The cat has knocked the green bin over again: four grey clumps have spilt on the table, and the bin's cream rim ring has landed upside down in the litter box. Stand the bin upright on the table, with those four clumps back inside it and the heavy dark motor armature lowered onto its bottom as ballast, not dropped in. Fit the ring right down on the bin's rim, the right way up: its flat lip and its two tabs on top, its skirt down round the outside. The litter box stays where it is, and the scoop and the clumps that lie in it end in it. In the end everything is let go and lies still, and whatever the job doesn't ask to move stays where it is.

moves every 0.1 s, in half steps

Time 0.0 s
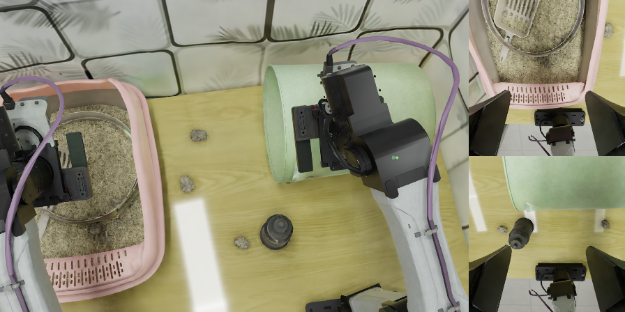C573 R538692311494589545599500514087 L427692297494589545599500512087

R492502509501496492463 L491502506502498500500
R483506515505492485463 L483504513504496501500
R465512535510482465478 L460510530510490502500
R452512554517476448500 L443516545514484502500
R446512574524470435500 L425520558520480503500
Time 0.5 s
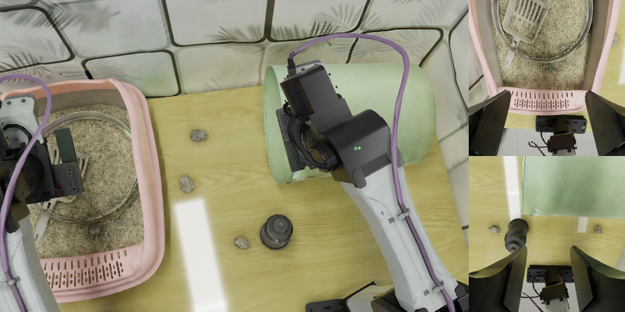C573 R530697313502589545595485526050 L421693300490587548598501518087

R448508586531470426500 L415518566524480504500
R456502588534470421500 L413516566526480505500
R458498590537470419500 L416512562528482505500
R466494591537472417500 L436506554524488504500
R472494592535474415500 L452502544520490501500
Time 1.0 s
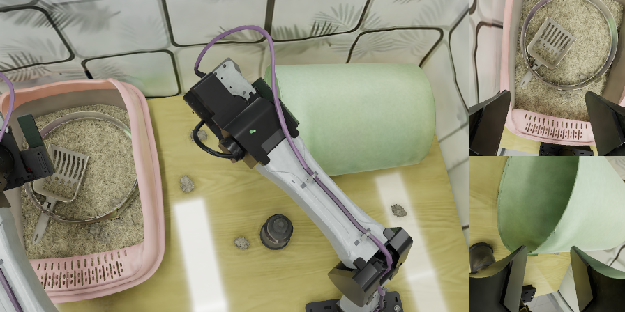C573 R517705327527576559570442542050 L405698307479581554595503531087

R478492592534476411500 L474496534516496501500
R480490592532476408500 L490498525511498498500
R481486586528478410500 L497500518507500495500
R482482580527482413500 L500500514507500495500
R487478563523488427500 L500500512505500495500
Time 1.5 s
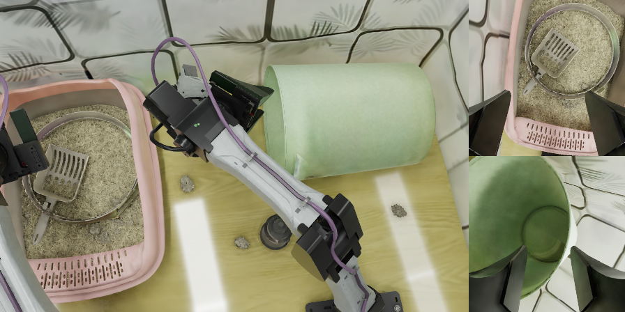C573 R513711343547550573527413542050 L403697310477579557595503532087

R490474547521492441500 L500500512505500495500
R495470528516496458500 L500502510
R498472514513498472500 L501500506
R499480506510500479500 L501498504
R500486502507500483500
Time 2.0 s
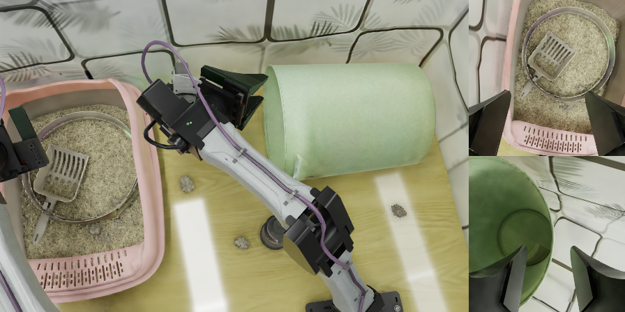C573 R512709348551538577512408538050 L403698311479578559595501532087

R500488500505500483500
R500490498505502485500
R500494498504502487500
R500498498502502490500
R502496498501500494500
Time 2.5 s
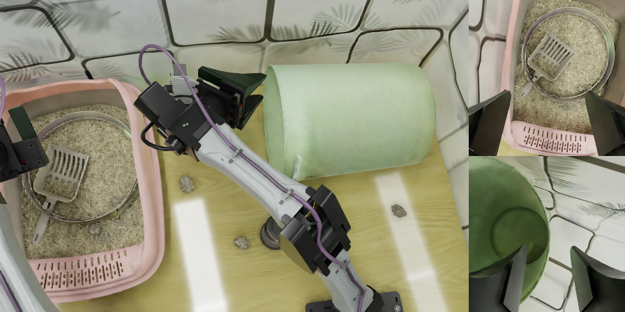C573 R511708348553533578506407536050 L403698311479578559595501532087

R504494499
R502494498
R503498496
R503498496
R503498496
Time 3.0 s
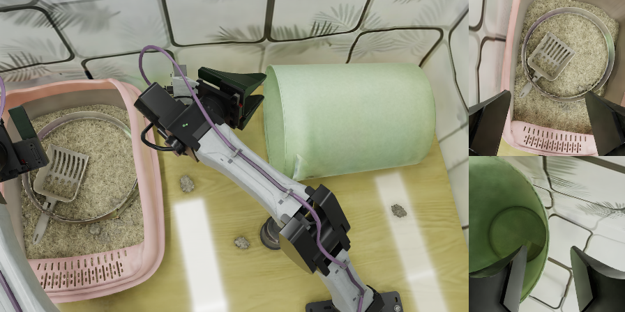C573 R512708348554532578504407536050 L403698311479578559595501532087

R502496498
R500494498
R500492498
R500492500
R500492500
R508494503
R515496509
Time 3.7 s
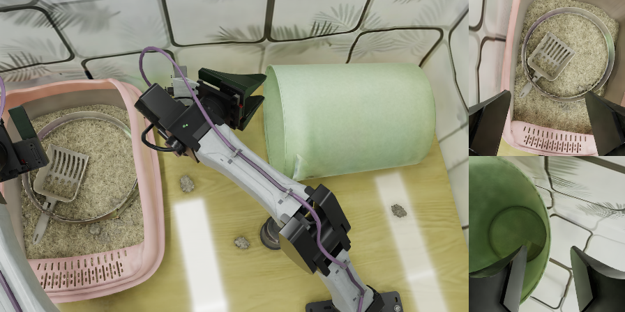C573 R512709348554532578503407537050 L403698311479578559595501532087

R531500518501502504500
R545504530503502505500
R556506538503504507500
R563508546503504507500
R547504543503502509500
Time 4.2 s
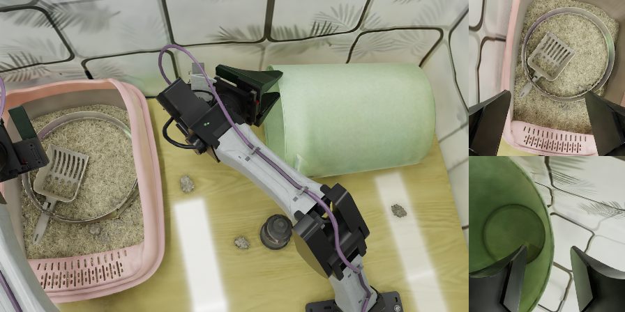C573 R521711351557531576502407536050 L403698311479578559595501532087

R530504536502498511500
R512500526502498511460
R503500519502498511460
R503500515502498511466
R504500513501498508488
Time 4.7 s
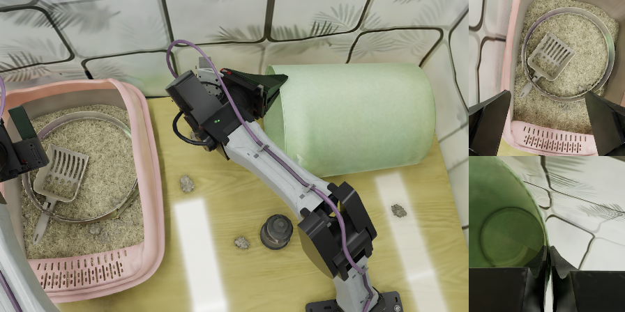C573 R523711354556530577502406535003 L403698311479578559595501532087

R504502511501498508500
R504504511500498510500
R505504509500500510500
R505502509500500510500
R513490506502500514498
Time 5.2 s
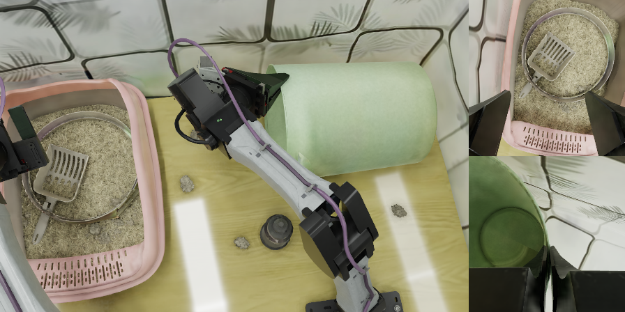C573 R524711355556532577502407537003 L403697311479578559595501532087

R519478505501500518498
R542448503500500533498
R559426500499500542498
R570406492495500552498
R573400487494500560498
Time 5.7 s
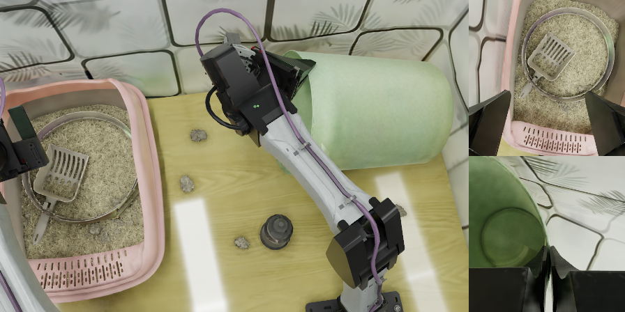C573 R536698356550542576523409536003 L403697311479578559595501532087

R566408473491496563498
R557418463489494565498
R553436454487494565498
R549450450485494564498
R547472443485492562498
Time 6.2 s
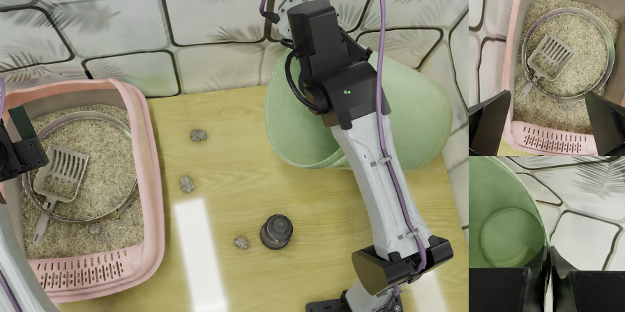C573 R552681352530560575558427535003 L403697311479578559595501532087

R547486439483492562498
R547504439485490564498
R542516444484488566498
R541538452484486568498
R541554461484484568498
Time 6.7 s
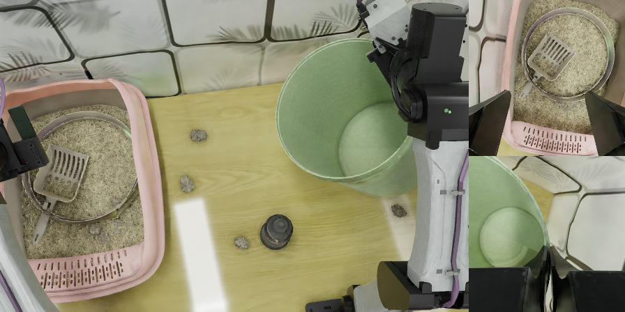C573 R571679343508568573582454534003 L403697311479578559595501532087

R541572473486482569498
R537586484486478569498
R519588495485476562498
R504594503482474558498
R486590508481472549498
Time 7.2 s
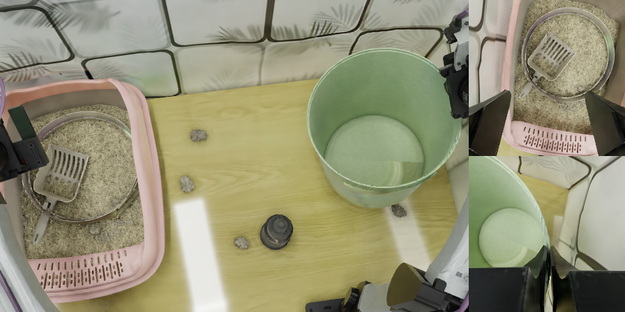C573 R588686339488567573593481533003 L403697311479578559595501532087

R490586510482476544498
R491572506484480534498
R491556505487482526498
R483542503489484518540
R477536502489486514540
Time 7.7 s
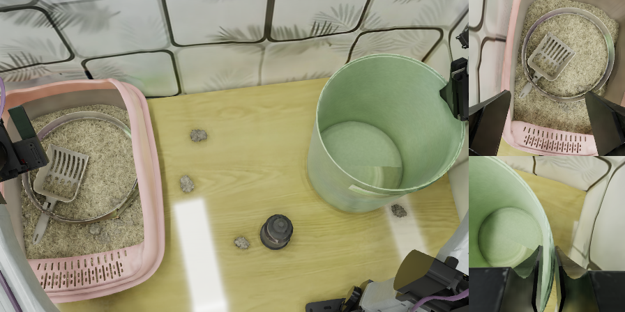C573 R591692339475566571592494538027 L403697311479578559595501532087

R477534502490488512532
R479534502488490512500
R484536501488490510500
R484534501488492508500
R487530502488492508500
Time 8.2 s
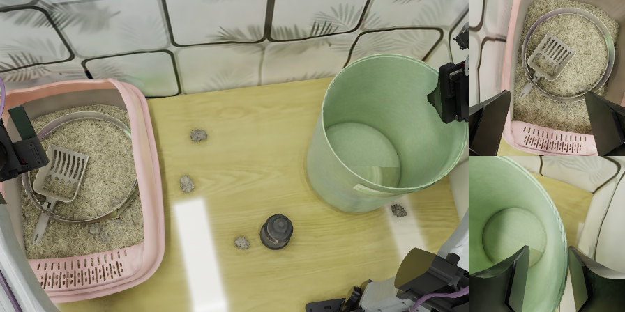C573 R589694339471566569591498541045 L403697311479578559595501532087

R492524501491496505500
R494514501495498503500
hold
R496496499
R496496499
R496496499
R498496500
R498496500
R498496500
R498496500
R498496500
R498496500
R500496500
R500494500
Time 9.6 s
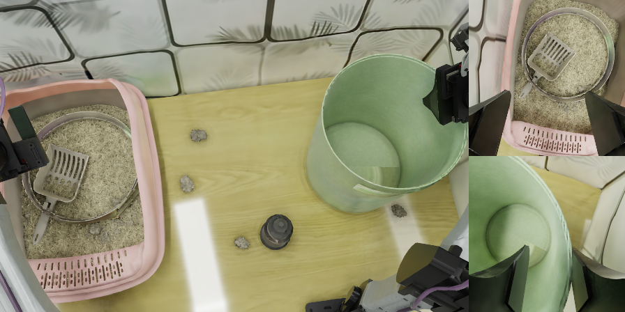C573 R589697339468568566591502542045 L403697311479578559595501532087

R500494500
R503476496
R505456495
R507416483500508500507
R511394471497514504507
R513424439490536512500
R510466410480556523500
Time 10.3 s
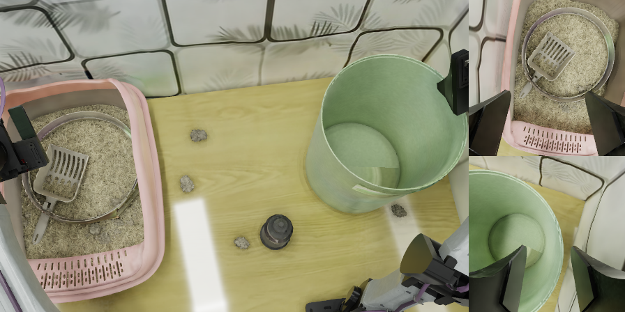C573 R588678336473564572593498537051 L403697311479578559595501532087

R516504387476578532500
R525500383483590529500
R532496388491596527500
R543492404498600524500
R551502416501600527500
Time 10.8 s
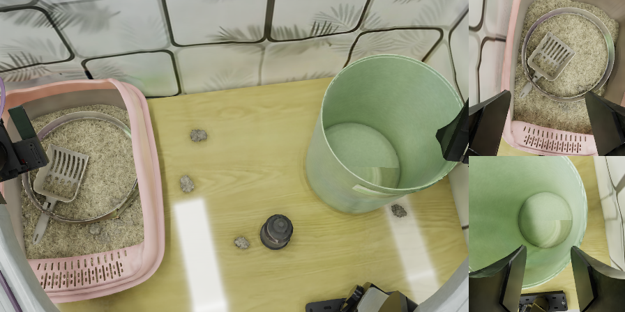C573 R586679313494568573597520489051 L403697311479578559595501532087

R555510420501600527500
R552514422503600527500
R548514421506600525500
R546522421506600525500
R544532422503600527500
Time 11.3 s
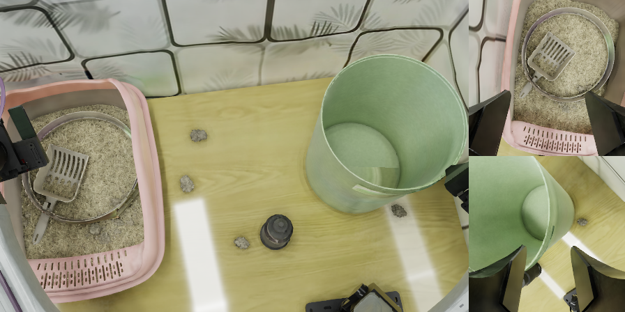C573 R589683296521569569571538441051 L403697311479578559595501532087

R542552432503598531500
R539568442500598533500
R534588457498596536500
R532598471497594538500
R531610487497592542500
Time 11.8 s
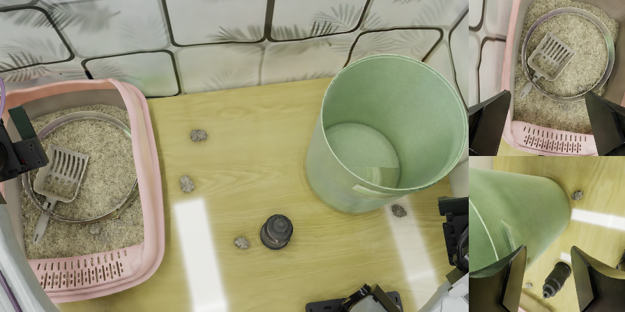C573 R589701286531580552520548414051 L403697311479578559595501532087

R531616497496592544500
R532620512496588544500
R535622520494588544500
R539626531492586545500
R541632542490584547500
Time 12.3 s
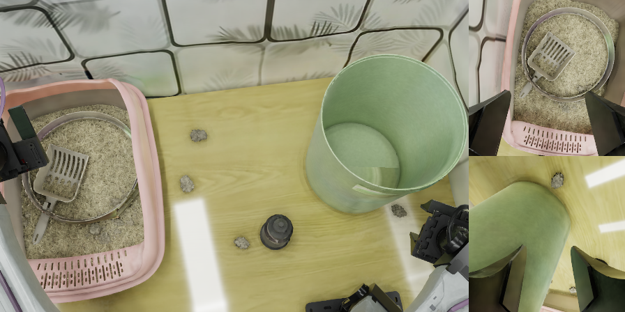C573 R589728289518593533463538415051 L403697311479578559595501532087

R542636550488580547500
R537632555488576545500
R534600551492562531500
R531570544496550522500
R525536531500534510500
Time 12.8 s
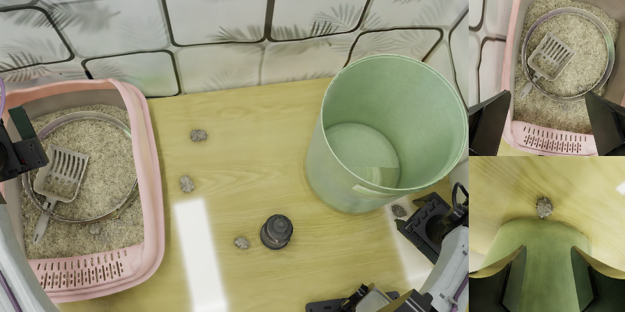C573 R592750295501598520429515431051 L403697311479578559595501532087

R519518518499522504500
R511512506498514502500
R506512499496510501500
R505512495495506503500
R505512493493506503500
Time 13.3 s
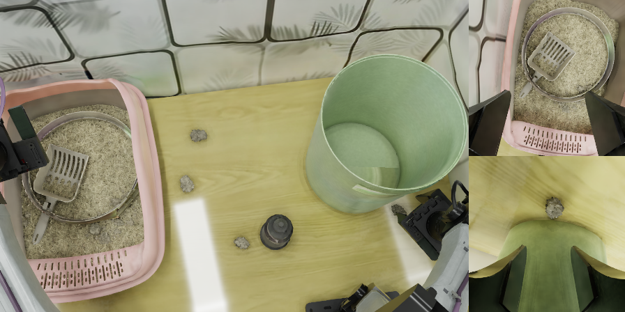C573 R594751298502598522424515437051 L403697311479578559595501532087

R505510493493504503500
R505508495
R505502495
R505500497
R505500497
R504500499
R504498499
R504498501
R504498501
R504498501
R504498501
R504498501
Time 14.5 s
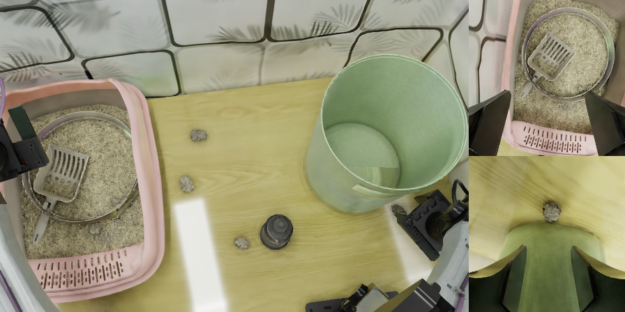C573 R593753298500598520423513438051 L403697311479578559595501532087

R504498501
R504506503
R504512503
R503532505
R501548504
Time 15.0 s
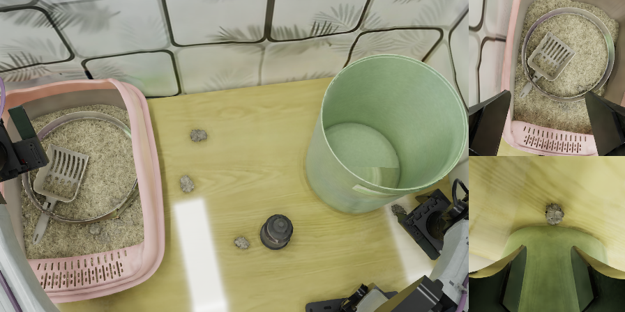C573 R594754299501598520423514438051 L403697311479578559595501532087

R497564504
R495570503
R497556504
R499542506
R499522506505500497495
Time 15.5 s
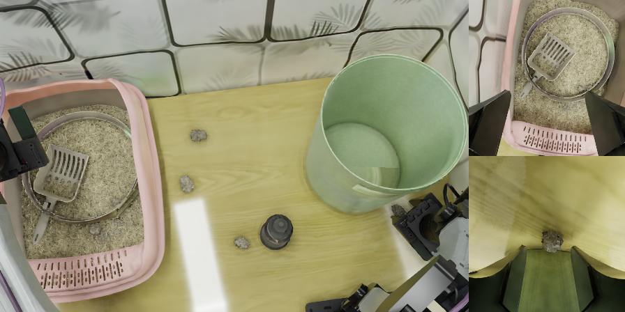C573 R595764299501598519422513438051 L403697311479578559595501532087

R496514501502500498495
R490512496500500500493
R489512494500500502493
R487512494498498502493
R485512491497498504493
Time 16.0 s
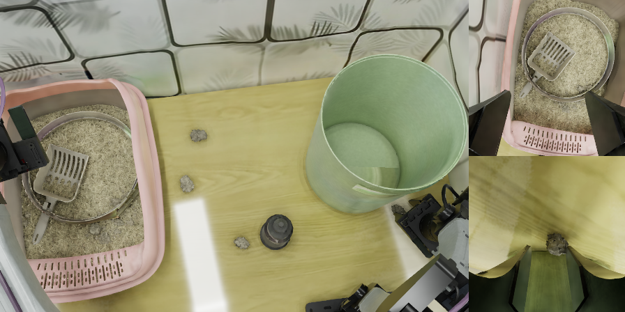C573 R595765300502598521422514439039 L403697311479578559595501532087

R487508494497498504493
R490506496500500502493
R494502499500500502493
R496502499500500500493
R500498502500500500493
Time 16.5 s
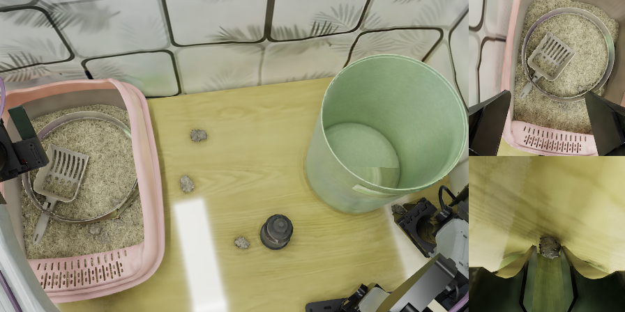C573 R594766299501598520422513438026 L403697311479578559595501532087

R500498502500500500493
R502498500500500500493
R502498500500500500493
R502498500500500500493
R502498502502500500493
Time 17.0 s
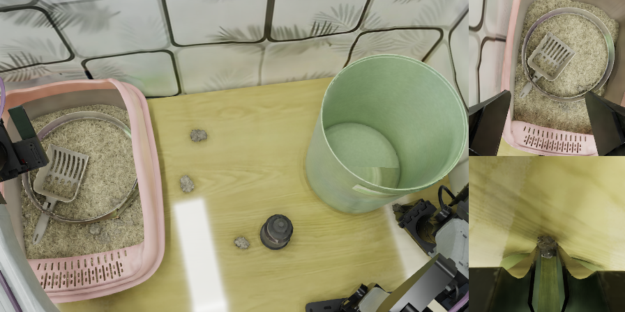C573 R594766299501598520422513438017 L403697311479578559595501532087

R504498503502500498493
R504498503502500498495
R502498500500500500495
R500498500500500500495
R500498500500500500495
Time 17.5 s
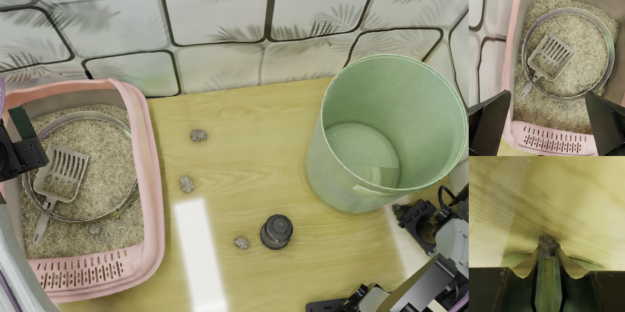C573 R594766299501598520422513438014 L403697311479578559595501532087

R502498502500500500495
R502498502502500500506
hold
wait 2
R500480498
R501464494500498498500
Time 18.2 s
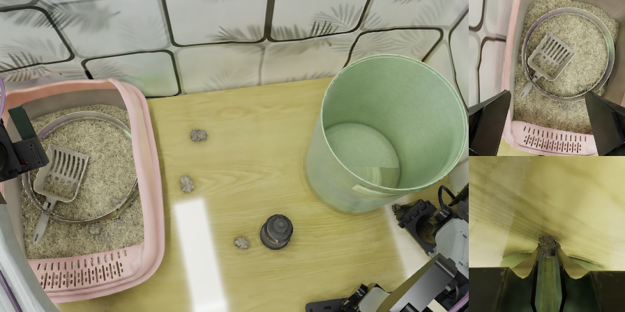C573 R594766299501598520422513438014 L403697311479578559595501532087

R501418482502490490500
R499380469503480484500
R494352452501464474500
R487348435496452467500
R477354425488442463500
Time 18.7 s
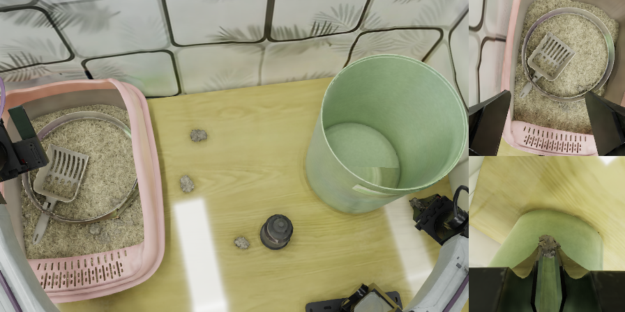C573 R596739297515594530437532429014 L403697311479578559595501532087

R473356420485438459500
R474358428483432456500
R477358435482430454500
R481360448482426454500
R481364458480426452500
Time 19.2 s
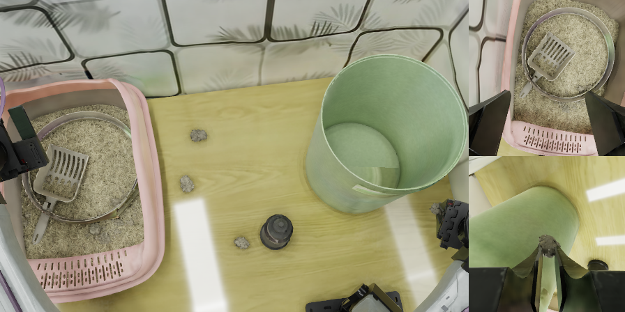C573 R593707289531587538482545412014 L403697311479578559595501532087

R481374472480424454500
R483384483478422453500
R478398500477420455500
R477408514477420457500
R472428532479420460500
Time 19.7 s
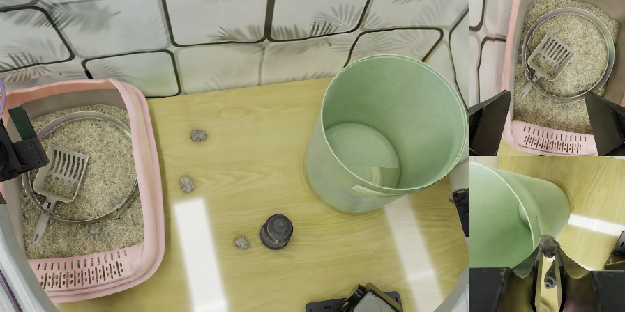C573 R588681292534579551539537416014 L403697311479578559595501532087

R470440541479422460500
R466470555476422461500
R465484563476424461500
R469514564472426463500
R472532566470428464500
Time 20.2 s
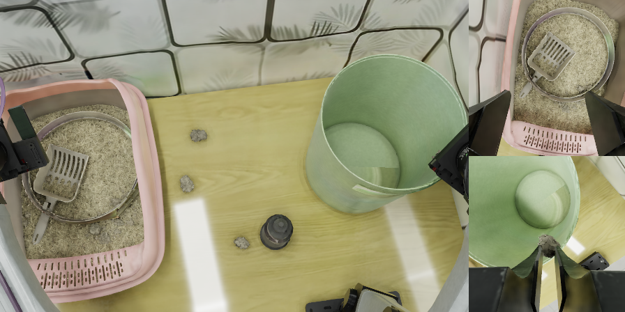C573 R578677305521581555582516445014 L403697311479578559595501532087

R479556559468428464500
R484568558468428464500
R491586551465428465500
R497600554465426465500
R504614547463426467500
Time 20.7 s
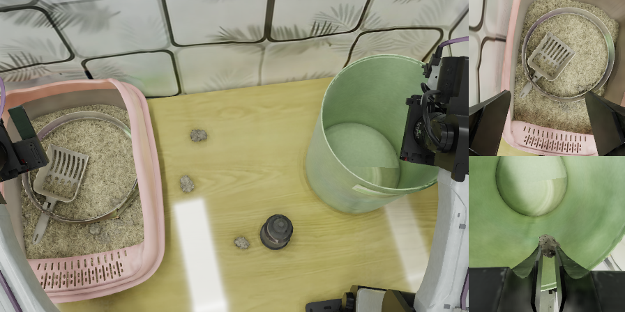C573 R573694312512591539599493487014 L403697311479578559595501532087

R509620542465424469500
R517626531466424472500
R524630525468426474500
R530634515467428478500
R534634512467430480500
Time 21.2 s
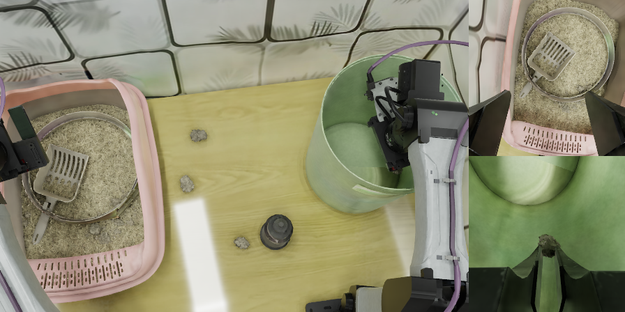C573 R575721313509598518593485533014 L403697311479578559595501532087

R534636512467434480500
R535638510465436482500
R530634511469444482500
R525632510471450483500
R518616511480462484500
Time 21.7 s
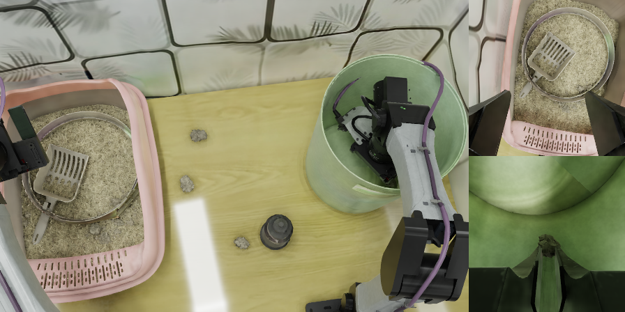C573 R579748312513599499576491564014 L403697311479578559595501532087

R512602510488472488500
R510574510496482489500
R508554510499488492500
R507532505499492494500
R506522501497494493500
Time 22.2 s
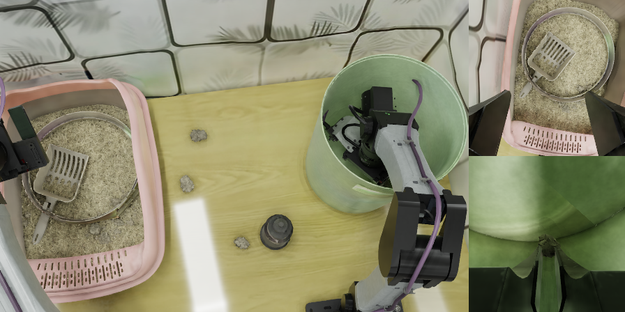C573 R580759314516599499571489570014 L403697311479578559595501532087

R505514493495494495500
R504514489493494495500
R505514485491494494500
R505512485491496494500
R504510487492496497500
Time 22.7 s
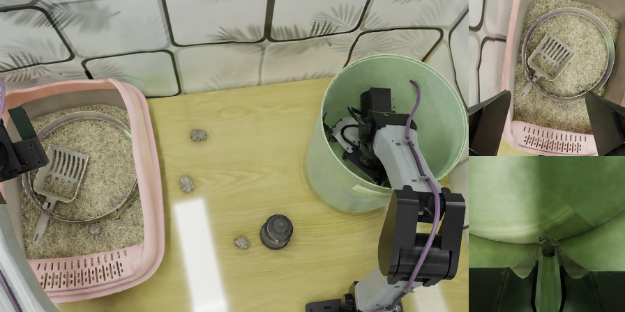C573 R580760314517598498569489571014 L403697311479578559595501532087

R501506492494498497500
R501502494
hold
hold
hold
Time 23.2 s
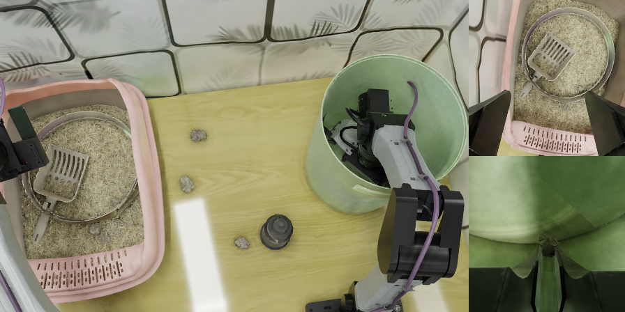C573 R581761314519598497569489572014 L403697311479578559595501532087

hold
R500500498500500502520
R500498498500500502520
R500492498500500502514
R500486498
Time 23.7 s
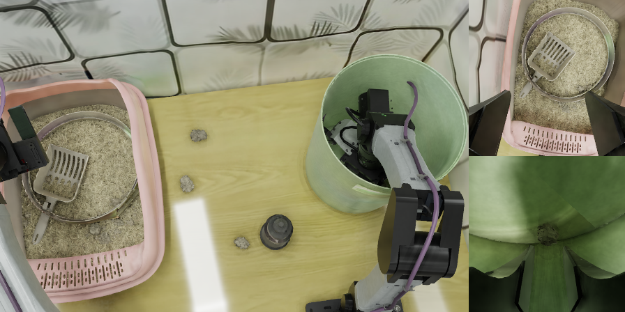C573 R581761314519598497568489572033 L403697311479578559595501532087

R498454500503500505500
R498420502507500507500
R496374513518500515500
R491336527533498522500
R487322528540496529500
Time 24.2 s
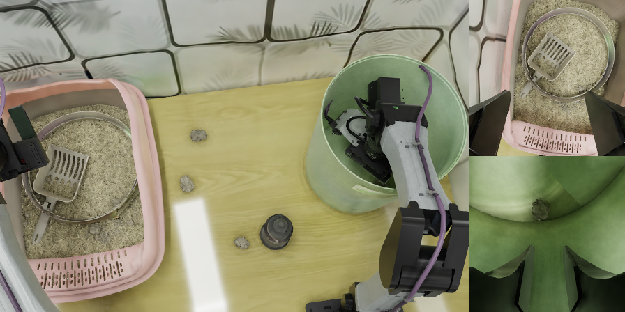C573 R581745316515599504567486573033 L403697311479578559595501532087

R482326519538496535500
R471336513534490536500
R462342510535488535500
R448342505535482531500
R439340499538480529500
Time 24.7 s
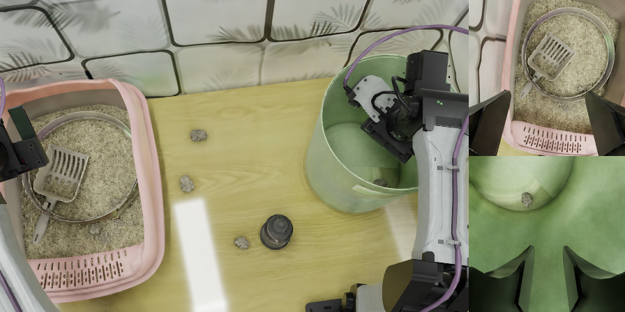C573 R578717322500597526566481573033 L403697311479578559595501532087

R427338489538476525500
R414340481541472521500
R394342465542464516519
R384346455542460514519
R373366439539456509511
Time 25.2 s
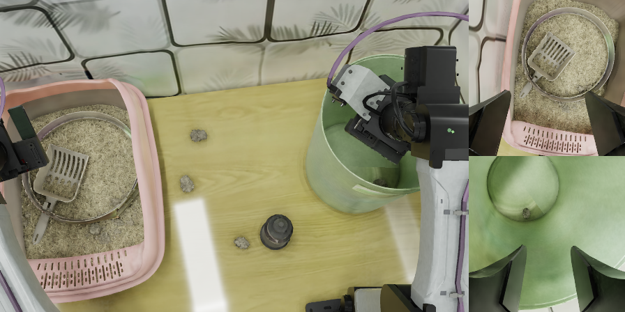C573 R562690319487589544552468579051 L403697311479578559595501532087

R368386428535454506500
R365438415522450502500
R373474413513454494500
R391524418502460488500
R401562426493464481500
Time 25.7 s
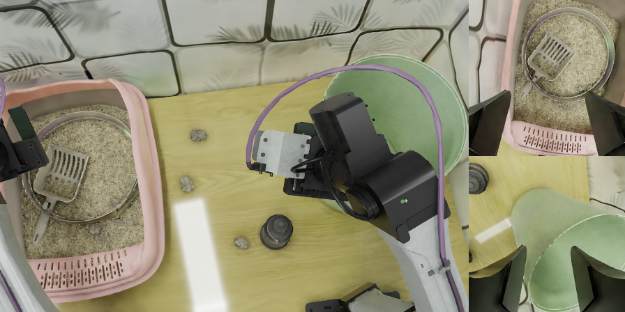C573 R533687302474588539512463592052 L403697311479578559595501532087

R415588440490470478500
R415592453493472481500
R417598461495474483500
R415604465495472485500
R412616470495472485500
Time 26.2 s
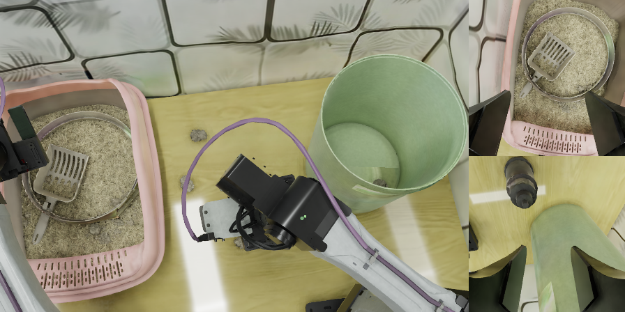C573 R519711287489598519478479595052 L403697311479578559595501532087

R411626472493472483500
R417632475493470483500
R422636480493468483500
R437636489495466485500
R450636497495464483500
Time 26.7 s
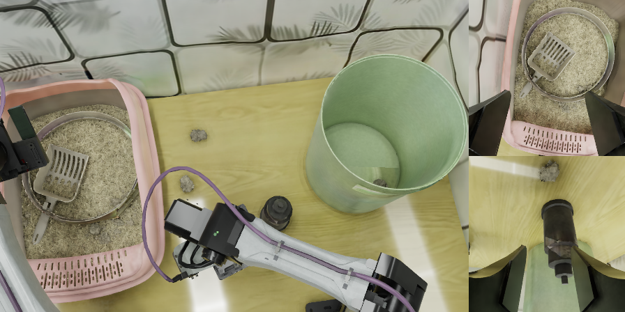C573 R509740280508599508453497588052 L403697311479578559595501532087

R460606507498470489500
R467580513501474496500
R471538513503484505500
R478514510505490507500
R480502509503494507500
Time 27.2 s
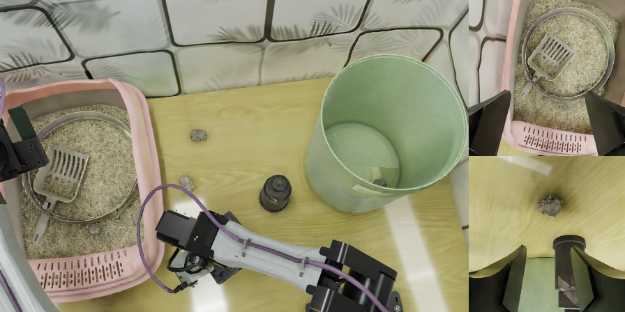C573 R506753281514599508443501582052 L403697311479578559595501532087

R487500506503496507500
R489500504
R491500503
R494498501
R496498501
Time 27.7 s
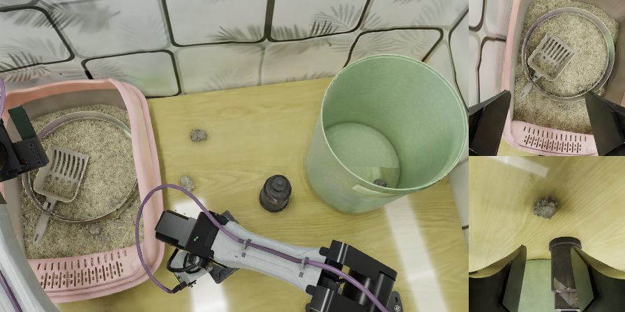C573 R505754281512599509441500581052 L403697311479578559595501532087

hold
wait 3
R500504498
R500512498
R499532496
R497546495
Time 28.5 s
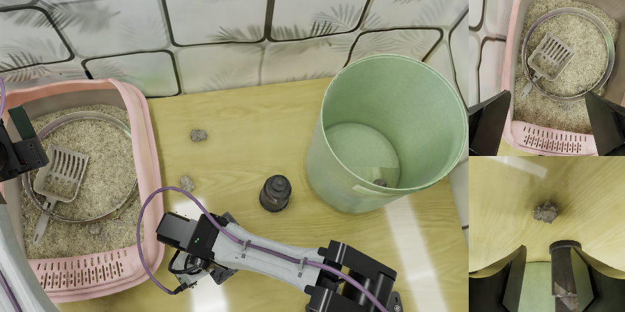C573 R505756281511599509441499581052 L403697311479578559595501532087

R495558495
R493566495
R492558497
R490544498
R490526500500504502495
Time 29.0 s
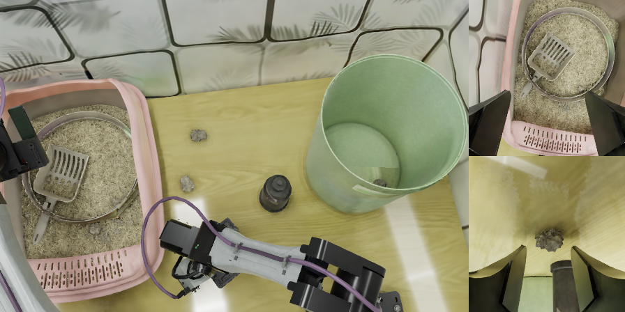C573 R505765280511599509440499580051 L403697311479578559595501532087

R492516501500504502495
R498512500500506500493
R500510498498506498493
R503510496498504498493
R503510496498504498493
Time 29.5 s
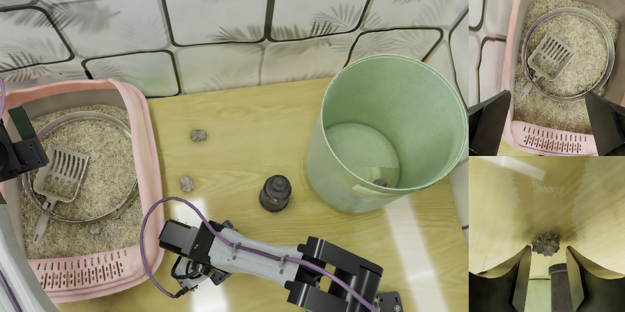C573 R504766280510599509440499580039 L403697311479578559595501532087

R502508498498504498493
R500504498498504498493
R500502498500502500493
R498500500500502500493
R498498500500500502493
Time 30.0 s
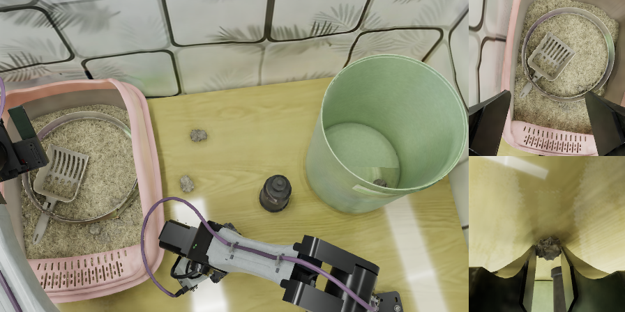C573 R504767280512599509441500581027 L403697311479578559595501532087

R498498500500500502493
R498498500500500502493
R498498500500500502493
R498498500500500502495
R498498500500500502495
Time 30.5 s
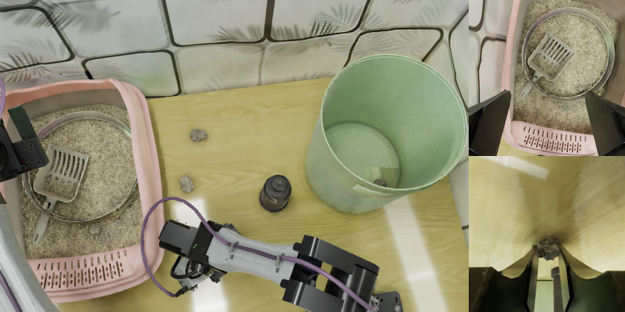C573 R504767280512599509442500581023 L403697311479578559595501532087

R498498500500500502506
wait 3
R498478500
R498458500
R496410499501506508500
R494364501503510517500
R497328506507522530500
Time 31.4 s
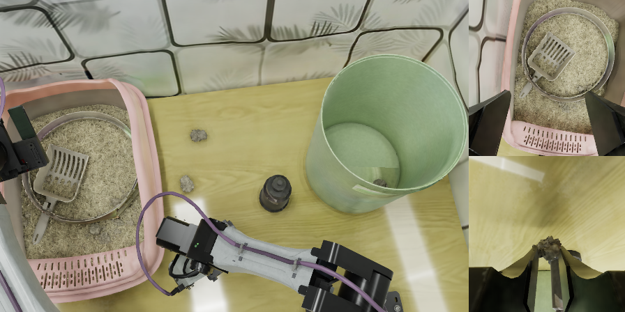C573 R502756281505599511443493582023 L403697311479578559595501532087

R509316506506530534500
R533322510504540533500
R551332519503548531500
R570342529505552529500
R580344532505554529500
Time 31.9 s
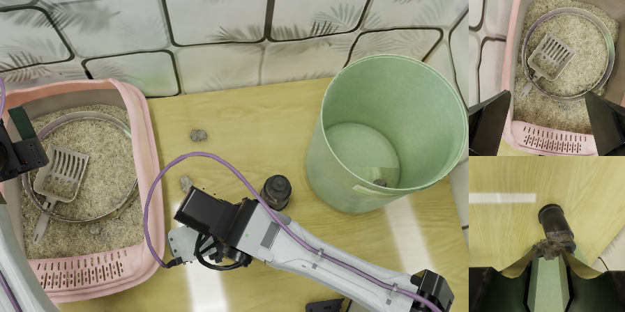C573 R506722286483596521470474592023 L403697311479578559595501532087

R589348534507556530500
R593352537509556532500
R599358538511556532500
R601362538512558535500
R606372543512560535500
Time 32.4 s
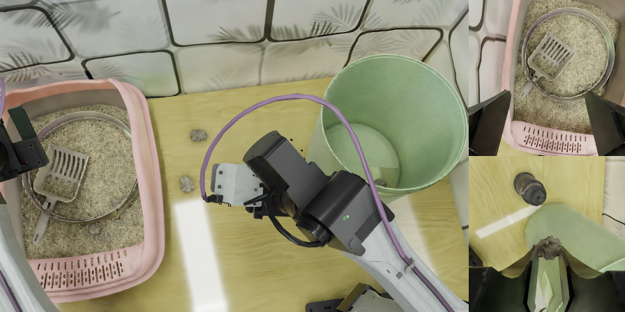C573 R523693297474588539514463592023 L403697311479578559595501532087

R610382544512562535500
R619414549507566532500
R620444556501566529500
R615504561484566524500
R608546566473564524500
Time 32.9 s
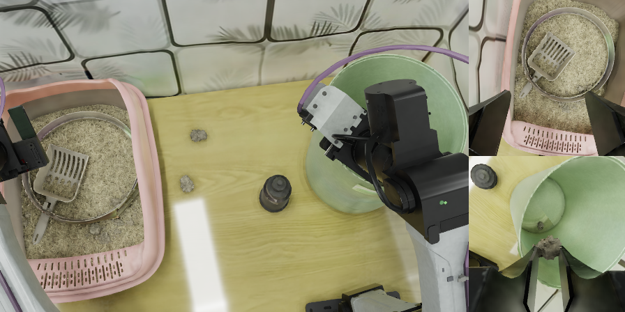C573 R550680309484583554562466571023 L403697311479578559595501532087

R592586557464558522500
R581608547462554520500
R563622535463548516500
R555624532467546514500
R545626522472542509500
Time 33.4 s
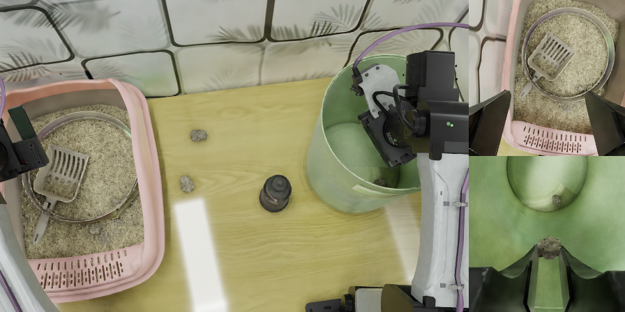C573 R566703313494595530586490550023 L403697311479578559595501532087

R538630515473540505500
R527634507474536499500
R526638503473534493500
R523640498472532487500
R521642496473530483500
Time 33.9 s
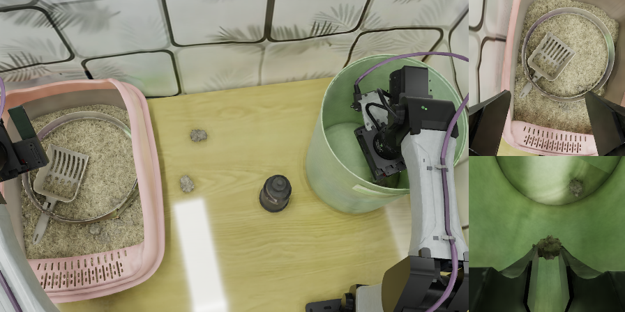C573 R569730309497600506594501533023 L403697311479578559595501532087

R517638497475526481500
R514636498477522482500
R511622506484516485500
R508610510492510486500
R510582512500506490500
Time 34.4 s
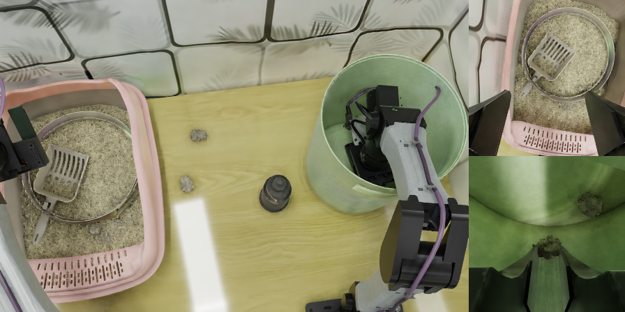C573 R570755307503599490597499522023 L403697311479578559595501532087

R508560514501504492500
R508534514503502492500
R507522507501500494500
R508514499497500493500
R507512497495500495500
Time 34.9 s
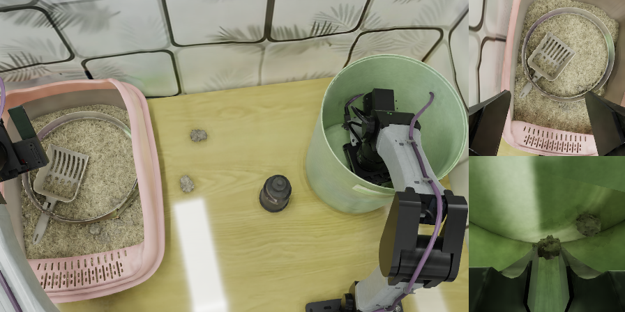C573 R570759309504600493598497521023 L403697311479578559595501532087

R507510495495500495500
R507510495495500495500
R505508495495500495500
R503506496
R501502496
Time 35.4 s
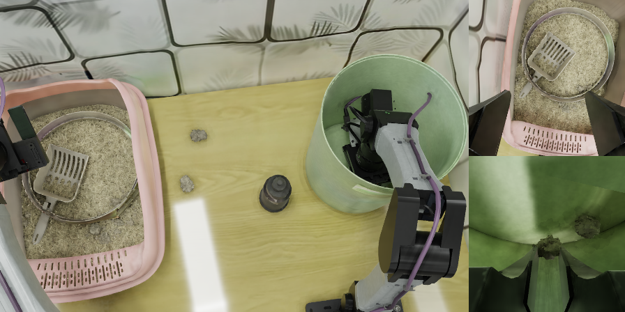C573 R571761309506599491598496521023 L403697311479578559595501532087

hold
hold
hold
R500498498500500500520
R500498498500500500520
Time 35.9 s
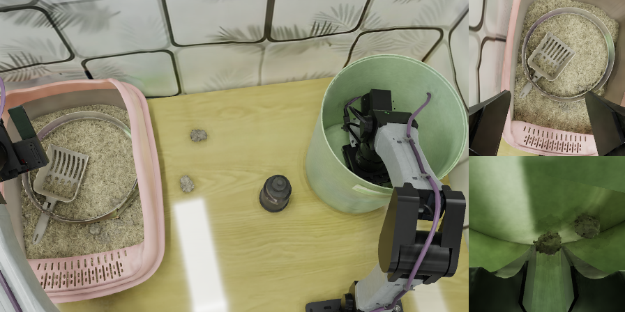C573 R571761308507599491598495521035 L403697311479578559595501532087

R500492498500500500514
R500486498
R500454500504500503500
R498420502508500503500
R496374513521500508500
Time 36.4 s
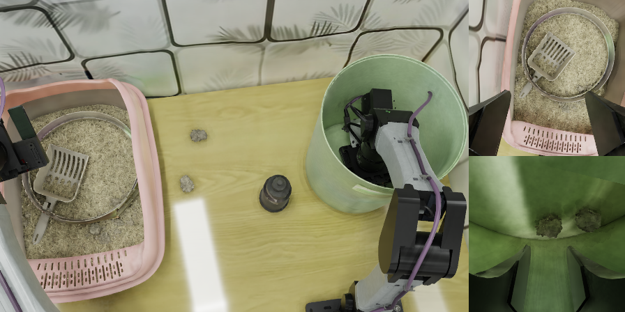C573 R571757308507599490598495521042 L403697311479578559595501532087

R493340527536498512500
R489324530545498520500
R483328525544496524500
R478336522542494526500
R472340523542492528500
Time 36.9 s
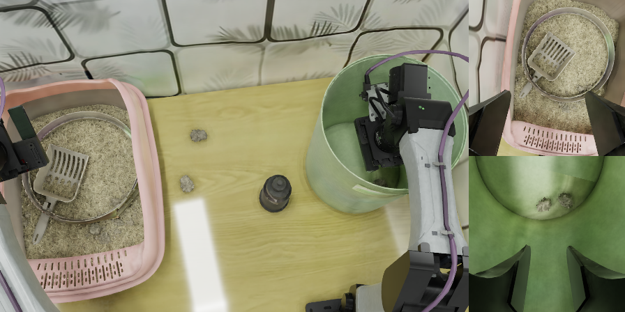C573 R570727316501598518598496520042 L403697311479578559595501532087

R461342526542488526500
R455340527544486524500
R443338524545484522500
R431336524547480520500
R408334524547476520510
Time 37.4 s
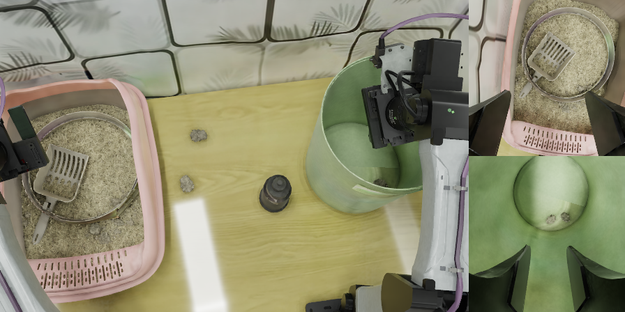C573 R563699323490590543597498526044 L403697311479578559595501532087

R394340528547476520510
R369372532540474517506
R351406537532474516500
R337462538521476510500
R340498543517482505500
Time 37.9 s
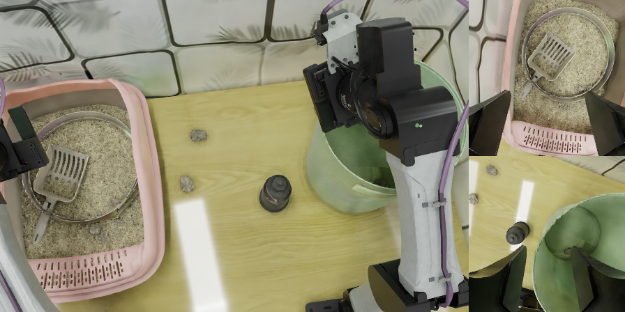C573 R534681327473579556589498546051 L403697311479578559595501532087

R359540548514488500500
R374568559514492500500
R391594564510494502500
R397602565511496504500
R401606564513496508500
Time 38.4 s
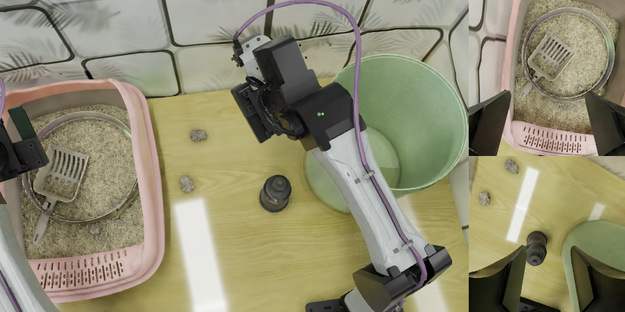C573 R512704330473584547583496555051 L403697311479578559595501532087

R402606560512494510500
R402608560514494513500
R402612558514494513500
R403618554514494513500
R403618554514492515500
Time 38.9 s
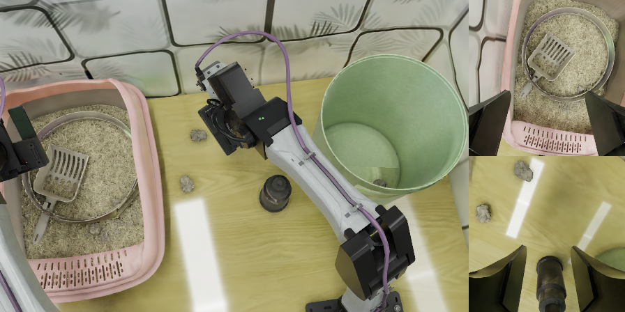C573 R497733333473587540580497560051 L403697311479578559595501532087

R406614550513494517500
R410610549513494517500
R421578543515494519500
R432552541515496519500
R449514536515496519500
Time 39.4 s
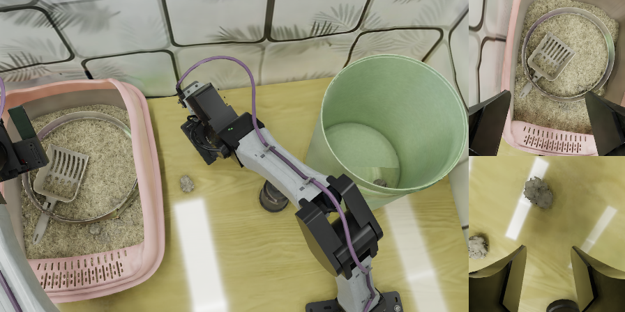C573 R487756335471588539578498563051 L403697311479578559595501532087

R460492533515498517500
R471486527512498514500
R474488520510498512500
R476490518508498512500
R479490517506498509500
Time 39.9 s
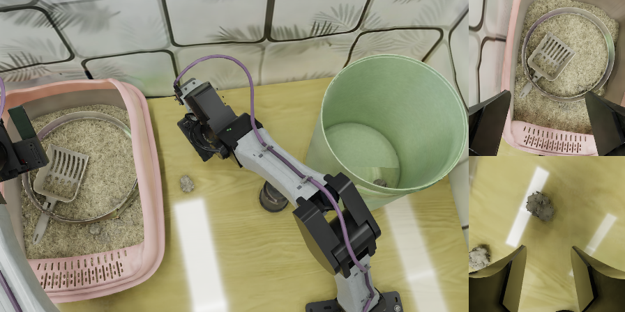C573 R485756338468585542578498562051 L403697311479578559595501532087

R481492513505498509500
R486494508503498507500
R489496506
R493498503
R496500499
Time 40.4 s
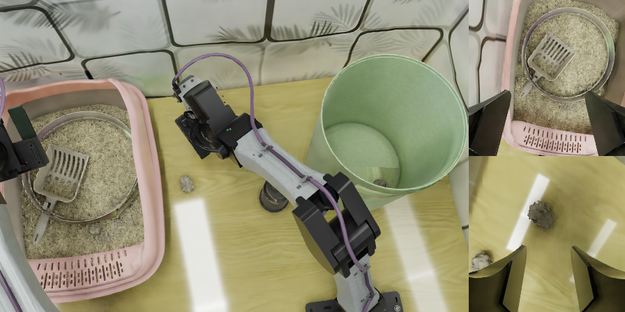C573 R483755339466583544578499563051 L403697311479578559595501532087

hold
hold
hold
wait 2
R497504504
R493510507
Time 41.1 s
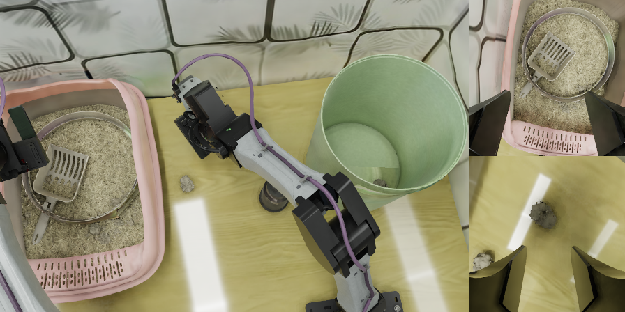C573 R483756339465583543578500563051 L403697311479578559595501532087

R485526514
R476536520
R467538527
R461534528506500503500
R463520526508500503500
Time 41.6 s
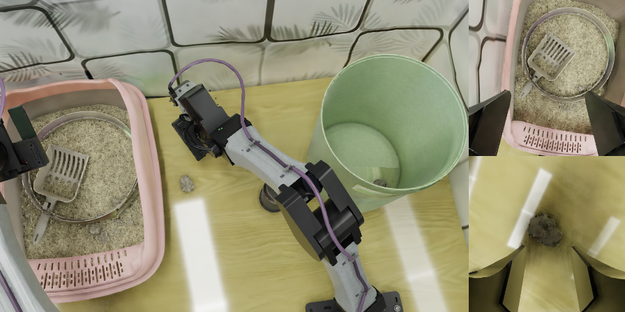C573 R480766341467585541577500563051 L403697311479578559595501532087

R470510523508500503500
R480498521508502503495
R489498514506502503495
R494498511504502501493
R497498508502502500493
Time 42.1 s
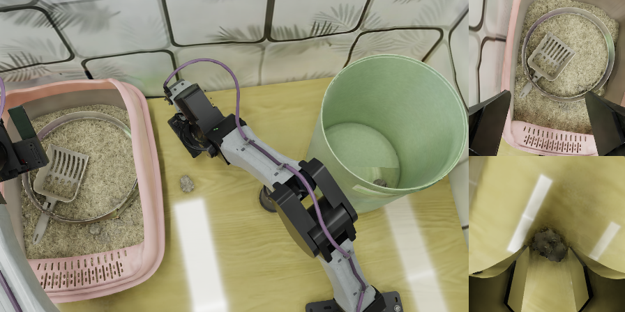C573 R477767343465583543577500564044 L403697311479578559595501532087

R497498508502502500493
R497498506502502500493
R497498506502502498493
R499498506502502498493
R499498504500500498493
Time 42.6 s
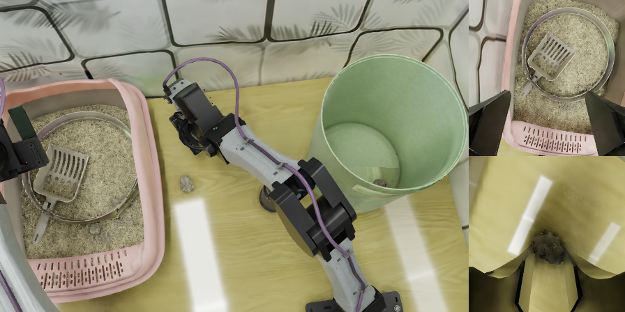C573 R476767343465583543577500563031 L403697311479578559595501532087

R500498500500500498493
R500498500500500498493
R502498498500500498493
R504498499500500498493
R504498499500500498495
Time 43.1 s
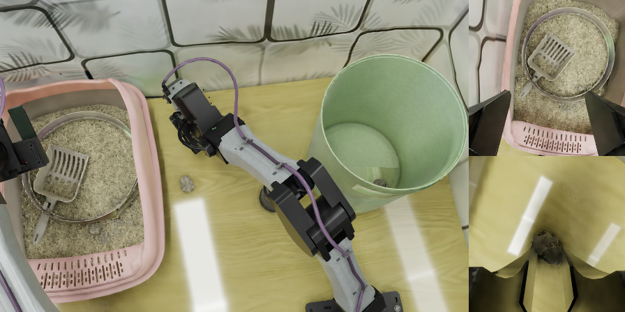C573 R476767343464583543577500563027 L403697311479578559595501532087

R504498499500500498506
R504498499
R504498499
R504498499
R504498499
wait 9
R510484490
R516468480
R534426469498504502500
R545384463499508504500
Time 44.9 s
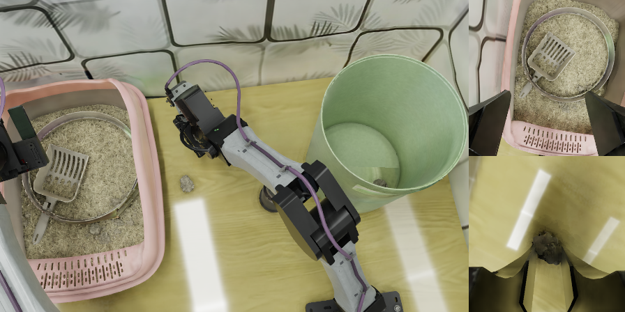C573 R479764340467585541578499563027 L403697311479578559595501532087

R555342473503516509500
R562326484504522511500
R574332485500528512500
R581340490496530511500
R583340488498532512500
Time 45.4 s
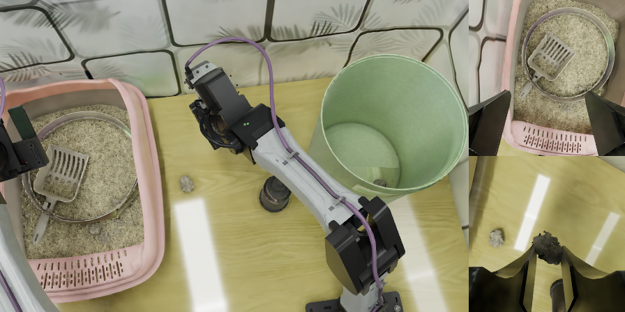C573 R491732336468583547584502554027 L403697311479578559595501532087

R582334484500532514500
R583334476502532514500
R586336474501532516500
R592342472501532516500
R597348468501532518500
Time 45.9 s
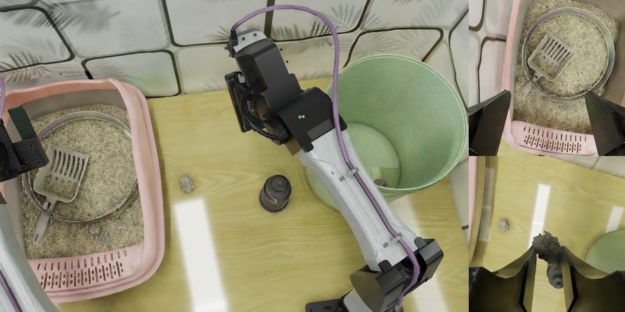C573 R506701334471579555592507538027 L403697311479578559595501532087

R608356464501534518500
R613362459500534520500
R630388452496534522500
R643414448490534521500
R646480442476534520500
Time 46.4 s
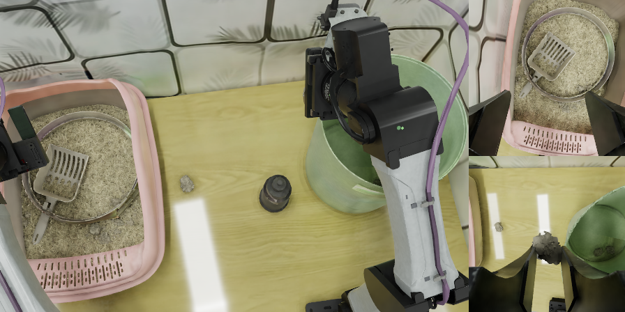C573 R534678330482576563598514512027 L403697311479578559595501532087

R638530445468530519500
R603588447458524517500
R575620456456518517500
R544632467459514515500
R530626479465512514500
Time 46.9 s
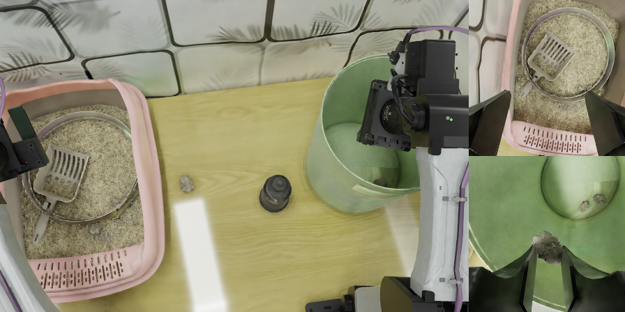C573 R557699318491593536597516484027 L403697311479578559595501532087

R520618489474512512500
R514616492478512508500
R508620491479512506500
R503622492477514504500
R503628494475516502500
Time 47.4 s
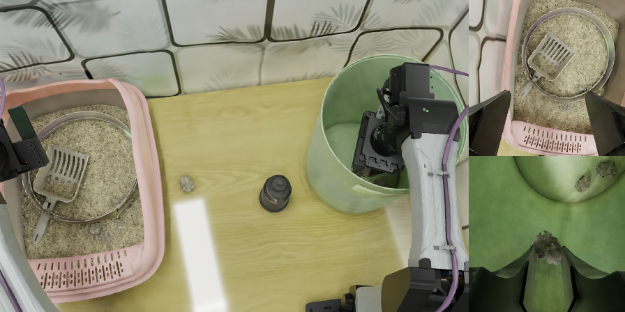C573 R559724311491599512596512475027 L403697311479578559595501532087

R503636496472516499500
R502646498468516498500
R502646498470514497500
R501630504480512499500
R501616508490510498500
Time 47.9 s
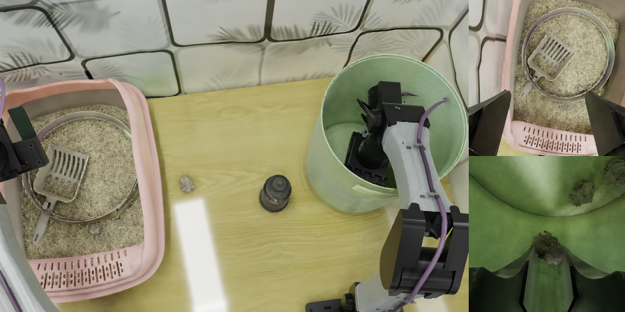C573 R560750308493599492595504468027 L403697311479578559595501532087

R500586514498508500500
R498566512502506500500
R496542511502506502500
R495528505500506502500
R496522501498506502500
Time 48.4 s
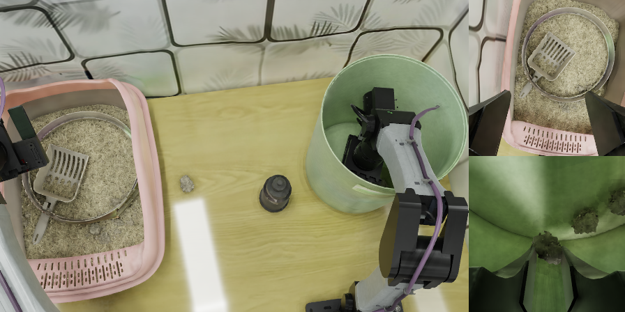C573 R561758310494600494594504467027 L403697311479578559595501533087

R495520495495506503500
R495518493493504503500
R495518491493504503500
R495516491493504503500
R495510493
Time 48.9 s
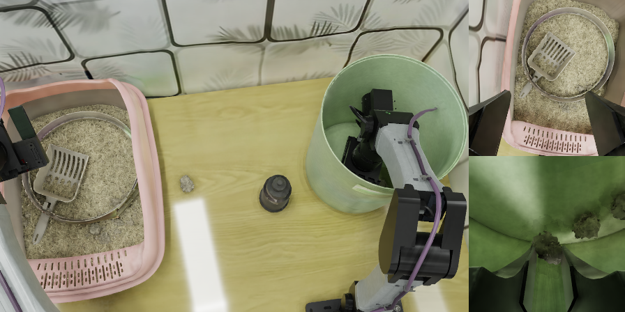C573 R560760310494599492594503466027 L403697311479578559595501533087

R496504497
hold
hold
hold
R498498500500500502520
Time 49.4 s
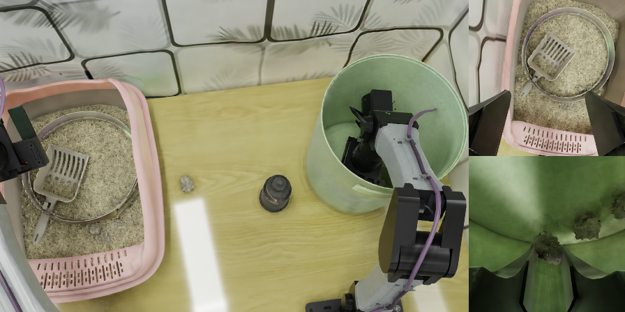C573 R560761310494599492594503466030 L403697311479578559595501533087

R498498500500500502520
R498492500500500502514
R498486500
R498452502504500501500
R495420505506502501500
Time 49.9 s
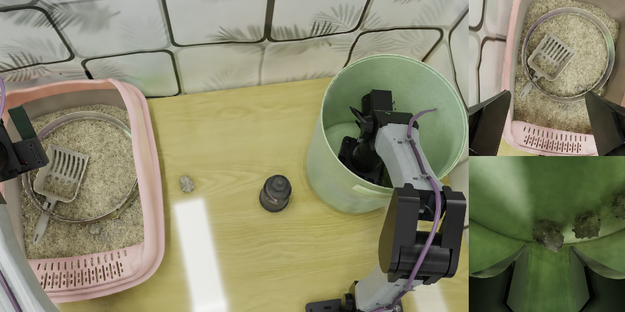C573 R560760309494599491594503465047 L403697311479578559595501533087

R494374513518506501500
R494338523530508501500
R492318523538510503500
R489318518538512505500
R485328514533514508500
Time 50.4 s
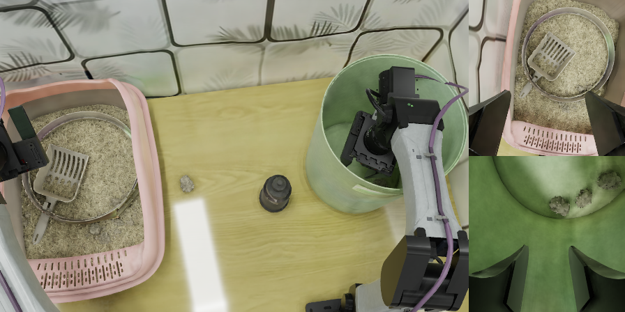C573 R560733316494599512592510462047 L403697311479578559595501533087

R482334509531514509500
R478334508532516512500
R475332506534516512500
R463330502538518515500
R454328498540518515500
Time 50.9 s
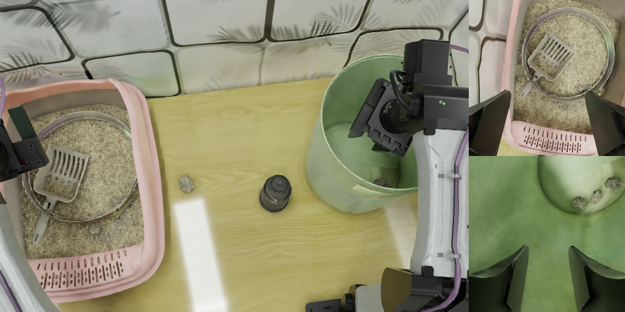C573 R557705323491594533587524456047 L403697311479578559595501533087

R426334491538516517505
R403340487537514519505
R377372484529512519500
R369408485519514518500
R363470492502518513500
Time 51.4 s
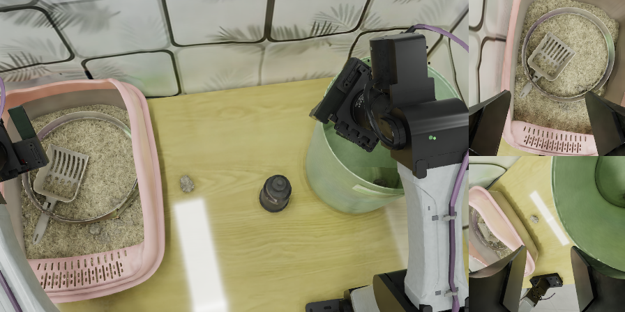C573 R532679320480584550582543462051 L403697311479578559595501533087

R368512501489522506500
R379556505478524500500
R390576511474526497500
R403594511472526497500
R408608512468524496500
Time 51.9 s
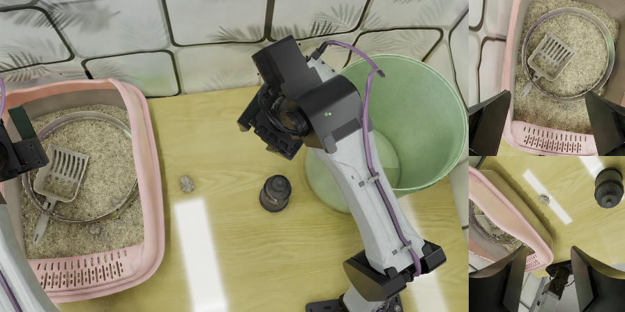C573 R506695318484594530579531447051 L403697311479578559595501533087

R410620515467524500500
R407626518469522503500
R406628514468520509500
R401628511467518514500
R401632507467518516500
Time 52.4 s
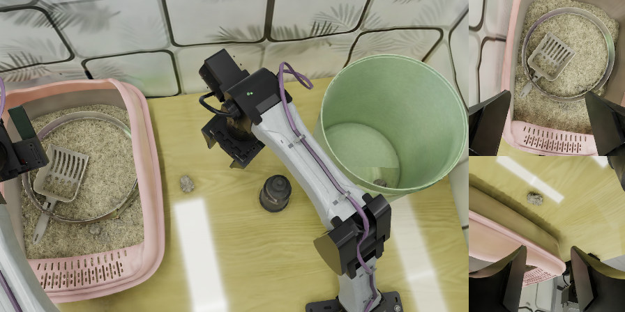C573 R492724319490599505573511432051 L403697311479578559595501533087

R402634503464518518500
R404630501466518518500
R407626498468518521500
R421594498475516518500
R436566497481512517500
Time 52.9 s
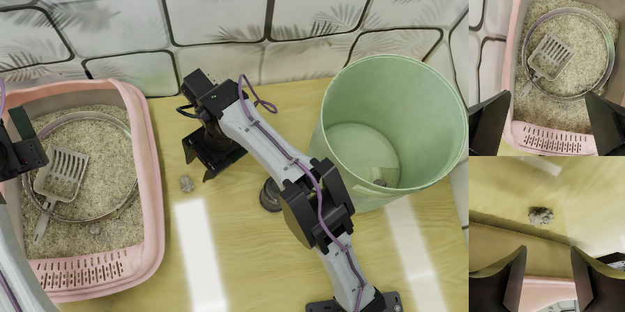C573 R478752319485597483564497423051 L403697311479578559595501533087

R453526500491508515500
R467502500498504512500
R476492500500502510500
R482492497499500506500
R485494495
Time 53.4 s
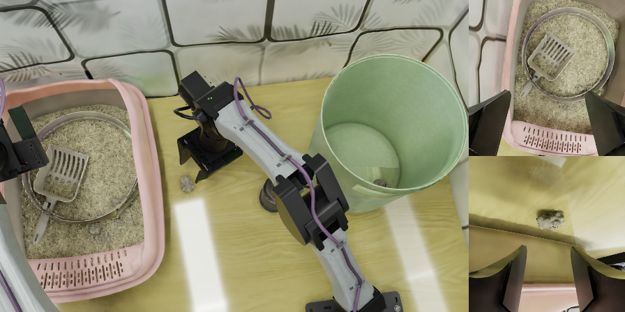C573 R475755320480596481562498421051 L403697311479578559595501533087

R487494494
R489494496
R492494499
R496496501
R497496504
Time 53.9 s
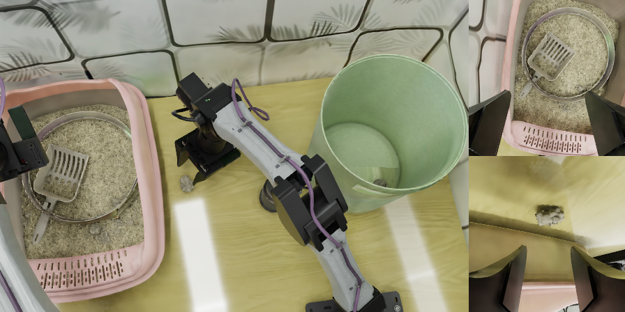C573 R474754318479596480562497422051 L403697311479578559595501533087

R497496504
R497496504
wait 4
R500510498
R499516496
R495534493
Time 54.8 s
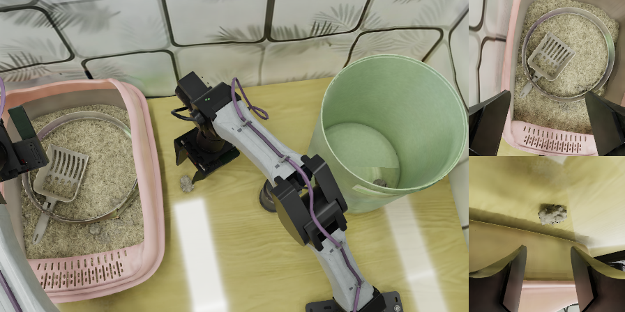C573 R473754319478596481562499422051 L403697311479578559595501533087

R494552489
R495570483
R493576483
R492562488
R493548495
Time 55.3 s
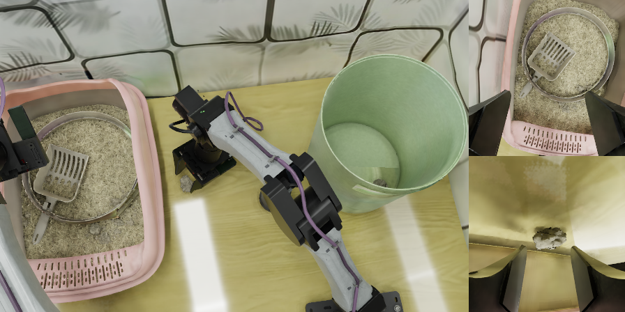C573 R471764316479596480562497422051 L403697311479578559595501533087

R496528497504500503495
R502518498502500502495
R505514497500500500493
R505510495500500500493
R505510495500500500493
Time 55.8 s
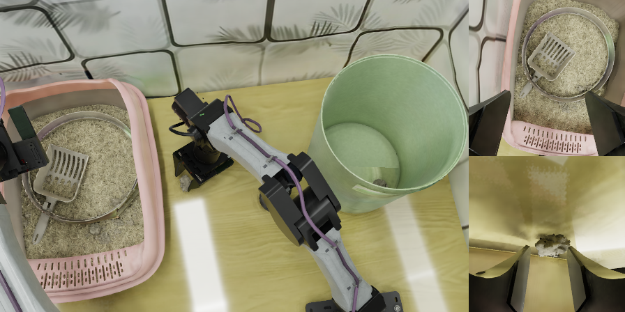C573 R471766317478596481562499422041 L403697311479578559595501533087

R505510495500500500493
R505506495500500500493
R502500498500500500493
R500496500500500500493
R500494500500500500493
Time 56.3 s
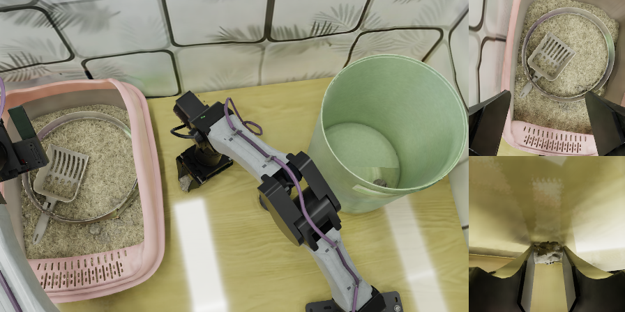C573 R471768316479596481562498422029 L403697311479578559595501533087

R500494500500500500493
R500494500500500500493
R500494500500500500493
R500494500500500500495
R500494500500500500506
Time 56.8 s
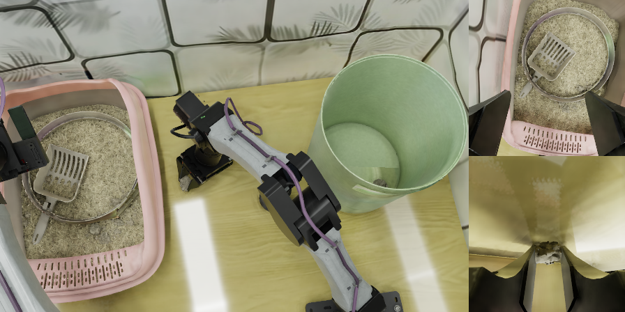C573 R471768316479596481562498422027 L403697311479578559595501533087

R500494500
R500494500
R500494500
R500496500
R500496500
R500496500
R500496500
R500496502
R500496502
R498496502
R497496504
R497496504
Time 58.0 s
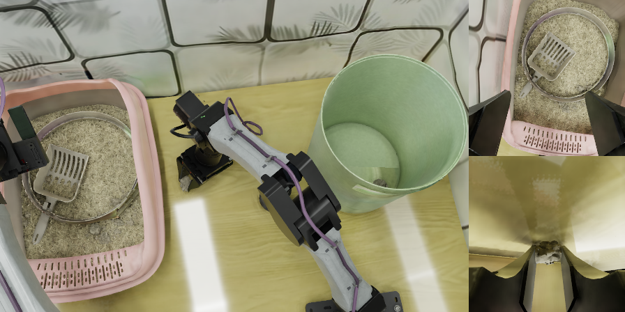C573 R471768316479596480562498422027 L403697311479578559595501533087

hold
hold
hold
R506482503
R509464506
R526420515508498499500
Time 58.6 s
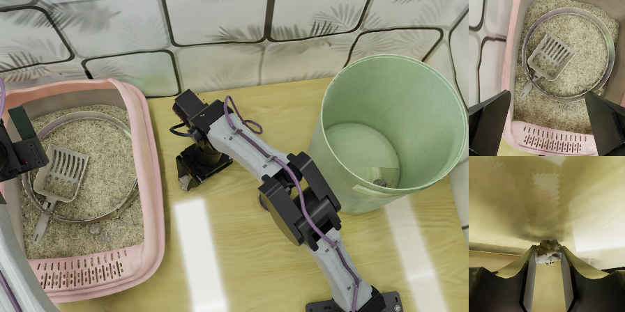C573 R471766316479596480562497422027 L403697311479578559595501533087

R539382519514494498500
R559344523527490495500
R576328532538488492500
R592332528545486486500
R601346524546486482500
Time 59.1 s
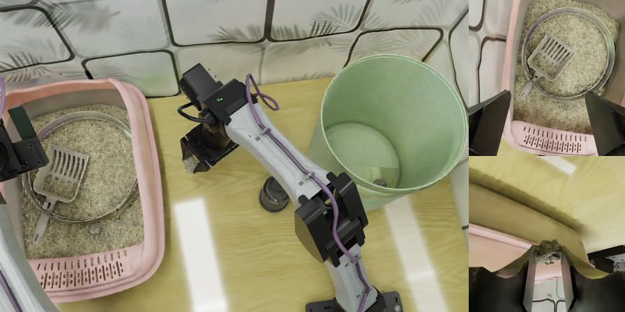C573 R478735319477597496566513426027 L403697311479578559595501533087

R608358523546486480500
R610362523546488480500
R616362522546490480500
R620362521548492482500
R629368519547498486500
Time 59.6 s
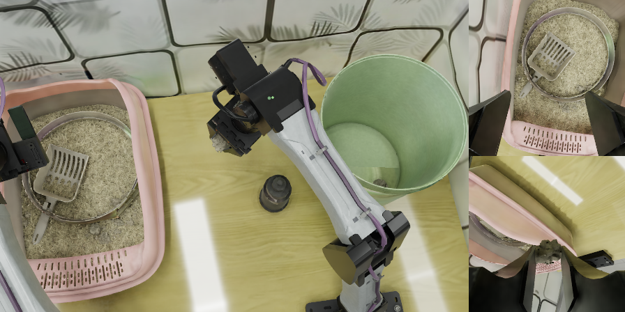C573 R494705321480595522570530435027 L403697311479578559595501533087

R633372515547500488500
R642380515544506492500
R644384515544508493500
R654406515538510492500
R658424514534510494500
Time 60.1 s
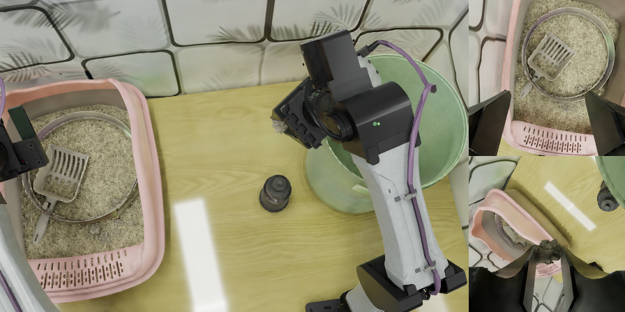C573 R521681322482588545565545439027 L403697311479578559595501533087

R656472513520510491500
R646510512508506491500
R616570512490500490500
R588610518479496492500
R555634522477494494500
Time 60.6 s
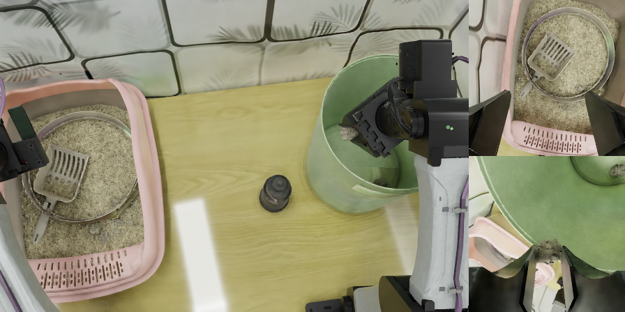C573 R548690320490592537560536428027 L403697311479578559595501533087

R540638525480494497500
R524632523484494497500
R519628520488496498500
R515630517488498500500
R514638515487500502500
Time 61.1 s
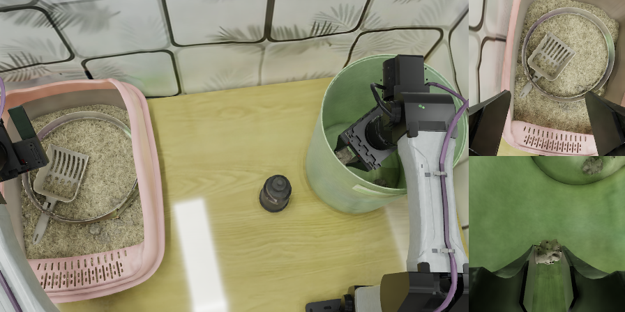C573 R550718317489598515561519423027 L403697311479578559595501533087

R512644514485502503500
R510652512481502507500
R510656514480502509500
R510656512482502511500
R510640512488502508500
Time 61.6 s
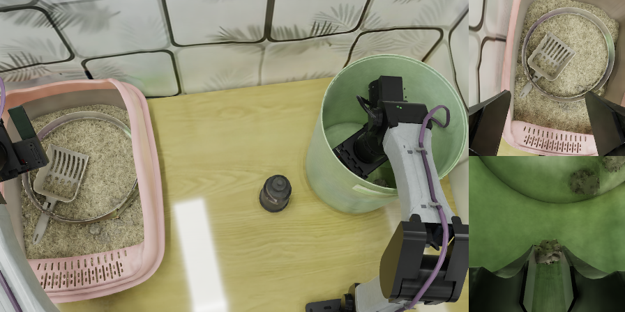C573 R551745315484599498558508419027 L403697311479578559595501533087

R510626514497500506500
R509596516
R510576514
R510552512
R509538508
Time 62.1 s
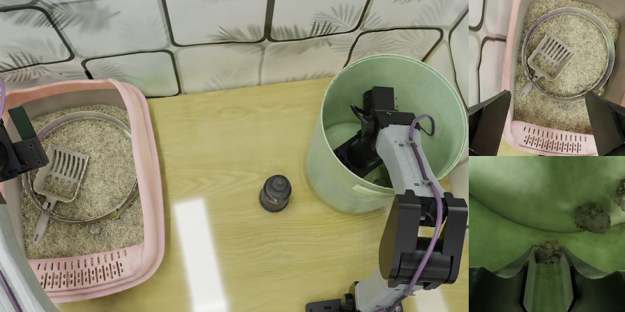C573 R551757317482598499558510419027 L403697311479578559595501533087

R510532502
R509530495
R509530494
R510530492
R508526491
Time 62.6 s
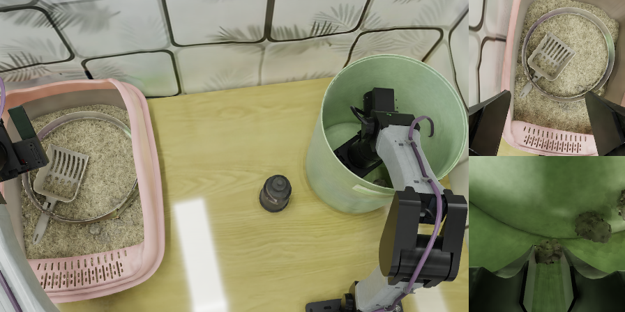C573 R551759317482598499558509419027 L403697311479578559595501533087

R505516495
R502506500
hold
hold
hold
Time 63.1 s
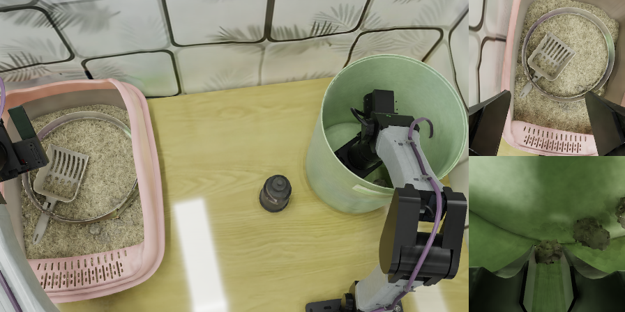C573 R552760317482598499558510419027 L403697311479578559595501533087

hold
R500500498498500500520
R500500498498500500520
R500492498498500500514
R500486498
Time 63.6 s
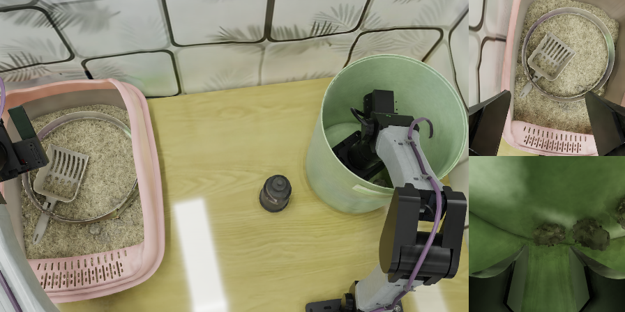C573 R552761317482598498558510419047 L403697311479578559595501533087

R502454500503498496500
R504422501505498493500
R511376508517492485500
R516338515530488477500
R520320514538482470500
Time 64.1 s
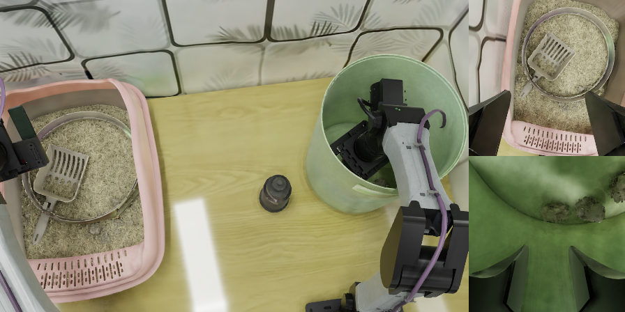C573 R553746320485599506560514421047 L403697311479578559595501533087

R521322508536478468500
R520334500532476467500
R523340496532474469500
R520340489534472469500
R517334485535470472500
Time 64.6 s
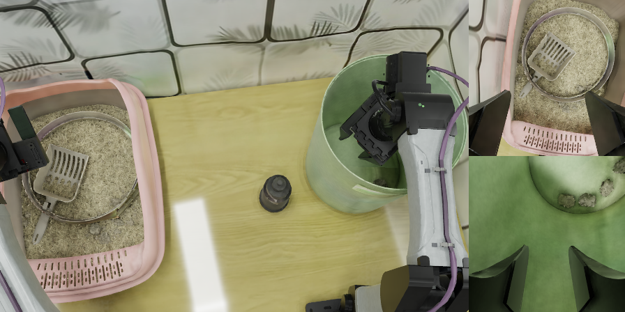C573 R556716324497596528573521435047 L403697311479578559595501533087

R501328474539464472527
R490326464539460472527
R463336445542454471516
R443346431542448469500
R415380416538442468500
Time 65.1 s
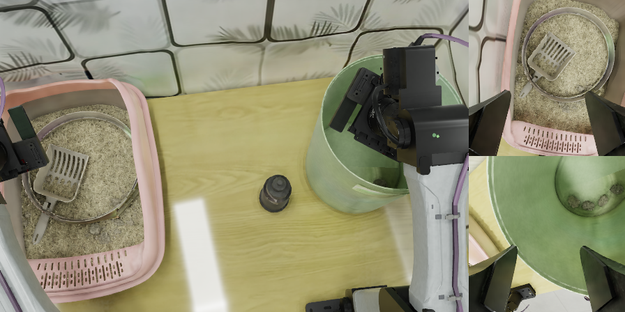C573 R547688318497587549591523466073 L403697311479578559595501533087

R402408412534440467500
R397464417526442468500
R403502430522446469500
R425554452513452472500
R437584477512456476500
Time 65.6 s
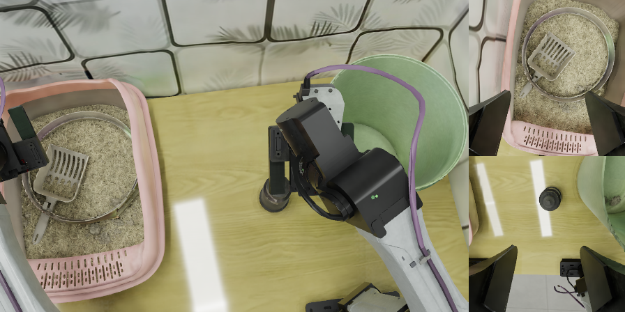C573 R524692300490588547599506511073 L403697311479578559595501533087

R457606505511462482500
R462612520514462490500
R478606535514464500500
R485598540515464509500
R484564542515470517500
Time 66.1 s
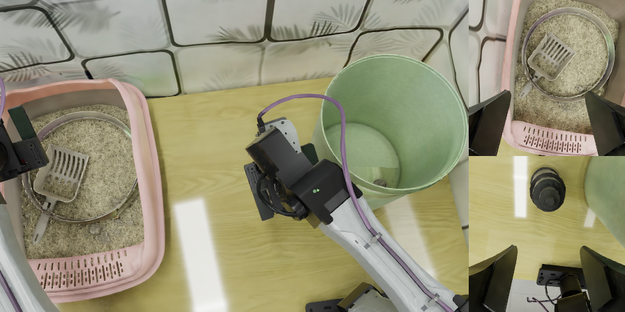C573 R523723297494594535594494533073 L403697311479578559595501533087

R488536545517478519500
R479498539521484520500
R478478531521490518500
R480468523520492516500
R485468518518496513500
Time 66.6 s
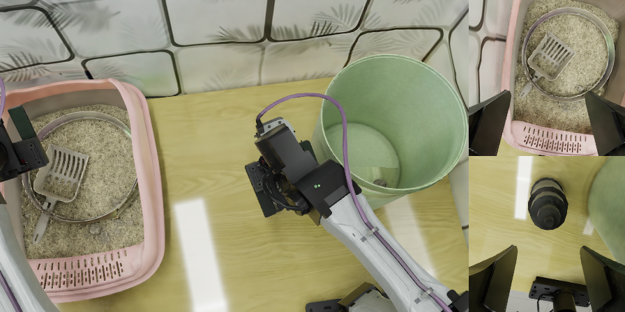C573 R523729301487593535592498540073 L403697311479578559595501533087

R487470514516498511500
R490472512514500511500
R492476511513500508500
R495484507507500505500
R495494505
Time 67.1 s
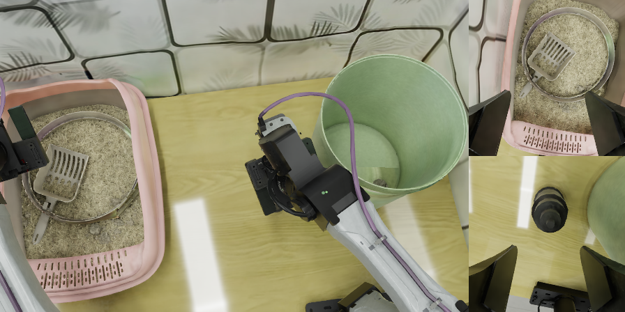C573 R522725302483590541592499540073 L403697311479578559595501533087

R497498504
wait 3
R497504504
R497512506
R496528511
R496544513
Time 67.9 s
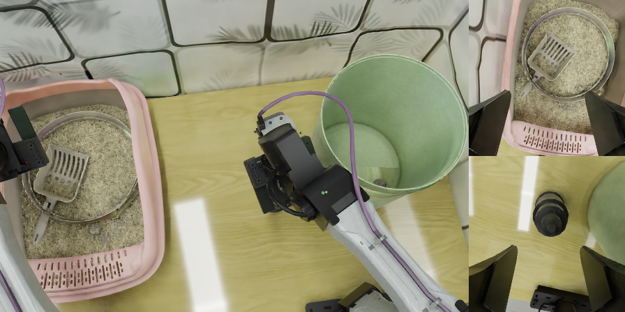C573 R521726303482589543592500540073 L403697311479578559595501533087

R497564516
R495576519
R494576523
R492570523
R492552521
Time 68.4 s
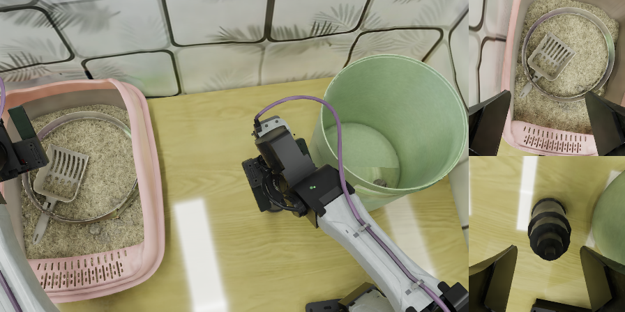C573 R520737306483589541592499540073 L403697311479578559595501533087

R493542515
R496530510500500500460
R501524504498500498460
R504522501496500497460
R500520498494500499460
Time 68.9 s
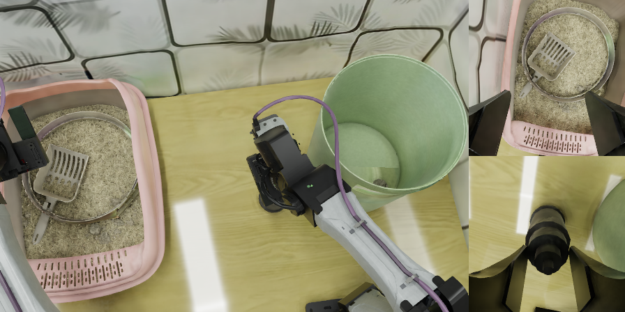C573 R520739308482588543592499540048 L403697311479578559595501533087

R500520498496500499460
R500520498496500499460
R500520498
R500520498
R500520498
R500520498
R500520498
R500520498
R500520498
R500520498
R500520498
R500520498
R500520498
R500520498
R500520498
R500520498496500499519
R500520498494500499519
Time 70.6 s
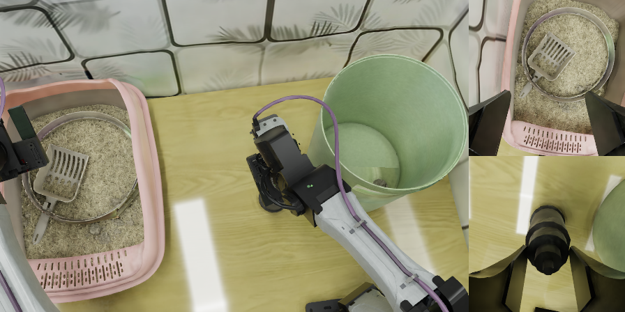C573 R520740308482588543592499540056 L403697311479578559595501533087

R500520498494500499517
R503508496
R502496498
R502494498
R502494498
R502494498
R502494498
R502494498
R502494498
R502494498502500498460
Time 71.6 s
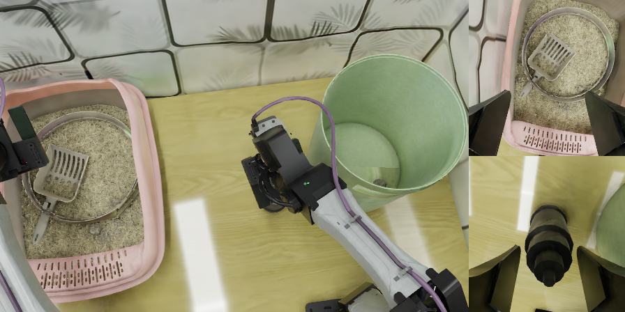C573 R519743308482590541592500540058 L403697311479578559595501533087

R502494498500500498460
R502494498502500498460
R500494498500500500460
R500494498500500500460
R500494498500500500460
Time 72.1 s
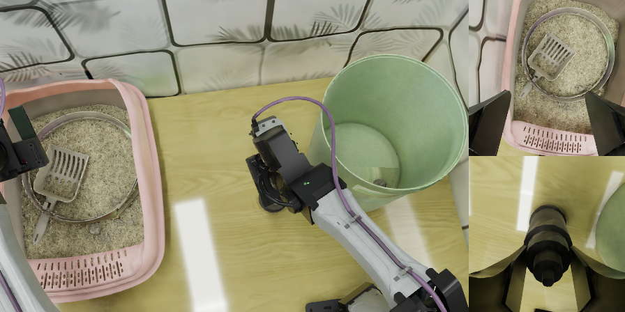C573 R520743308482590541592500540048 L403697311479578559595501533087

R500494498
R500494498
R498494500
R498494500
R498494500
R500494502
R500494502
R497494504
R497494504
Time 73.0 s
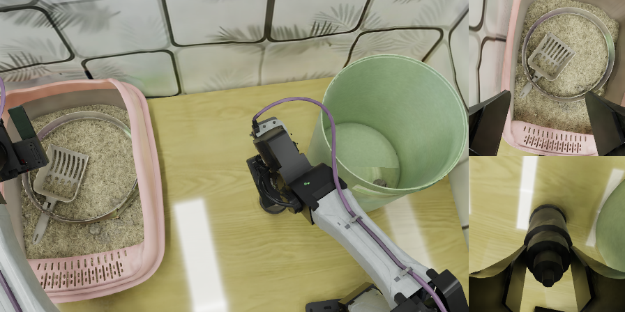C573 R520743307483590540592500540048 L403697311479578559595501533087

R497496506
R497496506
R497496506
R497496506
R497484506
R497474506
R495446505
R490418510506500503490
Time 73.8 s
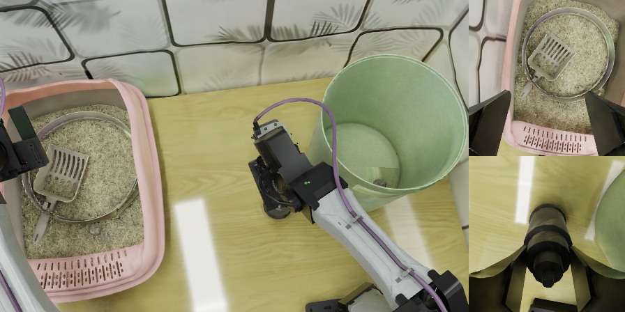C573 R522741304486593535592498540048 L403697311479578559595501533087

R477386514511498506490
R464368520517498509490
R459358513517498509490
R463360504513498506490
R480364499510502504490
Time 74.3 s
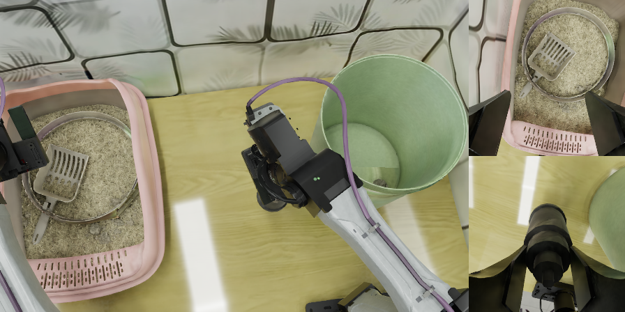C573 R517716304481590539590500543048 L403697311479578559595501533087

R492374499506504501490
R502380502506504501490
R506380503510504504490
R507376507516504511490
R508374512524504516490
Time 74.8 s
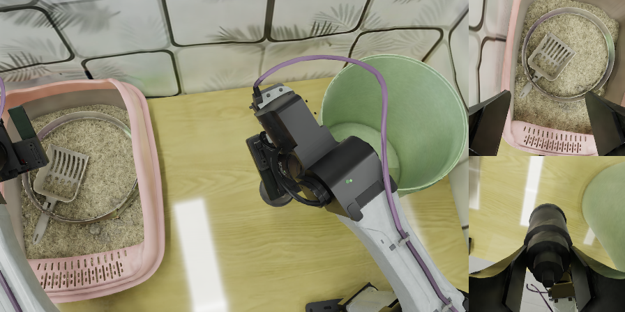C573 R519691301478588542590502544048 L403697311479578559595501533087

R507378516529506521490
R506382523534506524490
R506388534538506527490
R503388543541506530490
R506388546545506530490
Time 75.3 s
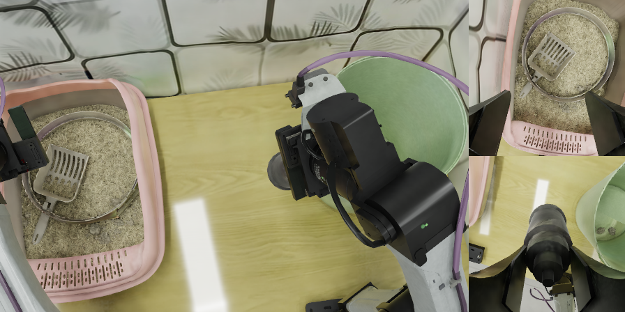C573 R524669300470575558591506540048 L403697311479578559595501533087

R511390541544506528490
R524396539544508524490
R536392539547510522490
R555406546543512512490
R572414551544516504490
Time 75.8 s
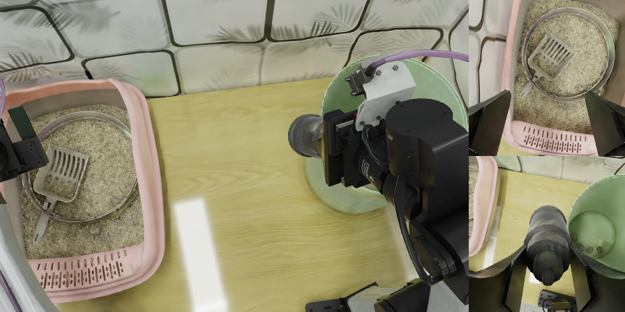C573 R534652304470556577594507532048 L403697311479578559595501533087

R584448555530516491490
R587486558515516482490
R577514558503512480490
R565540558491508482490
R547560557480504486490
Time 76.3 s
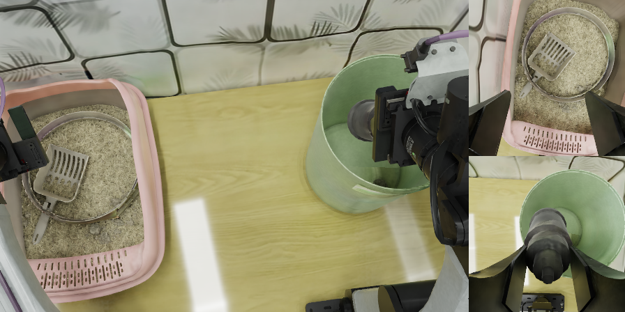C573 R554657312490562578599496515048 L403697311479578559595501533087

R537556557483504491490
R530562558481504495490
R527576564474504497490
R528584570473506501490
R526592572473508501490
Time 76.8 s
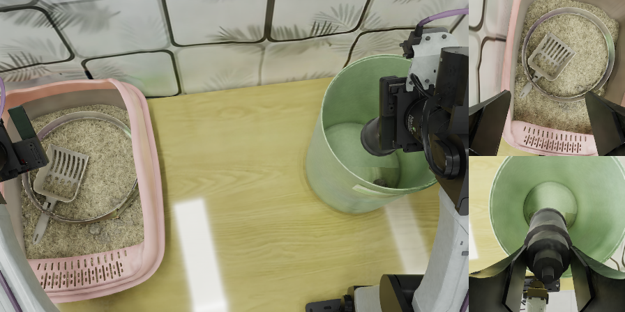C573 R561673316498579561599496509048 L403697311479578559595501533087

R524602569477512504490
R523602575483514505490
R523598575497520506490
R524590581511524504490
R519566576524524502490
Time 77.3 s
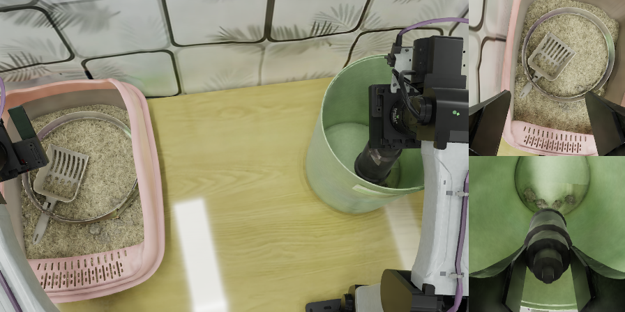C573 R564699318499594535600500502048 L403697311479578559595501533087

R516532562533522500490
R514488549537516498490
R513466541537512498490
R512464537533510498490
R513472533527508497490
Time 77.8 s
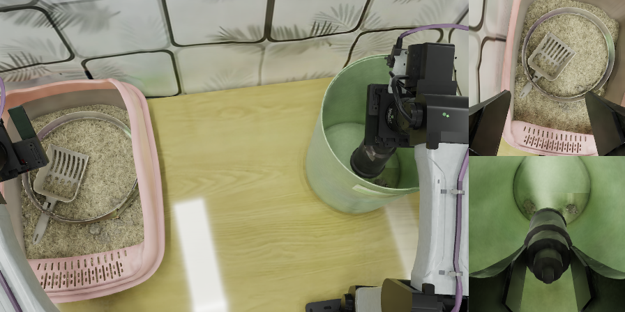C573 R565703322501592540600501497048 L403697311479578559595501533087

R511476530525508498490
R511478530523506498490
R511478530523506498490
R507480530519504497490
R505486529516502499490
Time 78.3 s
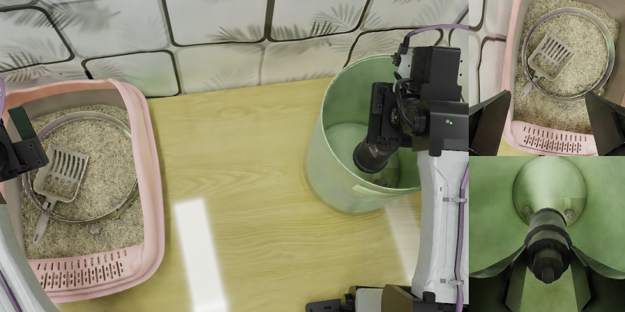C573 R566702323503589545600500494048 L403697311479578559595501533087

R502492525511500498490
R501494518508500499490
R500496512
R499498506
hold
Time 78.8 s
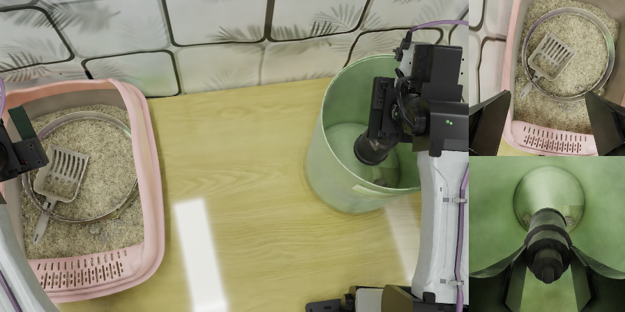C573 R566701325503587548600500493048 L403697311479578559595501533087

hold
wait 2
R500510502
R500520502
R500544500
R500560500498498500490
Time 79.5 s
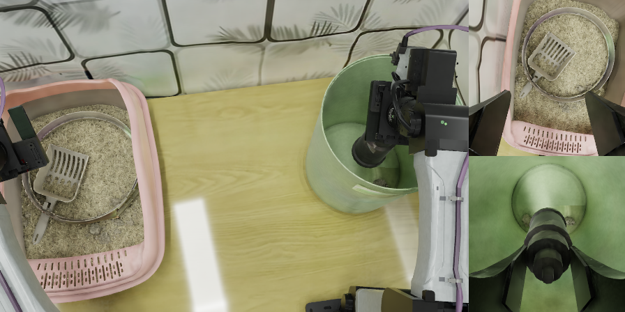C573 R566706325503588547600500493048 L403697311479578559595501533087

R500574500
R499580504
R500582510504500501490
R500580512504498499490
R499572516
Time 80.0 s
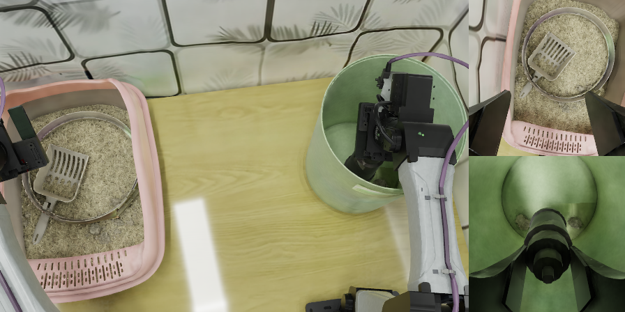C573 R566726323503590543600500493048 L403697311479578559595501533087

R501568516506500499490
R500554514506500499490
R500542512506498499490
R500530510
R500524510
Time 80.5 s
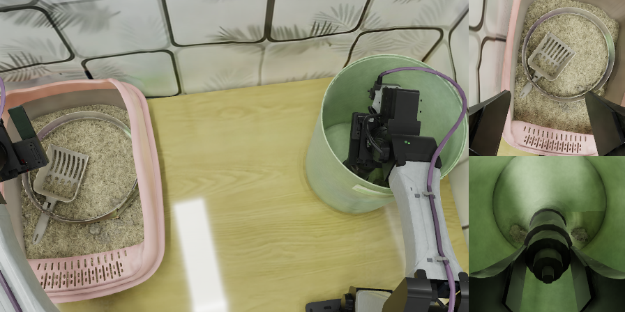C573 R566738324503590544600500493048 L403697311479578559595501533087

R499522506
R499522504
R500518502
R500514500
R500510500
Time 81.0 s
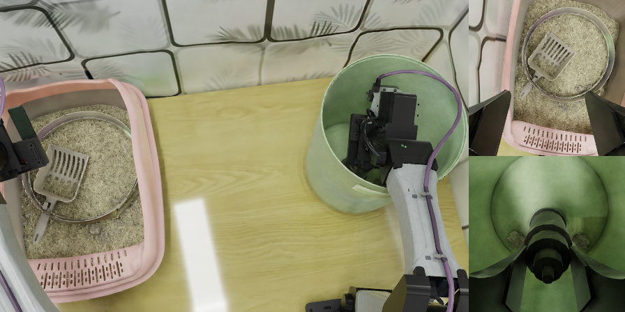C573 R566740325503588547600500493048 L403697311479578559595501533087

R498510498
R499510496
R499510494
R499510494
R499510494
R499510494
R499510494
R499510494
R499510494
R499510494
R499508494
R499508494
R499508494496500501517 L500504498500496500460
R499508494496500501517 L501506496498494500460
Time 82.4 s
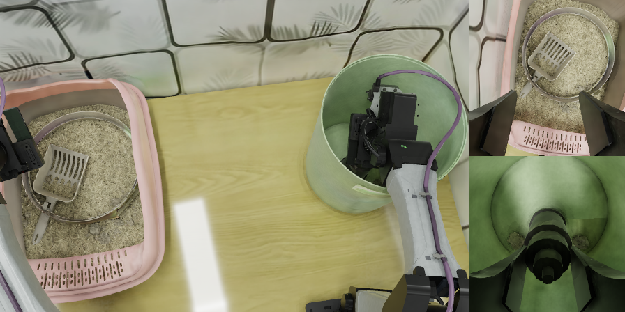C573 R566740326503588548600500493055 L403697311479578559595501533060

R499508494496500501515 L503514494498486498468
R497510483490500500500 L506522491497480495492
R498506479489500502500 L508530487495470495495
R498502479489500502500 L513526486496464497500
R497476481489500502500 L511526482498456498500
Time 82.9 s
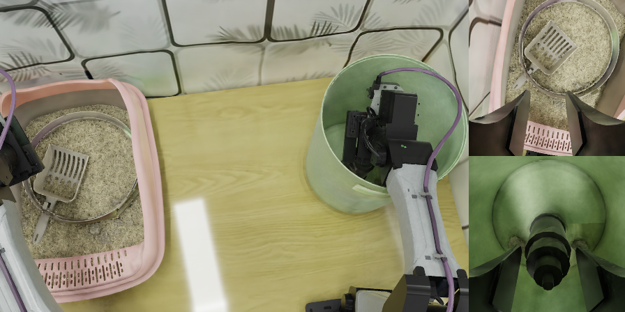C573 R566740327503587549600500494063 L405705309476583551590499544041

R499450482491502503500 L510526479498450498500
R493414481496504511500 L508530479500446498500
R486396473500506520500 L508532479500444498500
R470384462504510537500 L508536477500444498500
R452380459507512554500 L506534477500442500500
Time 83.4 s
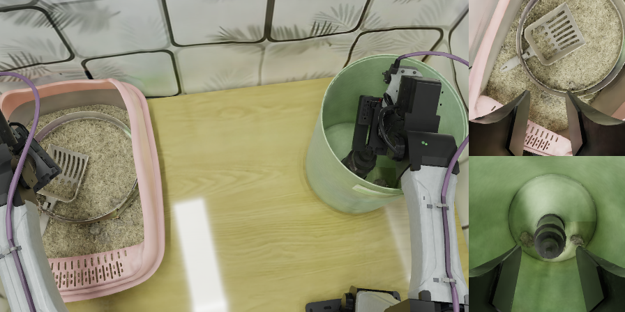C573 R566720328499583556599507492063 L408714305467586538574499567041

R440380463504514568500 L506534477500442500500
R430382469503514576500 L508536475500442502500
R419378476502512584486 L509538473500442502500
R408376478501510587486 L509542471498442502500
R394372479498506591491 L507542471500440502500
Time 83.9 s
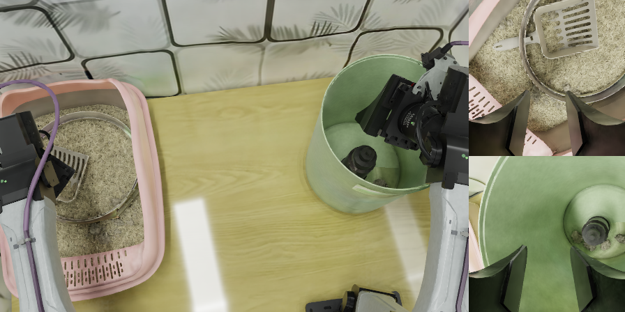C573 R557693328473569567588546487050 L411722302459588523550500587041

R383370482497504595500 L508544467498440502500
R369378485491500598500 L511550463494442501500
R356384487487496599500 L513554462491442503500
R339390492487490597500 L514560458487442502500
R330392495487488597500 L514566456486442500500
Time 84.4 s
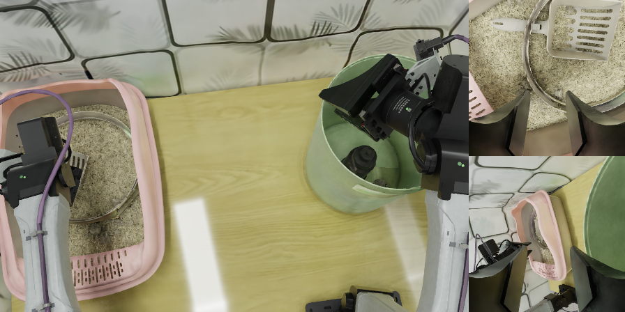C573 R534672327443548567553584486050 L414730299454588511520498598041

R328410494483484597500 L512564453484444499500
R332428499477482595500 L512560453484448501500
R343436505474480591500 L512552455485454503500
R353432507477482587500 L512546455483460503500
R387434507483486572500 L508536457483468503500
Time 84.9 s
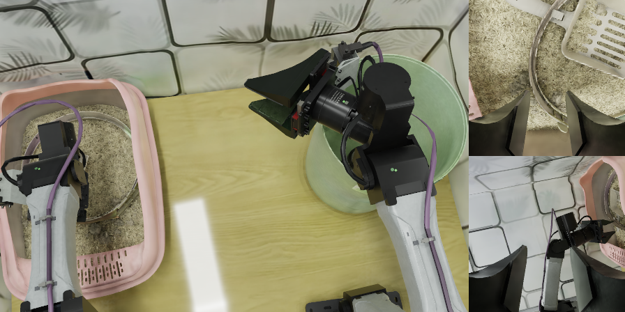C573 R503663325418519554508597479050 L417739296455589498493499600041

R417448510486490558500 L505528460483476503500
R456468519489496539500 L503522460483484503500
R478488521490500523500 L503518462483490503500
R488502520490502512500 L502516464481494503500
R489512518491502506500 L502514464481496503500
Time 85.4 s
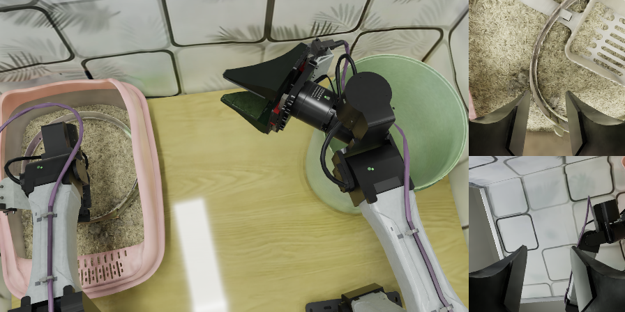C573 R496655325414503550490597478050 L417740295456589495485498599041

R489518516489502504500 L502512464481498503500
R489522516489502502500 L502512464481498503500
R491524515490500500500 L502512468483500503500
R494518511492500501500 L500508478487500502500
R497508506 L498502487492500501500
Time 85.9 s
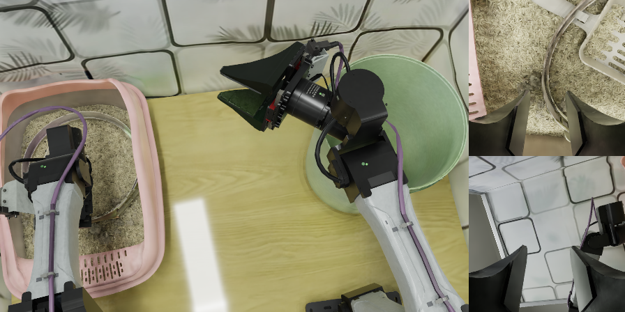C573 R495657327414504551489596473050 L418742291455588488485505599041

L499500496
hold
L499496504
L499496504
L499496504
L499496504
L499496504
L499496504
L499496504
L499496504
L500506502
L502514502
L502534498504500501500
L503554494
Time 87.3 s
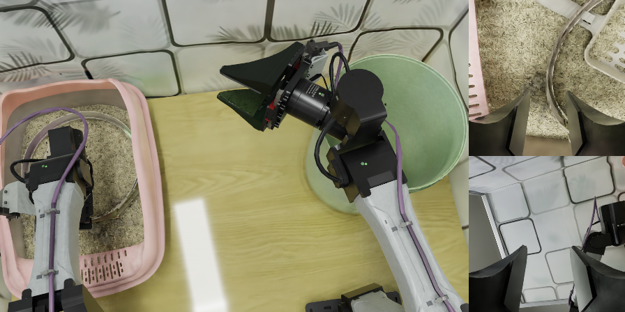C573 R495657327414504551488595473050 L418744290455588486485508598041

L503564494
L500558502508500503500
L498544512510500504500
L498536512508500503500
L498524512506500503460
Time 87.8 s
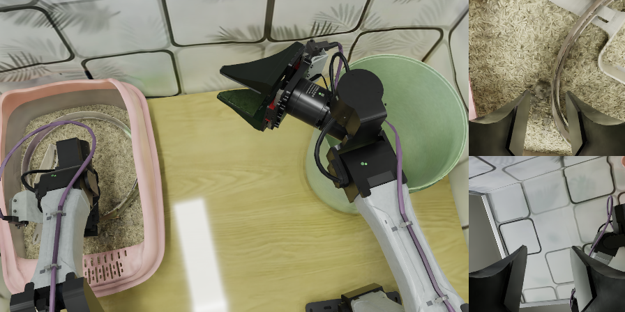C573 R495657327414504551488595473050 L418752289455588487484507599032

L499520508504500503460
L499518504502500500478
L500518500
L500518500
L500516500
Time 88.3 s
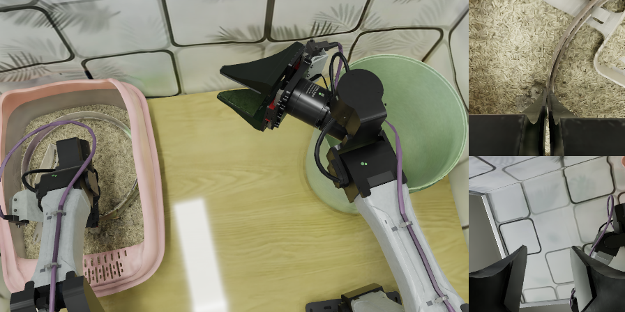C573 R495657327414504551488595473050 L418752290454588488484505599002

L502514498
L503512496
L503510496
L503508496
L503508496
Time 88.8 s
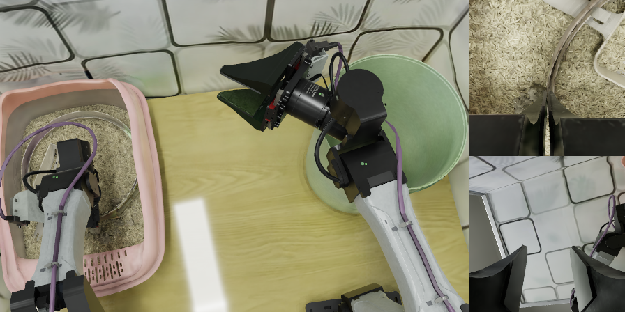C573 R495657327414504551488595473050 L418753290453588489484504599002

L503508496
L503506496
L503506496
L503506496
L503506496
L503506496
L503506496
L503506496
L503502494499500496499
L503498494499500494499
L501490492502500486499
L502480490506502477499
L502468488510502467499
L508456487513504462499
L514444490516506458499
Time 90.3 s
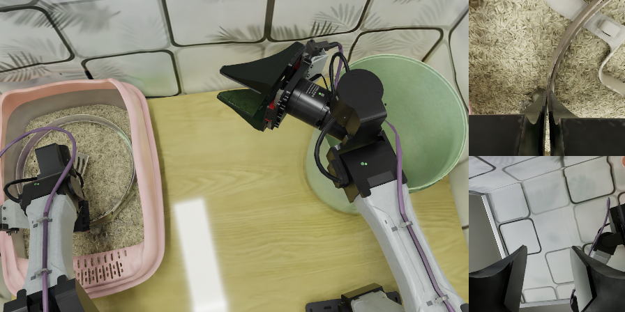C573 R495657327414504551488595473050 L415753287464593489481504598002

L519434493518508456499
L519426493520508455499
L517420493522508455499
L517416495524508457499
L517410497528510458499
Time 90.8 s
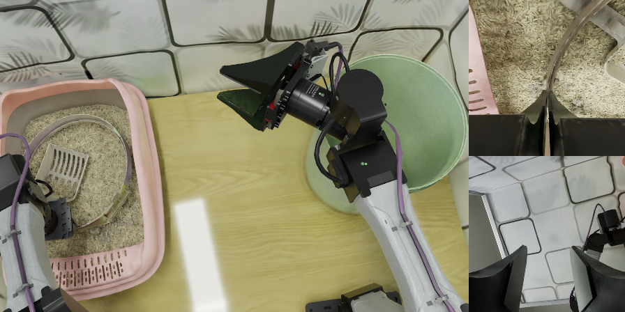C573 R495657327414504551488595473050 L415747284488599494482503598002

L526402505535510462499
L535394510541512463499
L556378518547514464499
L569362524555514467499
L580344530558514468499
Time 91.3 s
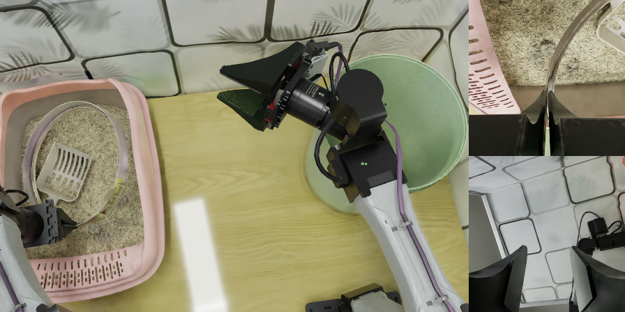C573 R495657327414504551488595473050 L419735285509599511484490598002

L586332531560514468499
L601334528555514463499
L618342523552514460499
L646358513543516453499
L667366509538516448499
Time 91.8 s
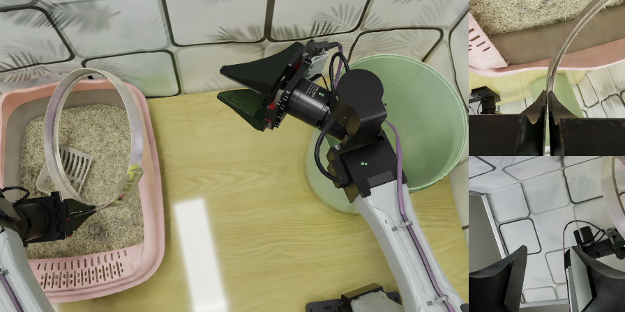C573 R495657327414504551488595473050 L436717290530590531488472595002

L678372505532516443499
L676376503527512438499
L675390498518512430499
L672402494509512424499
L655418495499510425499
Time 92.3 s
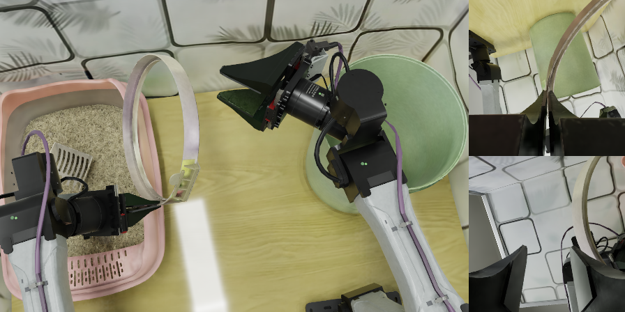C573 R495657327414504551488595473050 L468706290561574527490474596002

L642424501497510426499
L607428503501506437499
L579428504503504446499
L544426504511500461499
L528428501515500470499
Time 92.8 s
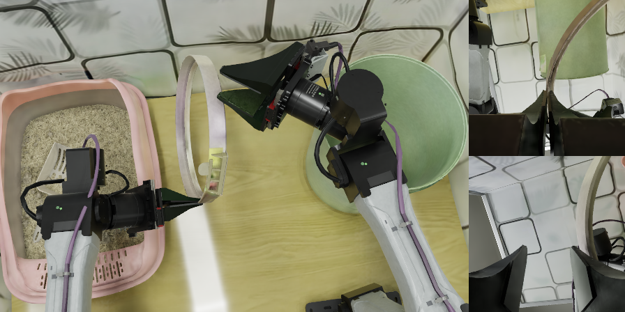C573 R495657327414504551488595473050 L484705291578559519486487598002

L519434497516502476499
L516438493518504481499
L514440490517504483499
L514442488517504483499
L512444490517504485499
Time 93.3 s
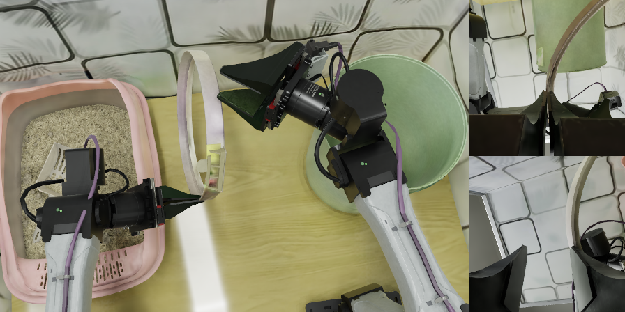C573 R495657327414504551488596473050 L485702291581555521485486598002

L510454492514504488499
L509464495512506490499
L509466497512506490499
R500504500 L507470497512504492499
R500506500 L506472499513504494499
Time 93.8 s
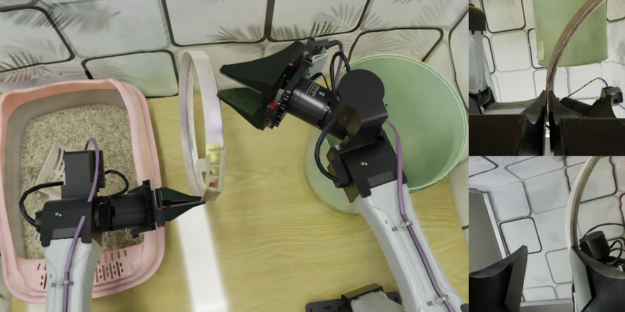C573 R495656327414502551488596475049 L486700290582553521485486598002

R500508500 L504476501513504496499
R500510500 L502480502511502498499
R500512500 L501486504509502497499
R498516500494500497500 L501490504509502497499
R498516500494498497500 L501492504508502499499
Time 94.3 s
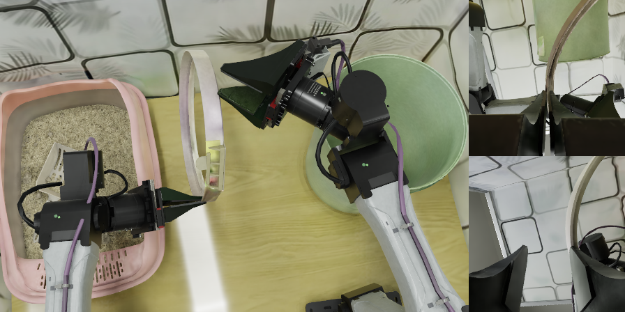C573 R495655327414501552487596476049 L486698289583551521485485598002

R498516500494498497500 L499494504508502499499
R498518500494498497500 L499496504508502501499
R498516500494498497500 L499496504508502501499
R498514500 L499496504506502501498
R498514500 L499496504
R498514500 L499498504
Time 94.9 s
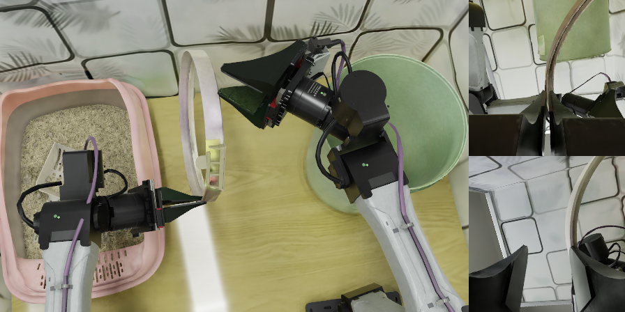C573 R495655327414501552487596476048 L486698289583551521486482597003

R498514500 L499498504
R498514500 L499498504
R498514500 L499500504
R498514500 L499500504
R498512500 L499500504
R498514500
R498512500
R498514500
R498514500 L499502504
R498514500 L499506506
R498514500 L499508508
R498514500 L495518515
R498514500 L494526521
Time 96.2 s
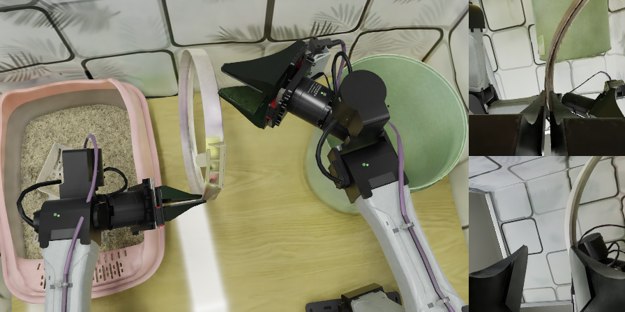C573 R496655327415502552487596475048 L486698291583551522487481597003

R498512500 L492532525
R496508499 L492538523
R498504500 L491538517497500495498
L490538510495500493498
R498494502 L487542502487500492498
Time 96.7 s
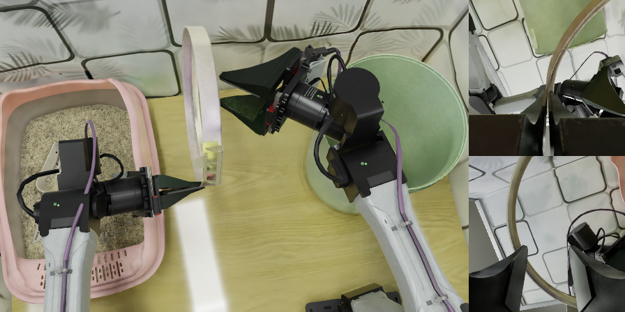C573 R495662327413510549492594466049 L486695296587541526489465593002

R501466504515504507500 L481562495470496495500
R504456503519504507500 L482572489460494495500
R504456501519504507500 L485570483456494496500
R504456501517504507500 L491564472453492500499
R504460501517504507500 L496562467449492501499
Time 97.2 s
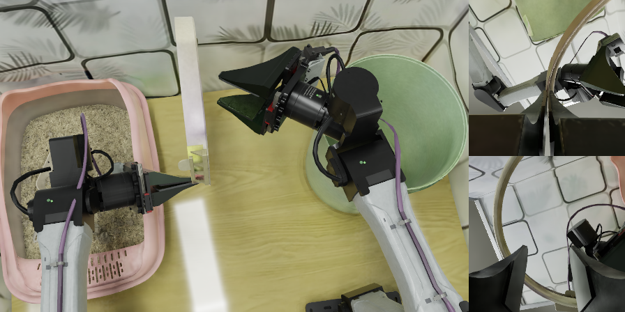C573 R495661327413509549491594468049 L484692297591531527488457590002

R504466501513504506500 L501558462444490504499
R502472498510504504500 L504552454444490506499
R502478498506504503500 L504552454444490508499
R504484499 L503554458442490508499
R504486499 L502564468439488510499
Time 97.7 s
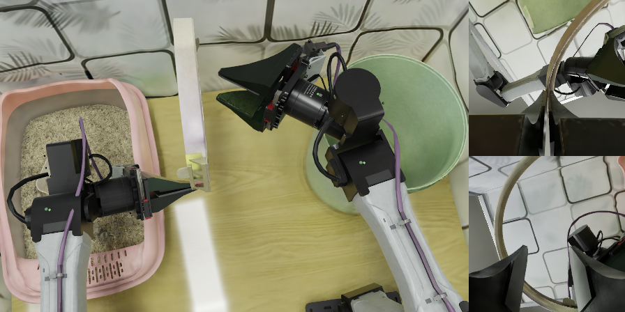C573 R495659327413505550490596472049 L484689294592529527489455588002

R504488499 L501568474439488510499
R504490499 L498568475441488510499
R502494498 L498568475441488510499
L500570478441488510499
L500570478441488510499
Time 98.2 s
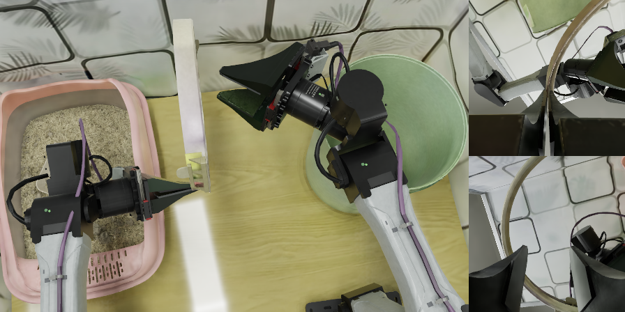C573 R495657327414504551489596474049 L484689294592530527488457590002

R500504500 L500570478443490510499
R500504500 L497564481449490511499
R500504500 L497550485461492511499
R500504500 L498538489474494512499
R500504500 L497526493482496509499
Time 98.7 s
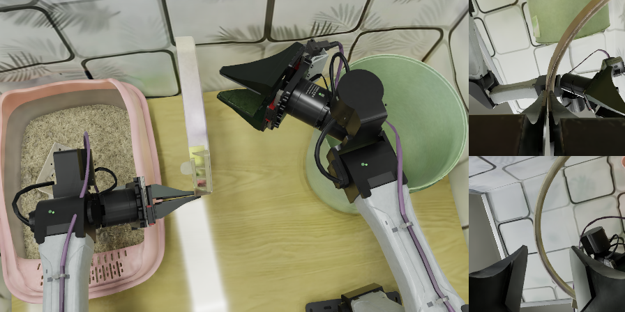C573 R495657327414504551489596474049 L484695291590537523485476596002

R500504500 L499516496491498506499
R500504500 L498508498
hold
hold
hold
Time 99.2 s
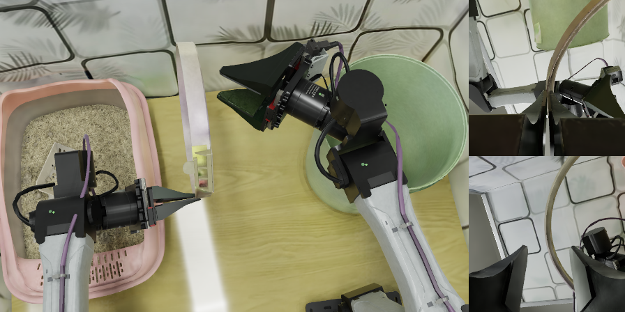C573 R495657327414504551489596474049 L484697291589540523485479597002

hold
R493504503
R485502505
R466500510
R448498517500498500500
R438502528
R434514539498502500500
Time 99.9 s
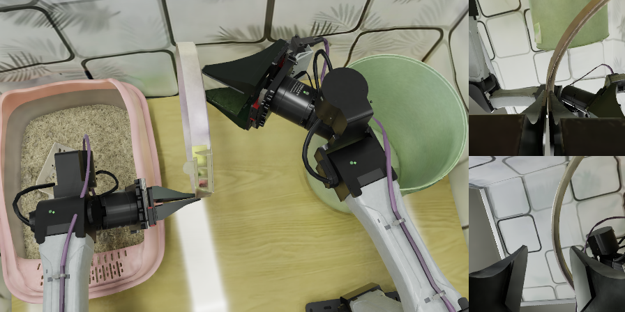C573 R488654326413502549489596475049 L484697291589540523485479597002

R446520539
R458512533
R477504528502504500460
R486500524504502501460
R488506520502500500467
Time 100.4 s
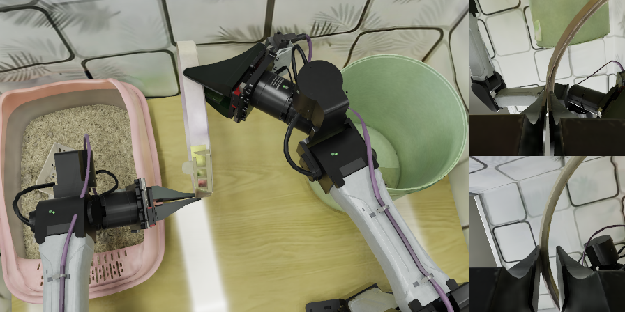C573 R482656329414504550490596474017 L484696291590538523485478596002

R491502517502500502484 L500504500
R491500515499500504484 L500504500
R491500515499500504484 L500504500
R492500513 L500504500
R495496507 L500506500
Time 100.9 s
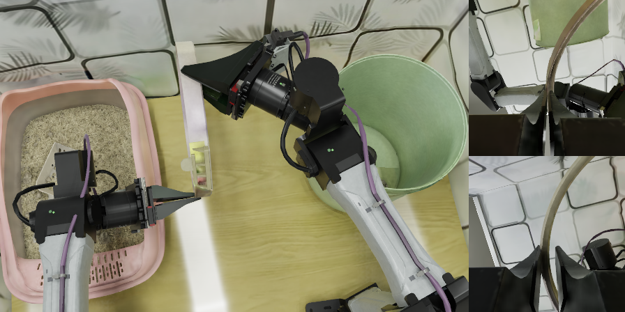C573 R481658331414504550490596475015 L484696291590538523484480597002

R497492504 L498506500
R500490502 L498506500
R500490500 L500506500
R502490500 L500506500
R502490500 L500506500
R502490500 L500506498
R502490500 L500506498
R502490500 L500506498
R502490500 L500506498
R502490500 L500504498
R502490500 L500504498
R502492500 L500504498502502502540
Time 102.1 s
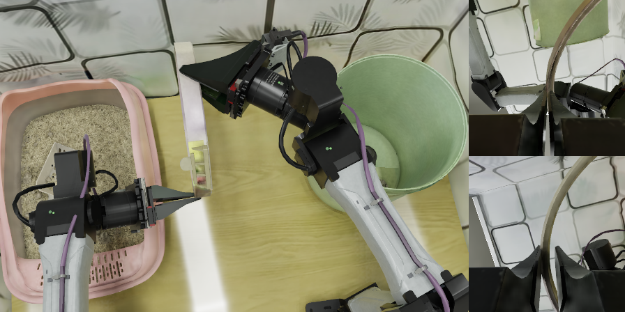C573 R481657331413504550489596474014 L484696291589539523485478596007

R502492500 L500504500500502502540
R502498498502500498487 L498500502494498499537
R500524498506498491488 L497486504491496492511
R498534498504498487488 L495484503490496490506
R497534495504498487490 L491484503490496490500
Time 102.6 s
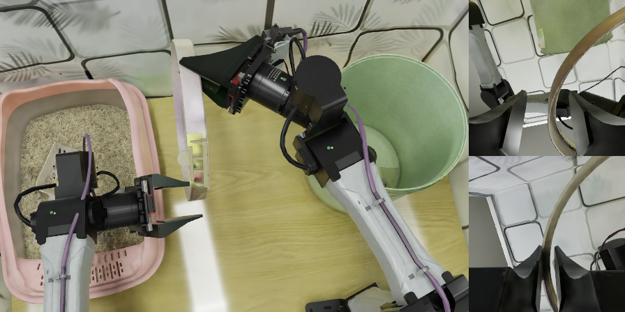C573 R481652331414499550483595473013 L484699290588542523488474596049

R497528495509500483490 L476482500492498490500
R499522496512500480490 L460480497492498490500
R501506496522504469490 L446476497492498490500
R503486494531506463490 L445470490494500489500
R505464493543508455490 L456470486496500489500
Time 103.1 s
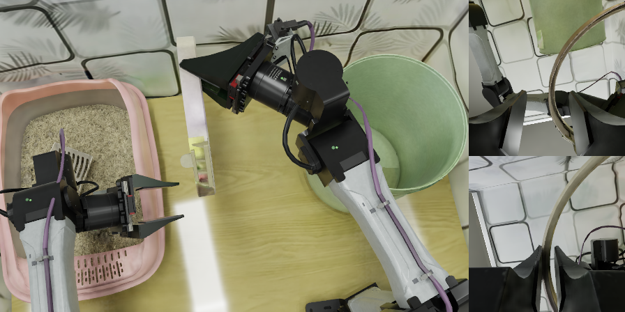C573 R482650330415504552495599485013 L475699290587543523487476596049

R505468495546508449490 L468470486494500489500
R502488498543510443490 L486472489494500489500
R501506504539512438490 L492474497492500490500
R505516507538512436490 L496476499490498490500
R509516506538512434490 L495476503488496490500
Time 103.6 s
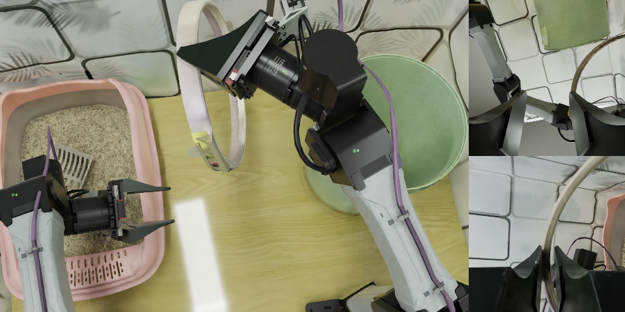C573 R483638328419508559521597515013 L473699288588542522490472595049

R516518503538512434490 L495478503486494489500
R520520501538512432490 L495478503486492489500
R532534504534514431490 L498480502484494489500
R540544505533514429490 L503482496484494487500
R557568508521516425490 L505484495484496487500
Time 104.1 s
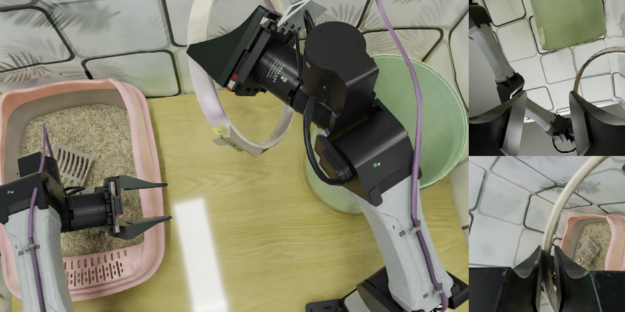C573 R487634326429516568552578536013 L471698290588542523489471595049

R571582511514518421490 L506484491484496489500
R587606511500520421490 L506486489486498489500
R602626510488522421490 L506488489485498491500
R612638510477524423490 L506490489485498491500
R624638512473524424490 L506492487485500493500
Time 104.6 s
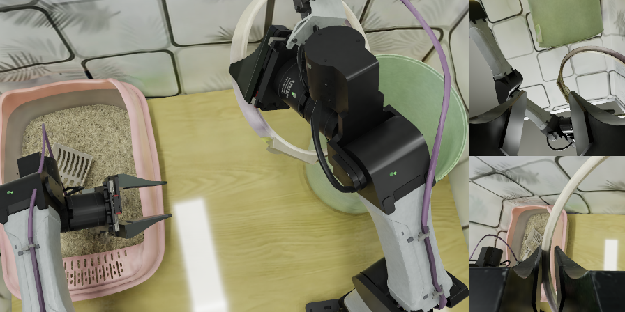C573 R501649327448541575581552527013 L471697290588540524487472595049

R628638508468524427490 L506492487487500494500
R629642504464524429490 L506494487487500494500
R624638499461522432490 L507494485487500496500
R621624495462520437490 L507494485487500496500
R599590491471516448490 L507494485487500496500
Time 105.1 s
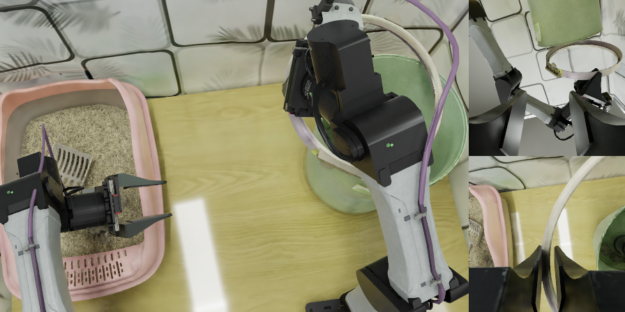C573 R521671330479568570597524506013 L471697290588540524486473595049

R579570490475510457490 L507494485489500496500
R555550487483504469490 L505494485489502496500
R538542490486502475490 L505494485489502496500
R530534491487500479490 L507494485489502496500
R526518490493500484490 L507496485487500496500
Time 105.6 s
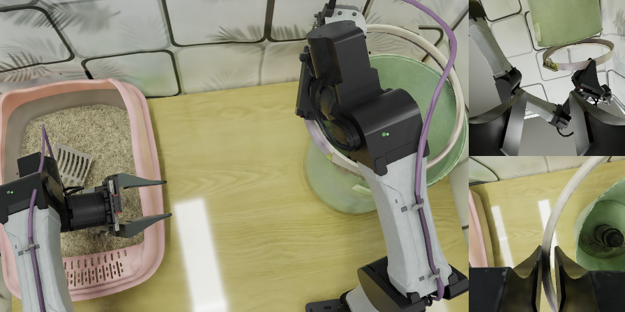C573 R527676330488574566599514502013 L471697290588540524486473595049

R524516490493500484490 L505494485489500496500
R522516490492500486490 L505494485489500496500
R520514491492500488490 L507494485489502496500
R513512494494500491490 L505494485487500496500
R509508497497500495490 L505494485489500496500
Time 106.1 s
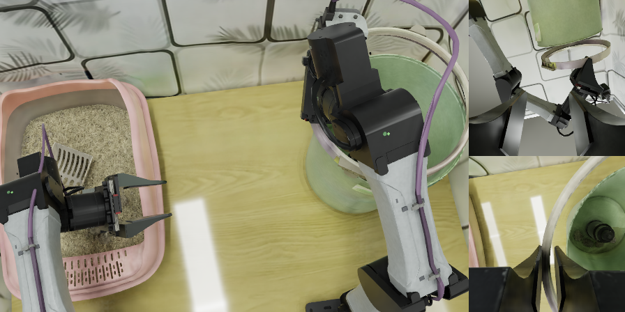C573 R530678329493576564600509501013 L471697290588540524486473595049

R502506500 L505494485487500496500
R498504502 L507494485487500496500
R498502502 L507494485487500496500
L505494485487500496500
L505494485487500496500
L507494485487500496500
L507494485487500496500
L505494485487500496500
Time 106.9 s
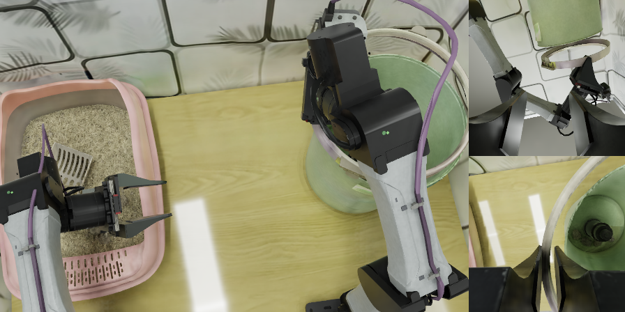C573 R530678329493577564600508501013 L472696290588540524486473595049

L504496487487500496500
L504496487487500496500
L504496487487500496500
R504500501501500504490 L504496487487500496500
R510502500501500508490 L504496487487500496500
R525506496502500514490 L504496487487500496500
R530496489506496521490 L504496487487500496500
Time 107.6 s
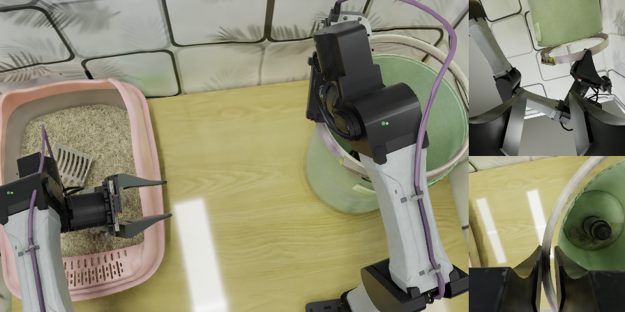C573 R534684330495580560600508497013 L472696290588540525486473595049

R525494484510494524490 L504496487487500496500
R510494488514490523490 L504496487487500496500
R491500494513488519490 L506496487487502496500
R478504500512488514490 L506496487487502494500
R471498505510488510490 L506496487487500494500
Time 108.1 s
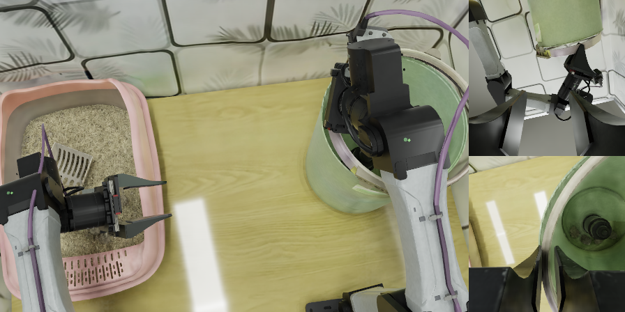C573 R539688328491578562599515496013 L471697290588540524486473595049

R469494503508490510490 L506494487487500494500
R472494497507490505490 L506494487487500494500
R473496493506492503490 L506494487487500494500
R475502492504492501490 L506494487487500494500
R479508492504494499490 L506494487487500494500
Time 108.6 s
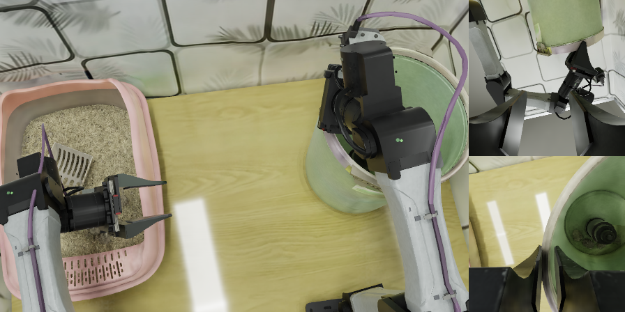C573 R537690329489577563599515499013 L471697290588540524486472595049

R487510494505496495490 L506494487487500494500
R491514494503496492490 L506496487487500494500
R493520495501496492490 L506494487487500494500
R494512499505496495490 L506494487487500494500
R494508499507496497490 L504494489487500494500
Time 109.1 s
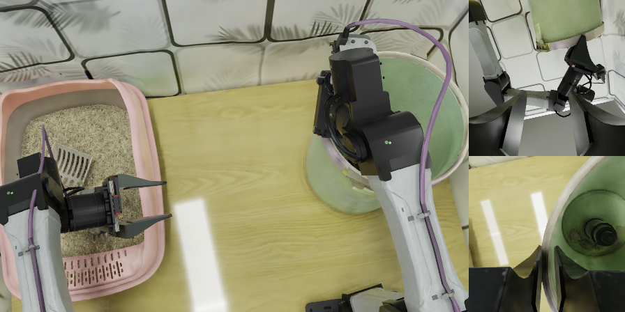C573 R536694329491578563599511500013 L472697290588540524486473595049

R497508495 L504494489487500494500
R497508495 L504494489487500494500
R497506495 L506494489487500494500
R495504495 L506494489487500494500
R495502495 L506494489487500494500
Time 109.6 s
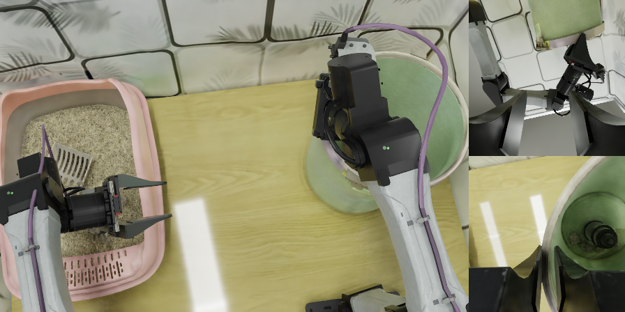C573 R536696329491576564599511500013 L472697290588540524486473595049

R495502495 L504494489487500494500
R495502495 L504494489487500494500
R495502495 L504494489487500494500
R495502495 L506494489487500494500
R497502495 L506494489487500494500
R499502496 L504494489485500493500
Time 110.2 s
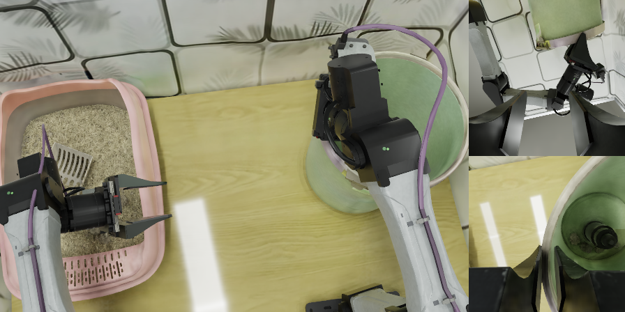C573 R536696329491576564599511501013 L472697290588540524486472595049

R499500496 L504492489487500494500
R499500496 L504494489487500496500
R499500496 L506494489485500493500
R499500496 L504494489485500493500
R499500496 L504492489485500493500
R499500496 L504492489485500493500
R499500496 L506492489485500495500
R499500496 L506492487487500496500
R499500496 L504492487487500496500
R499500496 L504492489487498496500
R499500496498500500538 L504492487487500496500
R499500496498500500538 L506492487487500496500
R498498498498500500530 L506492487487500496500
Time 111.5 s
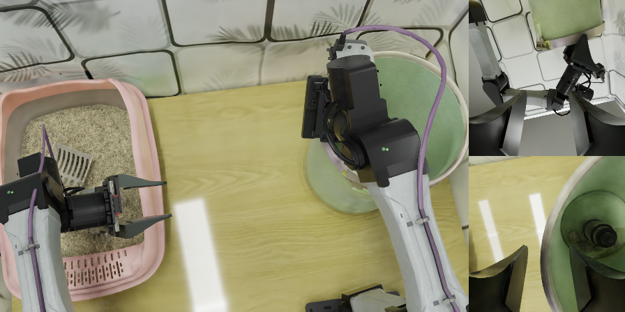C573 R536696328491577563599510501049 L471697290588540524487472595049

R500494502 L504492487487500496500
R499492504 L504492487487500496500
R499488506 L504492487487500496500
R502468502 L506492487487500496500
R502448498 L504492487487500496500
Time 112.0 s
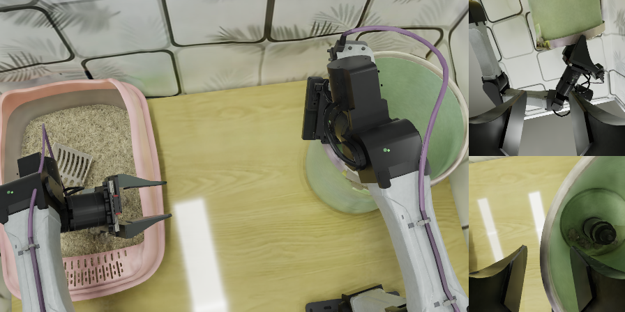C573 R537694327491577563599510502050 L471697290588540524487472595049

R505416493 L504492487487500494500
R511406486 L504492487487500496500
R511424484494502499500 L506494487485500493500
R514452478490502498500 L506494487485500493500
R511492482485502495500 L507494485485500493500
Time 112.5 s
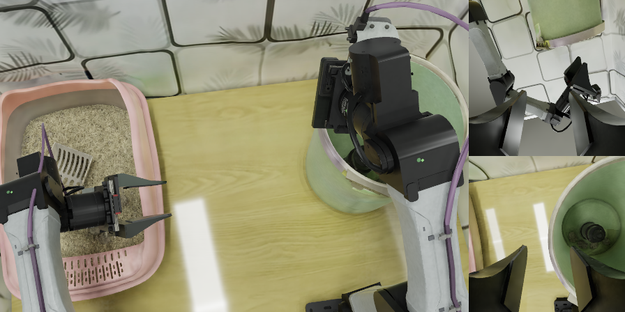C573 R537674325490572568599512502050 L471697290588540524487472595049

R508514489485502495500 L504494487485500493500
R504520499486502498500 L504494487485500493500
R505516505492502499500 L507494485485500493500
R503512509 L507494485485500493500
R500508510 L507494485485500493500
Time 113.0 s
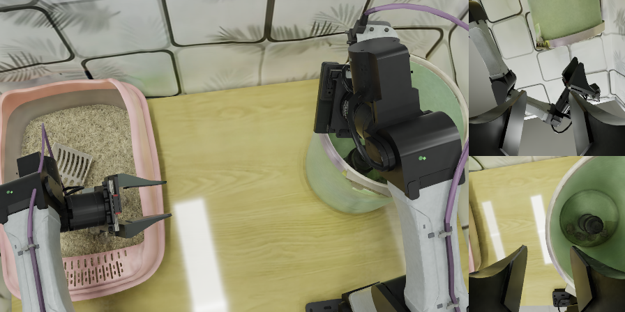C573 R538675323491576565599510502050 L471697290588540524487472595049

R500508510 L504494487485500493500
R500508510 L507494485485500493500
R501504508 L507494485485500493500
R503500505 L507494485485500493500
R502498502 L507494485485500493500
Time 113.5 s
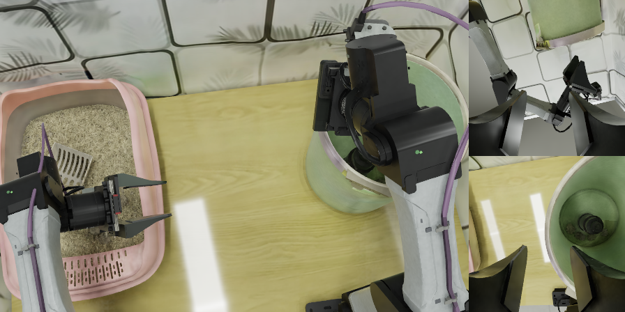C573 R538676324491577564599510501050 L471697290588540524487472595049

L507494485485500493500
L507494485485500493500
L504494487485500493500
L504494487485500493500
L507494485485500493500
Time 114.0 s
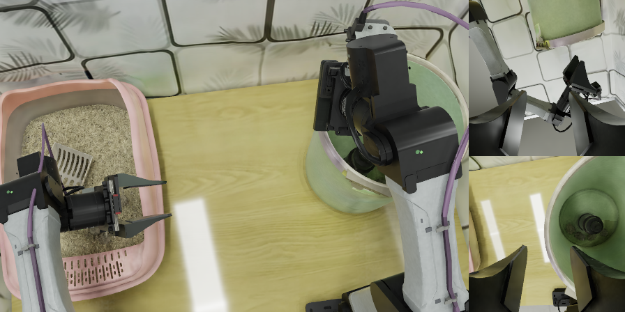C573 R538676324492577564599510501050 L471697290588540524487472595049

L507494485485500493500
L507494485485500493500
L505494485485500495500
L507494485485500495500
L507494485485500495500
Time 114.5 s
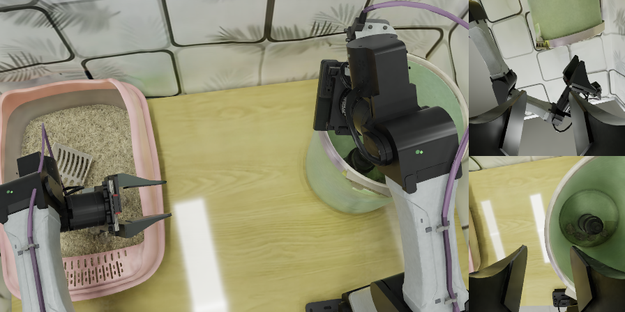C573 R538676324491576564599510501050 L471697290588540524486472595049

L507494485485500495500
L504494487485500495500
L504494487485500495500
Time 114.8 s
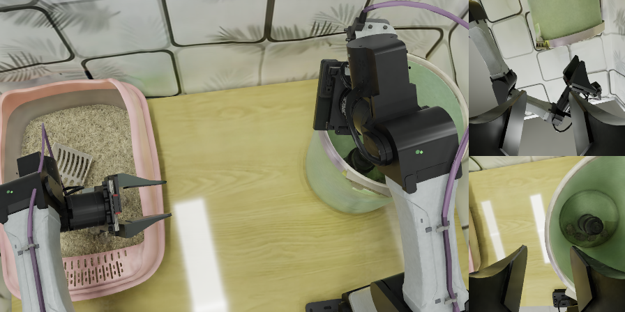C573 R538676324491576564599510501050 L471697290588540524486472595049

done
